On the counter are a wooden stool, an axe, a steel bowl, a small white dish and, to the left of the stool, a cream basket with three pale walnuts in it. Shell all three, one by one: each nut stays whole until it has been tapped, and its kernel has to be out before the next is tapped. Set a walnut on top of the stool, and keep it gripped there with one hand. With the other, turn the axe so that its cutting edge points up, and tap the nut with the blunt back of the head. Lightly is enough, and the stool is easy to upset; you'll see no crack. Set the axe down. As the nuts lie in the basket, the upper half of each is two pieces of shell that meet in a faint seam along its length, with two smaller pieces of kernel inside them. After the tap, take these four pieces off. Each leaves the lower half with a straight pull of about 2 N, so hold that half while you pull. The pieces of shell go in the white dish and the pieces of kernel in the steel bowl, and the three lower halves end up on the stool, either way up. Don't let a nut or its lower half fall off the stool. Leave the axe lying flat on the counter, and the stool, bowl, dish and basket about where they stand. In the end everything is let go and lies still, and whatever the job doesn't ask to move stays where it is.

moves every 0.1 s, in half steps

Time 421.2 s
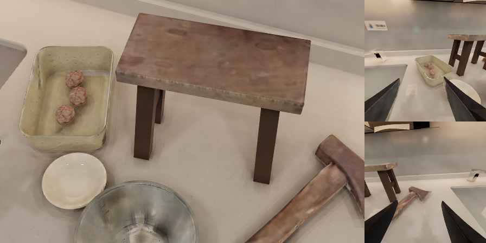C554 R564647302537505593593507463088 L428651353546504589589496454088

R498502505494500506500 L503500503492500503500
R493504509488500513500 L506502506484500504500
R488504519475504524474 L514496516471496508500
R484506525464506535474 L522494524462494512500
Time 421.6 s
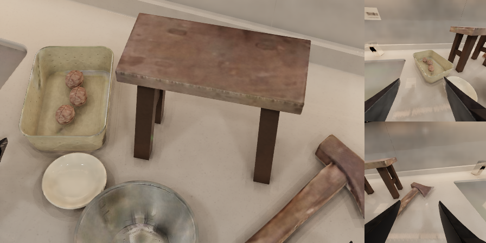C554 R561648305535521591592512462071 L431653354546521586589493454088

R480510533456512537486 L529498534455490516460
R477516536452516537500 L531504540452488520460
R474520539451522530500 L539508548453486523468
R470520541454524525500 L544510552456484525487
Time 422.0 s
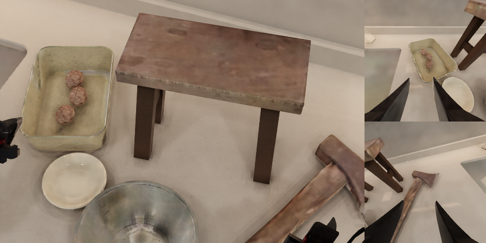C554 R555651314533556576585517450063 L439655362536554576592493461044

R466520540455528516500 L552514555461480527500
R464520541455530512500 L555516559463478528500
R464520541462534505500 L554520559468476529500
R464522536466534500500 L553520557472476529500
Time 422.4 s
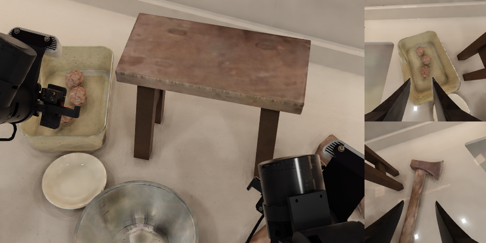C554 R546656324538577551575507434063 L452659373516576563596503472042

R475518524475528496500 L537516542483480523500
R486510514483520494500 L523510528490486519500
R499500503492512495500 L505500513495490510500
R505496496498506494500 L496494506499494504500
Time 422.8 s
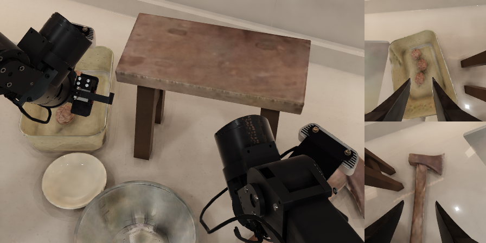C554 R543658327544581539568499426063 L457662378505581558597510478042

R507494495 L492492503
R506494498 L493492505
R506494498 L493492505
R508494497 L495492504
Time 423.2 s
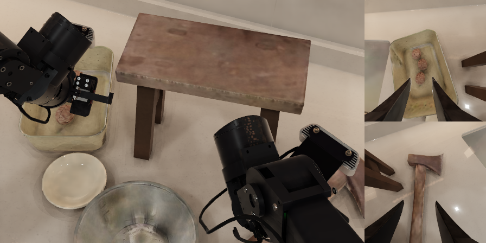C554 R543658327544581539567498426063 L457662378504582558597511478042

R506496498 L495492504
L496494501
hold
hold
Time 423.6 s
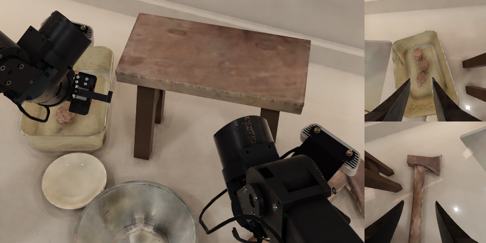C554 R544658326546580538567497426063 L456661378503581558597511479042

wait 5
R500512506497500503500 L502510506502498499500
R502524510496500506500 L503518514501496497500
R503550520493500509500 L503538526500492494500
R504568528490500512500 L504556535497490492500
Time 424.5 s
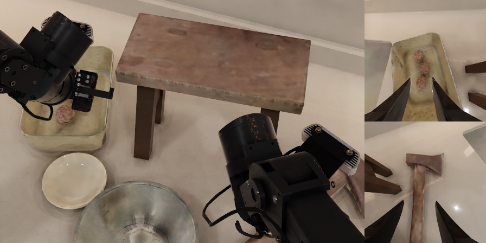C554 R545663329544582536566497425063 L456665382502580559598510483042

R504576528491498512500 L509564535497494492500
R507572525495498508500 L511562530499498492500
R507558519498496505500 L509550524
R505546515 L507540519
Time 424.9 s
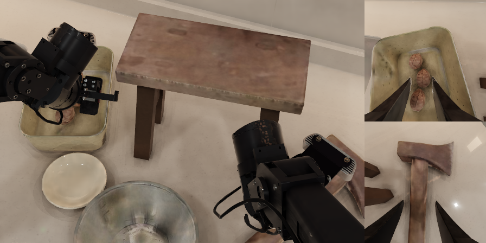C554 R547675333542585533565497424063 L457675387502581559599507487042

R502530510 L508526510
R498522507 L506520504
R497514503 L504514501
R498512501 L504510499
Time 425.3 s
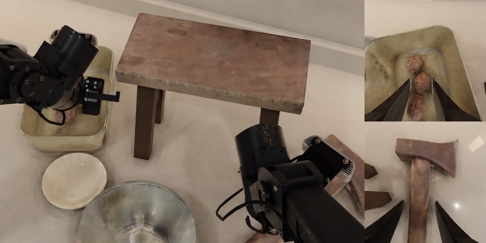C554 R548677334542584534566497425063 L457677389503580560599506487042

R497510499499498503460 L506510498498502501484
R497510499499498503460 L504510499498502501484
R496508499497498503460 L504508499498502501491
R497508497497498503464 L504506499498502501495
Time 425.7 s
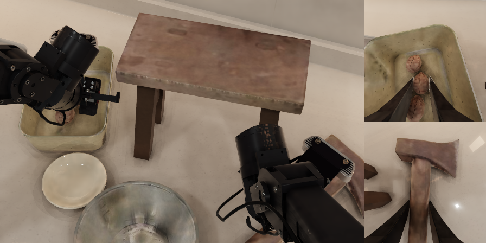C554 R548677334542584534566498425038 L457677389503580560599506487031

R497508497497498503464 L503506497498502501495
R495508498497498503464 L503506497498502501495
R495506498 L501506497498502501505
R496506499 L501504497
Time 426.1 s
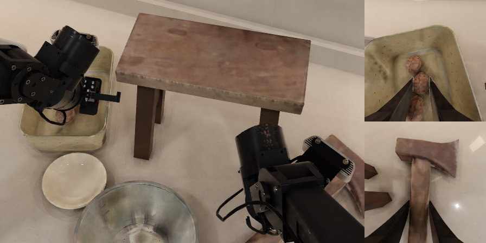C554 R548677334542584534566498425038 L457677389503580560599507486031

R496506499 L501504497
R495506498 L501504497
R496506499 L501504497
R496506499 L501504496
R496504499 L499504496
R496504499 L499504498
R496504499 L499504498
R495506498
R496506499
R496504499
R496504499
R496506499
R496504499
R496504499
R495500498 L499494498
R495494498 L501486497
R495474493 L501462496498504501500
R500454487 L496436495498506501500
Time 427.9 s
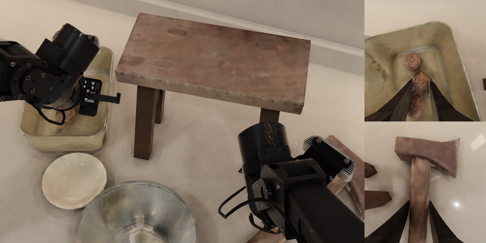C554 R547677333539587531567497426038 L457676387504583556598507483031

R505430479501498497490 L496398501498520501500
R517406481509500490490 L500370511500534500500
R538386499522494477490 L508358505500550500500
R554376514533488469490 L519356493500562500500
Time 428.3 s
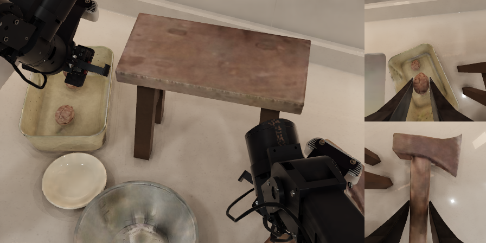C554 R546668326534589531574496432038 L460655387519585548591503459031

R568374524536480459490 L537358480504570499500
R580374526537478450490 L548362474508574497500
R579374529538478446490 L562378465509574497500
R571368532540480445490 L568396458509574497500
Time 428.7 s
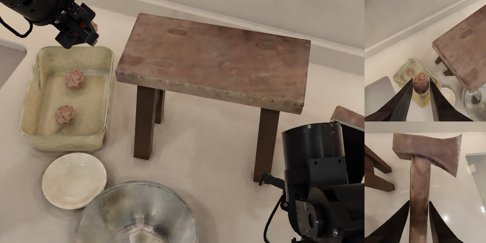C554 R555655327540578549585488449038 L470632382542584535563500422031

R562364535539482443490 L576422451511574496500
R557360534538482441490 L579438448511574496500
R550360533538484439490 L577464449509570497500
R545356530538486439490 L571484451509568497500
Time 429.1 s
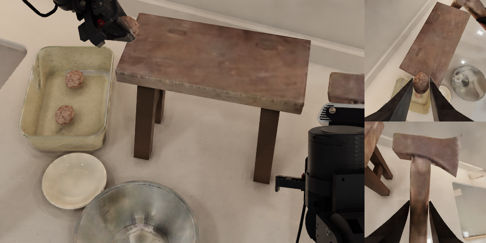C554 R559643331545561565589467469038 L486624372557581512521500402031

R535356532536488440490 L549494465508552499500
R526356531536490440490 L532494478508536499500
R515358529533490439490 L514488491508518497500
R508358527534488441490 L502484499508506497500
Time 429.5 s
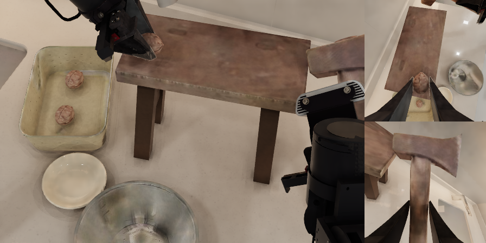C554 R559633336547544576578439486038 L492626367558582499499500400031

R501358525534490441490 L499482503508500497500
R496358523533490443490 L498482505507498495500
R489358521533492443490 L498482507507498495500
R486362520533492445490 L500478506509498495500
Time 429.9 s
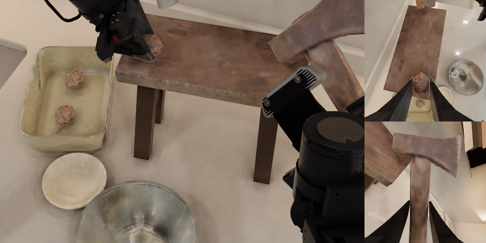C554 R555624341544530585557418498038 L492627367558582499499500400031

R481364518533492445490 L499480504507498495500
R478366515532492448490 L498488505
R473368514532494448490 L499496503
R471368513534494447490
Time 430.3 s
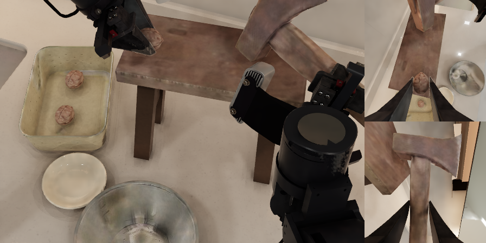C554 R547617346538516591524403507038 L492624368559581502499503400031

R471364508535494451490
R472360504539496454490
R482368498538500469490
R492376495538502482490
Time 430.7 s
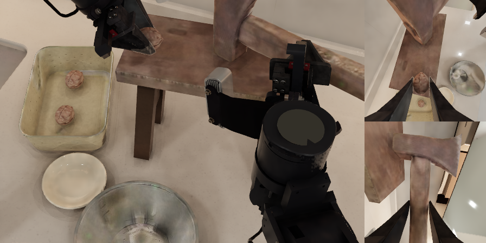C554 R538611351528504596487401508038 L492624368559581502499503400031

R506386487539506496490
R513394484539508507490
R517396481538508512490
R517400481537508514490
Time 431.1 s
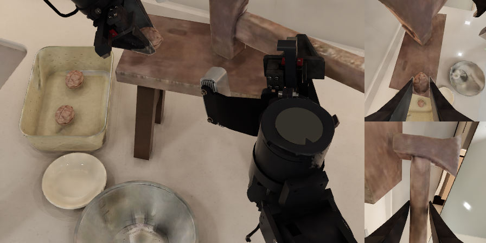C554 R538610352527502596482402507038 L492624368559581502499503400031

R517400481537508514490
R517400481537508514490
R515410482535506513490
R510432486527504509490
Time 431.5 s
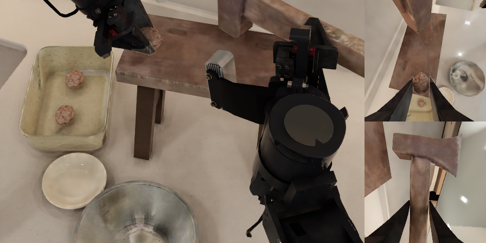C554 R540601350531493595486401497038 L492624368559581502499503400031

R504460492517502506490
R499484498507500502490
R496496501
R498498501
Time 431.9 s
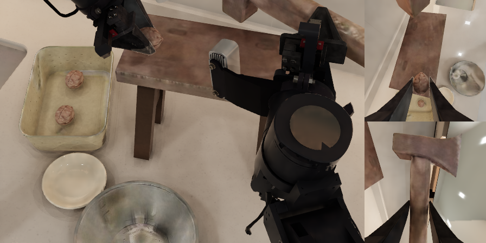C554 R540598350532489594488401492038 L492624368559581502499503400031

R498496501
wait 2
L498504501
L497510499
L497514499
L500516500
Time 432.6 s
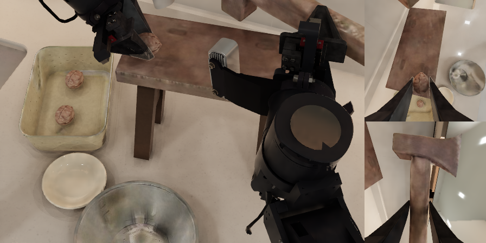C554 R540597350531488594488401492038 L491626367559581502499502400031

L500514500
L501512502
L501506502
L501504502
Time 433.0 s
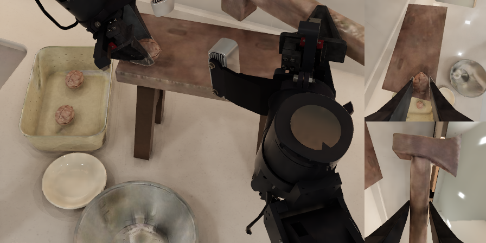C554 R540597350531488594488401492038 L491629367559581502499503400031

hold
hold
L501500502500502500514
L501500502500502500511
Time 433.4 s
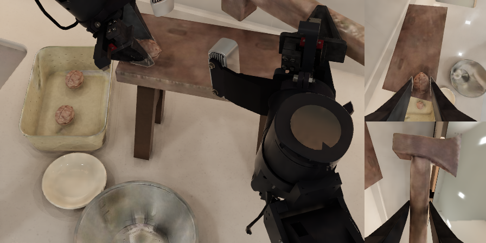C554 R540597350531488594488401492038 L491628367559580502500503400038

L500502500500500500506
L499506498
hold
hold
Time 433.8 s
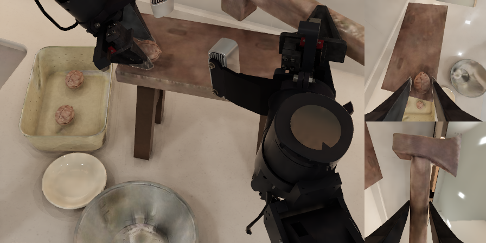C554 R540597350531488594488401492038 L491629367559581502500503400042

L502498499501502496500
L502496499500502489500
L500496500498502477500
L498494501498502467500
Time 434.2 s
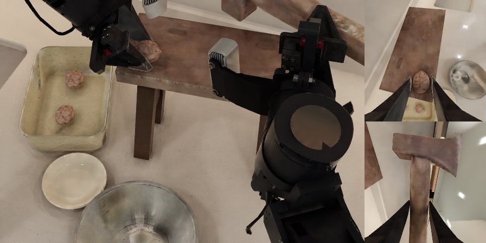C554 R540597350531488594488401492038 L491630367566576501499502400042

L501492502498502460500
L505488502497502456500
L507488502497502456500
L505488502497504456500
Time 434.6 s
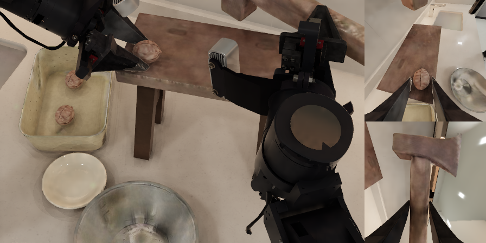C554 R540597350531488594488401492038 L490629367582557499499499400042

L503486501498504458500
L503486501498502458500
L503486501499502468500
L503486501500502477500
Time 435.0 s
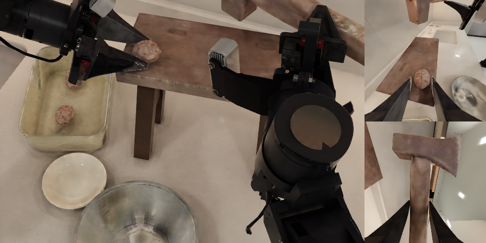C554 R540597350531488594488401492038 L491628367593537497498498400042

L502490499500502487500
L502494499500500494500
hold
hold
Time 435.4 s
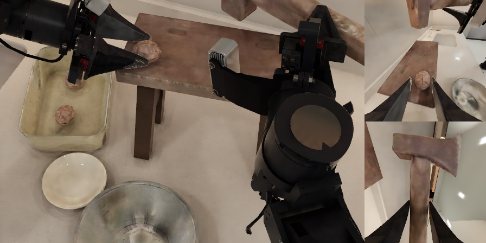C554 R540597350531488594488401492038 L491627367594534497498498400042

hold
hold
hold
hold
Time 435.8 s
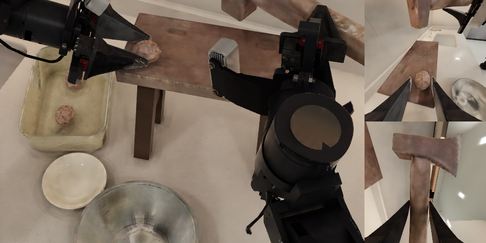C554 R540597350531488594488401492038 L491627367594533498498498400042

L499504498
L499506496
R487502500 L499510496
R474502499 L501512496
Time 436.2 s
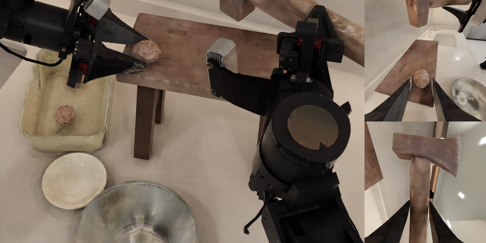C554 R538597350531489594488401492038 L490629367594533498498498400042

R452500498 L501510497
R441496496 L500508500
R437496495
R440496494
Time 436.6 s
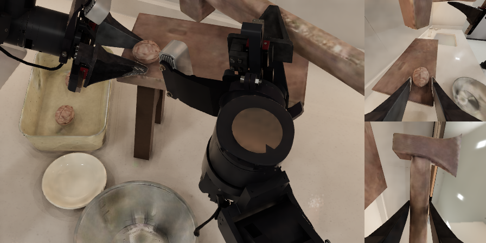C554 R526597350530488595487401491038 L490630367594533498498498400042

R445500495 L500500500500500500490
R447504496 L500500500500500500490
R459512498 L500500500500500500480
R470518498 L500500500500500500485
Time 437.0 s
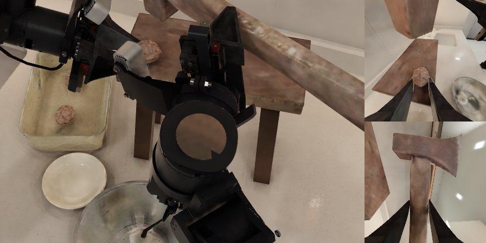C554 R515597349530487594488401490038 L490630367594533498498498400029

R480524499 L500500500500500500489
R482526498 L500500500500500500489
R485526499 L500500500500500500489
R485528501
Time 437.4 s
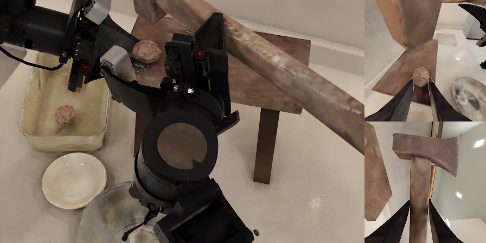C554 R513599349532486594488401489038 L490630367594533498498498400029

R492522501497498497490
R496518499
R496514499494498496490
R496514501494498496490
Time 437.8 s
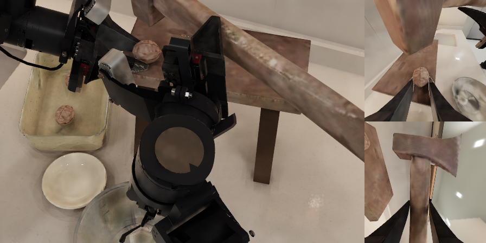C554 R512600349532486594489401489038 L490630367594533498498498400029

R496516501494498496490
R496514501494498496490
R496512501496498495490
R496510501
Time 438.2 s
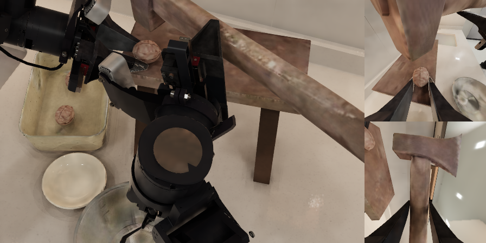C554 R512601349532487594487401491038 L490630367594533498498498400029

R497504499
hold
hold
hold
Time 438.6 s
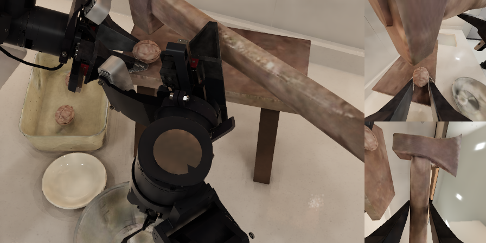C554 R512602349531487594486401491038 L490630367594533498498498400029

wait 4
R499544498
R499592498
R500574500
R499534503
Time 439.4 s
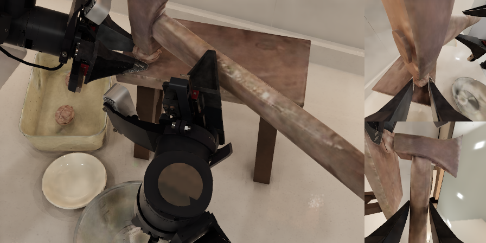C554 R512612348530486594488401489038 L490630367594533498498498400029

R501482502
R501452502
R503446503
R508452499
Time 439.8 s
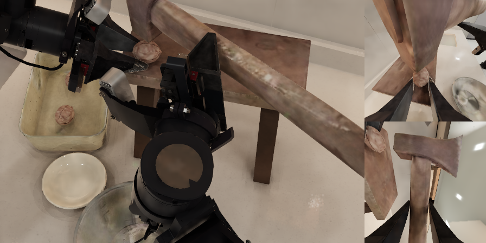C554 R512604348530486594487401489038 L490630367594533498498498400029

R522454501
R536450504
R556454503497500503490
R574462499500502506490
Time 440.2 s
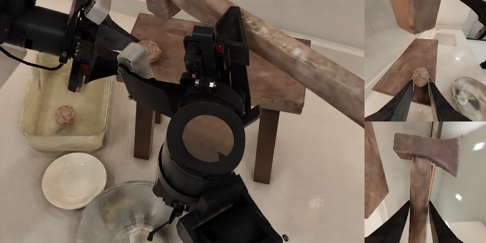C554 R519595348530487595487401490038 L490630367594533498498498400029

R580490498499506520490
R577512500498510529490
R570528500500512540490
R565536498501514551490
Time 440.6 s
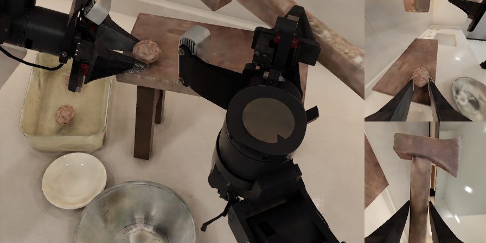C554 R534597348538493592505401491038 L490630367594533498498498400029

R564542496503516554490
R567546492503520556490
R568546488505522556490
R567546486507524553490
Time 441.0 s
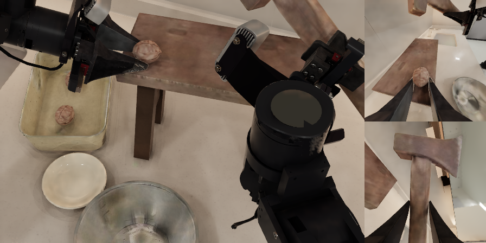C554 R545605347546506588537408488038 L490630367594533498498498400029

R566548482507526553490
R565550480507528553490
R562554477505530554490
R561554476505532554490
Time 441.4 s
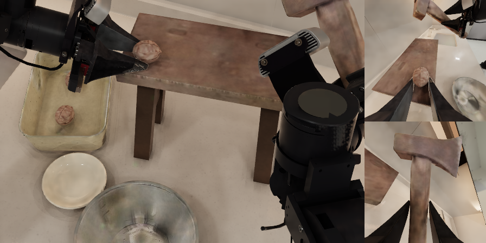C554 R554615344552522583563425480038 L490630366594533498498498400029

R558560472504534552490
R555560469504534552490
R548564468502536552490
R540572464500536551490
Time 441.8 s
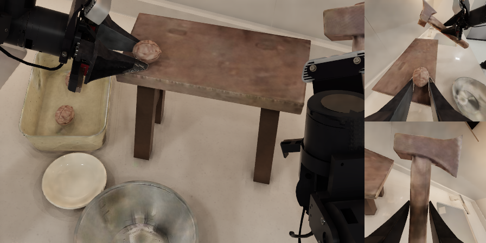C554 R560627340552541575582451469038 L490630366594533498498498400029

R531582463493536551490
R525590463491536550490
R516598462484538549490
R507600461481536547490
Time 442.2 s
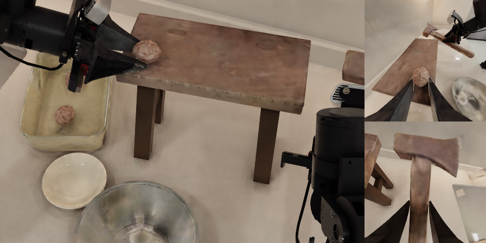C554 R560643335544563564589480459038 L490630366594533498498498400029

R495602463476536545490
R488602466473536542490
R487596471474530533490
R492584473477526523490
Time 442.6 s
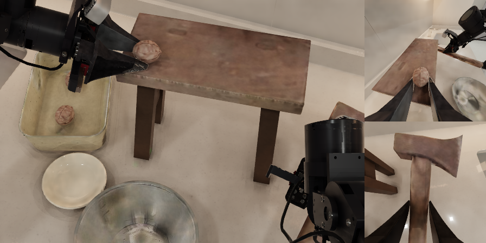C554 R554661331529583548585500448038 L490630366594533498498498400029

R508566480485520505490
R517560481488516496490
R522542484490512491490
R523528487494510489490
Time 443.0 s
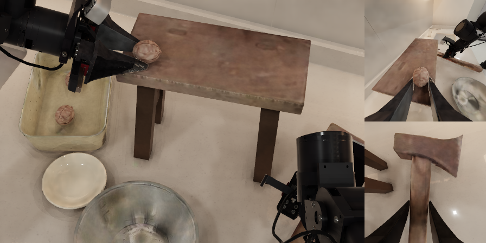C554 R553669330526586544583503444038 L490630366594533498498498400029

R523516487494508489490
R522512485491508488490
R524512483491508488490
R524512483491508488490
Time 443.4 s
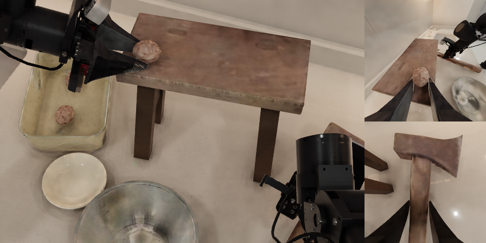C554 R552670331526586545583504445038 L490630366594533498498498400029

R524510483491508488490
R524510483490508489490
R524508483491508488490
R519504487495506491490
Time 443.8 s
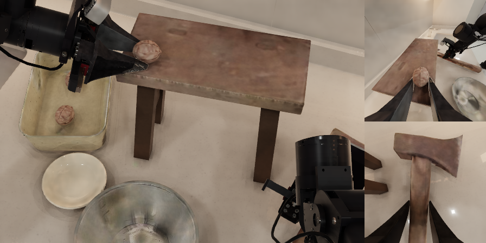C554 R554671329529586542582500443038 L490630366594533498498498400029

R511500496498504494490
R506500498
hold
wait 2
R500504500 L500498500
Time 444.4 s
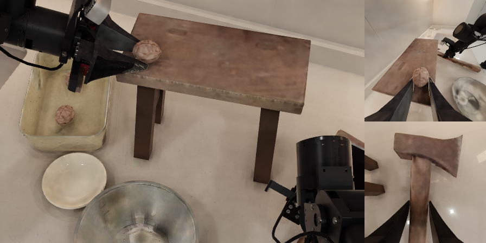C554 R555671328531586541581498442038 L490630366594533498498498400029

R500508500 L500496500
R500518500 L500494500500504500490
R500526500 L500490500
R501526502 L502492499500510500490
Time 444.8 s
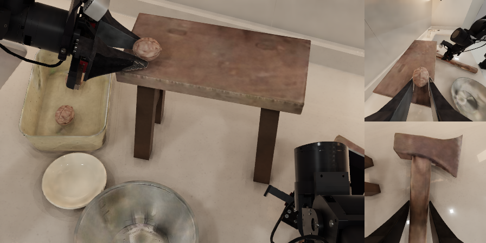C554 R555675328532586540581497442038 L491628366594533495496498400029

R499524503 L501498502499512503490
R499518504 L498502501499514503490
R499518504 L497502499500516500490
R499514503 L499504498500518500490
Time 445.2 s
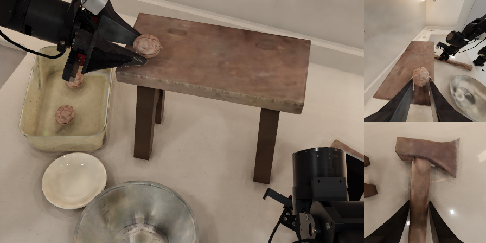C554 R556677329532585541581498442038 L491627366594533487487498401029

R500514500 L499504498500518500490
R499514496 L499504498498516501490
R497514497 L497502499498516501490
R496514495496500501526 L497504497498516501490
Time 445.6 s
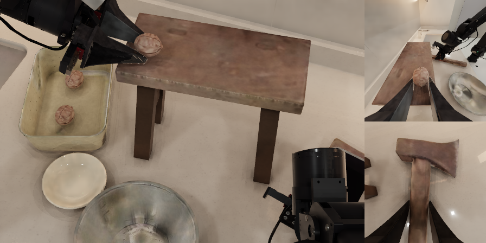C554 R556677329533585542581498441040 L491627367592533478477498403029

R498514494496500501526 L497504497498518501490
R495516493495498504521 L499504496500518500490
R489524483489496506500 L498506494498518501490
R486512480489496506500 L498506494498516501490
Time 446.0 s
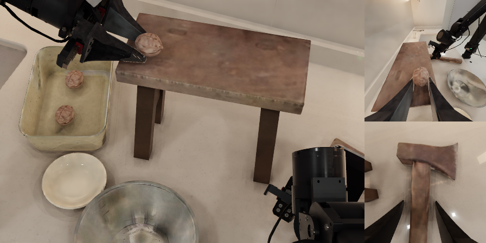C554 R556677330533584543581498441062 L491627367589533469467499406029

R489494481493498505500 L496506495497516499490
R481462483497494503500 L496506495497514499490
R476438485499490503500 L495506493496512499490
R456418495496470508500 L498508494496508499490
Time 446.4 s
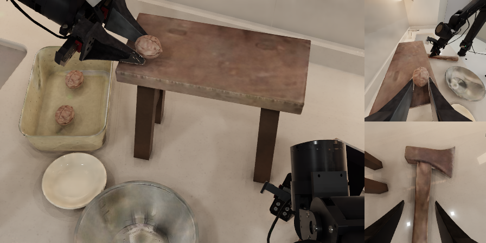C554 R553668328530585544583499445062 L491628367586533462460498408029

R439408503493452511500 L498508494
R420400514496434512479 L499506496
R409398520496422512479 L499504498
R403400525500418513488
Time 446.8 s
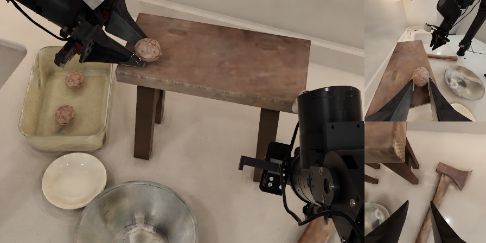C554 R539647333505585552598506481042 L490629367586533461459498409029

R399406526504416511500
R396416531509416512500
R399420537513418512500
R400432547518418515500
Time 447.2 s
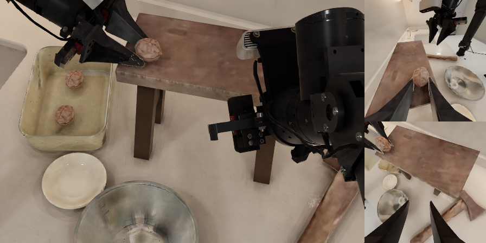C554 R521629342472580554594512531041 L491629367586532461459498409029

R402440553523420515500
R405456560528422518500
R407464566532422518500
R416474567535428519500
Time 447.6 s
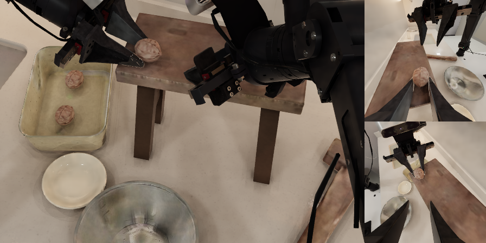C554 R505621356441566547569511572041 L490629366586532460459497409029

R423480562537432520500
R440484541530448519500
R458486524523462515500
R477484506514478510500
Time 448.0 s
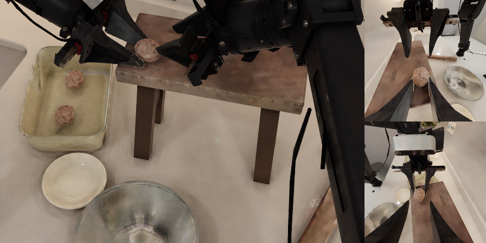C554 R496620366424553538546502589041 L490629366586532460459497409029

R485488495506488506500
R490492491501494504500
R493492492499494504500
R493492492499494504500
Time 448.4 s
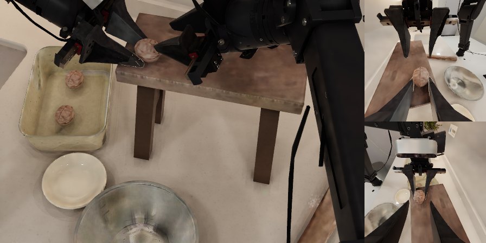C554 R496619366423552538544500590041 L490629366586532460459497409029

R492494490499494504500
R495498493
R496500495
R497498497
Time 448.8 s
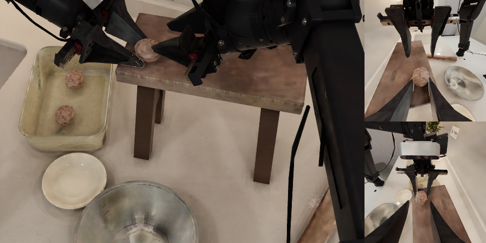C554 R495619365422551536543501590041 L490629366586532460459497409029

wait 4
R496502501
R492506503
R486514507
R481520511500504500500
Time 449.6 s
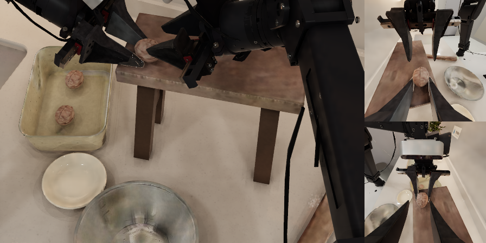C554 R492621365421551535541502591041 L490629366586532460459497409029

R480524514
R485520516
R492512514504506499500
R495512510
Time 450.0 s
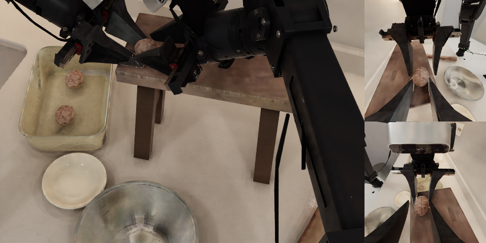C554 R489626367421551535542503591041 L490629366586532460459497409029

R499508509
R502500506
R504496505
R505496502
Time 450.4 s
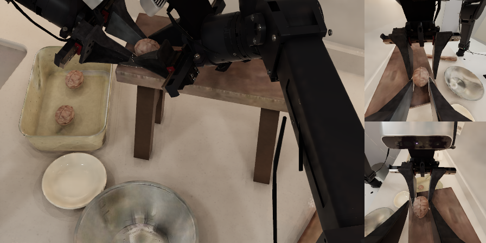C554 R488627367421551535542502591041 L490629366586532460459497409029

R505496502502502499460
R504496505502502499460
R502496499500502500471
R502496499500502500471
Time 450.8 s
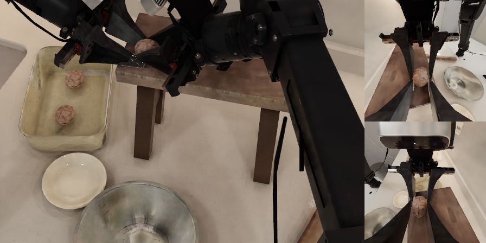C554 R489626367422551536543502590031 L490629366586532460459497409029

R503498501500502500471
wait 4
R500498500
R500496500
R500494500
R500492500
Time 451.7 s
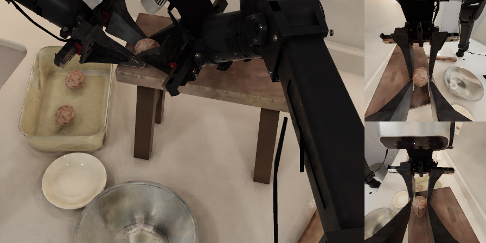C554 R489626367422551537544502590031 L491629366586531460458497409029

R500488500
R500486500 L498504501
R498482501 L496508501
R498478501 L497508503
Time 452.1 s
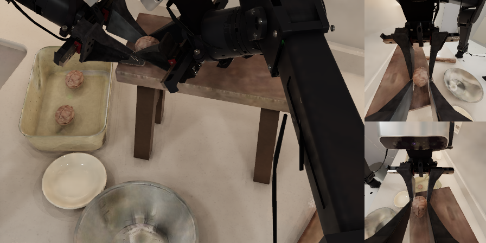C554 R489625367423553537545502589031 L491628366587529459458497409029

R502468493503496501490 L499510503504500505490
R506460483503496501490 L499512503504500505490
R500462449499498492490 L497514503502498506490
R491462418496498484490 L494518506503498508490
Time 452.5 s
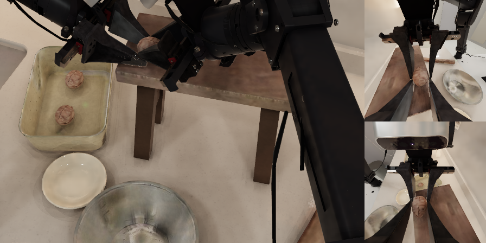C554 R490624365426557537547503588031 L492626364586528458456498410029

R465484387490494472490 L492518514503496509490
R435512362480488469490 L487524528506492511490
R412566387479490461490 L498494507
R420606421478498457490 L504492494
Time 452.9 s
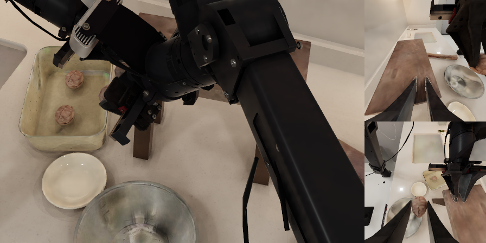C554 R479622343437572531543499590031 L490630367586534461459498409018

R423618445480504458490 L504492494
R420616457484510461490 L504492494
R424622485486524469490 L504492494
R433628503486536473490 L502494495
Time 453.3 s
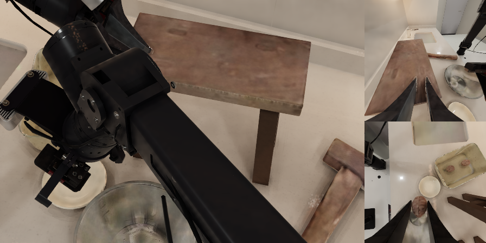C554 R462646334461589525550498587031 L490630367586534461459498409018

R453610530490552484490 L501494497
R469594543493560492490 L501494497
R486560543497550499490 L501494497
R493538534498538501490 L501494497
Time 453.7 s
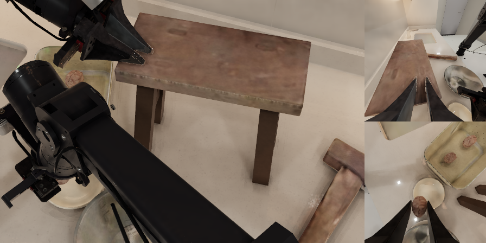C554 R456661340474591531575499566031 L490630367586533460459497409018

R498516518500520500490 L501496497
R500510506499506498490
R500510500
R500510500
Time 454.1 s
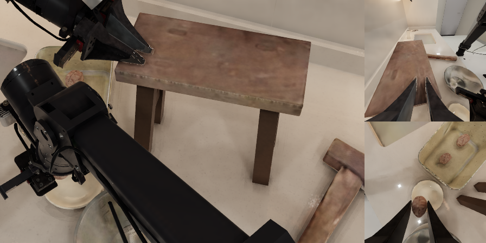C554 R456661342475591533579500561031 L490630367586532460459497409018

R499512498
R501514497
R501510497
R501506497
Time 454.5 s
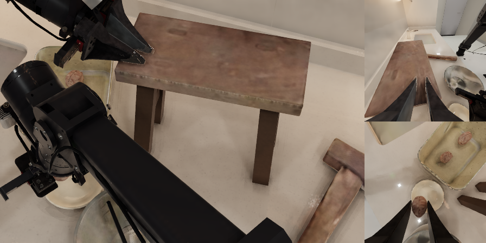C554 R456663342475591532579499562031 L490630367586532460459498409018

hold
hold
hold
R502492499 L498498501500500500526
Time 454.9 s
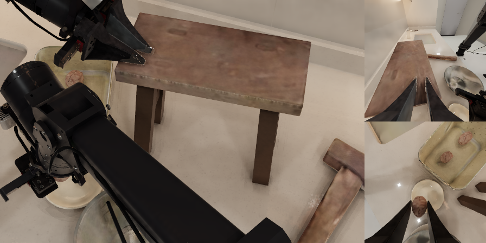C554 R456663342476592532578499562031 L490630367586532460459497409023

R501484496502496499490 L496498501500500500526
R505458485505482496490 L494496502500500500514
R512436474509468495490 L492494503
R533404473515458499490 L489494506
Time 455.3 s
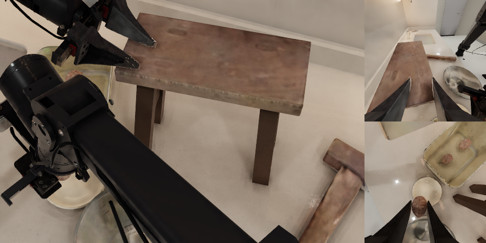C554 R458656339475591532569494572031 L489628367586532460459497409043

R548388480517454505490 L488498507
R569388503516462515490 L489500506
R582392521515474522490 L489500506
R585396539515482531490 L493500505
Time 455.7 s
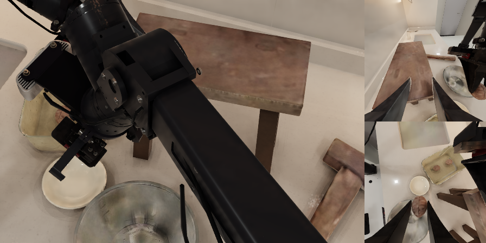C554 R472635342459584535556492583031 L488627367586532460459498409043

R584400548517486534490 L493502505
R576416564517486541490 L497504503
R570430576519486546490 L499504503
R545466588517482547490 L499504504
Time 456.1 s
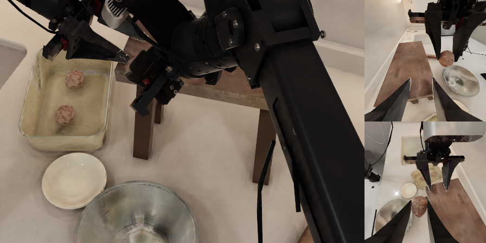C554 R488620356438567541553497585031 L487627368586532460459498409043

R522496590515476546490 L499504504
R497518563510478533490
R487522535508484521490
R483510511507490512490
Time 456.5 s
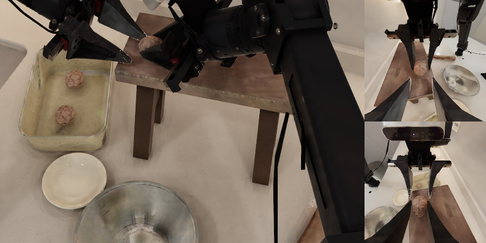C554 R490625367425554538546501589031 L487627368586532460458497409043

R486508503503494509490
R491504499502496506490
R493496498502496506490
R497496497
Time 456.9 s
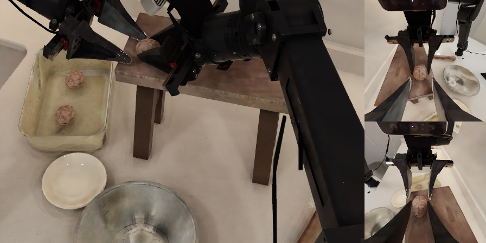C554 R489627368423552537544501590031 L487628368586532460458497409043

R496496495
R496496495499498503514
R496496495499498503511
R498496494499498503508
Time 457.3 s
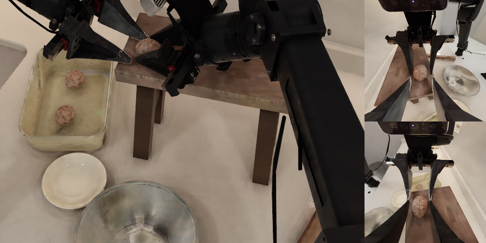C554 R489627368423552537544501590040 L487628368586532460458497409043

R499494496
R499494496
R499496496
R499496498
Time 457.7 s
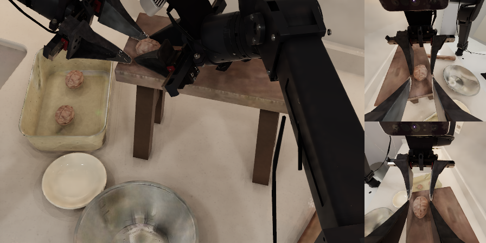C554 R489627368422551536543502590040 L487628368586532460458497409043

hold
R502492499
R506488498
R513480495 L503500497
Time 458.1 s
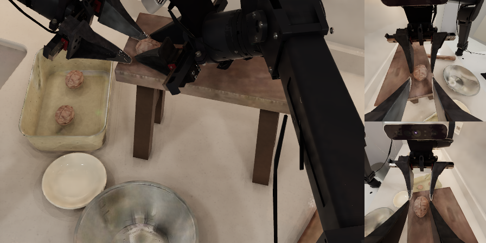C554 R489626367422551536543502590040 L487628368586532460458497409043

R520476491 L507500495
R525474487 L514500493
R531476485 L518496491
R525480487 L516494492
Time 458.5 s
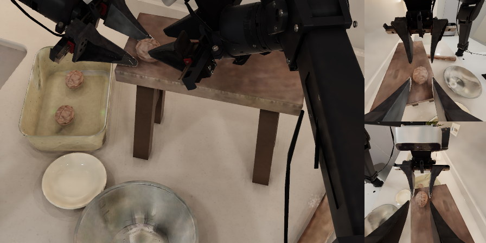C554 R494622365422551536544503590040 L490628367586532459458497409043

R517486489 L511496494
R506492494 L505498496
R501494496
R499494498
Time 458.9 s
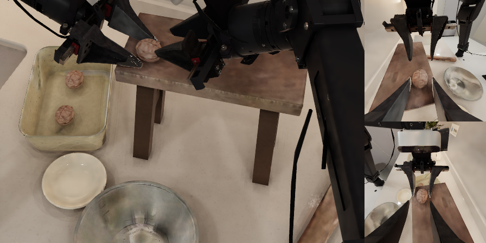C554 R496621365422551536544503590040 L491628367586531459458497409043

R499494498
R499496498
R499496498
hold
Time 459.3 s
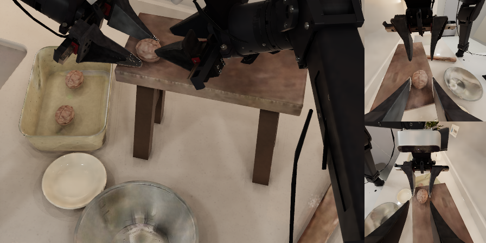C554 R496620364422551536543502590040 L491628366586532460458497409043

hold
hold
hold
hold
L503502501
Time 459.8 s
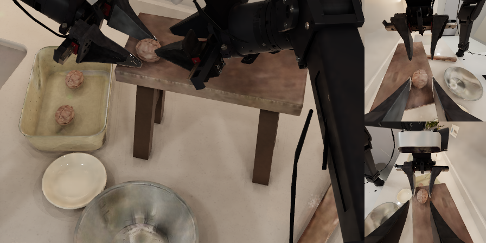C554 R496620364422551536543502590040 L491628367586532460459497409043

L503504501
L503508503
L503512503
L503512503
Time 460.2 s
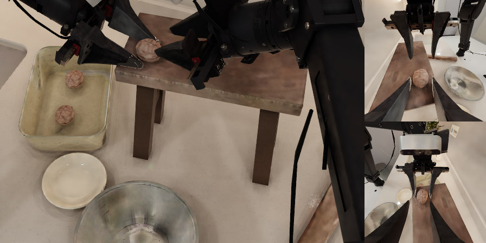C554 R496620364422551536543502590040 L491629367586532460459498409043

L503510501
L501506502
hold
L500502500500500500489
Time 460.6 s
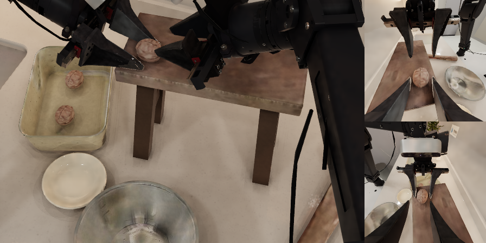C554 R496620364422551536543502590040 L491630367586532460459498409041

L500502500500500500489
L500502500500500500493
hold
hold
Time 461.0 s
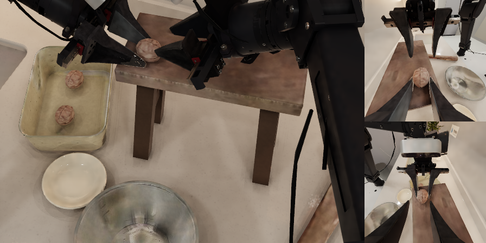C554 R496620364422551536543502590040 L491630367586532460459498409032

hold
hold
L500500500498500501486
L500500500498500501486
L500500500500500500488
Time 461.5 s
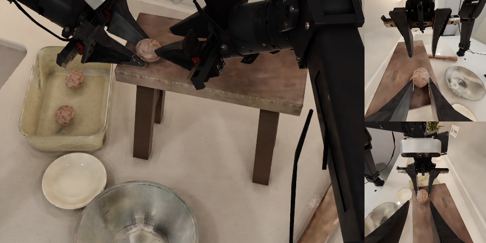C554 R496620364422551536543502590040 L491630367586532460459498409030

L500500500500500500489
L500500500500500500489
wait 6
R497502503
R493506505
R483512511
R476520517
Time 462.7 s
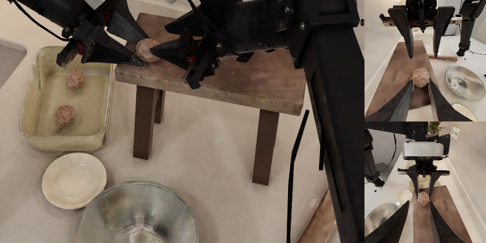C554 R493620365421550536542501591040 L491630367586532460459498409030

R478526521
R483532523497506499500
R490532521499506498500
R494528517
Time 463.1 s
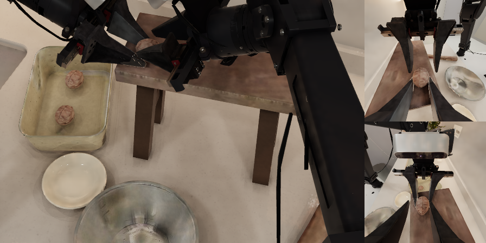C554 R490624367421550536542501591040 L491630367586532460459498409030

R498518511
R499514509
R503512508
R503508508
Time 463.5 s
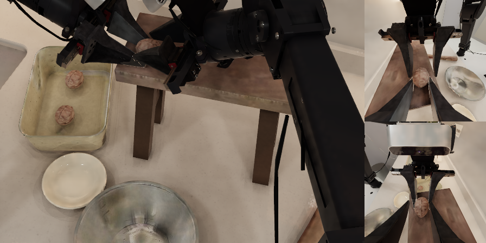C554 R489625367421550536542501591040 L491630367586532460459498409030

R505506507499504498460
R505506507499504496460
R501506502497502499476
R501506502497502499476
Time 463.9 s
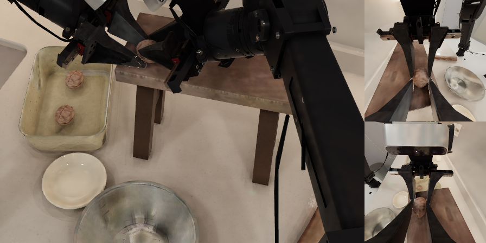C554 R489625368422550537543501590026 L491630367586532460458497409030

R501506504498502501476
R501506502
R499504503
R501504502
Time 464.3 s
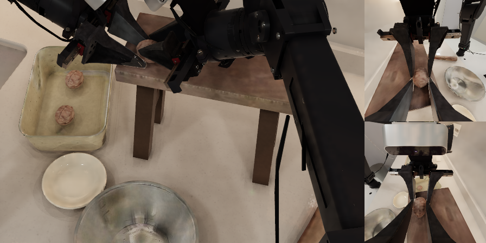C554 R489625368422550537544501590026 L491630367586532460459498409030

R501504502
R501504502
R501504502
R501504502
R501504502
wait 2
R501502502499500498514
R500502500499500498510
R500502500499500498507
R501494497
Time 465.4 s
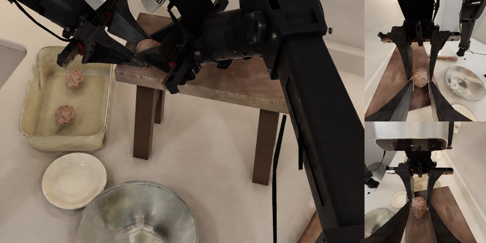C554 R489627368423552538545501589035 L491630367586532460459498409030

R501492496
R501492497
R501494497
R501496497
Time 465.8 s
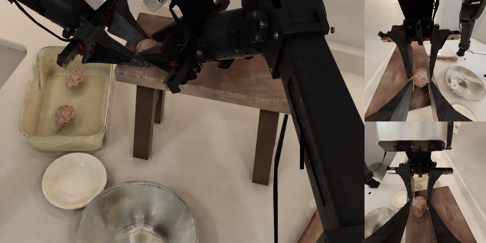C554 R490626368423552537545502589035 L491630367586532460459498409030

hold
R501500497
hold
hold
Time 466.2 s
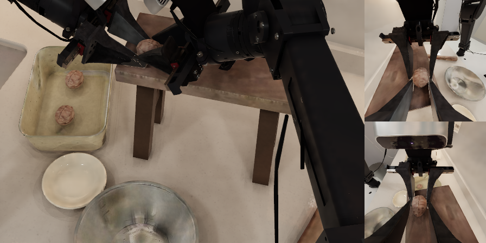C554 R490627368423552537544503590035 L491630367586532460459498409030

R500494500503498501466
R500494500503498501466
R502494499503500501471
R500496500503500501471
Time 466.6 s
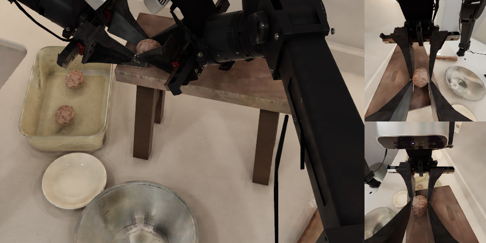C554 R490627368422551537544503590031 L491630367586532460459498409030

R500496500503500501471
R500496500
R500496500
R500496500
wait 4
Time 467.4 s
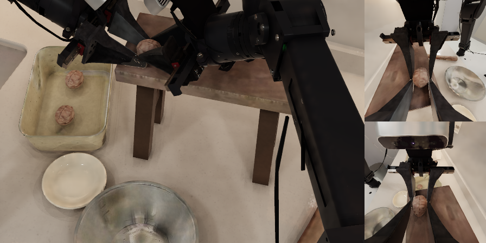C554 R490627368422551537544502590031 L491630367586532460459498409030

hold
R500498500502500499514
R500498500500500500505
hold
R500508500
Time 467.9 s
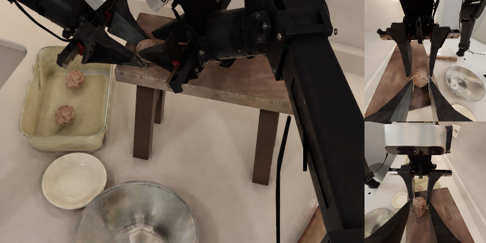C554 R490625368422550538544500590035 L491630367586532460459497409030

R502510499
R500510500
R500512500
R501508502
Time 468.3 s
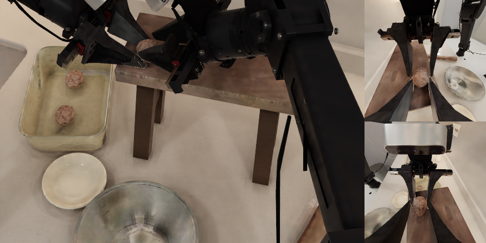C554 R490625368422550537544501590035 L491630367586532460459497409030

R503504501
R502500499
R504498499
R504498501
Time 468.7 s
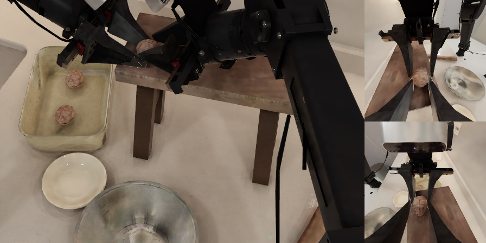C554 R490626367422551537544503590035 L491630367586532460459497409030

hold
hold
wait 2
R501498502502500499466
R500498500502500499466
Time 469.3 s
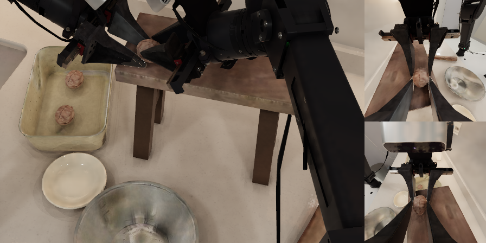C554 R490626367422551537544502590028 L491630367586532460459497409030

R501498502502500499474
R501498502502500499474
R501498502502500499474
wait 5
R500496500
R500494500
R500492500
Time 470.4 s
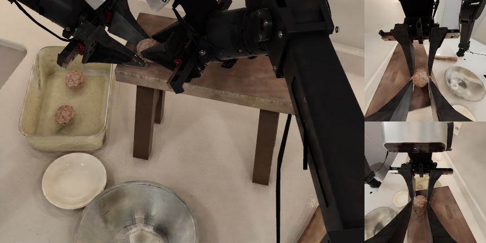C554 R490625367422551537544502590028 L491629367586531460458498409030

R500490500
R500486500 L501504502
R498482501 L501504502
R498476501 L499504503
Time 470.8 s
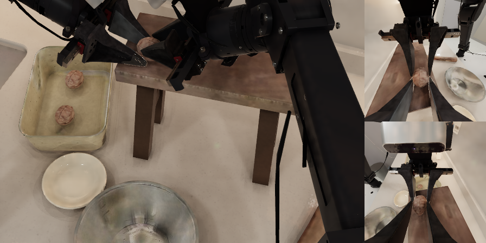C554 R490624367423552536544503590028 L491629367586530460458498409030

R504468492503500501490 L499506503
R507458485502500499490 L499508503
R497460452498500490490 L499510503
R490470421495502481490 L497504503
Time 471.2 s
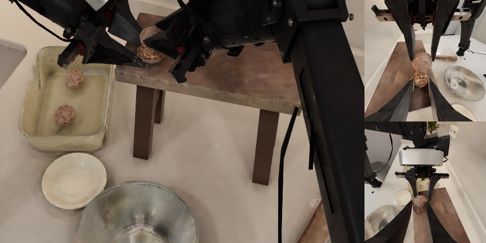C554 R491617363426555539546499589028 L491630366586533460458497409030

R462518397484502468490
R440544388480500458490
R423576400478500457490
R422594414477502460490
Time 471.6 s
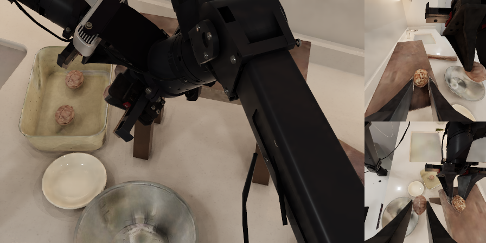C554 R479626344442575531543495590028 L491630366586532460458497409030

R421608435478508463490
R422610450481512464490
R425616476483526472490
R431624491485538476490
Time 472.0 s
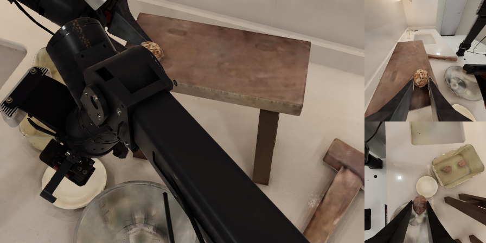C554 R463646335462588527549495587028 L491630367586532460459497409030

R449608517487554488490
R463592533488562496490
R483560536492554503490
R496536529495542504490
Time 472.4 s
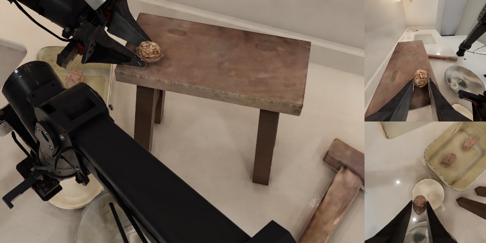C554 R456662341474591532574498567028 L491630367586532460459497409030

R498512513497522503490
R501506502498510501490
R503506497
R503506497
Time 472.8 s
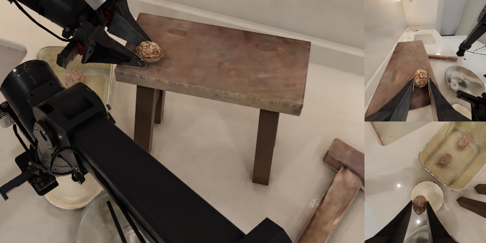C554 R456662343475591533578499563028 L491630367586532460459497409030

R504506494
R504506494
R502506495
R501504497
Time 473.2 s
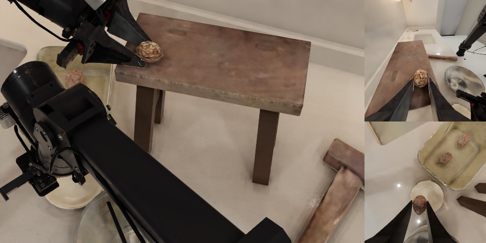C554 R456663343475591533578499562028 L491630367586532460459497409030

R501502496
R501502496
hold
hold
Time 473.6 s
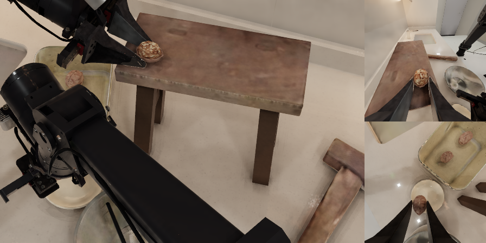C554 R456663342476591533578499562028 L491630367586532460459498409030

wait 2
R500508500
R501516502
R499526503
R498534505
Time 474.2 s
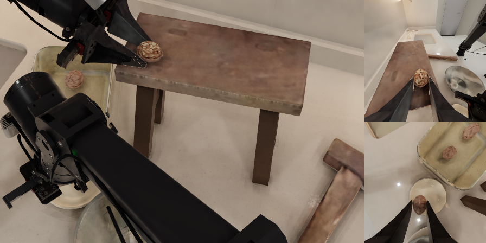C554 R456668341477592532578499562028 L491630367586532460459498409030

R498532505
R496524508
R496516508
R498510507
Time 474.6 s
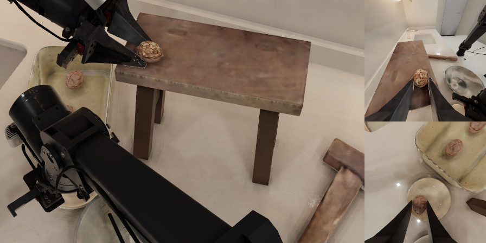C554 R456673341476592532578499562028 L491630367586532460459498409030

R500506506
R499502504
R499502504500500500514
R499502504500500500512
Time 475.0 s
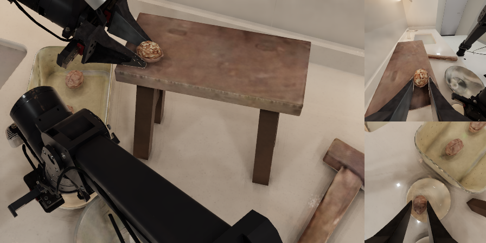C554 R456673342476592532579499562033 L491630367586532460459498409030

R499502504500500500509
hold
hold
hold
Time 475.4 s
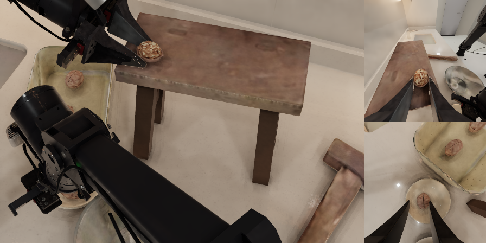C554 R456673342476592532579499562038 L491630367586532460459498409030

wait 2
R500488500
R500478500
R501454491502492499500
R505436483503484497500
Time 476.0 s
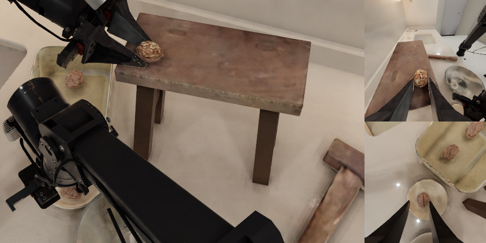C554 R456669342476592532577498564038 L491630367586532460459498409030

R515406471508466499500
R523386464511452502500
R547380477514450510500
R567382492514456516500
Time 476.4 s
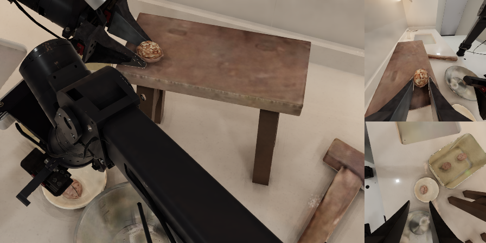C554 R460650338466589532560495579038 L491630367586532460459498409030

R585390518513468525500
R589396534514476531500
R587412551514482538500
R587422564516484543500
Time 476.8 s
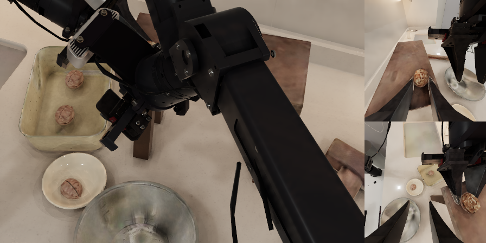C554 R482628348444575535551498586038 L491630367586532460459498409030

R579442576516484545500
R571460585518486544500
R546480566515486535500
R527484545512488528500
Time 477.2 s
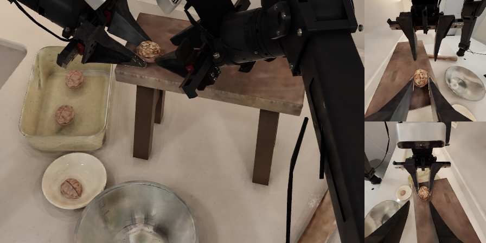C554 R496623364426556538547502588038 L491630367586532460459498409030

R502484518508490516500
R494486502505494509500
R492490495501496504500
R492492495
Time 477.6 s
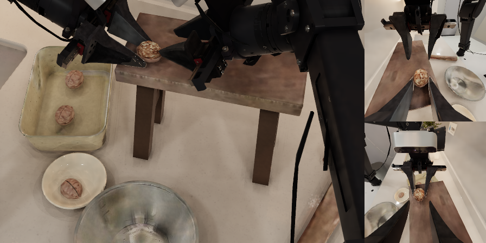C554 R497622366424552538546501589038 L491630367586532460459498409030

R494492494
R494496494
R494496496
R497498497
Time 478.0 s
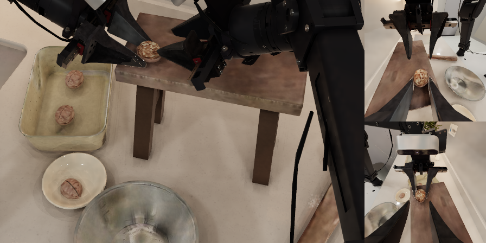C554 R496621365423551538545502590038 L491630367586532460459498409030

hold
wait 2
R496502501
R492504503
R485510505
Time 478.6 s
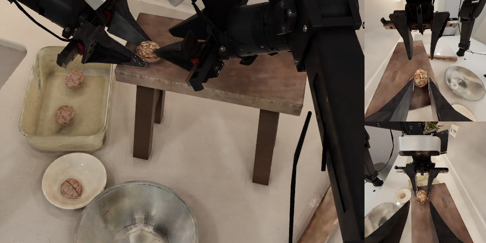C554 R495621365422551537544502590038 L491630367586532460459498409030

R480518509
R479520512
R482520515
R488518515
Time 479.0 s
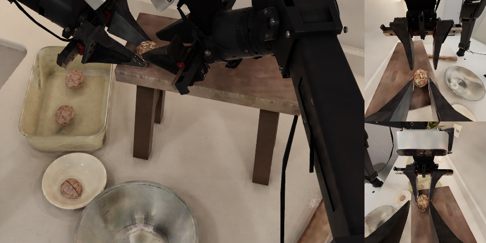C554 R491624366421550536543502590038 L491630367586532460459498409030

R492518514
R495514510
R497512510
R501510508
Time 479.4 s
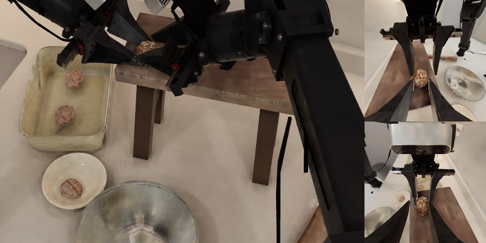C554 R490625366421550536543502590038 L491630367586532460459498409030

R503508508
R503508508499502498462
R503508508499502498462
R501508504499502498477
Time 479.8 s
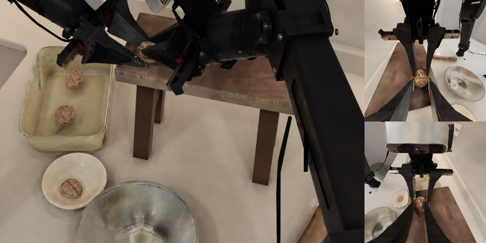C554 R490625367422550537544501590019 L491630366586532460458497409030

R498506501498500501482
R498506501498500501482
R500506500497500499482
R500506500
R498504501
R500504500
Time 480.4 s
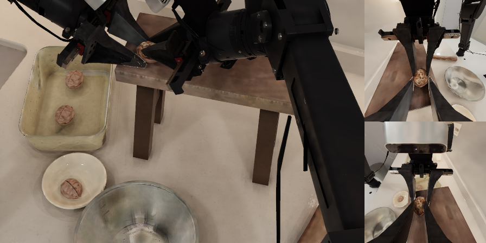C554 R490625367422550537544501590019 L491630367586532460458497409030

R500504500
R500504500
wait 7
R500500500
R500496500
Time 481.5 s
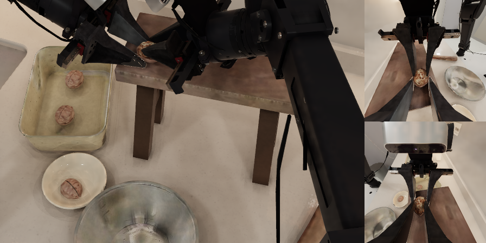C554 R490625368422551537544502590019 L491630367586532460458498409030

R500494500
R500490500
R500488500
R500482500
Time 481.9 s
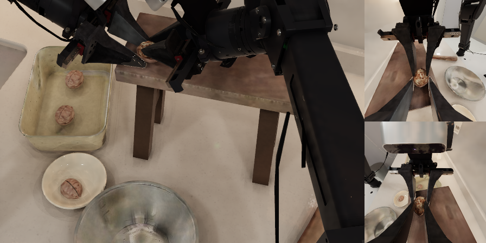C554 R490625368423552536544503590019 L491630367586532460458498409030

R500476500
R505464492
R510454486
R511454454502500499490
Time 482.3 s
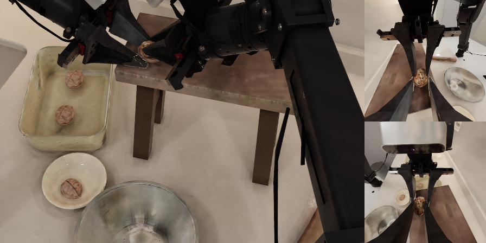C554 R491624366424555536545503589019 L492629365586530458457497410030

R509456424500500494490 L498506505
R492484390493498488490 L493508511504496505490
R473516363483492487490 L486514526507492508490
R453556349471486489490 L481516541514488508490
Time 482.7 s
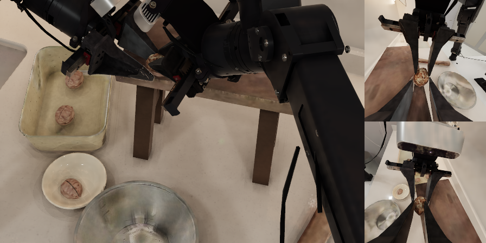C554 R493622358436560548551486585016 L494628359583529452452492413029

R436592332456478490490 L479512554518486504490
R426636320445474488489 L481506554511486500490
R460624397479490482500 L496502512
R483580442508498486500 L510498486
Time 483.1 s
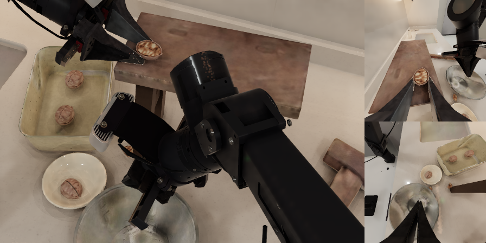C554 R482650326441579518539508592000 L491630368586533461460499409029

R478572451514498491500 L505500490
R485554469512500493500 L501500496
R489528487514500497500
R492498507514502503500
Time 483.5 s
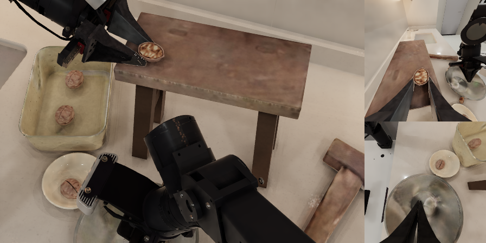C554 R480664317447583518536503593000 L491630367586533461459498409029

R494484513511502507500
R495476517509502507500
R497476514506502506500
R497478514506502506500
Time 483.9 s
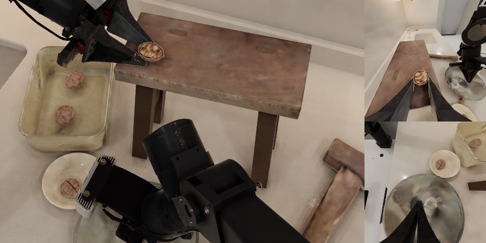C554 R480664317447583519537502593000 L491630367586533461459498409029

R497478514506502506500
R498482511506502506500
R496486506504500505500
R496492501
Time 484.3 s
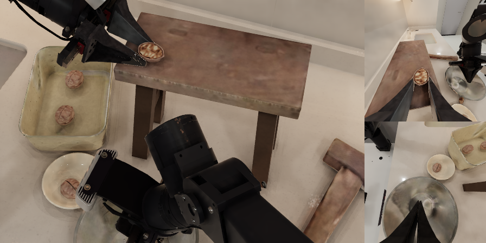C554 R480661319445581522537500593000 L491630367586533461459498409029

hold
hold
hold
R520496501500506500500 L502494499
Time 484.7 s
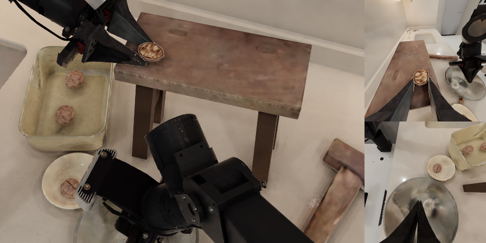C554 R480661319445580522537500593000 L491630367586532461459498409029

R540490500499510498500 L504488499501498502490
R582484498497522497540 L519480499501494504490
R615480494494530496540 L533472503506490506490
R630478493494536496529 L560470501509484507490
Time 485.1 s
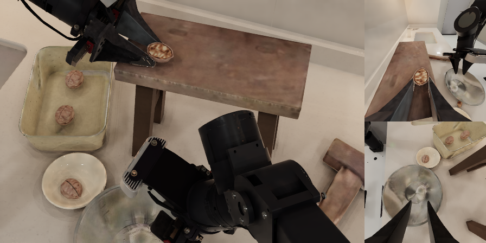C554 R497656320450581531553500585035 L496628366585536463462495408029

R628478489496536495509 L576472504510478509490
R597486486496526495500 L591478505507476508490
R568494488496518495500 L596484507506474506490
R531502491497508497500 L587488511506476504490
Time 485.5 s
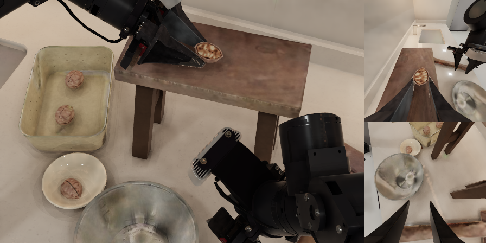C554 R514652319457582539567500574040 L512626363586543474473496404029

R511506494 L578494514505480502490
R502508495 L552500515504486501490
R502508495 L534504517506490498490
R503506497 L517506517507494495490
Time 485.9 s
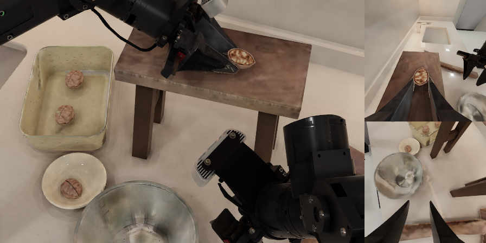C554 R514652319457582539567500574040 L521629363586546479479495402029

R501506497 L510508516507496495490
R501506497 L507506512505498496490
R501504497 L505504513506496498490
L502504512506496498490
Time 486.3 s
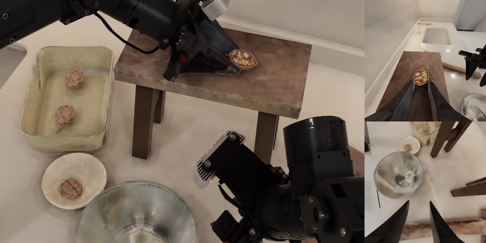C554 R515652319458582538567500574040 L522630364587544479478496402029

L502502512504494501490
L502502512504494501514
L502504512504494501514
L502500512504496501509
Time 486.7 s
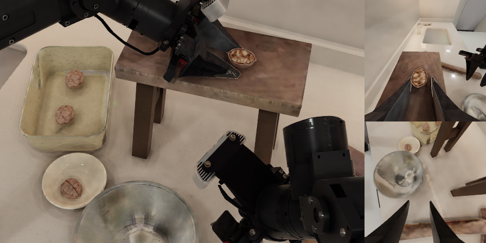C554 R515653319458582538567500574040 L522630364587544479479497402040

L502500510
L501500508
L499500504
hold
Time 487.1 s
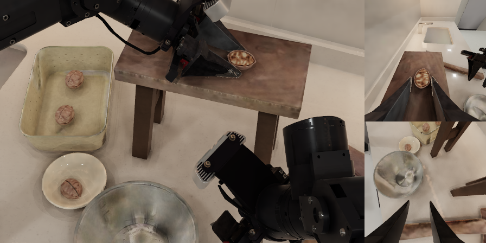C554 R515653319458582538567500574040 L522630364587545481480498402041

hold
L495496504
L489490504
L468480501
L450470497501502502500
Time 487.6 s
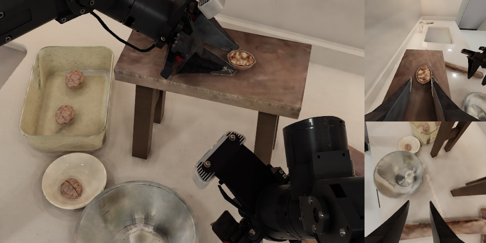C554 R515653319458582538567500574040 L519630366587546482481497402041

L421466471503510508500
L404466441506520511500
L391480410507528514486
L384496398507534519486
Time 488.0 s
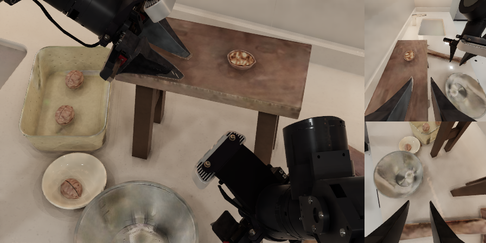C554 R515653319458582538567500574040 L500626356580556476473498404031

L384524398504538522492
L384544404503538525500
L391570416503540525500
L396584430502542523500
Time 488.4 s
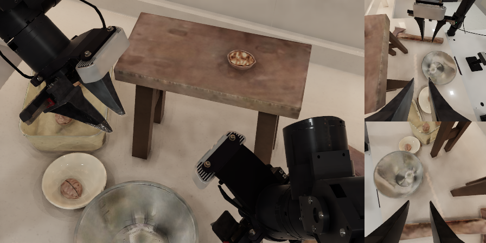C554 R515653319458582538567500574040 L478637341561569461452492412027

L412600447506548521500
L427608458511554519500
L456596480521560511500
L478586493526562507500
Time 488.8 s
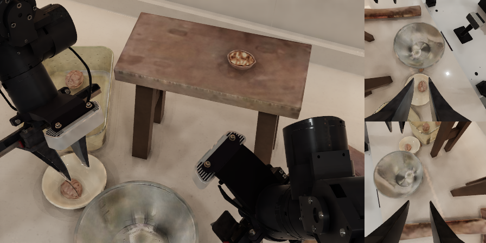C554 R515653319458582538567500574040 L465657336536580452427491432027

L498554501523548500500
L507530502518534498500
L506508500507518495500
L503500497501508496500
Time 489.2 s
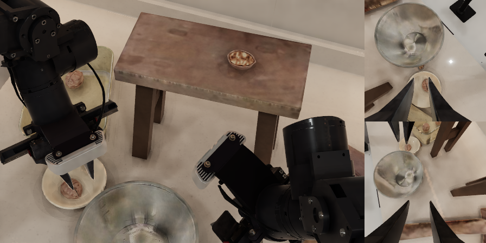C554 R515653319458582538567500574040 L465664337526585454415497447027

L504496492
L504494492
L501494491
L501494491
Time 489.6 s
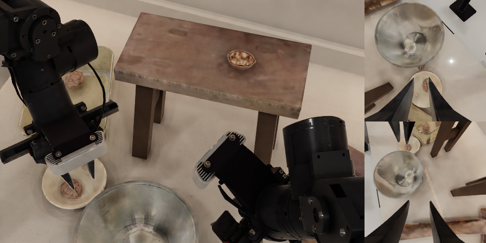C554 R515653319458582538567500574040 L465664337526585454415498447027

L501494491
L502494493
L501496496
L501498497
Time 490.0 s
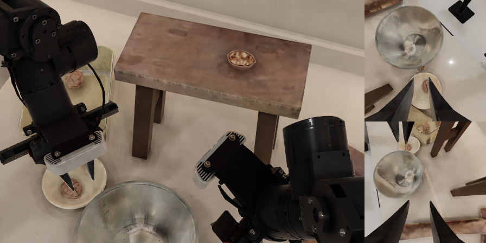C554 R515653319458582538567500574040 L465663336527584453415498448027

hold
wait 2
L503506497
L504514494497502499500
L512530493495502498500
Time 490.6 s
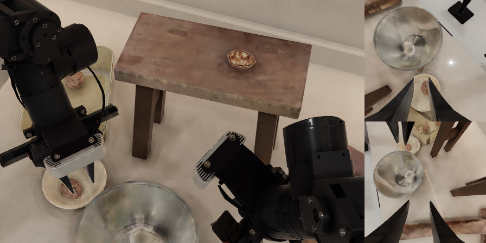C554 R515653319458582538567500574040 L466664335527583452415498448027

L518544491494502496500
L517552489496502495500
L518548491
L516540492
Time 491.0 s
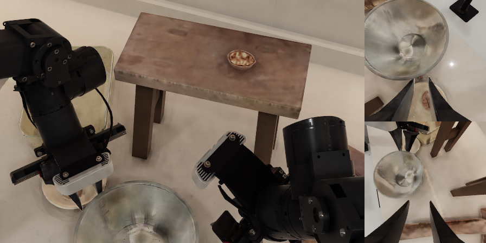C554 R515653319458582538567500574040 L468673332528582449414498449027

L514536493
L511530494
L509526497
L506518498
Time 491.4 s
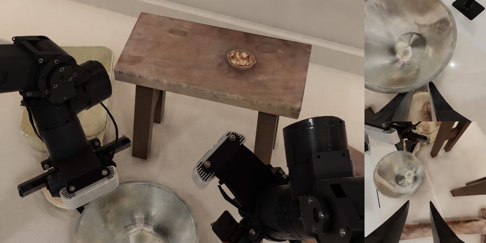C554 R515653319458582538567500574040 L469677330529581449414499450027

L503516503
L501512504
L502510506
L499510504501500502495
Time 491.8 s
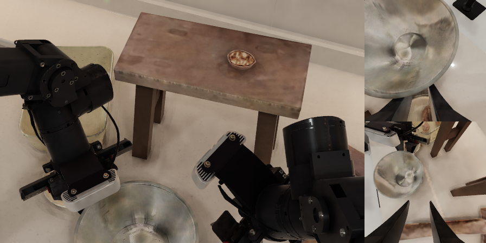C554 R515653319458582538567500574040 L470678330529581449414499450026

L499508504501500502495
L500508506501500502492
L500508506501500502492
L500506506501500502492
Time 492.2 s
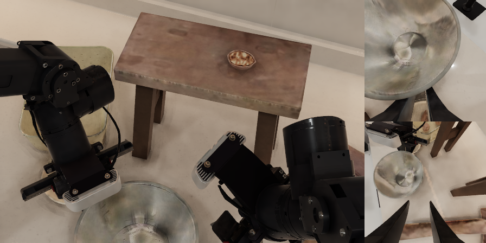C554 R515653319458582538567500574040 L470679330529580448414498449016

L499502504503500501492
L499502503503500501494
L499502503503500501495
L497504503503500501495
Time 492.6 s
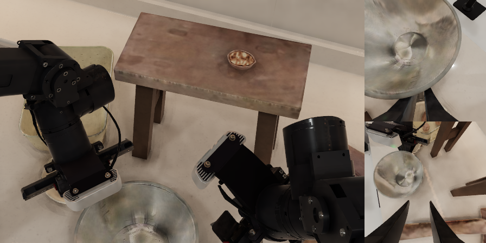C554 R515653319458582538567500574040 L470679330529580448414498449010

L497504503503500501495
L499504503501500502495
L499504503501500502495
L499504503503500501495
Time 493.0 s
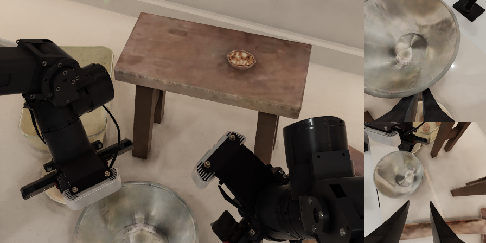C554 R515653319458582538567500574040 L470678330529580448414498449005

L499506503503500501495
L499508503
L498510505
L498510505
L498510505
L499510504503500503506
L499510504
L498510505
L498510505
L498510505
L498510505
L498510505
L498510505
L498510505
L498510505
L498510505
L498510505
L498510505
L498510505503502503527
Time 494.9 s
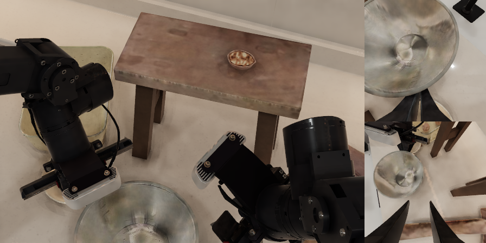C554 R515653319458582538567500574040 L470678330529580448414498449006

L498510505503502503527
L500504500501500502516
L502494493
L502496495
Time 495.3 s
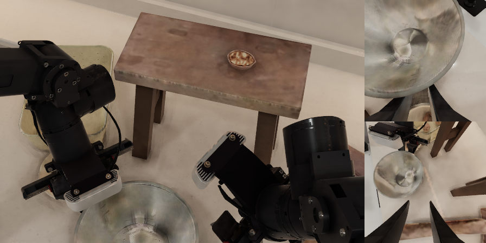C554 R515653319458582538567500574040 L470680331527582450414498449027

L501496496
L501496496
L501496497
L501498497
L501500497
L502502499
hold
L502502499
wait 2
L503502501499500498495
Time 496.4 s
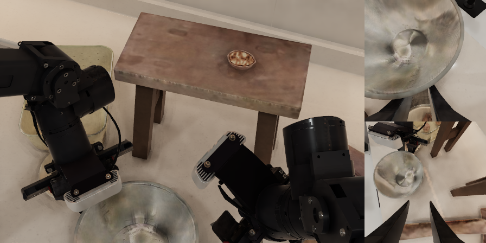C554 R515653319458582538567500574040 L470680331528581449414498449026

L503502501499500498495
L500502500500500500492
L498502501501500502492
L498502501501502502492
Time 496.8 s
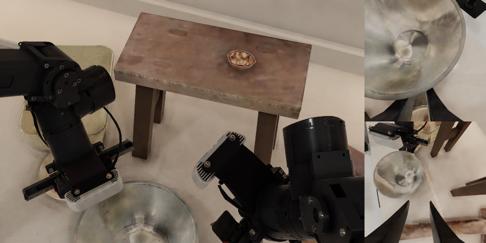C554 R515653319458582538567500574040 L470680331529581449414498449016

L496502501501500502492
L496502501501500502493
L498502501501500502495
L498502501501500502495
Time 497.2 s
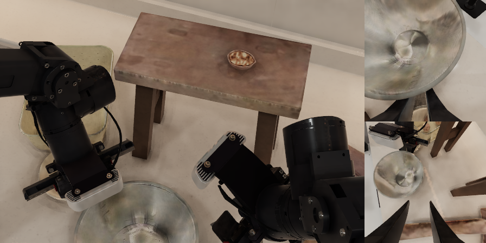C554 R515653319458582538567500574040 L470680331529581449414498449015

L496502501501502502506
hold
hold
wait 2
L498496501
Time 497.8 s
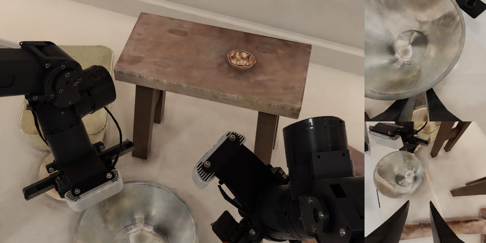C554 R515653319458582538567500574040 L470680331528581448414498449015

L497492503
L496482508
L497470510
L498452513
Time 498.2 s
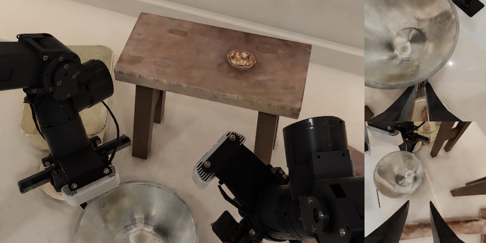C554 R515653319458582538567500574040 L468677333525582449414495450015

L497440516498498494500
L493430515499494496500
L491424512499492498500
L496426495501478504500
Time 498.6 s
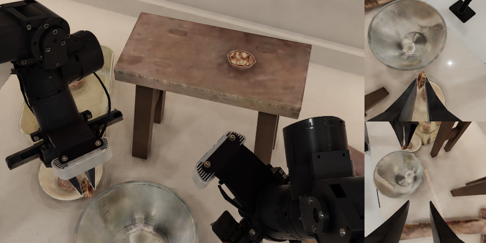C554 R515653319458582538567500574040 L466666336526583451416495446015

L500428483505464507500
L521442471505452509500
L539456460505450509500
L560478455506450504500
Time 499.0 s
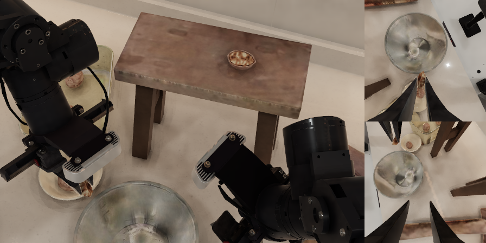C554 R515653319458582538567500574040 L468658331529588462430492429015

L572490452506450500500
L577502453507452495500
L575508456506452494500
L559506470504462492500
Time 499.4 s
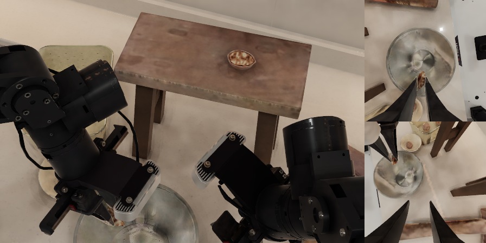C554 R515653319458582538567500574040 L480661320533592478454495411015

L544500482503470490500
L528492494500482489500
L520488497498492490500
L516486496498498490500
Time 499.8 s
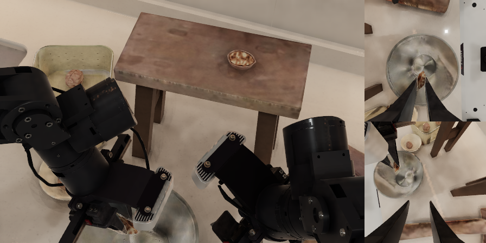C554 R515653319458582538567500574040 L483662319536592483463497407015

L514486497499500492500
L512486498499500492500
L512486498499500492500
L512486498497500492500
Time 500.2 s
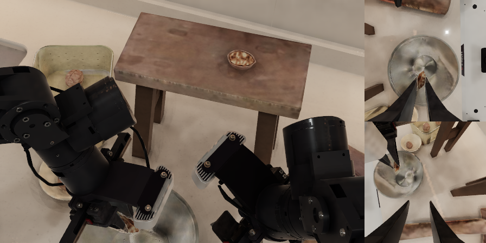C554 R515653319458582538567500574040 L483661319537591484464498407015

L509492497498500494500
L506494498
hold
hold
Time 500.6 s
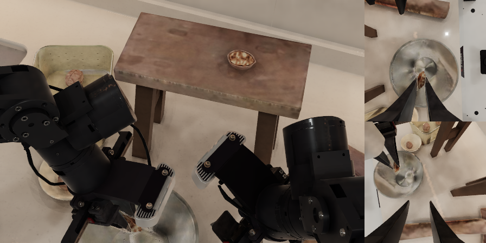C554 R515653319458582538567500574040 L484661319539590483464498407015

hold
L500508500500500500490
L500516500
L500534500
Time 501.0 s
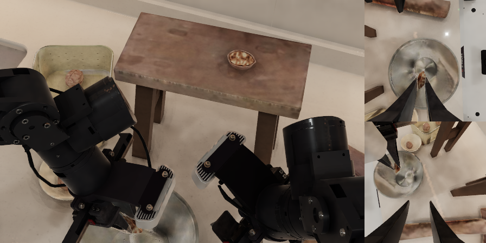C554 R515653319458582538567500574040 L484662319539590483464498407015

L500546500
L500550500
L503550501
L503540501
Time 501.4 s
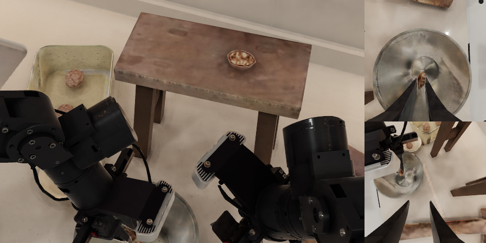C554 R515653319458582538567500574040 L484671318539590483464498407015

L503532501
L500524500
L500518500
L500512500
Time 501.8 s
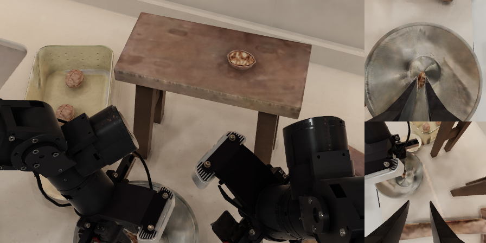C554 R515653318458582538567500574040 L484674318540590483464499407015

L498508501
L497508499499502503514
L497506499499502503513
L497506499499500503509
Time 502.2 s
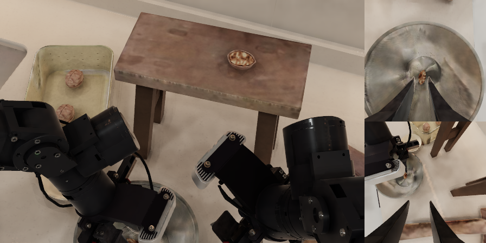C554 R515653318458582538567500574040 L484675318540590483464498407026

L497504499
hold
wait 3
L498490501
L498478501
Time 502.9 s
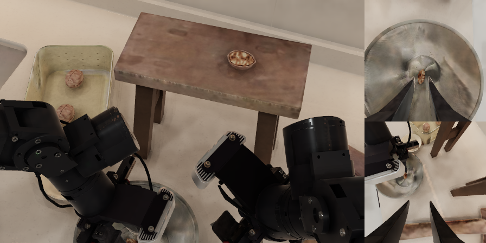C554 R515653318458582538567500574040 L484674318538591482464497407027

L499456503500498500500
L498438505502494499500
L491438516501474504500
L480448527500458511500
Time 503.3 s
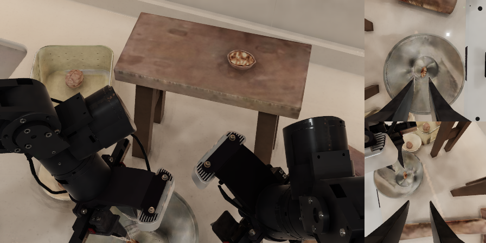C554 R515653318458582538567500574040 L484664320539591486472497404027

L469464539499438515540
L463474545499426515540
L460480549498420513540
L461484550500420511527
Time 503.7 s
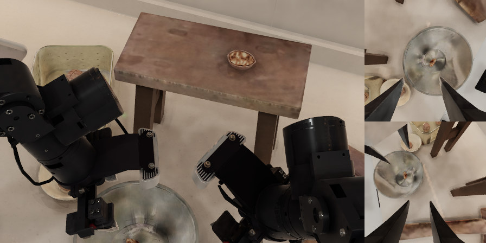C554 R515653318458582538567500574040 L477660327532595501516496401078

L458488549501418508514
L458492547502418506500
L457496545503418503500
L454502544505418502500
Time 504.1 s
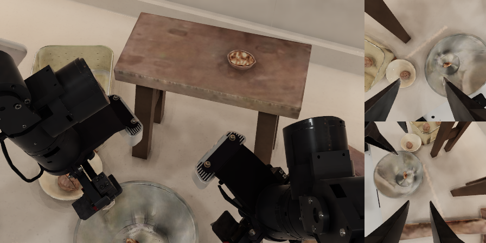C554 R515653318458582538567500574040 L470659335524596516562498421087

L454508544506418500500
L454510544508416499500
L459510545512420498500
L463510545513424495500
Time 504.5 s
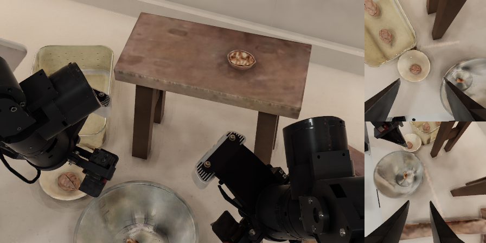C554 R515653318458582538567500574040 L463662342512595529592501460087

L471508538513442495500
L481504528512458498500
L490500519508476499500
L494498513506488500500
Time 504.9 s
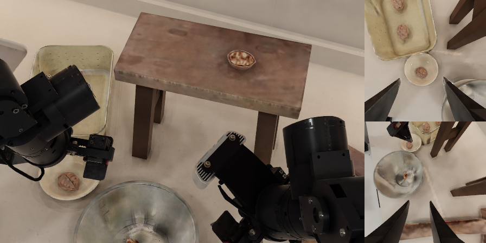C554 R515653318458582538567500574040 L460664346506594534598500482087

L497496510504496501500
L497496510
L496496508
L496496508
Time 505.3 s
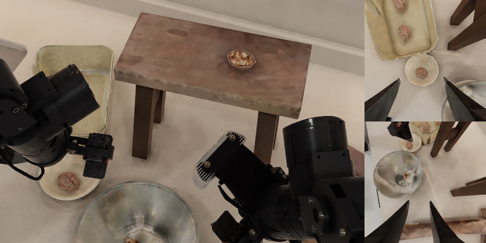C554 R515653318458582538567500574040 L460664346506594535598501482087

L498496507
L499498504
hold
hold
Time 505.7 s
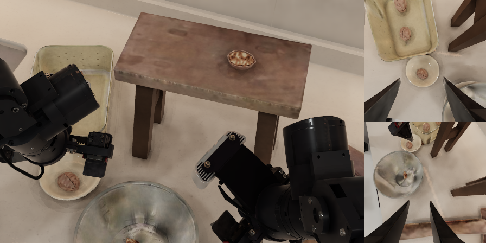C554 R515653318458582538567500574040 L459663347505593536599501483087

hold
hold
L499502496500502500460
L497506492498506501460
L495512485494512502460
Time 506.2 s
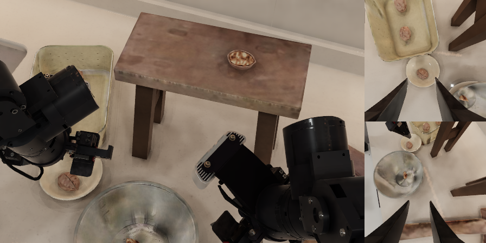C554 R515653318458582538567500574040 L459664346505593536598502481047

L496518476490520502462
L497524474490522502475
L497526475490520502490
L498530484494514500500
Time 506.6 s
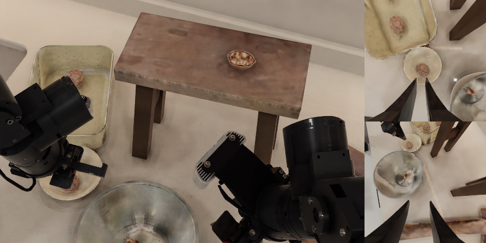C554 R515653318458582538567500574040 L458668343507595530596502471016

L500532489495508498500
L502530493
L504526494
L505524496
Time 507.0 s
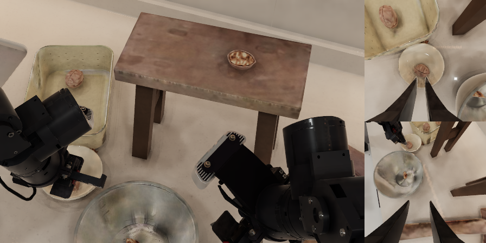C554 R515653318458582538567500574040 L457673342508595530595501469016

L502522495
L502516495
L502512495
L502508495
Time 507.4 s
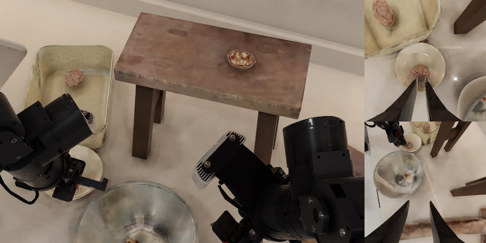C554 R515653318458582538567500574040 L458675342509595530595501469016

L500506494
L499504492
L500504489
L500502487
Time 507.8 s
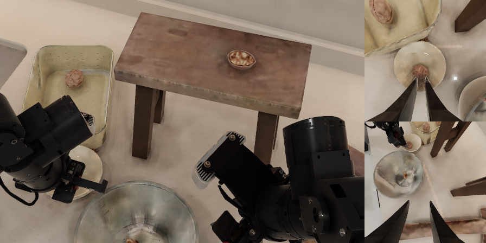C554 R515653318458582538567500574040 L457676341509595529595501469016

L498500484
L498500482
L495500481
L493500481
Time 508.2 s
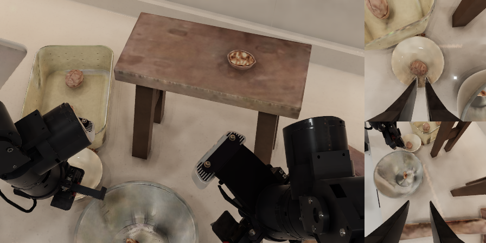C554 R515653318458582538567500574040 L458676339510595529595500468016

L491502482
L491502482
L491502482
L493500481
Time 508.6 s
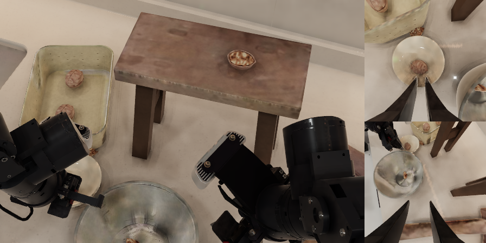C554 R515653318458582538567500574040 L457676336510595529595500468016

L491502482
L493502486
L492502490
L494500494
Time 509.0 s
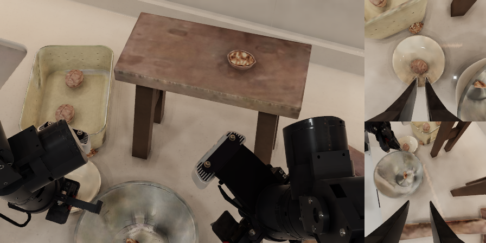C554 R515653318458582538567500574040 L457676334510595529595500468016

L494502496
L495498498
L496494501
L498484505
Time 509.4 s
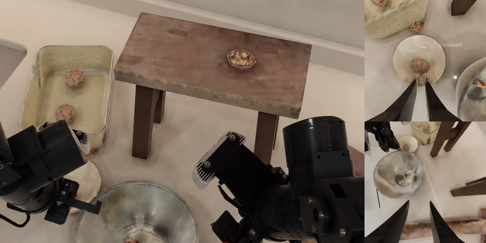C554 R515653318458582538567500574040 L457675334509595529595500468016

L500474511
L501468515501498502518
L503464514501498502518
L507470514507490502510
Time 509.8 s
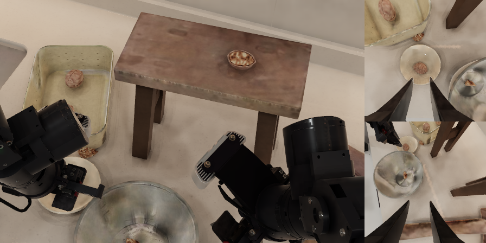C554 R515653318458582538567500574040 L458669337510595530595500470033

L508478516513482502500
L511488519519472499500
L516492520523468498500
L516492520525466497500
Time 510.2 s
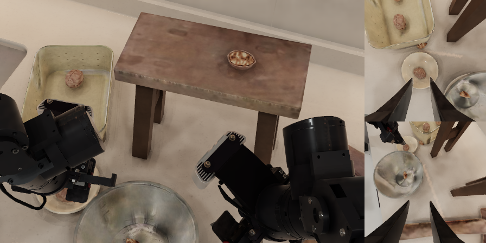C554 R515653318458582538567500574040 L461667340504591542599503485033

L516492520526466495500
L511492517519472495500
L507494514516480496500
L503494509510488498500
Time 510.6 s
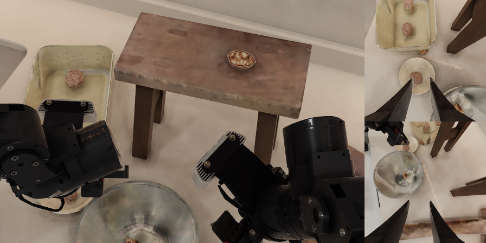C554 R515653318458582538567500574040 L463667342499586551600502499033

L500496506506494500500
L499496504
L499496503
L499496503
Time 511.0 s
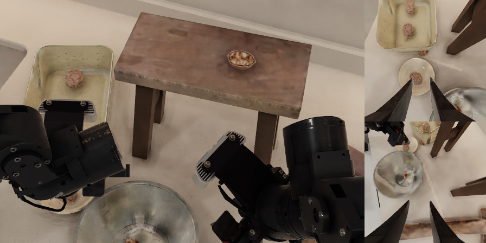C554 R515653318458582538567500574040 L463666343498585552600502500033

L499496503
L499498503
hold
hold
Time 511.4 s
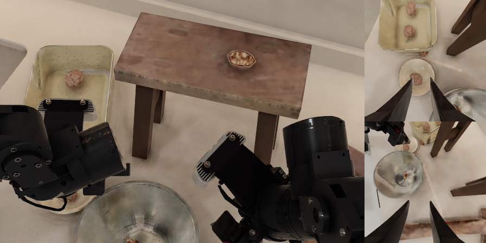C554 R515653318458582538567500574040 L463666343498585553600502501033

hold
L499498509498500501510
L500498517498500501510
L502498535496500499506
L505500549494502500500
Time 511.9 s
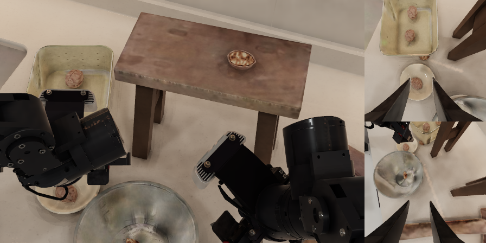C554 R515653318458582538567500574040 L463665348497585552600502503043

L509504554493504498500
L510508550493504498500
L509522535495504498500
L508532523
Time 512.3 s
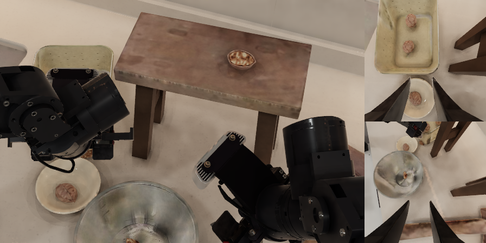C554 R515653318458582538567500574040 L464668357496586550600502503043

L507538512
L507538508
L505534509
L505530507
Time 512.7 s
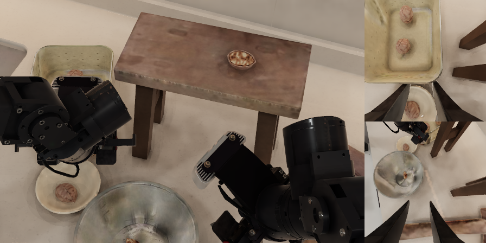C554 R515653318458582538567500574040 L464674359497586550600502502043

L505524507
L505520507
L505516509
L505514509
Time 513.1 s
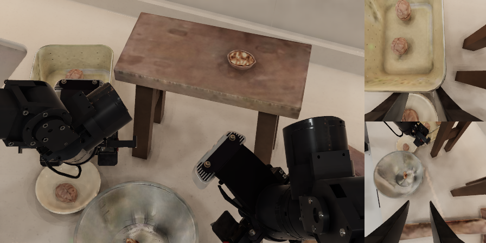C554 R515653318458582538567500574040 L464677361497587550600502502043

L503514509
L503514508
L503512503
L504512501
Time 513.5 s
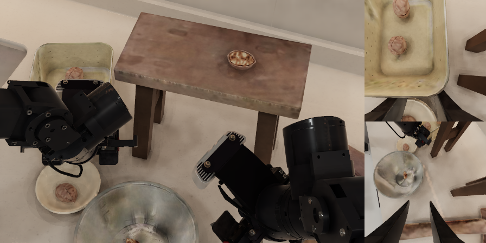C554 R515653318458582538567500574040 L464679362497587550600502502043

L504510499
L503508497
L501508497
L501506497
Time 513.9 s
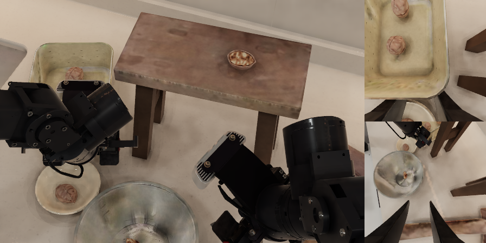C554 R515653318458582538567500574040 L464680362498586550600502502043

L501506497
L501506496
L503506497
L501506496
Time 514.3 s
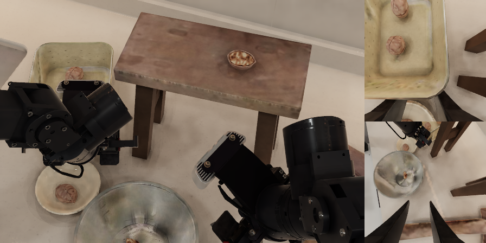C554 R515653318458582538567500574040 L464680362498586551600501502043

L501506496
L501506496
L501504496
L501504496
L499504496
L499504496
L499502496
L499502498
L499504496
L499502496
L499502498
L499502498
L499502496498502501495
L499502496498502501495
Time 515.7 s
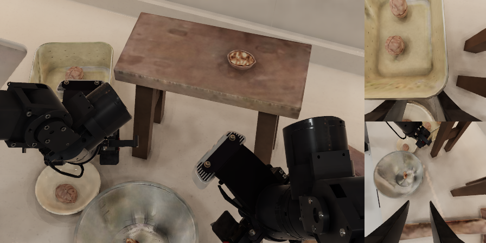C554 R515653318458582538567500574040 L465680362499586551600500501040

L499502496499500503494
L497502497499500503494
L495502498499500503494
L495502498499500503494
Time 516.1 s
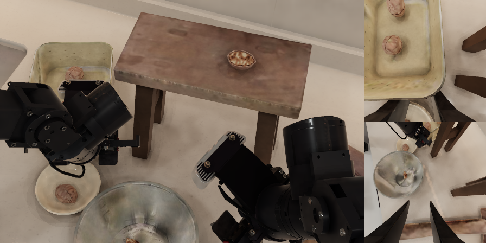C554 R515653318458582538567500574040 L466680362500587550600499500032

L493502498499500504494
L493502498499498504494
L493502498499498504494
L494502500501498502494
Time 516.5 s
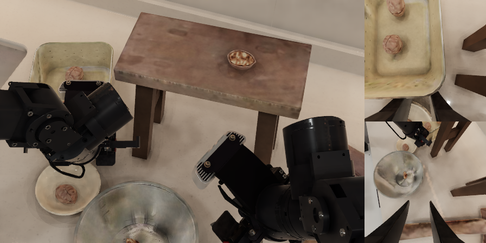C554 R515653318458582538567500574040 L465680362500587550600500500026

L496502499501498502494
L496502501501500502495
L496502499501500502495
L496502501500500500507
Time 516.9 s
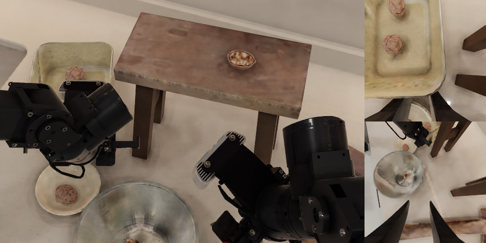C554 R515653318458582538567500574040 L465680362499587550600500500026

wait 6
L498500501
L497498499
L497496499
L497492497
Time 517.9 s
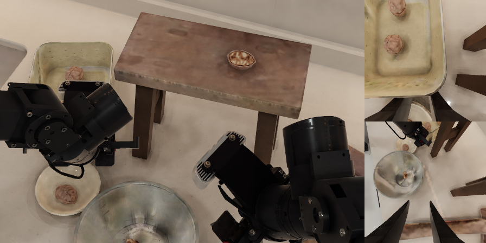C554 R515653318458582538567500574040 L465680362499587550600501500026

L498486494
L502482493
L508474493
L511468494504498494500
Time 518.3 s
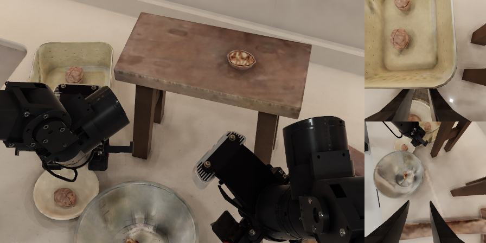C554 R515653318458582538567500574040 L462680358494588546600506500026

L517458494505498492500
L521448499509498488500
L523446498510498488500
L521450494510498488500
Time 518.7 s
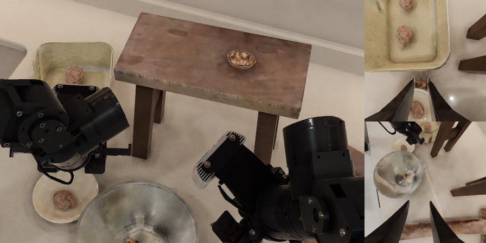C554 R515653318458582538567500574040 L462675354494589545600507500026

L520458497511498490500
L518462504511498490500
L519468512513498489500
L519470517513498489500
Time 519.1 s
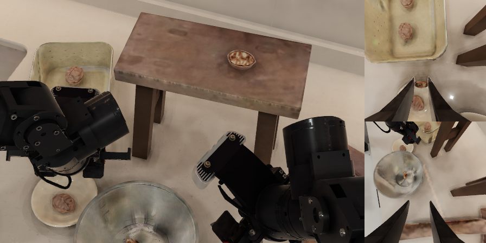C554 R515653318458582538567500574040 L462673352494589545600507500026

L519472518513498489500
L519474518513496489500
L520474520513496489500
L520474520513498489500
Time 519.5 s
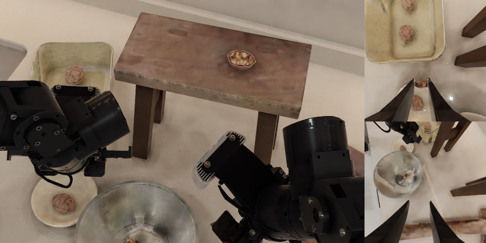C554 R515653318458582538567500574040 L463672353495588547600505501026

L516478515509498490500
L510488509504500494500
L506494504
L503496503
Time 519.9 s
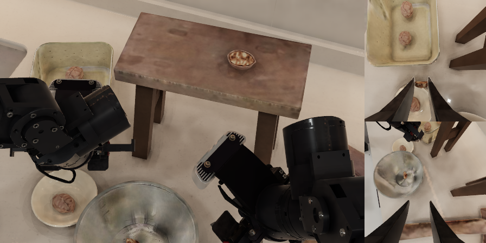C554 R515653318458582538567500574040 L464670354497587549600502501026

hold
hold
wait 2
R508502504499508498500 L500490489499502496500
R515502505497518499500 L499480481496502495500
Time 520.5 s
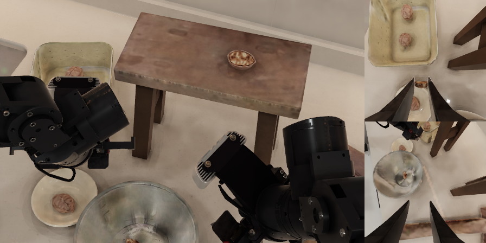C554 R515653319459583539569500573040 L464668354499587550600501501026

R532504507496538495500 L505462460493508492500
R546504511494554496500 L510450441488512490500
R558506513494566496522 L529446428486520490500
R560506514496572495522 L539452426485524495500
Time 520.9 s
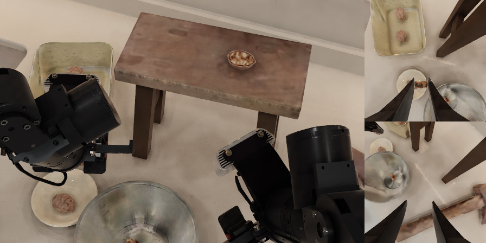C554 R523654320476585546588500547055 L469657344510589545599494490026

R562506513499574496512 L550472422485530501500
R564506511501574497500 L557486422487532505500
R563506509503574497500 L564512424485534512500
R563506509506574498500 L564528425485534516500
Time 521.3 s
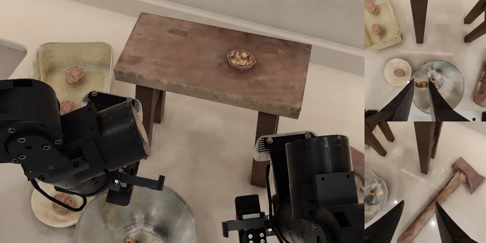C554 R534656322500586551600498503062 L481655330516592536595495470026

R564506506508574497500 L553546436485530518500
R563504505510574498500 L544554446487526517500
R563504503512572498500 L527560464491518512500
R560506501514568497500 L514564480494510506500
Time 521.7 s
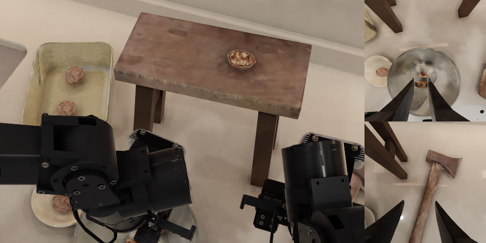C554 R544657323521584550594497465062 L488663322513595529591501458026

R548504502511552496500 L505562490497504503500
R535502502509538497500 L504560492
R522500503506522498500 L502548495
R513498502503512497500 L503538497
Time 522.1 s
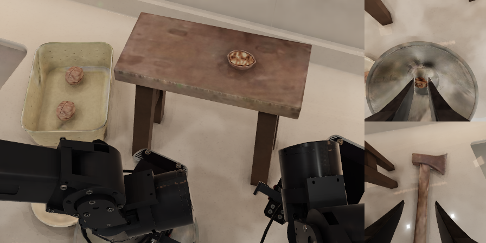C554 R550658323533582547582499443062 L489674321512595529590502456026

R509498501502506495500 L501526496
R509496501502504495500 L499520496
R509496501 L497514497
R507496502 L497510497
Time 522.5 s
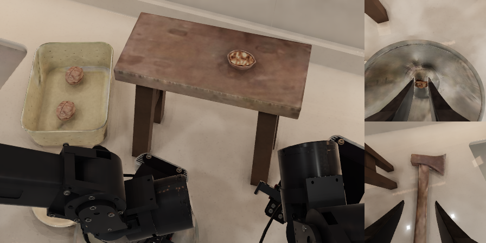C554 R551658323535581547582499442062 L489676321513595529590501456026

R507498502 L497510497497500503514
R504498501 L496510495497500503514
L496508495497502503508
L497506497
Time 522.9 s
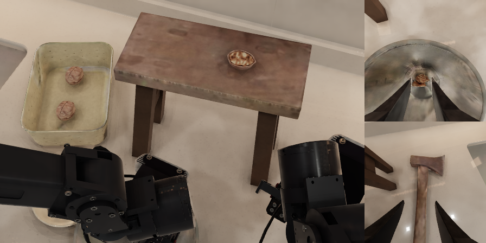C554 R551658323536580547581498442062 L489676321513595529590501456039

L497506497
L497504497
L497502497
L497502499
L500494500
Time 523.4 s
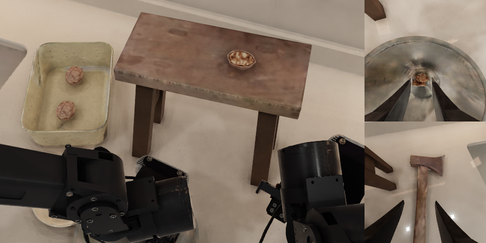C554 R551658323536580547581498441062 L489677320512595528589502455039

L500484500
L500464500
L502448499
L500440500
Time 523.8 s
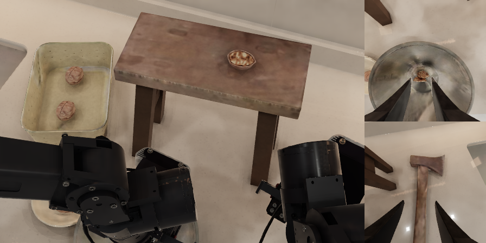C554 R551658323536580547581498441062 L489670320511596527589502455039

L498438501
L497452499
L497466499
L497482499
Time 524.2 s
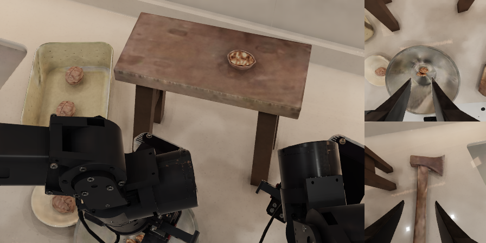C554 R551658323536580547581498441062 L489663320511596527589503455039

L500490500
L502492499
L502492499
L503492501
L503492501
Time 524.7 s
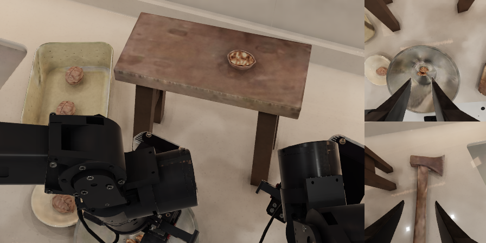C554 R551658323536580547581498441062 L489663320511596527589503455039

L502494499
L500496500
hold
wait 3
L489494517503496497500
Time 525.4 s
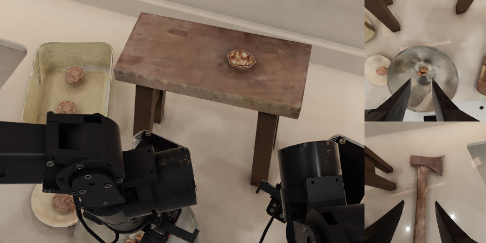C554 R551658323536580547581498441062 L489662320512595527589502455039

L476490532504492494500
L449486565510484492478
L429484592514478491479
L412504598513478495489
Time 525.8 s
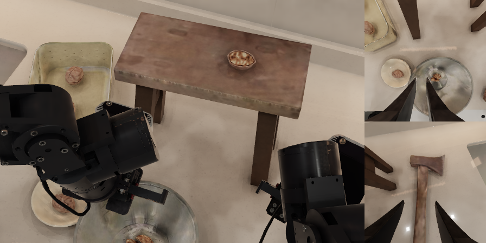C554 R551658323536580547581498441062 L478659333513593533594499467019

L405526590512480498500
L416554561505486502500
L429568539503490503500
L460566519
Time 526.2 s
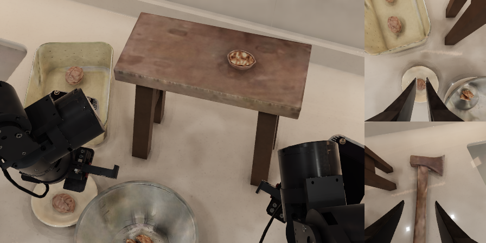C554 R551658323536580547581498441062 L460670343507593537597501478018

L486556507
L503538508
L507528508
L509518514
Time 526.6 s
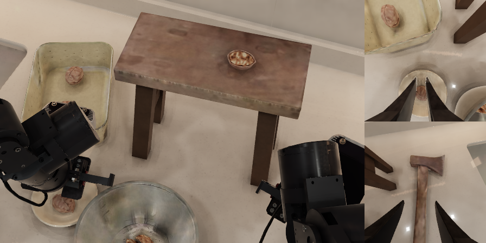C554 R551658323536580547581498441062 L460676345508592538597501478018

L507514514
L506508517
L508506521
L508504521
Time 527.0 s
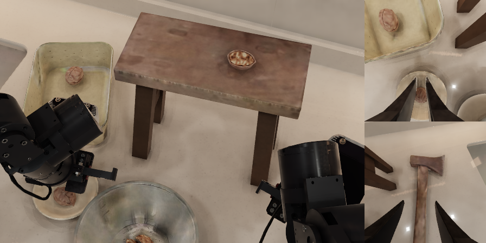C554 R551658323536580547581498441062 L460677348508592538598501478018

L509504520
L509504520
L509504518
L507506514
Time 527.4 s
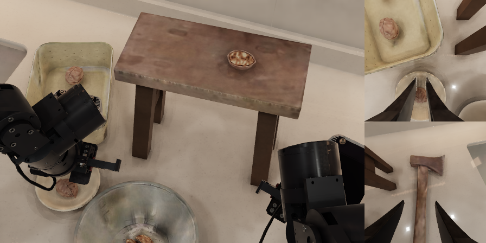C554 R551658323536580547581498441062 L461677351508592538597501478018

L506506511
L505506507
L503504503
L504500499
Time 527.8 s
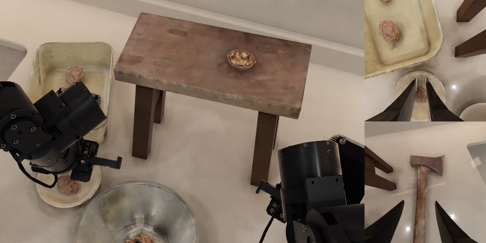C554 R551658323536580547581498441062 L461677352508592538597501478018

L503494497
L501478496
L500462494
L492442503503504501500
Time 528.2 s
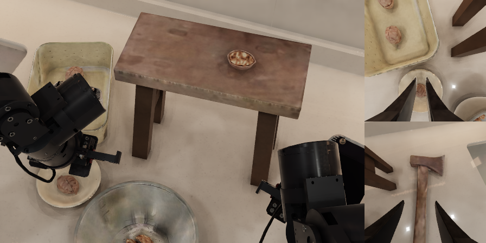C554 R551658323536580547581498441062 L462672352509592538597500477018

L485428512504508501500
L476430545510514505521
L471438572515518507521
L474464603521522511512
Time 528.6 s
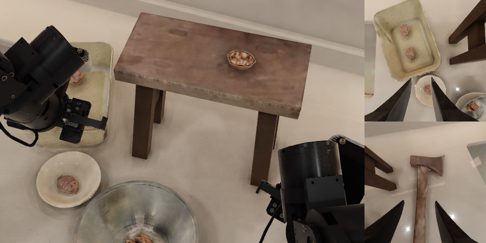C554 R551658323536580547581498441062 L457659362510589544595504470038

L481484622523524517500
L490504629525526521500
L491510627525528523500
L493510596521522518500
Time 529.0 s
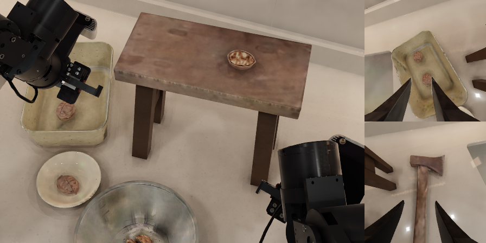C554 R551658323536580547581498441062 L454661385507584554589519458039

L495506568518518515500
L500500536511510507500
L504496518505506502500
L502496510
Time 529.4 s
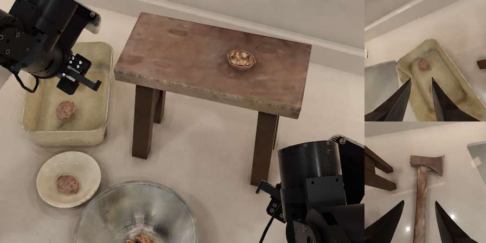C554 R551658323536580547581498441062 L454661391507582557585525454039

L502498506
L501500504
L503500503
L503500503
hold
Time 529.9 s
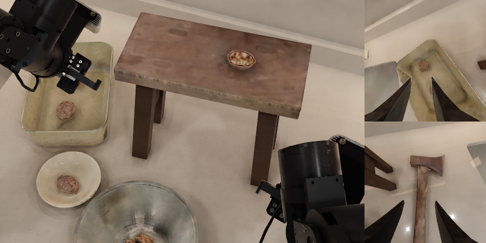C554 R551658323536580547581498441062 L454661391507581558585525454039

hold
hold
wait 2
R503512503497500503500 L500510506
R505524507495500504500 L502518510
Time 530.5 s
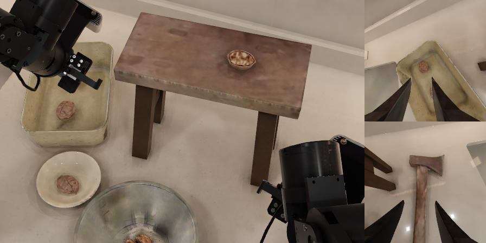C554 R552659323536581546580498441062 L454662392508581558585525454039

R507550514492498507500 L501538519500502500500
R508566523491496510500 L501552525
R507568525493496509500 L500558528501504502500
R508562527496496506500 L500554528
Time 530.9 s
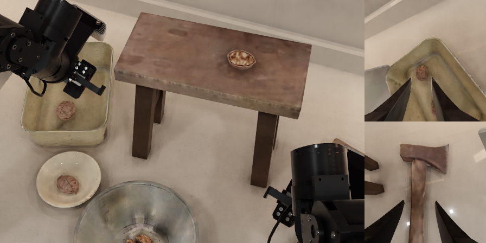C554 R555671326534585540580497440062 L454672397508581558584525453039

R504548524 L500542523
R503538520 L501534519
R499524515 L502520510
R498516511 L499514504
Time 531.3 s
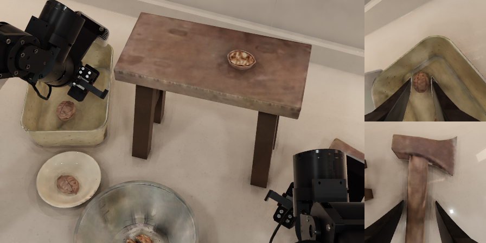C554 R556678328533585540581497441062 L454677400508581558584526452039

R496508508 L500508500
R496504506 L499506498
R495502504501498502460 L499504496498500501486
R495502504501498502460 L499504496498500501486
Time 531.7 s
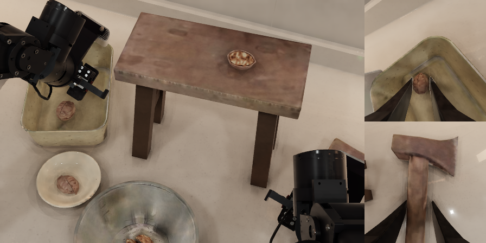C554 R556678329533585541581497441043 L454677401509581558584526452032

R495502504501498502460 L497506497498500501492
R500502500500500500464 L497504497
R500502500500500500464 L497504497
R498502501500500500464 L499504496
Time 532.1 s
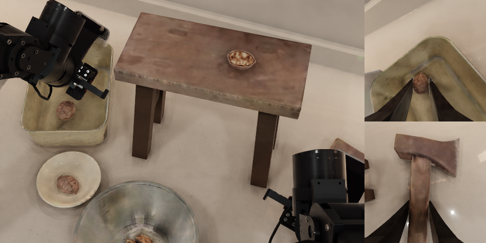C554 R556678329532585541581498441038 L454677401509581558584525452030

L499504496498500501506
L499504496
L499502496
L499502496
L499504496
L499502498
L499502498
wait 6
R500496500 L499494498
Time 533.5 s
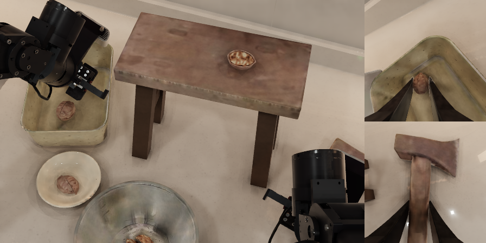C554 R556678329532585541581498441038 L454677400508581558584526452030

R500490500 L499486498
R500470500 L501462496500502500500
R500452500 L505438496502504499500
R505426502504498499490 L520398497505518496500
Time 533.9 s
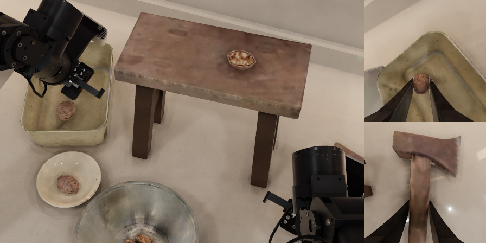C554 R555677326531588536581495442038 L453673397508584553582525449030

R509400514511498496490 L534372494507532495500
R527378528523490481490 L546362481506546498500
R543370537531484469490 L552362473504554501500
R557368539533478456490 L558366460506562498500
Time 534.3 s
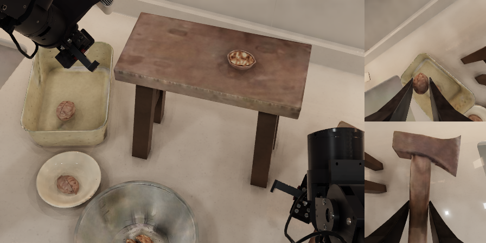C554 R558663327533584543586491450038 L461649393524584548565523427030

R564362542535474449490 L559368453507564495500
R558356549537472444490 L566378446509568495500
R549350552538472441490 L572390442509570495500
R536350551536472440490 L579420435507574495500
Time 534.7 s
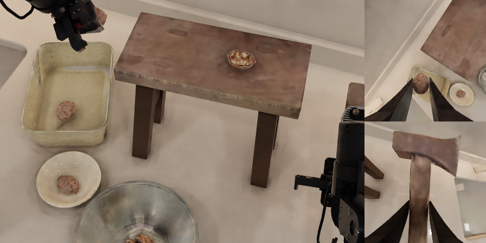C554 R566649332544569558590471467038 L473628383545582534530522407030

R527352550533472439490 L581440430507574495500
R517352547533474439490 L579462435505572496500
R508348544534474441490 L576478440505568496500
R497348539534472441490 L556490456505552496500
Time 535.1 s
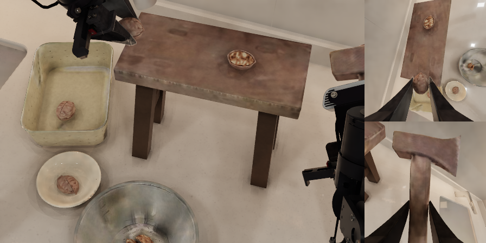C554 R567637338547551572582444486038 L487623370556582510488520403030

R490352536534472441490 L539494473505538496500
R481354530534472441490 L524488489506520494500
R474358527533472443490 L515488499506508494500
R467358521534472443490 L510484505506502494500
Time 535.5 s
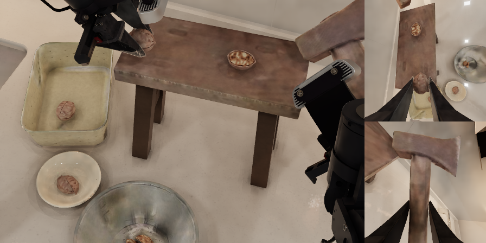C554 R562626343544535583561421501038 L490624367556583503477520405030

R460358519535470445490 L510482505506502494500
R454358515538470446490 L510484505506502494500
R450356510540470445490 L510486505506502494500
R446356505540472445490 L508488505506502494500
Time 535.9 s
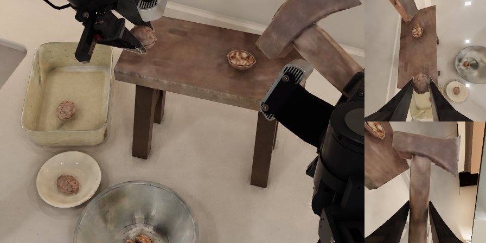C554 R554618346533520592531405509038 L490623368557582504477521405030

R445356501541472444490 L505492502
R445358496543474448490 L503492501
R447360494544476450490 L500492500
R458370490544482463490 L500496500
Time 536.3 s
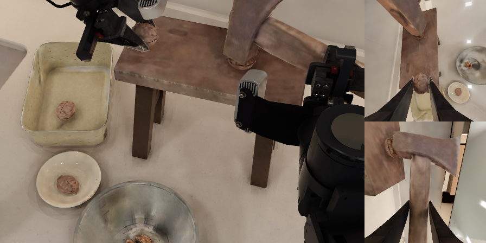C554 R544611348520507598498400508038 L491622368559581505476523406030

R470378488542486474490
R486390484538492488490
R496396482537496495490
R498398484537498502490
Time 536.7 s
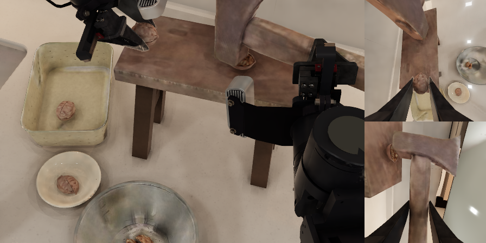C554 R542609349515504599489401506038 L491622368559581505476523406030

R498396484536498504490
R498396484537498503490
R498398484536498504490
R499406485533498503490
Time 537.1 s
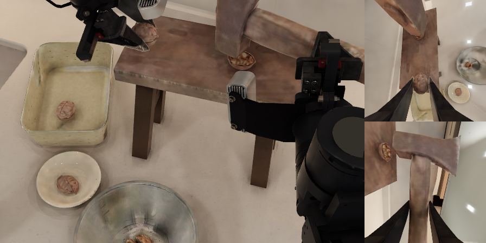C554 R542604348515498599489401500038 L491622368559581505476523406030

R498428490527498503490
R498458494516498503490
R497484499506498500490
hold
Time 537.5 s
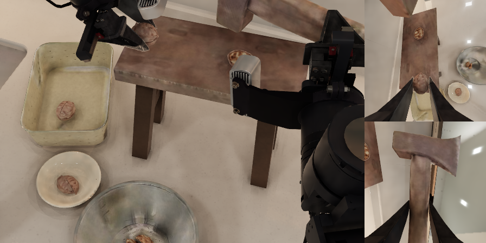C554 R542596347515489598490401491038 L491622368559581505476523406030

hold
hold
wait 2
L500506500
L501512502
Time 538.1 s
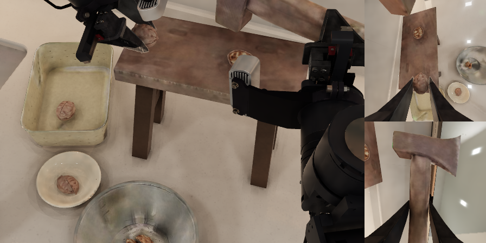C554 R541596347515489598490401490038 L491623368559581505476523406030

L504522505
L506528504
L506524504
L504518505
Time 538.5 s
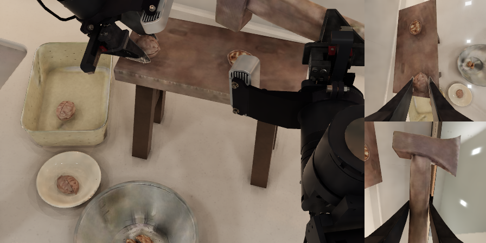C554 R541596347514489598490401490038 L491628368558581505476522405030

L501510504
L501506502
L501504502
hold
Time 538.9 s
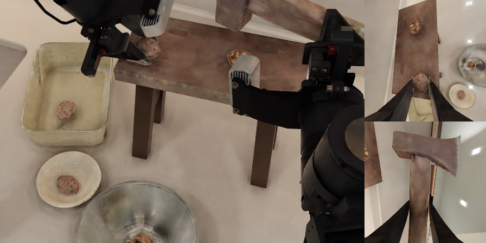C554 R541596347514489598490401490038 L491629368559581505476523406030

L503504501498500501514
L502504499498500501512
L500504500499500503506
hold
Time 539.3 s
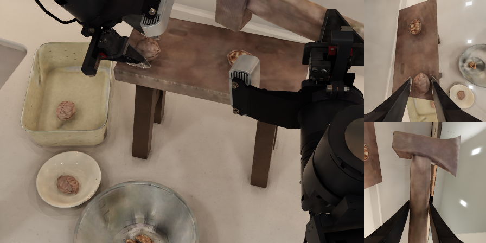C554 R541596347514489598490401490038 L491629368559581505476523406041

hold
hold
L498500501498500494500
L498500501494500489500
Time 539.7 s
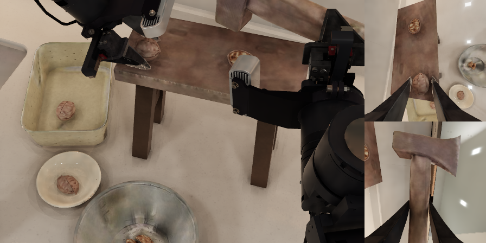C554 R541596347514489598490401490038 L491630368560580504476522405041

L500498500485502478500
L500498500481504471500
L499496498476504464500
L499496498474504463500
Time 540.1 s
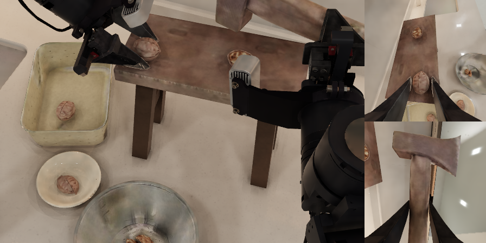C554 R541596347514489598490401490038 L491630368574567493478514403041

L499494498474504463500
L499492498473506461500
L499492498476506462500
L499490498476504462500
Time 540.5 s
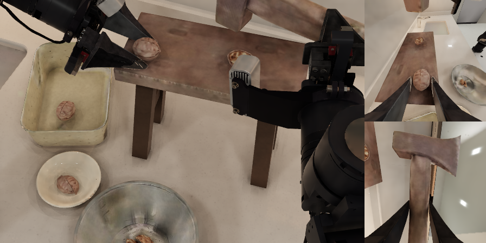C554 R541596347514489598490401490038 L491630368587545481478502403041

L499488498483502472500
L499486498488502479500
L499488498494502489500
L499488498497502492500
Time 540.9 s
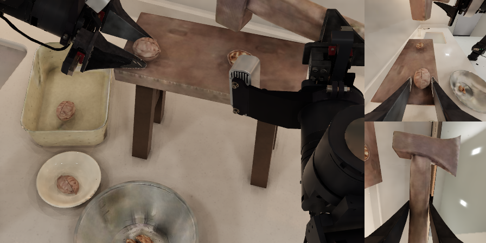C554 R541596347514489598490401490038 L491630368591534478477498403041

L501492496
L501492497
L499492498
L499492496
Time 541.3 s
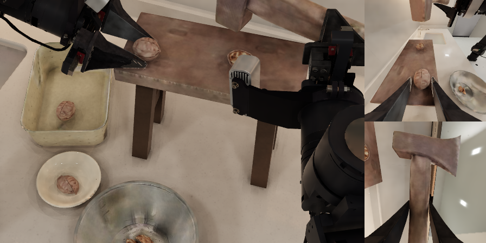C554 R541596347514489598490401490038 L491629368592533478477497403041

L499494498
L499494498
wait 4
L500502500
L497504499
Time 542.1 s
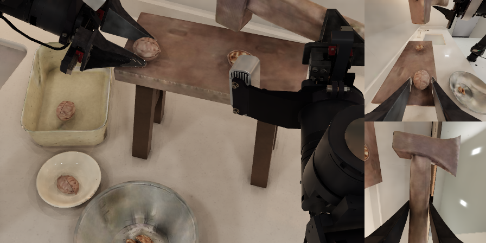C554 R541596347514489598490401490038 L491629368592532477477497403041

R488500502 L497506499
R474502505 L497508499
R455504510 L497508499
R442502515 L498506501
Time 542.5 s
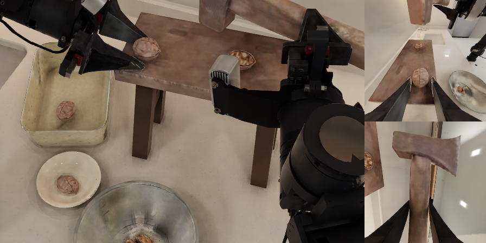C554 R535597349513489598490401490038 L490630367592532477477497403041

R440500516
R442500515
R445502514 L500504500501500502490
R447504513 L500504500501500502490
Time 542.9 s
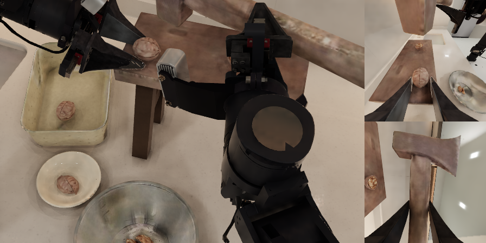C554 R522597352513488598489401490038 L490630367592532477477497403035

R461510510 L500504500501500502481
R473514508 L500502500501500502485
R483518506 L501502502501500502488
R484522504 L501502502501500502489
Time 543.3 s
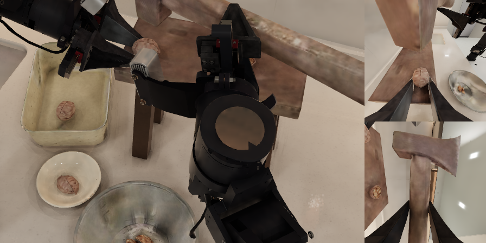C554 R517599353514487598490401489038 L490630367592533477477497403030

R486520503 L501502502500500500489
R486522503
R492520501
R496516499
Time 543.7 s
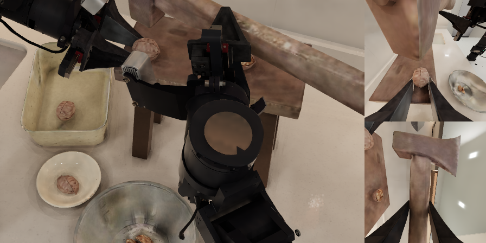C554 R515601354514487598490401488038 L490630367592533477477498403030

R498514501
R498512501
R498512501
R498514501
R498512501
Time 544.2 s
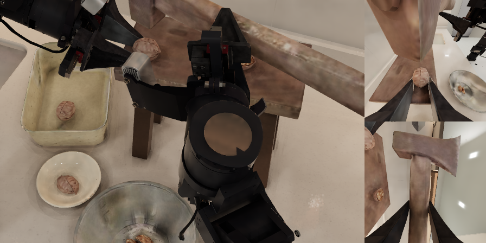C554 R515601353515487598490401488038 L490630367592532477476498403030

R498508501
R498506501
R498504501
hold
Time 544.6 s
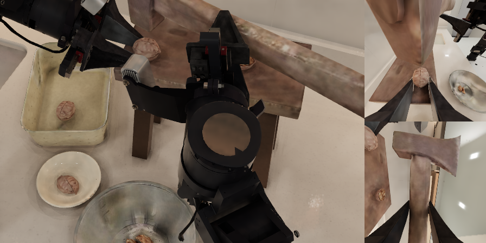C554 R515602354514488598489401489038 L490630368592532477476498403030

hold
hold
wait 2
R501548502
R501596502
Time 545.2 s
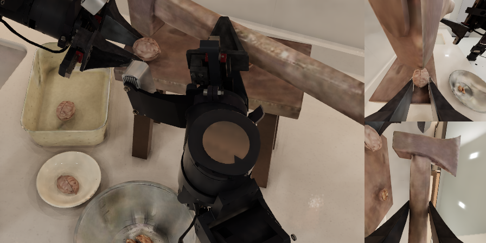C554 R515607353515487598489401489038 L490630368592532477476498403030

R501578504
R501528502
R499484503496498495490
R499454503496498495490
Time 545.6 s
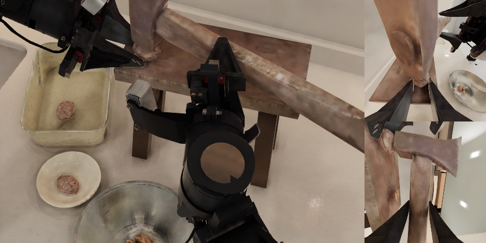C554 R515612354515487598491401488038 L490630368592532477476498403030

R503448501
R508446497
R521438494
R533430490
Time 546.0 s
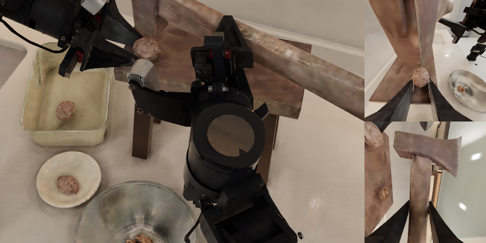C554 R517603354514490598488401491038 L490630368592532477476498403030

R556438484502500506490
R576450481502502510490
R586482484497508522490
R582504485495512534490
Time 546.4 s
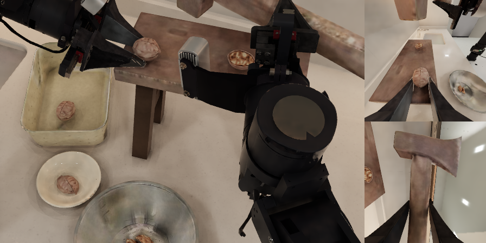C554 R532596351520492598496400492038 L490630368592532477476498403030

R574522488494516549490
R571530489495518557490
R570536487497522561490
R573538484497526563490
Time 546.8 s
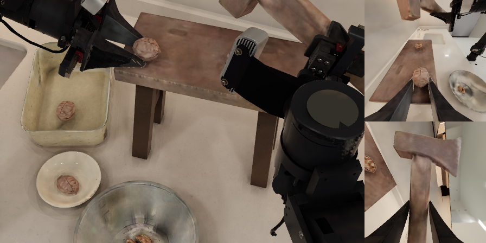C554 R544604349532506595528404497038 L490630368592532477476498403030

R573536480499530562490
R572534476501532561490
R567536473503534561490
R563542473505536560490
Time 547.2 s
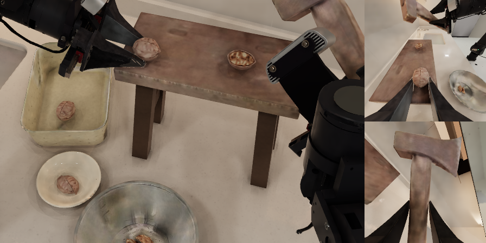C554 R556614345543523587560421491038 L490630368592532477476498403030

R556548471502538559490
R552554468502538559490
R543562467500540558490
R535572468497538556490
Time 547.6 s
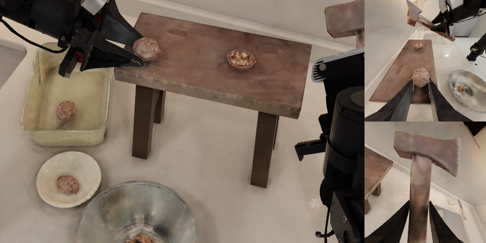C554 R563625340549541577582447477038 L490630368592532477476498403030

R524582466493538556490
R515588465493538556490
R502596465488538553490
R495602463483538553490
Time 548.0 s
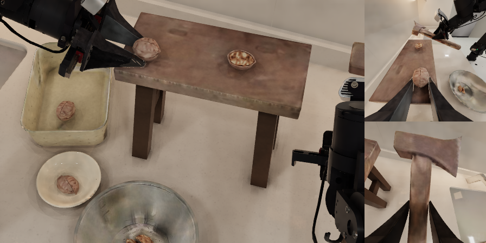C554 R564638336545559567589473463038 L490630368592532477476498403030

R480612463476538551490
R471616462473538548490
R471608466473532537490
R476598468477528530490
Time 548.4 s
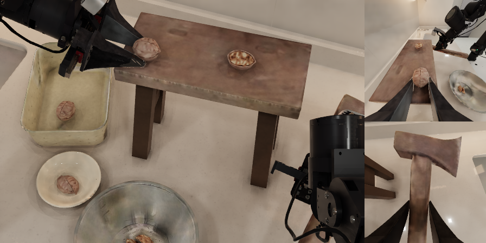C554 R556660332531582548585498448038 L490630368592532477476498403030

R492580473482520515490
R504566477488514502490
R513544483492510495490
R514528486494508494490
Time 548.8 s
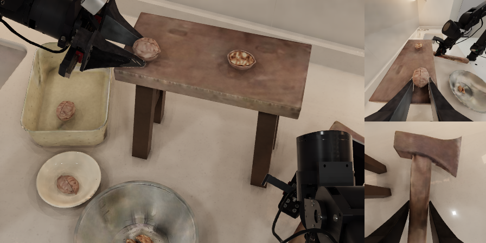C554 R553670331528586544583502444038 L490630368592532477476498403030

R516516486494506494490
R517512481493506492490
R516512479491506493490
R515512477489506493490
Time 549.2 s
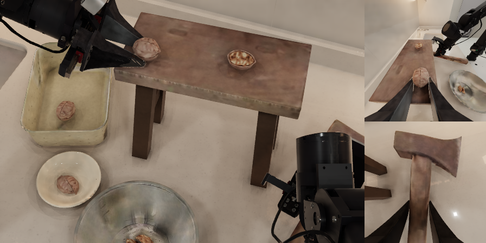C554 R554670331528585545583503444038 L490630368592532477476498403030

R515510477489506493490
R515510477489506493490
R515508482491506493490
R513506489495504493490
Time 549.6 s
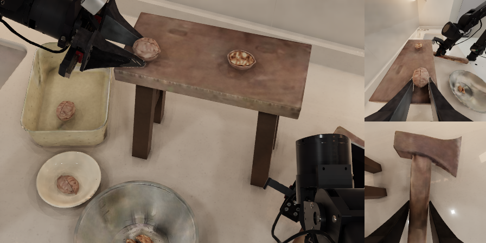C554 R555671329530586541582499442038 L490630368592532477476498403030

R508502493
R503502497
hold
hold
R499504498 L500498500
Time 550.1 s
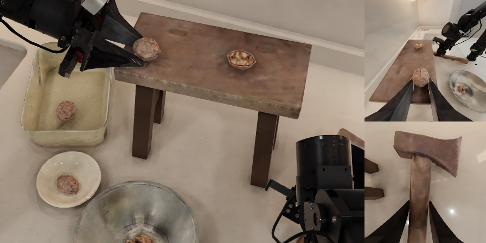C554 R556672329532586541581498442038 L490630368592532477476498403030

R499508498 L500496500
R500518500 L500494500
R499524503 L500490500500502500490
R499526504 L500488500500508500490
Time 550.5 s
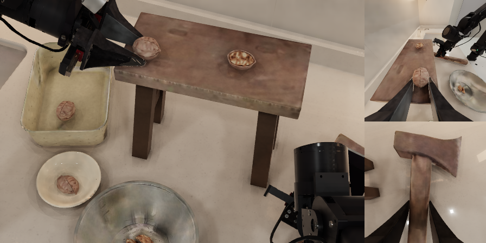C554 R556675328532586540581497442038 L490630368591534477477497403030

R499524504 L501486496499512498490
R499518504 L499488492499516498490
R499514504 L500488489499520496490
R501512502 L500490489498520494490
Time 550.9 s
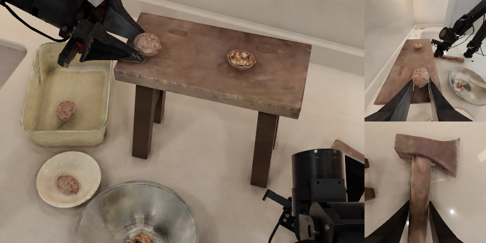C554 R556678328532586541581498442038 L490629369589535470469497405030

R501510502 L500492487498520494490
R500510500 L500490487498518494490
R498510501 L500490487498516494490
R497510499498500501526 L498492490497510492490
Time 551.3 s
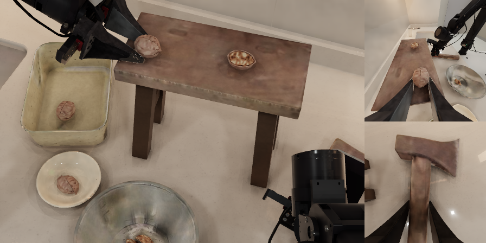C554 R556677329533585542581498441040 L490630369586535462461498408030

R499510498496500501526 L498496490496506495490
R496510495497498503521 L501498491496504495490
R489522483489496506500 L502500493
R486510480489496506500 L502500493
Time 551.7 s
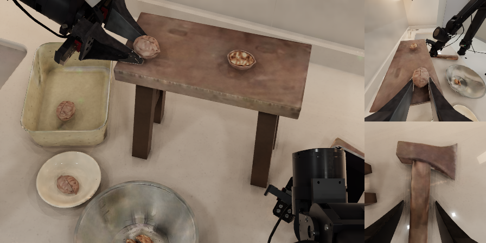C554 R556677330533584543581498441062 L490630368586533461459498409030

R487494481493498505500 L502500493
R481462483495494504500 L500500494
R476438485498490505500 L501500496
R456416490496470508500 L501500496
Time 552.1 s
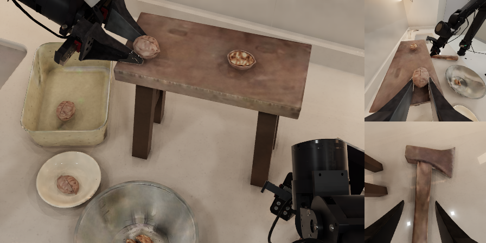C554 R553668328530585544583499445062 L490630368586532461459498409030

R438408495495452510500 L500500494
R417398507496434512478 L501500496
R407396515498424511478
R401400521502418512489
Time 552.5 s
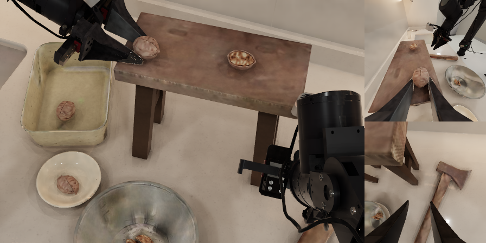C554 R538646332505585553598506481042 L490630368586532461459498409030

R401406526504418511500
R397414533509418512500
R397418538511418513500
R398430548516418515500
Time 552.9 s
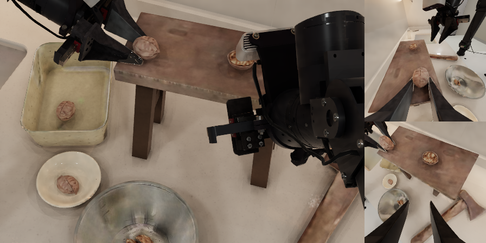C554 R520628341472579554594512531041 L490630368586532461459498409030

R400440553521420516500
R404456565525422516500
R409464571530422517500
R418478573535428519500
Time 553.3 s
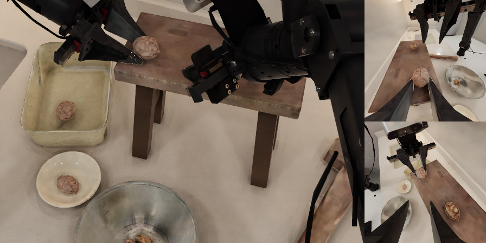C554 R504621356441566546568511572041 L490630368586532461459498409030

R425486568535434521500
R444486550530450519500
R460488530523462515500
R479488508512478510500
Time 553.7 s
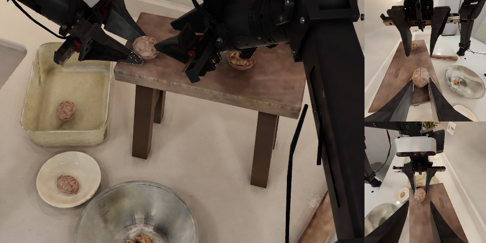C554 R496620367424553538546501589041 L490630368586532461459498409030

R489492493505488507500
R495492491499494504500
R495492491499496504500
R494494489498496505500
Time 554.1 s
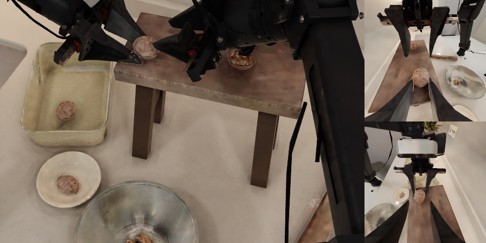C554 R495620367423552537544500590041 L490630368586532461459498409030

R492496490498496505500
R495490491
R498492494
R499494496
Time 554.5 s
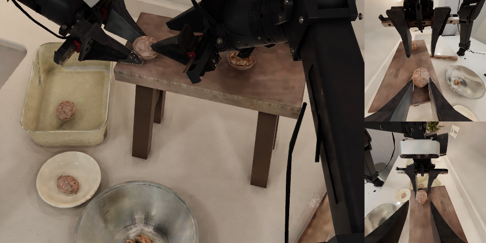C554 R495620366422551536543502590041 L490630368586532461459498409030

R499496498
hold
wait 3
R496504501
R494508502502500499500
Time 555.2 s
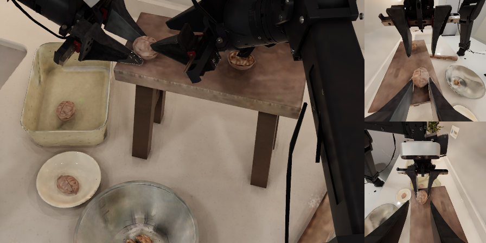C554 R494620366422551536543502590041 L490630368586532461459498409030

R488518507506500498500
R483524511509502497500
R482526515509504495500
R485524516509504495500
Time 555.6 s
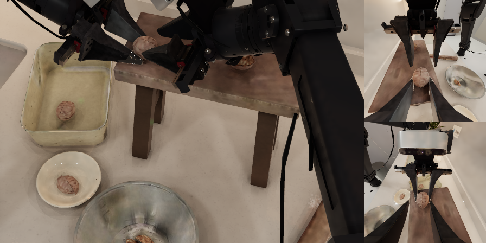C554 R491623366422550537542499591041 L490630368586532461459498409030

R488520515507504495500
R490516512505502496500
R493510511
R495510510
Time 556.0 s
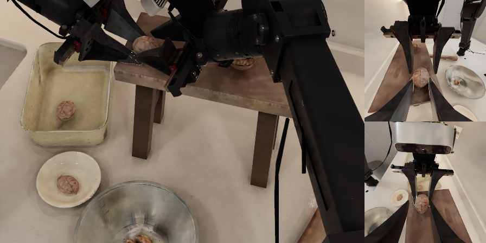C554 R489625368422550538542496591041 L490630368586532461459498409030

R499512509
R499510509
R501512508499504498460
R500512506499504498460
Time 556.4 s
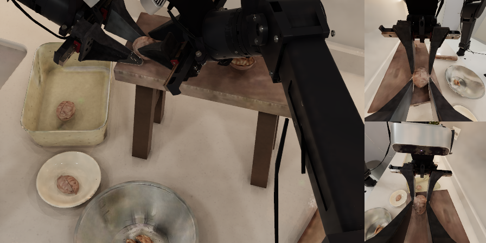C554 R489625368423549540543495590026 L490630368586532460459498409030

R499512503497502499475
R499512503497502497476
R499512503497502497476
R499512503497502497476
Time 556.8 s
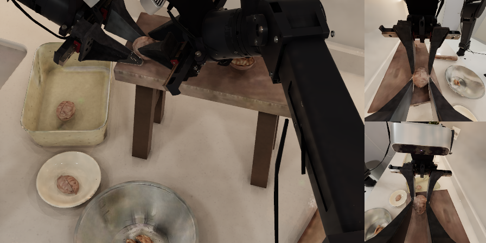C554 R489625368423550540543495590026 L490630368586532460459498409030

R499510503
R499510503
R499510503
R499508503
R501508502
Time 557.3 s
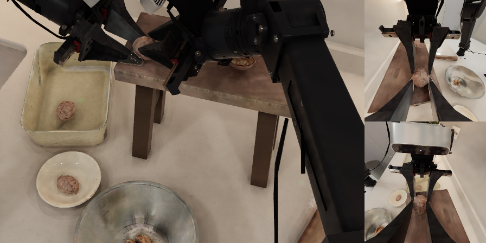C554 R489625369423550540543495590026 L490630368586532460459498409030

R500506500
R500506500
R501506502
R501506502
R500506500
R500506500
R501506502
R500506500
R500506500
R500506500
R500506500500500500514
R500506500500500500509
R500506500499500498506
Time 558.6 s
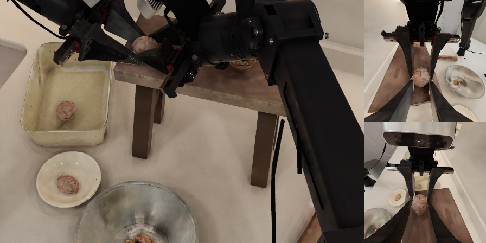C554 R489627369424551540544496590034 L490630368586532460459498409030

R504490499
R502490499
R502492499
R502492499
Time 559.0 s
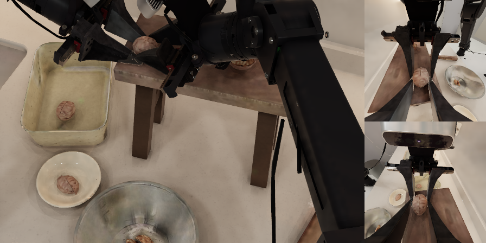C554 R489627369424552540544496590034 L490630368586532460459498409030

R502492499
R502492499
R502492499
R500494500
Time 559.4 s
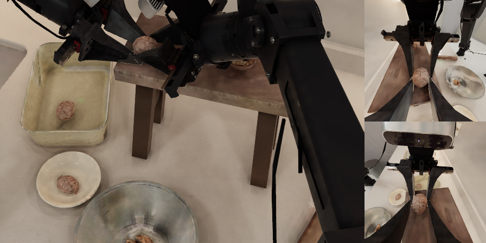C554 R489627369424552540544496590034 L490630368586532460459498409030

R497494499
R497494499
R498496501
R498496501
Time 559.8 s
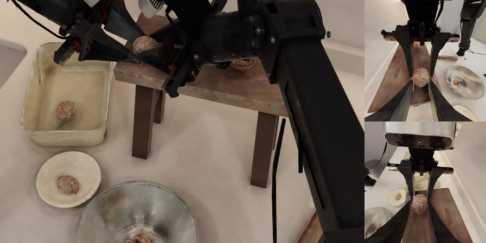C554 R489627369424551540544496590034 L490630368586532460459498409030

hold
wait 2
R500496500
R502494499
R501496497
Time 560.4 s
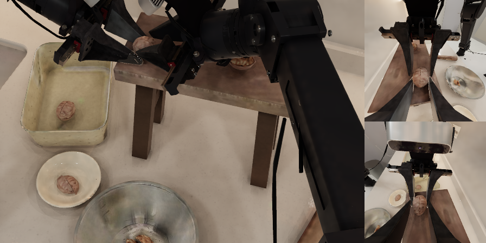C554 R489626369424551540544495590034 L490630368586532460459498409030

hold
hold
hold
R502502499498500501467
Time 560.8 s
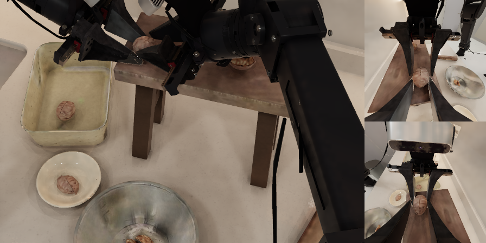C554 R489626369424551540544495590031 L490630368586532460459497409030

R500502500500500500467
R500502500500500500474
R500500500500500500474
R500500500500500500474
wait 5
R500498500
R500496500
R500492500
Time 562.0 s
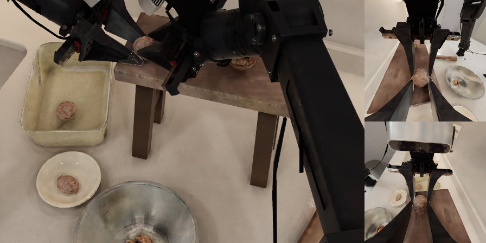C554 R489626368424551539544496590028 L490630368586532460459497409030

R500488500
R499486503
R501480502
R501474502
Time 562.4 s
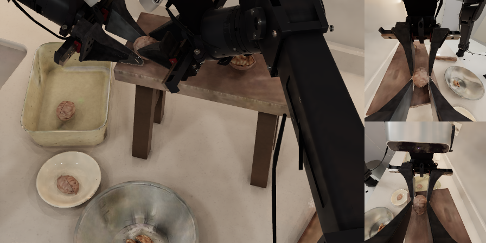C554 R489625368424553539544498590028 L490629367586530460458497409030

R505464492 L499504503
R510454481504500501490 L499506503
R499462445498502494490 L499506503
R489470410494504489490 L496508506
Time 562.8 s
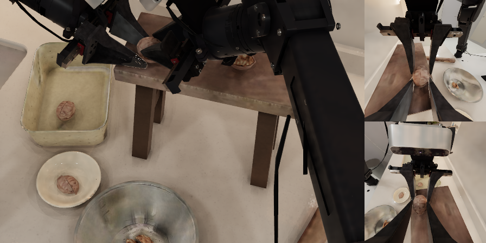C554 R490621363427556539546497589028 L491629366586530458457497410030

R464508390484506485490 L490508514506496504490
R447560400477510478490 L496500506
R435606426474514475490
R433612446478516476490
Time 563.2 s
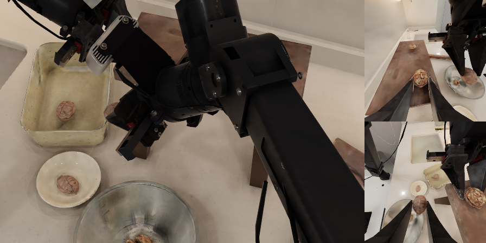C554 R478633342436570531548505588028 L490630367586532460458498409030

R432614476485524478490
R430616496490532478490
R437606531496544482490
R446600556498554484490
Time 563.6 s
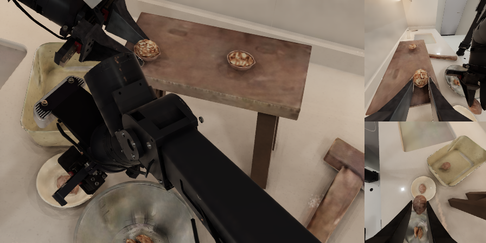C554 R464655341452580535564504577028 L490630368586532460458498409030

R469568560505550490490
R482538551506540494490
R494508536508524497490
R501500519506512498490
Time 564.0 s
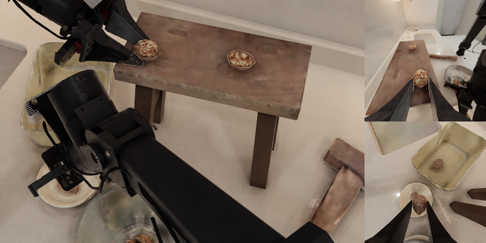C554 R461663348463581545577501563028 L490630368586532460458498409030

R503498509504506499490
R503498508
R503498508
R502500506
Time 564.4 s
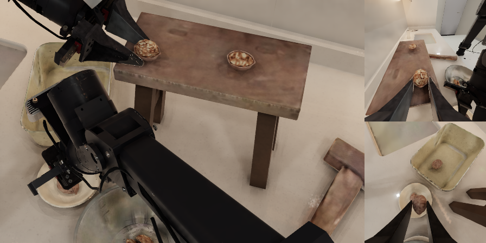C554 R461663349463581546578500562028 L490630368586532460458498409030

R501500504
hold
hold
hold
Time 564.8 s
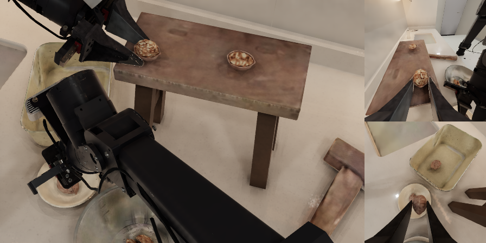C554 R461663349464581547579499562028 L490630368586532460458498409030

hold
R498510501
R498520501
R498538501
R496548501
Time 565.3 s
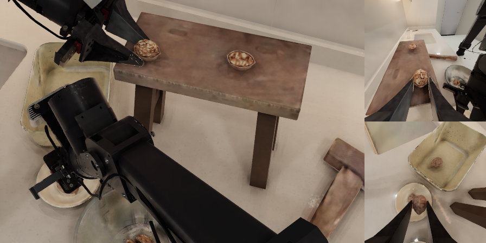C554 R461668349464581547579499562028 L490630368586532460458498409030

R496542501
R497534503
R499520503
R499512503
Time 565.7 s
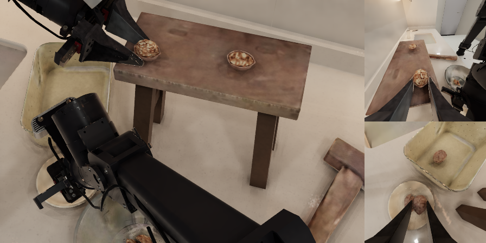C554 R460673349464581547579499562028 L490630368586532460458498409030

R500506500
R500502500
hold
hold
R500502500499500498514
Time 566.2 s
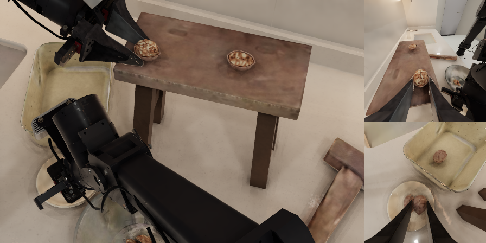C554 R460674349464581547579499562029 L490630368586532460458498409030

R500502500499500498511
R500500500500500500508
hold
hold
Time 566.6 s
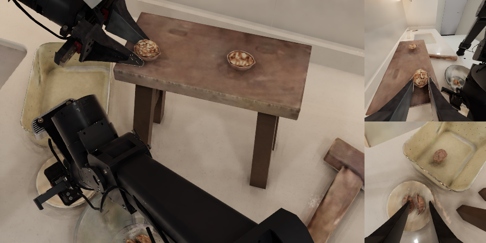C554 R460674349465581547579499561037 L490630368586532460458498409030

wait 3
R500488500
R500478500
R506456487496494499500
R512436474491488499500
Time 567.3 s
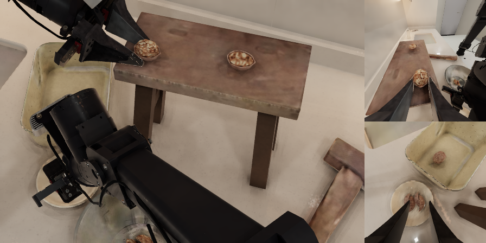C554 R461670348464582545578500563037 L490630368586532460458498409030

R526418448482472502500
R540414428474462505500
R551402437478460515500
R561390458485462523500
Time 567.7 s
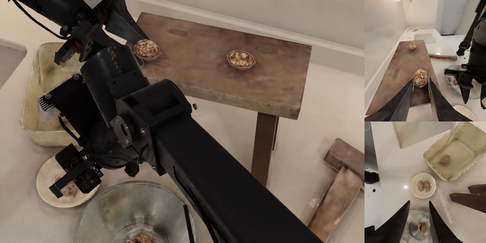C554 R469651339451583527564513576037 L490630368586532460458498409030

R563384498498470530500
R562384524508476533500
R564398553521482533500
R561412569529482532500
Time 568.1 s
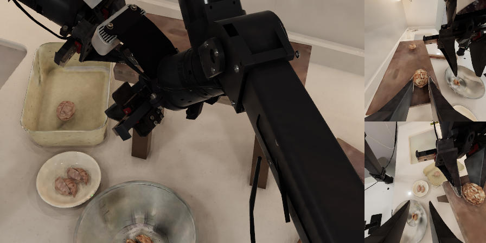C554 R483628348433568529552516584037 L490630368586532460458498409030

R562442584534484524500
R563460590537484519500
R545478571531486514500
R530488549523490511500
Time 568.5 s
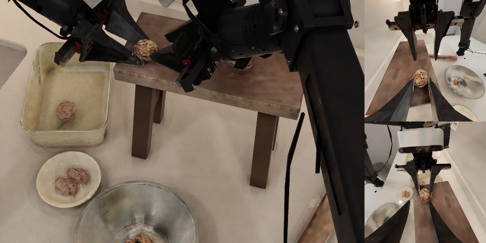C554 R495622365425554537547504588037 L490630368586532460458498409030

R509492518513492506500
R499492504506494504500
R495494498501494504500
R494496496
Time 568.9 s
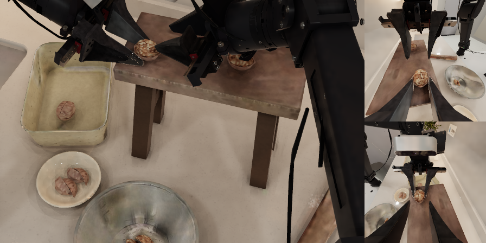C554 R496621367423552538545500589037 L490630368586532460458498409030

R496500495
R496500495
R497500497
hold
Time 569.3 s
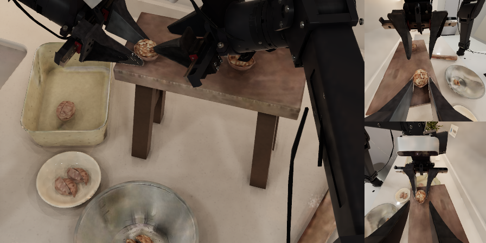C554 R495621366422551537544501590037 L490630368586532460458498409030

hold
hold
R496502501
R494504502502500499500
R484510504506500498500
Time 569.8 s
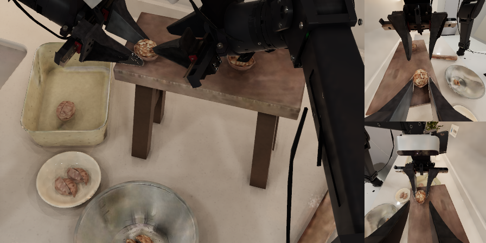C554 R494622366422551536543502590037 L490630368586532460458498409030

R477516506508500497500
R477510508509502495500
R483504511509504497500
R488502509508504497500
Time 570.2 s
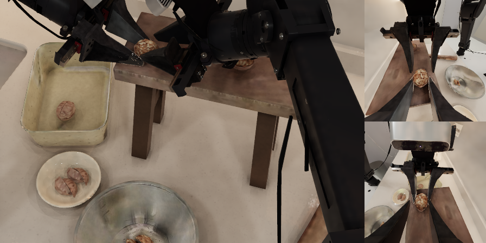C554 R490626367422551537542498591037 L490630368586532460458498409030

R490502508
R496500506
R498498505
R499498503
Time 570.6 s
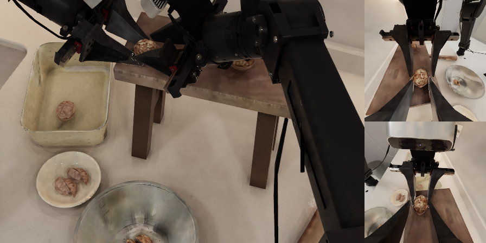C554 R489627368422550538542497591037 L490630368586532460458498409030

hold
hold
R501496502
R501496502
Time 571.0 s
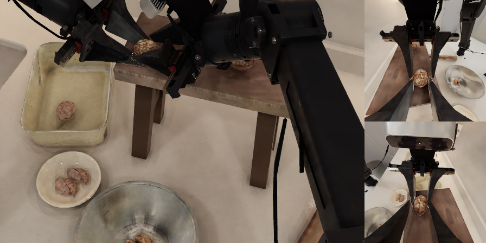C554 R489627368423551538543497590037 L490630368586532460458498409030

R501496502
R501496502
hold
hold
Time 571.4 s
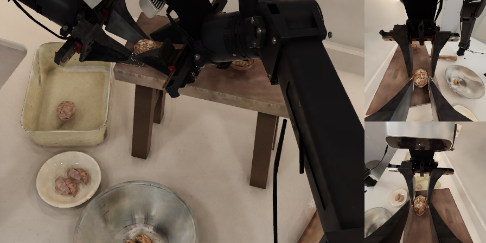C554 R489627368423551539543496590037 L490630368586532460458498409030

R500496500500500500494
R502496499500500500494
hold
hold
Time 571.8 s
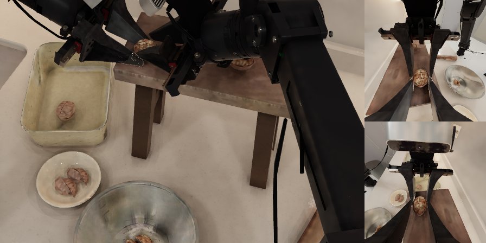C554 R489626368423551539543496590032 L490630368586532460458498409030

hold
hold
R502500499498500501469
R502500499500500500469
R499500498500500500481
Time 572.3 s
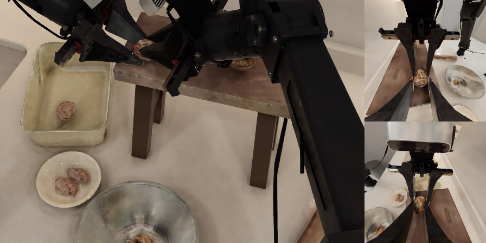C554 R489626368423551539544496590020 L490630368586532460458498409030

R500502500500500500481
R500500500500500500481
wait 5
R500498500
R500496500
R500494500
R499492498
R500488500
R498486501
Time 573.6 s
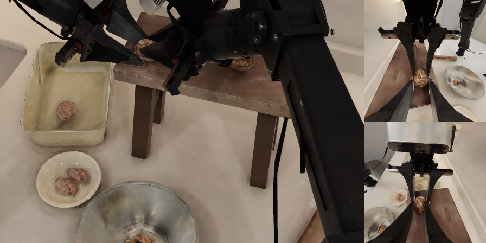C554 R489625368424552540544496590020 L491630367586532460458498409030

R498486501
R498488501
R498494501
R498492501
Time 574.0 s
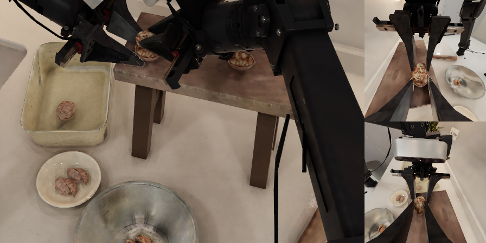C554 R489621368424551541544495590020 L490630367586532460458498409030

R498492501
R504488492496500499490
R508484482493500498490
R508492452488502490490
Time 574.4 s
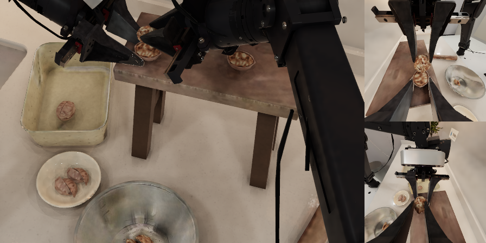C554 R490618365425553539545497589020 L490630368586532460458498409030

R505500426482504481490
R492526407477502472490
R483552400473500467490
R481582407471500462490
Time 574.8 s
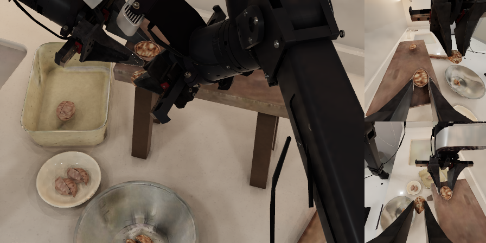C554 R488623347435569531544502590020 L490630368586532460458498409030

R482592415473498461490
R486596420476496464490
R490596421481496464490
R495594421485496465490
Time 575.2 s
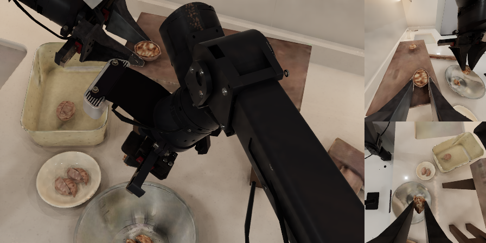C554 R485641330452586516542506591020 L490630368586532460458498409030

R495592423490494467490
R500590430495494470490
R502586435500494470490
R503564456503496478490
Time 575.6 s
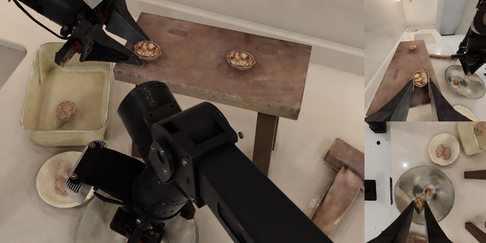C554 R485658315469595510537502593020 L490630368586532460458498409030

R503544473503498484490
R504522492503500490490
R502510499
R501504504
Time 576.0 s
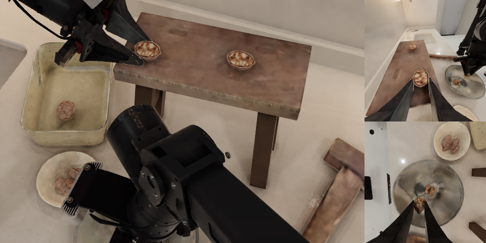C554 R485661313473596511536500593020 L490630368586532460458498409030

R501504502
R503504501
R503504501
R500504500
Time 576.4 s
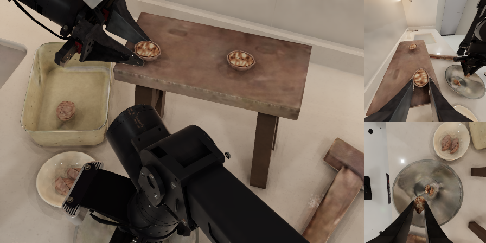C554 R485661313474596511537499593020 L490630368586532460458498409030

R500504500
hold
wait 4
R500510500 L502494499
R500520500 L502488499501498502490
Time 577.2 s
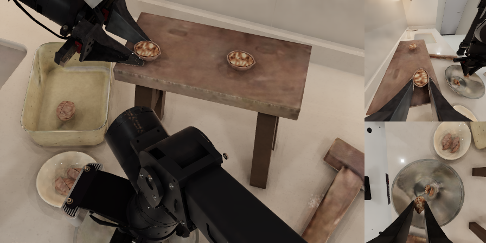C554 R485663313474596511537499593020 L490630368586533460459497409030

R498538501 L513478502501492504490
R497550503 L524468502504488505490
R497548503 L539466503508484504490
R497538503 L551464499505484502490
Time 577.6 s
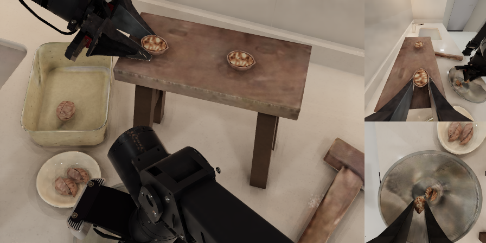C554 R485671312475596510537500593020 L492629370586541469468495405030

R498524505 L557466498504484499490
R499516504 L556470501504482499490
R499506503 L553472500505484496490
L549474499504488494490
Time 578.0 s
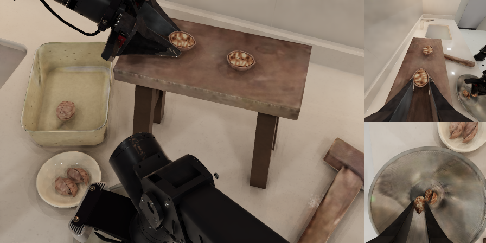C554 R485674313474596511537499593020 L503629371586547483483496402030

R500500500501500502514 L538482495504496492490
R500500500501500502512 L529488492504500492490
R500500500500500500509 L520496491504504492490
L514498491503506490490
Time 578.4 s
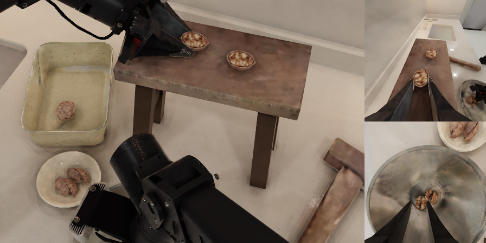C554 R485674313474596511537499593031 L506630372587547486486496401030

R500488500 L509498490504506492490
R500478500 L509500490502506495490
R507456502503508501500 L509500488503504497490
R516438503504514501500 L509498488503504497490
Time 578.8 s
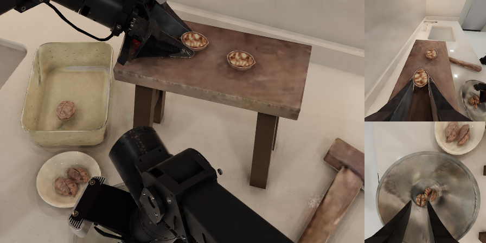C554 R486669313474596513539498592031 L506630372588545486486497401030

R542428510509536501500 L509500490501504497514
R562432513513552500500 L509500488502504499513
R579444518515566501532 L509498488501506497508
R588458519517574500532 L507498489
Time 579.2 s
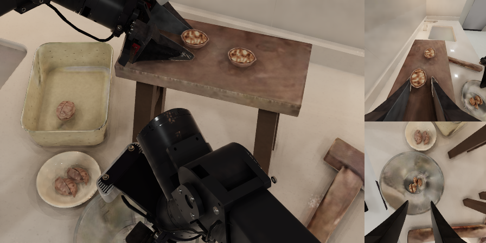C554 R497656316480594529567491574052 L506630372588545486486498401041

R592474518516578503518 L501492491
R592480520517578505500 L495488493
R595490521515578505500 L474478499498500501500
R597496520515578505500 L457468505500496500500
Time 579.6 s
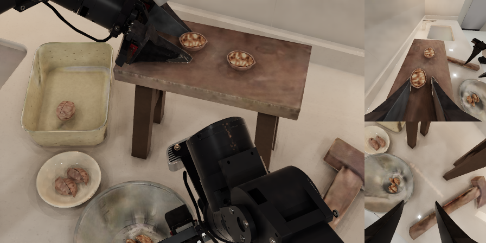C554 R515653320497590544594487533062 L505630371587546485486496401041

R598504518515578505500 L433464509495480508500
R599506515517578506500 L419460510492466514500
R600510512519576506500 L414468508485450518500
R600510511519576506500 L412478509482440521500
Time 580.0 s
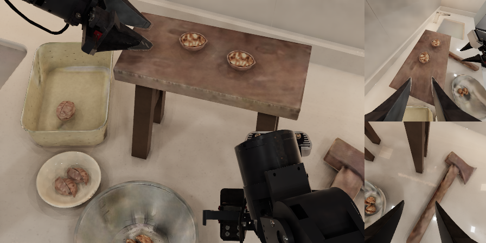C554 R534656322516586548598490484062 L489626373582557504512489401041

R594512508521574505500 L414496508481432524500
R592510507521572505500 L414506508480430522500
R572506504518554504500 L417522505482430521500
R550502503515538501500 L422532501482430519500
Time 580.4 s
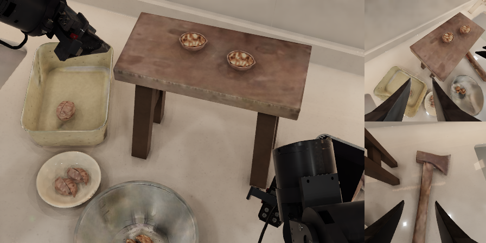C554 R549658322532582547585497447062 L472631374561574529556485419041

R527500503508520499500 L430548500484428521500
R514498503506510498500 L437556497486428520500
R508498504 L444566499490426519500
R507498502 L449572500492424520500
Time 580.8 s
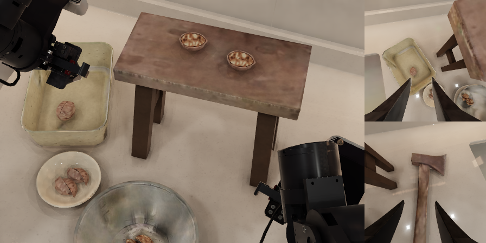C554 R550658323534581547582499443062 L460645372529586542588493453041

R507496502 L459572504500426517500
R507496502 L469572507504428516500
R504498501 L482554509505444509500
L489532510508460504500
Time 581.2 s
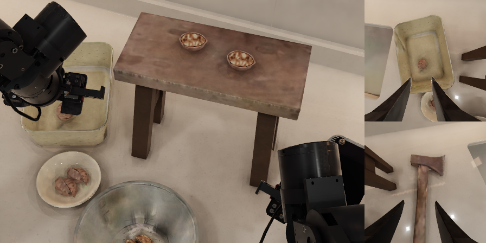C554 R551658323536580547581498442062 L454660372499588548599507489041

L498506511508478497500
L502496510507490495500
L505492507505496496500
L505492507
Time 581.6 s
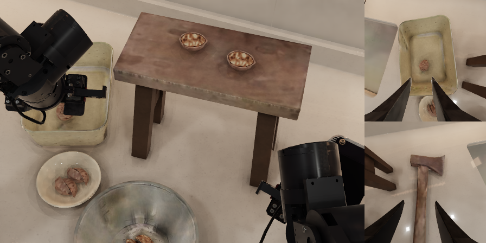C554 R551658323536580547581498442062 L453661372495587549600507497041

L505492507
L505492507
L504492505
L503494503
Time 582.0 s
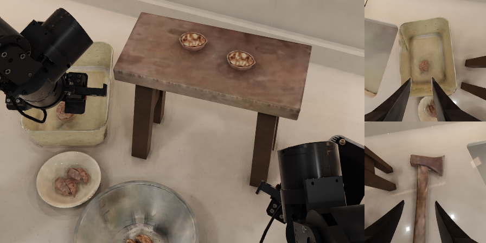C554 R551658323536580547581498442062 L453660373496586550600507497041

L503496501
L503496501
hold
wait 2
R502512506497502503500 L499510504500504500500
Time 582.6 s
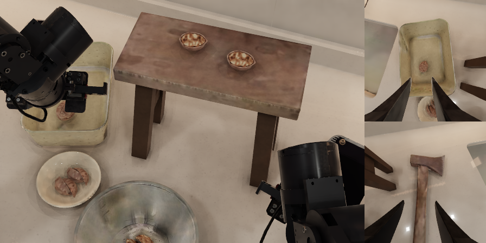C554 R551658323536580547581498441062 L454660373496586551600506497041

R505524509495502504500 L499520509499508503500
R508548516492504507500 L501542515498514505500
R508564523489504510500 L502558518498518507500
R508570523491502510500 L503564520498516507500
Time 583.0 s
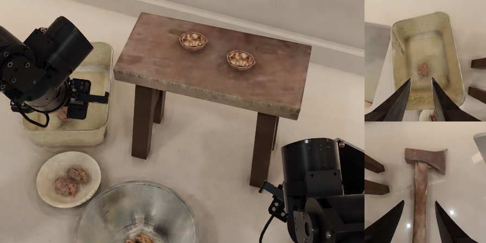C554 R553667326535584541579497439062 L453668376497586551599509490041

R508566523496500508500 L504558522499512503500
R508552521 L502548518498506501500
R504540518 L501538515
R500524513 L503526508
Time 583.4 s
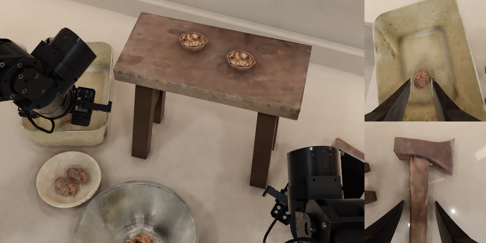C554 R556677328534585540578498438062 L453675380497586551599510488041

R499516509 L501518504
R498510505 L502512499
R498506501 L499510498
R498504501498498501460 L499508496498504501485
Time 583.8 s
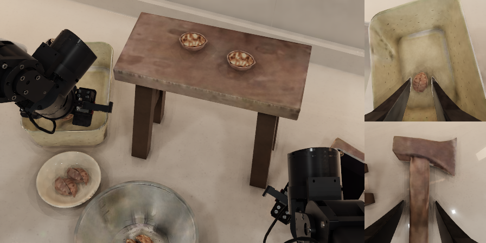C554 R556678329534585541578498438055 L453677380498586551599510488038

R496504501499498503460 L499508496498504501485
R497504499499498503460 L501506496498502501491
R496504501499498503464 L501506496498502501494
R496504501499498503464 L501506496498502501495
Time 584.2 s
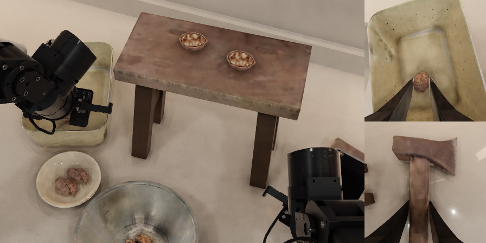C554 R556678329534585540578498438038 L453677380498586551599510487031

R496502501499498503464 L501504496498502501495
R496502499 L501504496497502499505
R496502499 L501504496
R496504499 L501504496
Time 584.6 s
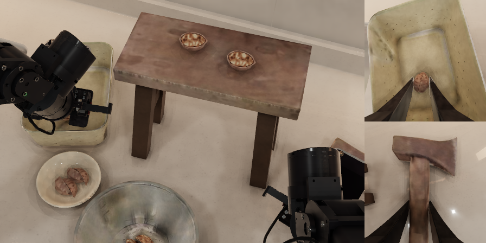C554 R556678329534585540578498438038 L453677380498586551599510487031

R498502501 L501504496
L499504496
R496502499 L499502498
hold
L499502498
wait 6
R498496501 L499494498
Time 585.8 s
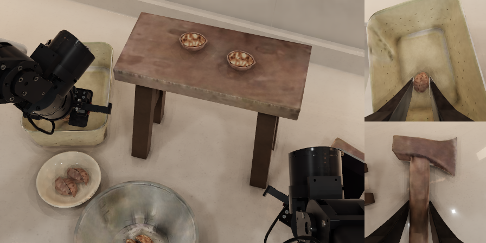C554 R556678329534585540579498438038 L453677380499586551599509486031

R498490501 L499488498
R498470501 L499464498501502502500
R499452498 L499438498501504502500
R508424504504500494490 L501400502505516502500
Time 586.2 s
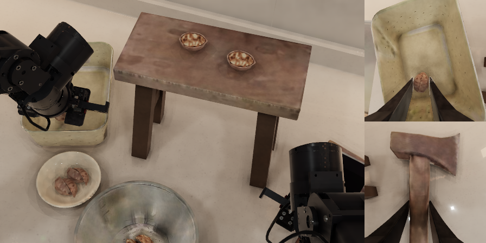C554 R553677327528589536581498442038 L453672377499589546598510482031

R523398511512502487490 L503376501505528502500
R547374530526498473490 L511366496503542503500
R564362541536492464490 L521364494503552503500
R574358545540486451490 L538370495504554501500
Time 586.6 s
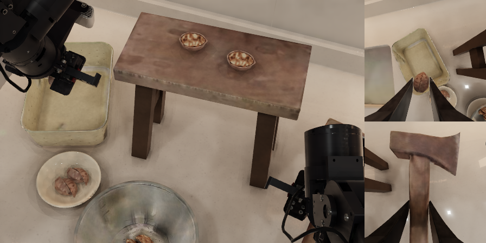C554 R555663329528585544587496452038 L457648376512590543589509456031

R580354550543484444490 L551376494508554497500
R574348556546482439490 L563396492509552497500
R564342560546482439490 L573408490509550495500
R552344560543482437490 L583422489510552492500
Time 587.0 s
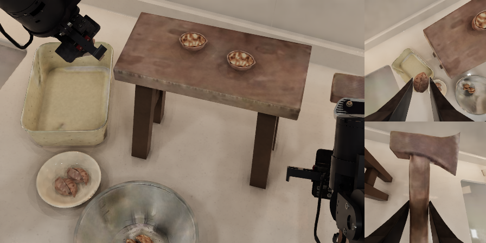C554 R562649336537569562593477471038 L470629373529588537570507428031

R544342556541482436490 L589432487509552490500
R533338556541484436490 L593454485510554492500
R528334554543486437490 L593470485509554495500
R517336547541486438490 L569484492507542495500
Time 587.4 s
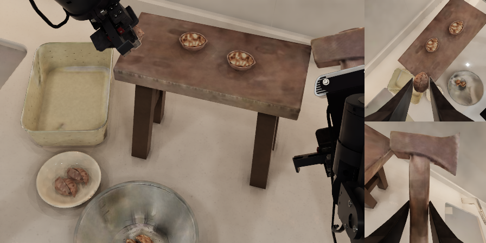C554 R563636344540551576586449489038 L487623369544587524541505409031

R509340543539486439490 L547490494507530495500
R498346537538484439490 L522486503509514497500
R493348534538484439490 L510482509509504497500
R487350528538484441490 L506484511509500495500
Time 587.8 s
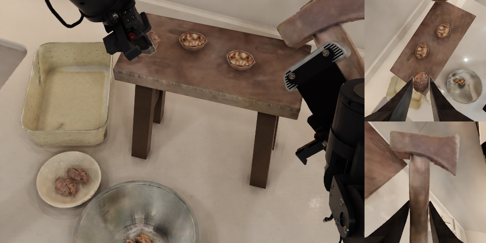C554 R559626351536535587564423505038 L491624368546587519532504405031

R484352525539484443490 L504484511507498495500
R479352518541486443490 L505482513509498495500
R477352513543486442490 L504480511509498495500
R474354505545488443490 L503488509507498495500
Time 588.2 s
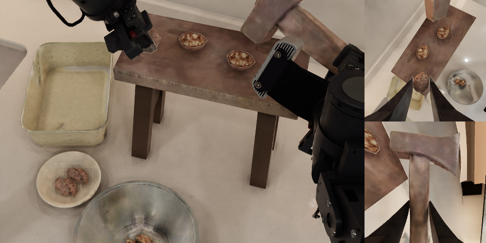C554 R551617356526520595532406511038 L491623368547586521532505406031

R472360500544488446490 L502490506506498498500
R473364495545490448490 L501492504
R473364491545492449490 L499496503
R483370487545496465490
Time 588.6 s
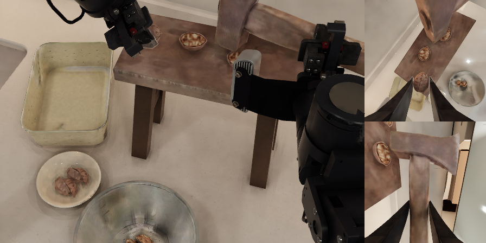C554 R542611357513507599497400508038 L491622369547585523533507406031

R493378486542500476490
R509388484540506492490
R517394483539510501490
R521398482536512506490
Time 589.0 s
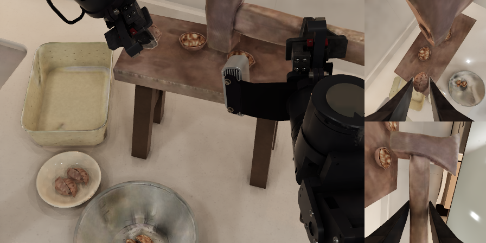C554 R540609358509504599488401505038 L491622369547585523533507406031

R521398482536512506490
R522398484537512508490
R522398484537512508490
R519406482532508507490
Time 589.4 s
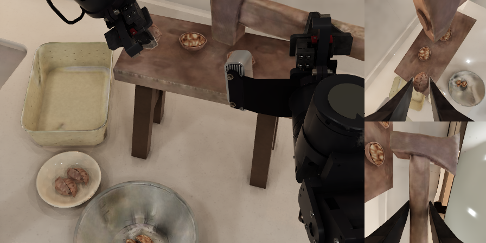C554 R542605357513499599488401501038 L491622369547585523533507406031

R512422487527504505490
R505448492520502503490
R499478498510500503490
hold
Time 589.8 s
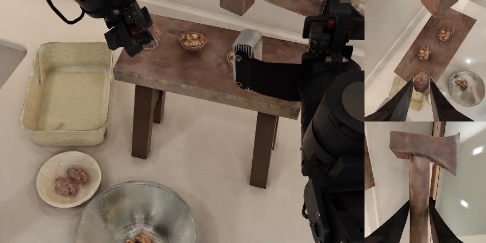C554 R543596356515489598490401490038 L491622369547585523533507406031

hold
hold
L499506498
L499512496
L499516496
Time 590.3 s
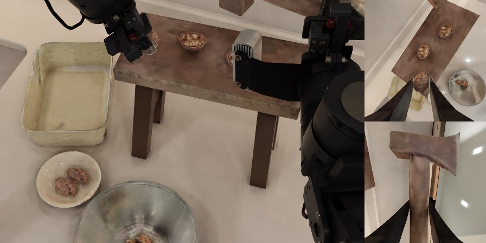C554 R543596356515489598491401490038 L491625368546586522533507406031

L501516497
L504514499
L504512501
L503506501
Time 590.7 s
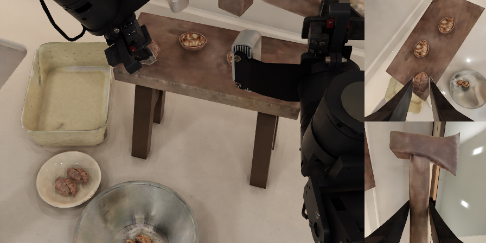C554 R542597356514489598491401490038 L491628368546586522533507406031

L503502501
hold
hold
L500500500499500498514
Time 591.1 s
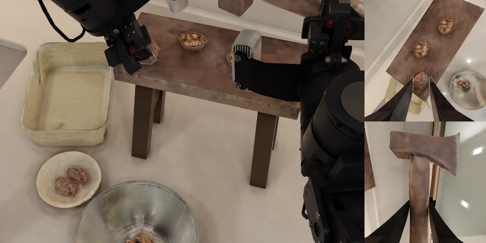C554 R542597356514489598491401490038 L491628368547585523533507406034

L500500500499500498510
L502500499499500498505
hold
hold
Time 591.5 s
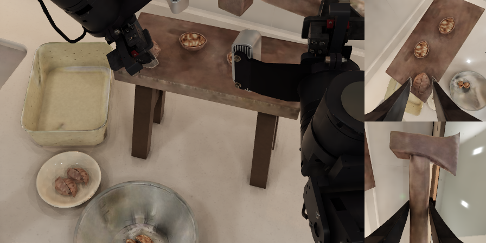C554 R542596356514489598491401490038 L491629368547585523533507406042

hold
L499500498501502496500
L499500498501504491500
L500496500503510480500
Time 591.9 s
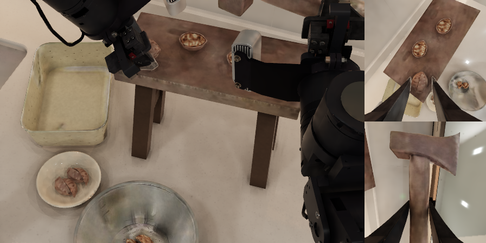C554 R542596356514489598491401490038 L491629367551583521532505405042

L501496502504514471500
L504494505506518464500
L506494504507520461500
L505494502506520459500
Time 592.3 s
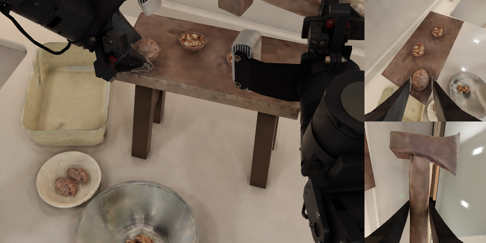C554 R542596356514489598491401490038 L490630367569570517524500403042

L506492500506520459500
L506490500506520459500
L504490501508520459500
L504488501507518461500
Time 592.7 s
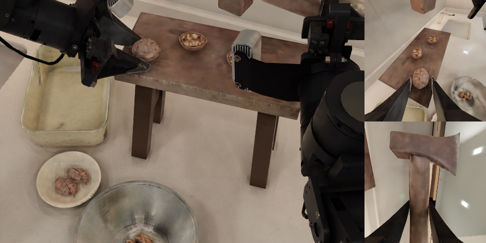C554 R542596356514489598491401490038 L490630367586550510513497401042

L504488499508518463500
L504488499506514470500
L502490499504510477500
L501492497502506489500
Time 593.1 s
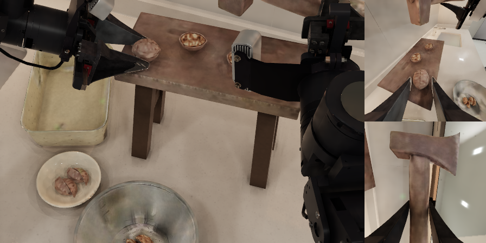C554 R542596356514489598491401490038 L491628367594535505506498400042

L501494497502504495500
hold
hold
hold
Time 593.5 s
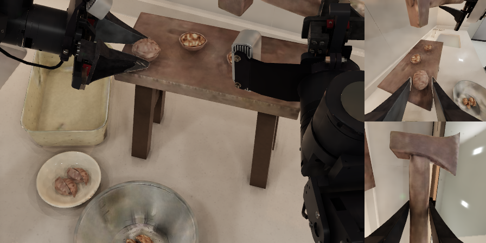C554 R542596356514489598491401490038 L491628367594534504505498400042

hold
hold
hold
L498504501
L498506501
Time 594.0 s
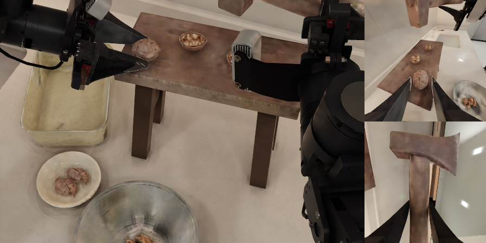C554 R542596356514489598491401490038 L491628367594533504505498400042

R489500498 L498510501
R476500498 L500512500
R454502496 L501510502
R443504495 L501508502
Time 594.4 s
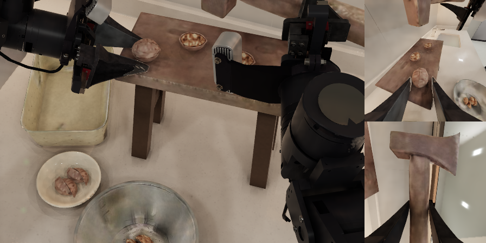C554 R536597356513490599491401491038 L490630367594533504504498400042

R438502493 L501506502
R440500492 L500504500
R446500492503506497490 L500502500500500500490
R449500493503506497490 L500504500498500501490
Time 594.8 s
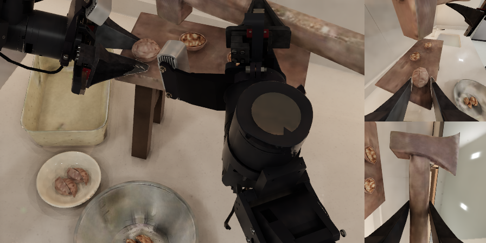C554 R522598354512489599490401490038 L490630367594533504504498400035

R463506497502506499490 L500502500498500501480
R473512497 L500502500500500500485
R484518497 L500502500500500500489
R486522497 L500502500500500500489
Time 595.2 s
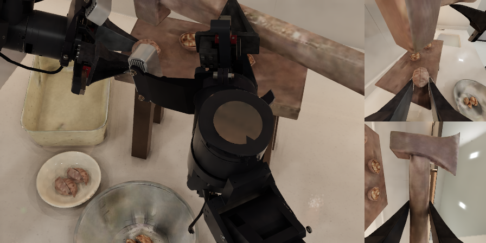C554 R517599354514488598490401489038 L490630367594533504504498400030

R489524498 L500502500498500501489
R489524500
R494518500
R499512498
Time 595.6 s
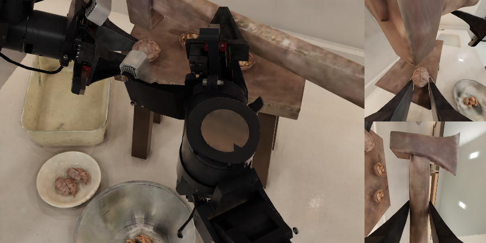C554 R514601354514487598490401489038 L490630367594533504504498400030

R502510499
R502512499
R502512499
R502512499
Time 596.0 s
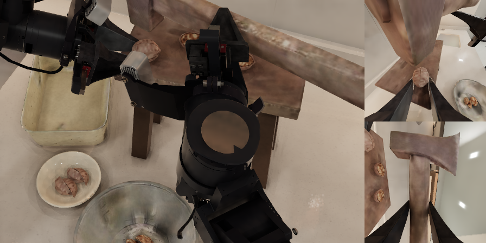C554 R514601354514487598490401489038 L490630367594533503504498400030

R500508500
R500504500
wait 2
R500550500
R501598502
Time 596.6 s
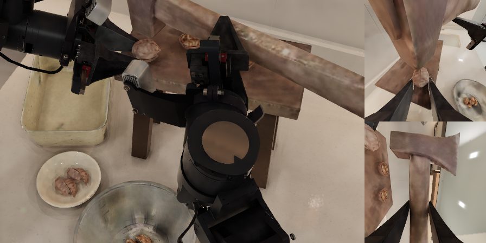C554 R515607353515487598490401488038 L490630367594533503504498400030

R499580504
R499532503
R497484503495498493490
R497456503494498494490
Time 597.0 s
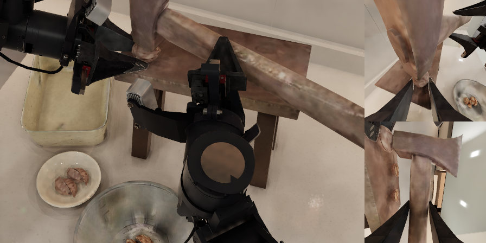C554 R515611354515488598490401489038 L490630367594533503504498400030

R501450502495498493490
R504450501
R520442501
R532434501
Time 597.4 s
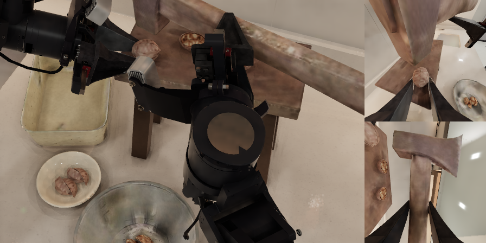C554 R517602355515489598488401490038 L490630367594533503504498400030

R555442499499498504490
R577456500501502508490
R583488495497508522490
R578512493496510536490
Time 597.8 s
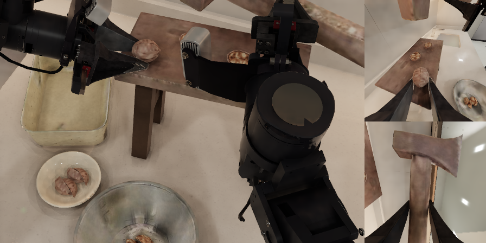C554 R532596354520491597496400491038 L490630367594533503504498400030

R570528487495514551490
R567538484495516557490
R570546481497522561490
R573548478497526563490
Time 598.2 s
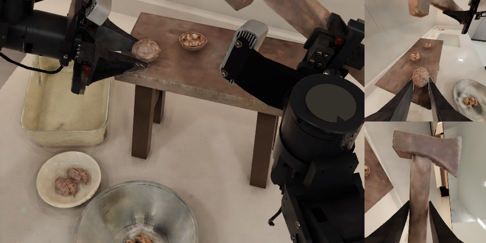C554 R543602352530501595524403494038 L490630367594533503504498400030

R574550475499530562490
R571552472501532561490
R566556472501534561490
R561558469501534561490
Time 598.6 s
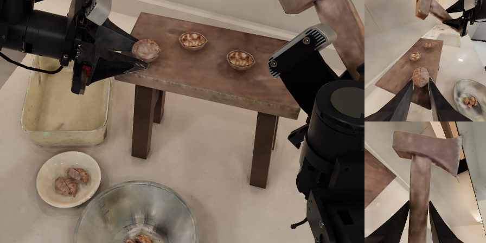C554 R557613347545519587560421486038 L490630367594533503504498400030

R556564467500534559490
R552568466500536558490
R542574463500536558490
R533580462498536558490
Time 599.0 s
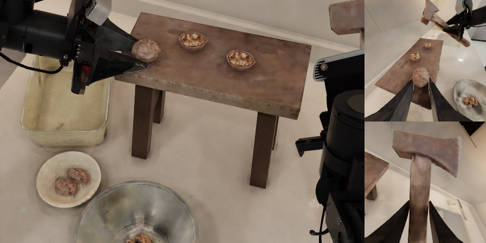C554 R564626342551537577580448472038 L490630367594533503504498400030

R520590463491534558490
R512596462489534557490
R499604462482534556490
R490606461479534554490
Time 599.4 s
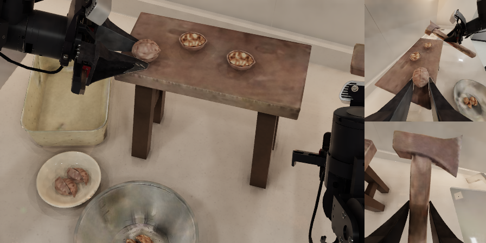C554 R564642336545561565589477460038 L490630367594533503504498400030

R477608460474534552490
R470604458471536549490
R469596462471530538490
R471588466472526529490
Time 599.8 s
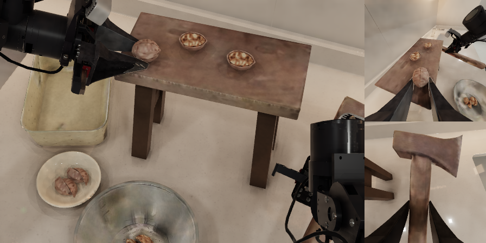C554 R556660332532581549585498447038 L490630367594533503504498400030

R489572474482518515490
R502564476487514505490
R511546479488510496490
R515534482489508493490
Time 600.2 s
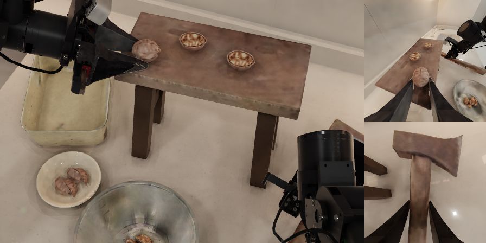C554 R554669331528585544582502444038 L490630367594533503504498400030

R515520482491506493490
R514514480491506493490
R515514477489506493490
R515514476489506493490
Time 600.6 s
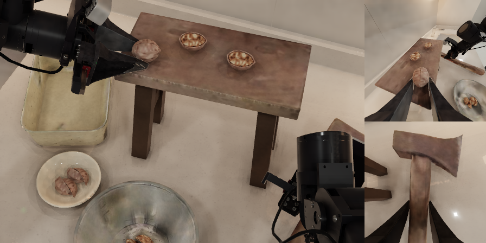C554 R554670332528585545582503443038 L490630367594533503504498400030

R515514476488506491490
R515514476488506491490
R513510478491504493490
R510508486494504494490
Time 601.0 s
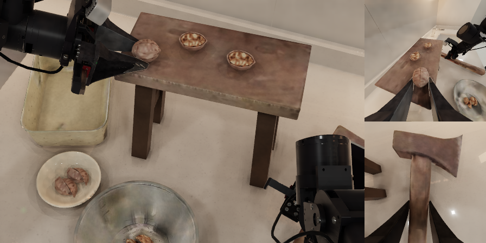C554 R555671329530586542582499442038 L490630367594533503504498400030

R505504492
R503500497
hold
hold
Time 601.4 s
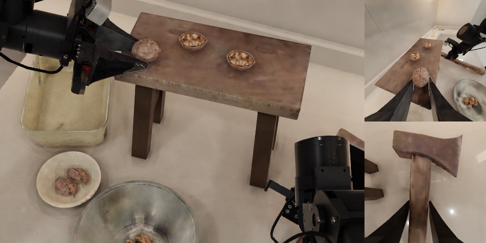C554 R555672329532586541581498441038 L490630367594533503504498400030

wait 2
R502504499 L501498502
R502508499 L501496502
R500518500 L500492500502504499490
R501526502 L500488500502506499490
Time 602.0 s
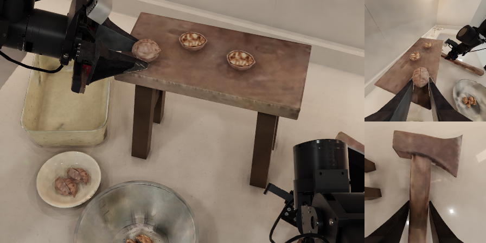C554 R555674328532586540581497441038 L490630367594534503504497400030

R501526504 L500488500504512499490
R501522504 L500486500505516496490
R501518504 L502486499505518496490
R501516504 L502486499507520495490
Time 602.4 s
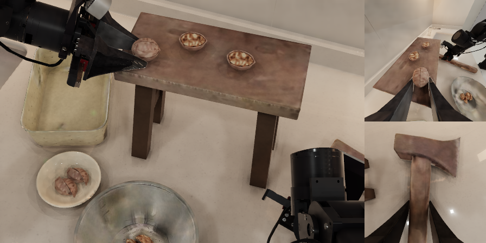C554 R555677328532586540581497441038 L490630367594535495497495400030

R501512502 L501486497507522495490
R501512502 L501486497507522495490
R500510500 L502486495506522494490
R499510498 L502484495506522494490
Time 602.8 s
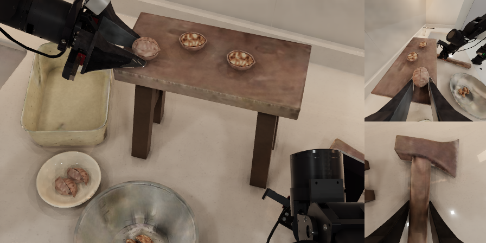C554 R556678329533585541581498441038 L490630368592535485486494401030

R499510498499498503526 L502484495506522494490
R499510498499498503526 L502486493506522494490
R496512495497498503521 L500486494505522492490
R491522482489496504500 L500486494505522492490
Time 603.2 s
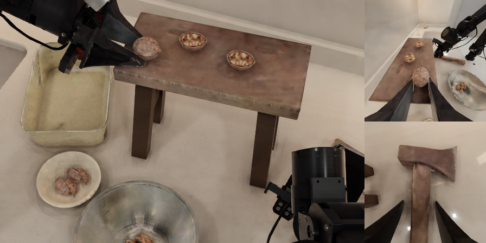C554 R557676331534583545580499440062 L490630368590535476476494403030

R490512478489496506500 L500486494505522492490
R487496481491496505500 L502486493505522492490
R481464482495494504500 L502488493504520492490
R475440484498490505500 L502488493503518490490
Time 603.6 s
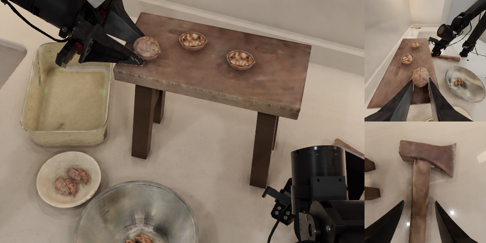C554 R555672328532585543582498442062 L490630368587535465465495407030

R455416489499470509500 L500492494503514490490
R438406495496452512500 L501494496504512492490
R418398504498434513478 L501496496502508493490
R408396510498424513478 L502498495502504493490
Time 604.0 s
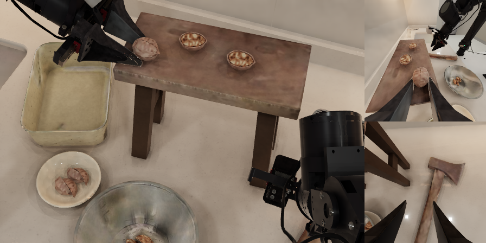C554 R543652330512585552595505469047 L490630367586533461460496409030

R402400517503420514489 L503500497502502495490
R398406524505418513500
R397420533509418512500
R397426540511418513500
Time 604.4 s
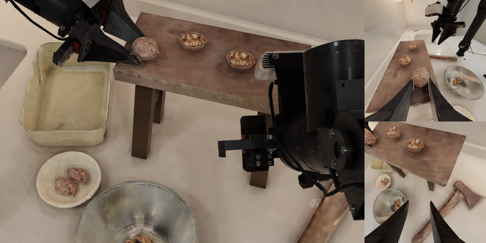C554 R526632337479580556597513519041 L490630367586532461459497409030

R400436552516418513500
R400444560520418514500
R402460570527420516500
R406468575530424519500
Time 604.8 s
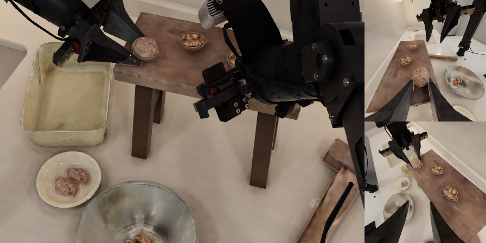C554 R511623349451571550580513559041 L490630367586532461459497409030

R413474576535428519500
R420480572537432520500
R437486549530448517500
R455490527522464513500
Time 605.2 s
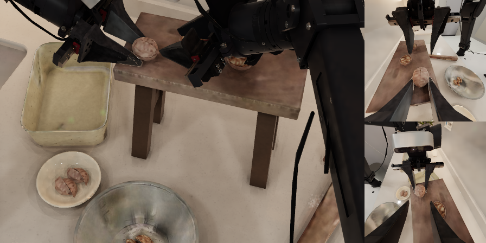C554 R497621365426555540549503587041 L490630367586532461459498409030

R472488506512480509500
R483490495505488507500
R489492493500492506500
R491496493498494505500
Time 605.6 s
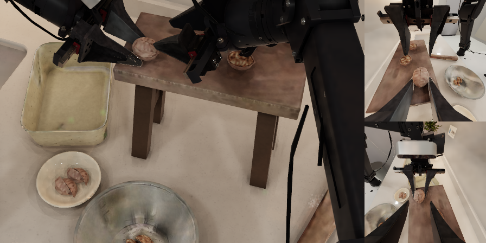C554 R495619367424552539545499589041 L490630367586532461459498409030

R490498491496494506500
R492498490498494505500
R494498494498496505500
R497498497
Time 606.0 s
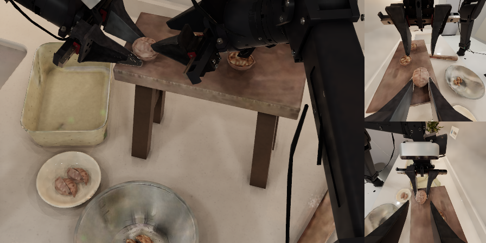C554 R495619366422551537543501590041 L490630367586532461459498409030

hold
hold
hold
hold
R496504501502500499500
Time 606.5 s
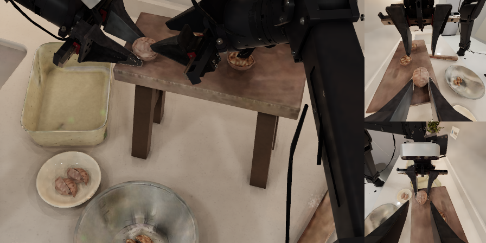C554 R494619366422551536543502591041 L490630367586532461459498409030

R494508502
R488512507506502498500
R484512508509502497500
R483510511511504496500
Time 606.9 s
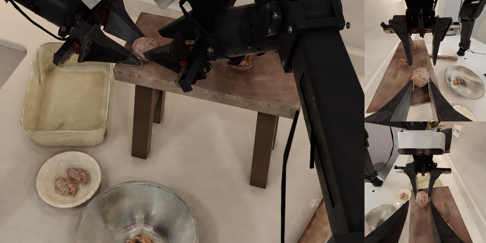C554 R491623366422551536542501591041 L490630367586532461459498409030

R485510512509504495500
R490506512507504495500
R493506511506504498500
R496506508
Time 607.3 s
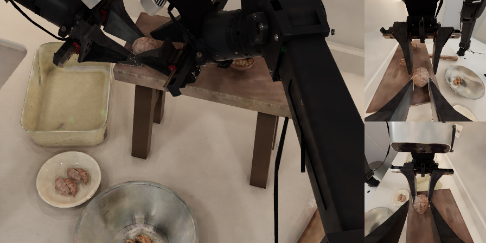C554 R489626367422550537542498591041 L490630367586532461459498409029

R500502506
R501494504
R503492503
R503494503
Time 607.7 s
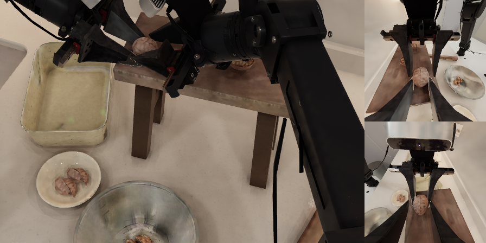C554 R489626368422550538543498590041 L490630367586532461459498409029

R503494501
R501494502
R501496502
hold
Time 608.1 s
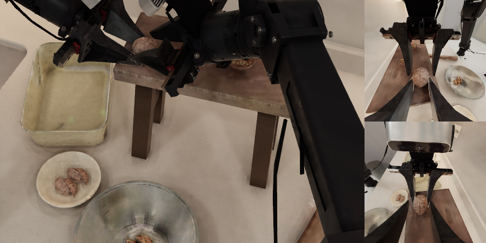C554 R489626368423551539544497590041 L490630367586532461459498409029

hold
R500500500500500500460
R500500500500500500460
R500500500500500500474
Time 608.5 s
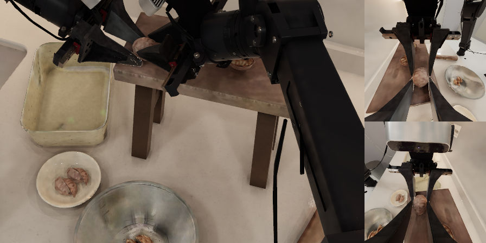C554 R489626368423551539544496590028 L490630367586532461459498409029

R500500500500500500474
R500500500500500500474
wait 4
R500498500
hold
R500494500
R500490500
R498488501
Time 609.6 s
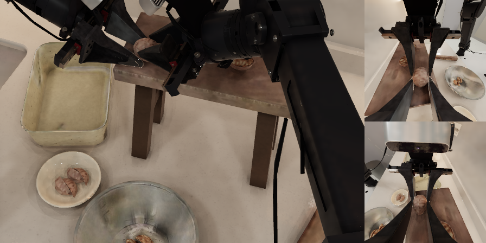C554 R489626368424552539544497590028 L490630367586532460459498409029

R497486503 L497500503
R497484503 L497502503
R497480503
R497472503
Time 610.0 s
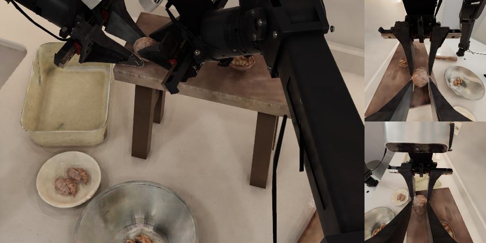C554 R489625368424553538545498590028 L490629367586531460459498409029

R499466503505498502490
R500458489506500500490 L499504503
R505460473501502497490
R491484441491508488490
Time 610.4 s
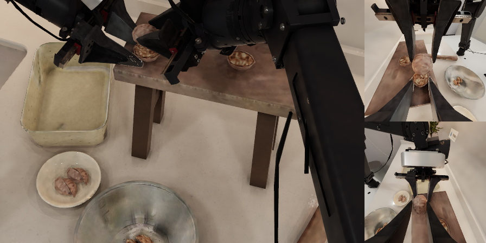C554 R490618365426553541546495589028 L490630367586532460459498409029

R477494419491514480490
R448522410489514474490
R436548419488516472490
R430578436486516473490
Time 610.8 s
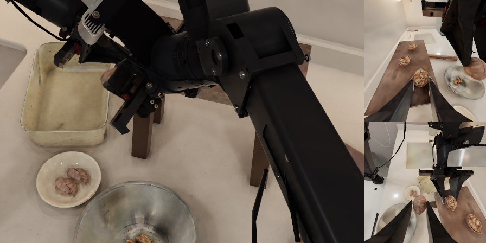C554 R478622347438567541550493586028 L490630367586532460459498409029

R429588451487516475490
R429594464490518478490
R428598471492518479490
R431602485493524486490
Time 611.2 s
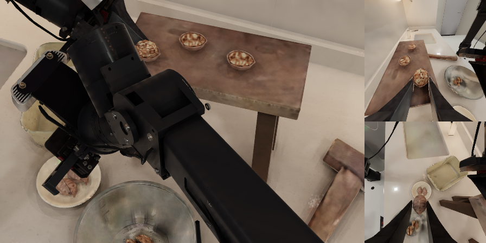C554 R463640338452577541556492582028 L490630367586532460459498409029

R433610497492528490490
R447608517490536497490
R456598531489542504490
R477570536492538507490
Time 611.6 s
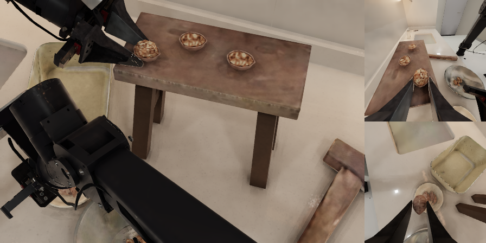C554 R453659340462581544572496570028 L490630367586532460459498409029

R488548532495530508490
R497520520498518505490
R502510510500508500490
R504506505
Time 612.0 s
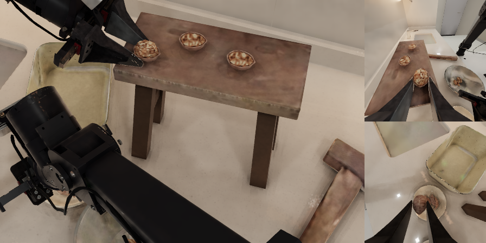C554 R452663343464581546578500563028 L490630367586532460459498409029

R503506503
R501506504
R501506504
R501506502
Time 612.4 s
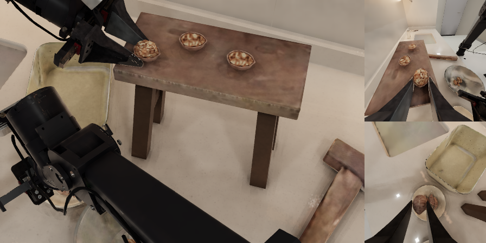C554 R452663343464581546578499562028 L490630367586532460459498409029

hold
hold
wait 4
R502508499
R502518499
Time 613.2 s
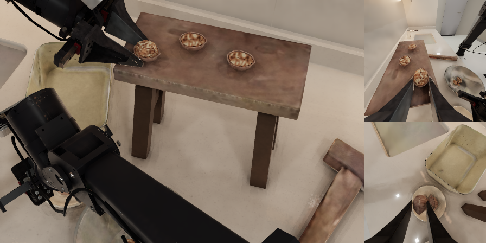C554 R452664343465581547578498562028 L490630367586532460459498409029

R504532499
R503540501
R503536503
R503528503
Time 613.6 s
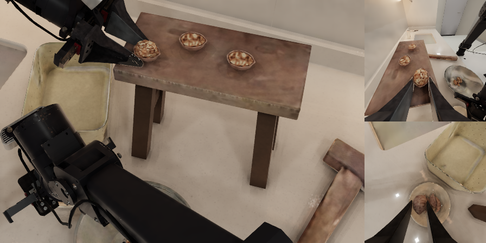C554 R452671343465581546578498562028 L490630367586532460459498409029

R501516504
R501510502
R501506502
hold
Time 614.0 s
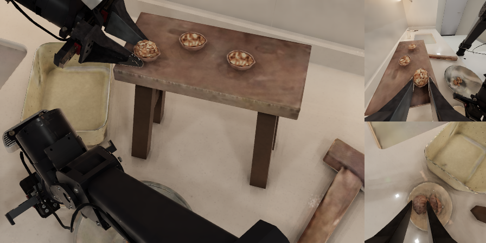C554 R452673343465581547579498562028 L490630367586532460459498409029

hold
hold
R502502499498500501514
R502502499498500501511
R502502499500500500508
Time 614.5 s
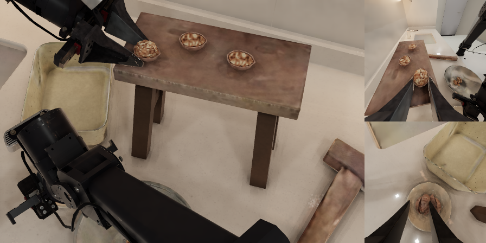C554 R453673344465581547579498562038 L490630367586532460459498409029

hold
hold
hold
hold
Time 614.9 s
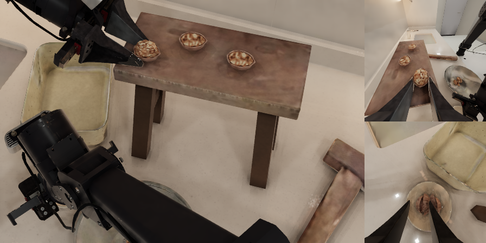C554 R453674343465581547579498562038 L490630367586532460459498409029

hold
R500488500
R500478500
R504448492500494500500
R508424486502488499500
R527396480508476497500
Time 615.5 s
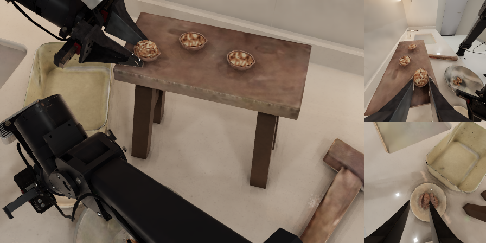C554 R454664342463581546575498566038 L490630367586532460459498409029

R544388475509466497500
R563384486511464500500
R575386500510464505500
R586396520508470510500
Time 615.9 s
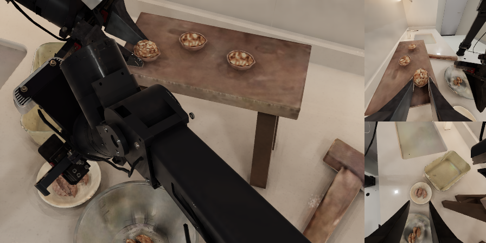C554 R466641342451576543561495579038 L490630367586532460459498409029

R588404530508474516500
R589418546508476523500
R589428557508478527500
R582452568508478529500
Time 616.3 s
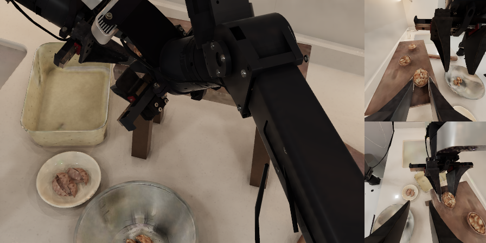C554 R485624354435564542553497585038 L490630367586532460459498409029

R575474573507478530500
R552486555505482526500
R532492535505484519500
R507492512502488512500
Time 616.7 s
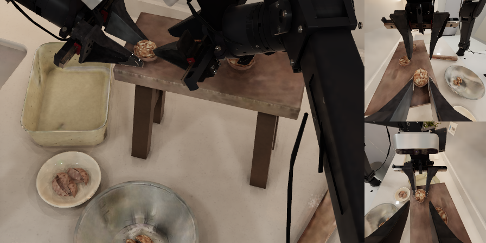C554 R495621366424552539546500589038 L490630367586532460459498409029

R497494499500494506500
R494498494
R495498493
R495496493
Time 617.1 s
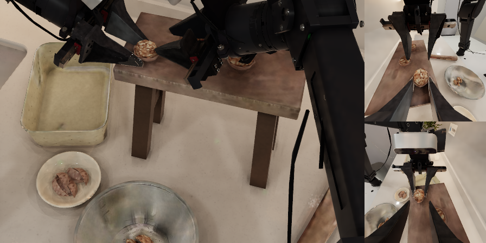C554 R496622366423552538545501589038 L490630367586532460459498409029

R495494493
R496494495
R497496497
R499496496
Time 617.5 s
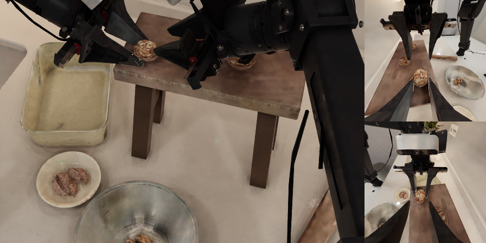C554 R495621366422551537544501590038 L490630367586532460459498409029

hold
hold
hold
hold
R495506504502500499494
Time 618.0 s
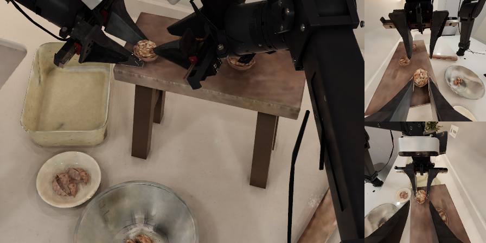C554 R495621365422551537544501590037 L490630367586532460459498409029

R489508504502500499494
R482510509506500498500
R477512513509500495500
R480514516507502495500
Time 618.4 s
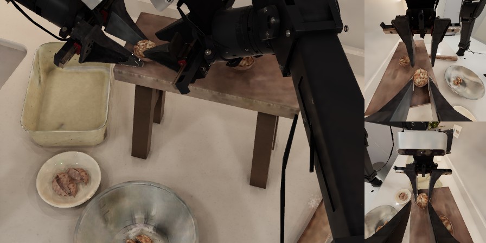C554 R491623366422550537542499591032 L490630367586532460459498409029

R485514516505504496500
R494514513
R498510511
R502506510
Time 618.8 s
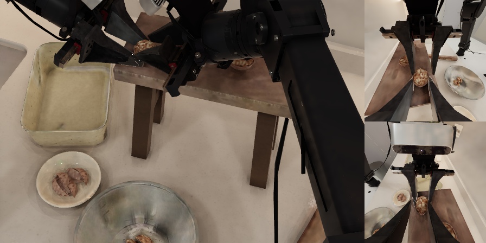C554 R489625367422551538543498590032 L490630367586532460459498409029

R501504508
R503504508
R503504508
R503504508
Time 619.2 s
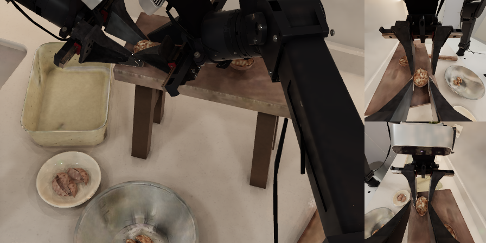C554 R489625367422551538543498590032 L490630367586532460459498409029

R505504507
R502504506
R501502504
hold
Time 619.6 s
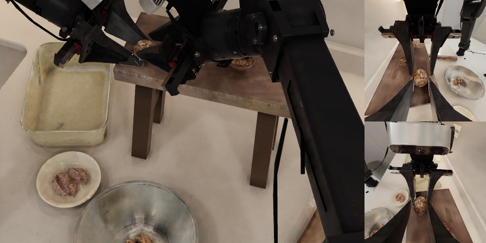C554 R489625368423551539544497590032 L490630367586532460459498409029

hold
hold
R501502502
R501502502
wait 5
R500502500
hold
hold
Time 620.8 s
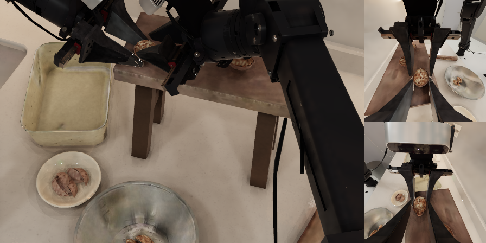C554 R489626368423551539544497590032 L490630367586532460459498409029

R502502499500500500469
R500502500500500500469
R500500500500500500481
R502500499500500500481
R500500500500500500481
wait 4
R500498500
hold
R500496500
R500492500
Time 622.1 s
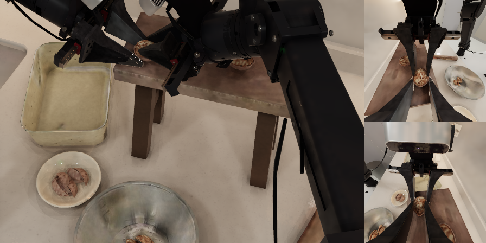C554 R489626368423551539544497590020 L490630367586532460459498409029

R500490500
R500488500
R500486500
R500482500
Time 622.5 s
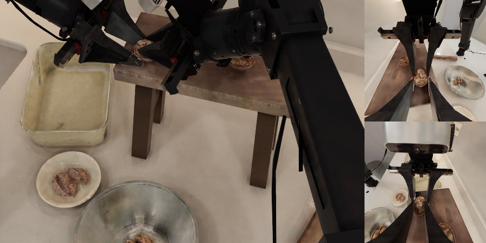C554 R489625368424552538544498590020 L490630367586532460459498409029

R500480500
R500478500
R502472499
R503474497
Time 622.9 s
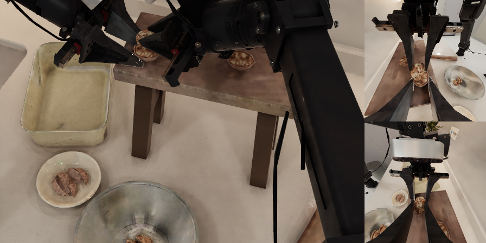C554 R490621368424551540545496589020 L490630367586532460459498409029

R506478476497498497490
R511480460494500494490
R509492426489502483490
R507502402489504474490
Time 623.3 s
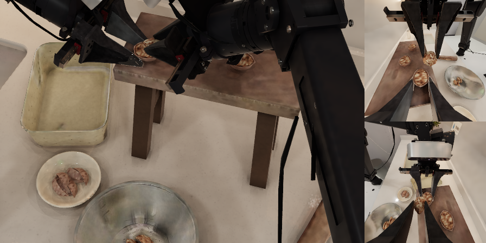C554 R492619359428558538546498589020 L490630367586532460459498409029

R494536391483500466490
R491564395480500463490
R491592405477498461490
R493598415479496461490
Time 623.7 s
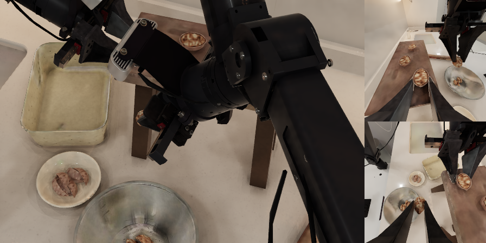C554 R490632339444578528544499590020 L490630367586532460459498409029

R492602426482494462490
R493606428482492462490
R494604438483494464490
R495600446486494467490
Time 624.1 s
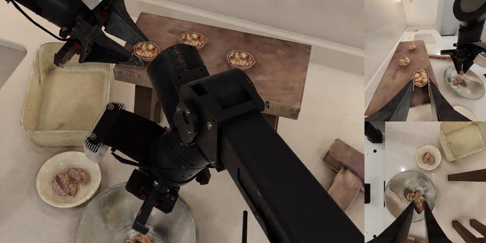C554 R488653325464592515539500592020 L490630367586532460459498409029

R499574462491496476490
R499552475496498482490
R498526490498498490490
R499510496
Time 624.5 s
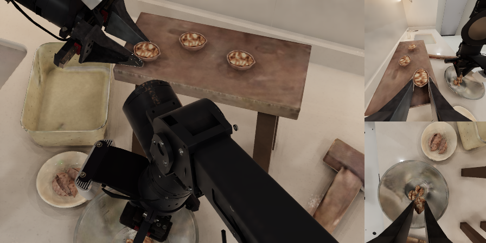C554 R488662321473596511537499593020 L490630367586532460459498409029

hold
hold
hold
R501510497 L500500500500500500514
R501520497 L500500500500500500513
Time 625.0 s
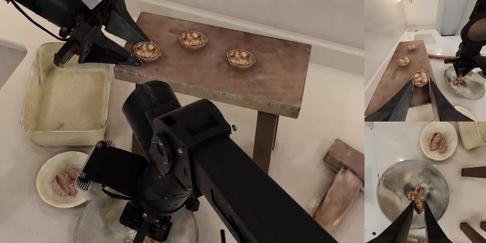C554 R488663321474596511537499593020 L490630367586532460459498409036

R500540500 L500500500500500500509
R498552501
R499550503 L497496499
R499540503 L494492500
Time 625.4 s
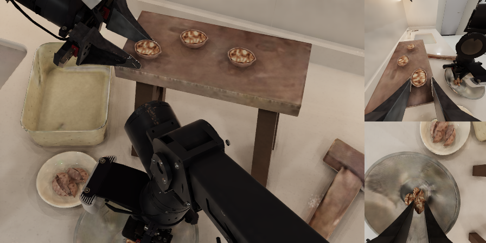C554 R488671320474596510537500593020 L490630367586533461459498409041

R499526503 L479482508
R501518502 L467472514
R501508502 L453458517498496494500
R503504501 L449446512499494492500
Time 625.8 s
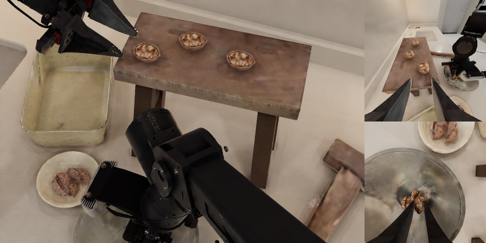C554 R488674321474596511537499593020 L482627372586536463462497408041

R502504499500500500514 L446442515498488490500
R502504499500500500512 L447442517498486490500
R501502497500500500509 L460448513500488489500
L474450503500492489500
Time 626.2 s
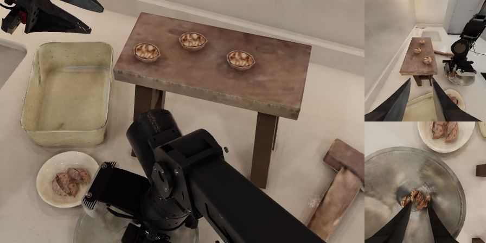C554 R488674321474596511537499593031 L472622377589536472471496404041

R500490500 L492462495500496489500
R500478500 L503470490500500489500
R502450499503500501500 L507472491500502489500
R503428497505500502500 L505474492500502489500
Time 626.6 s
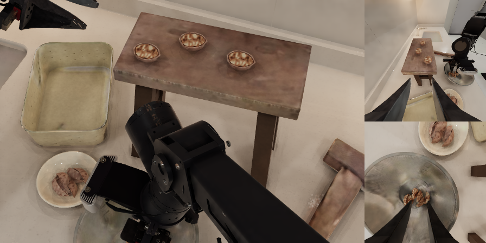C554 R488669321473596512537499593031 L471620377589536473472497404041

R502412495514500508500 L505474492500502489500
R505408492519500510500 L505478492500502489500
R504428492516500509500 L505480492498502490500
R501448496514500508500 L504484494500502494500
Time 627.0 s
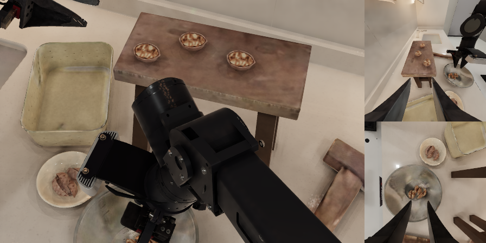C554 R489654321468592522538491592031 L472619376590534473472497404041

R501476497506500504500 L501490497
R499490498 L500494500
hold
hold
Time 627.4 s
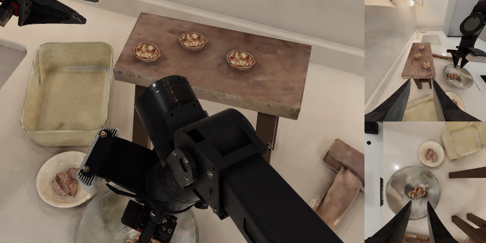C554 R489652321467591524538489592031 L472617376590532472471498404041

L501504502
hold
hold
hold
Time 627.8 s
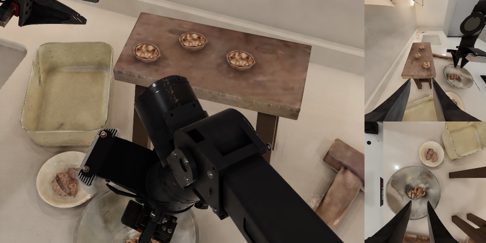C554 R489652321467591524538489592031 L472617376590532472471498404041

hold
hold
hold
hold
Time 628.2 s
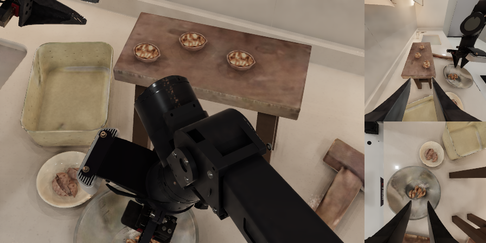C554 R489652320467591524538489592031 L472617376590532472471497404041

hold
hold
hold
hold
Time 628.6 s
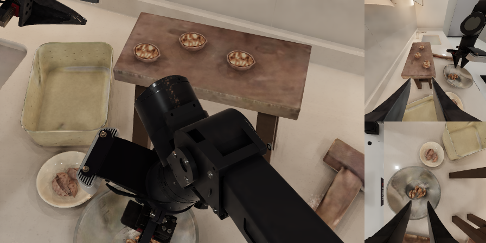C554 R489651320467591524538489592031 L472617376590532472471497404041

done
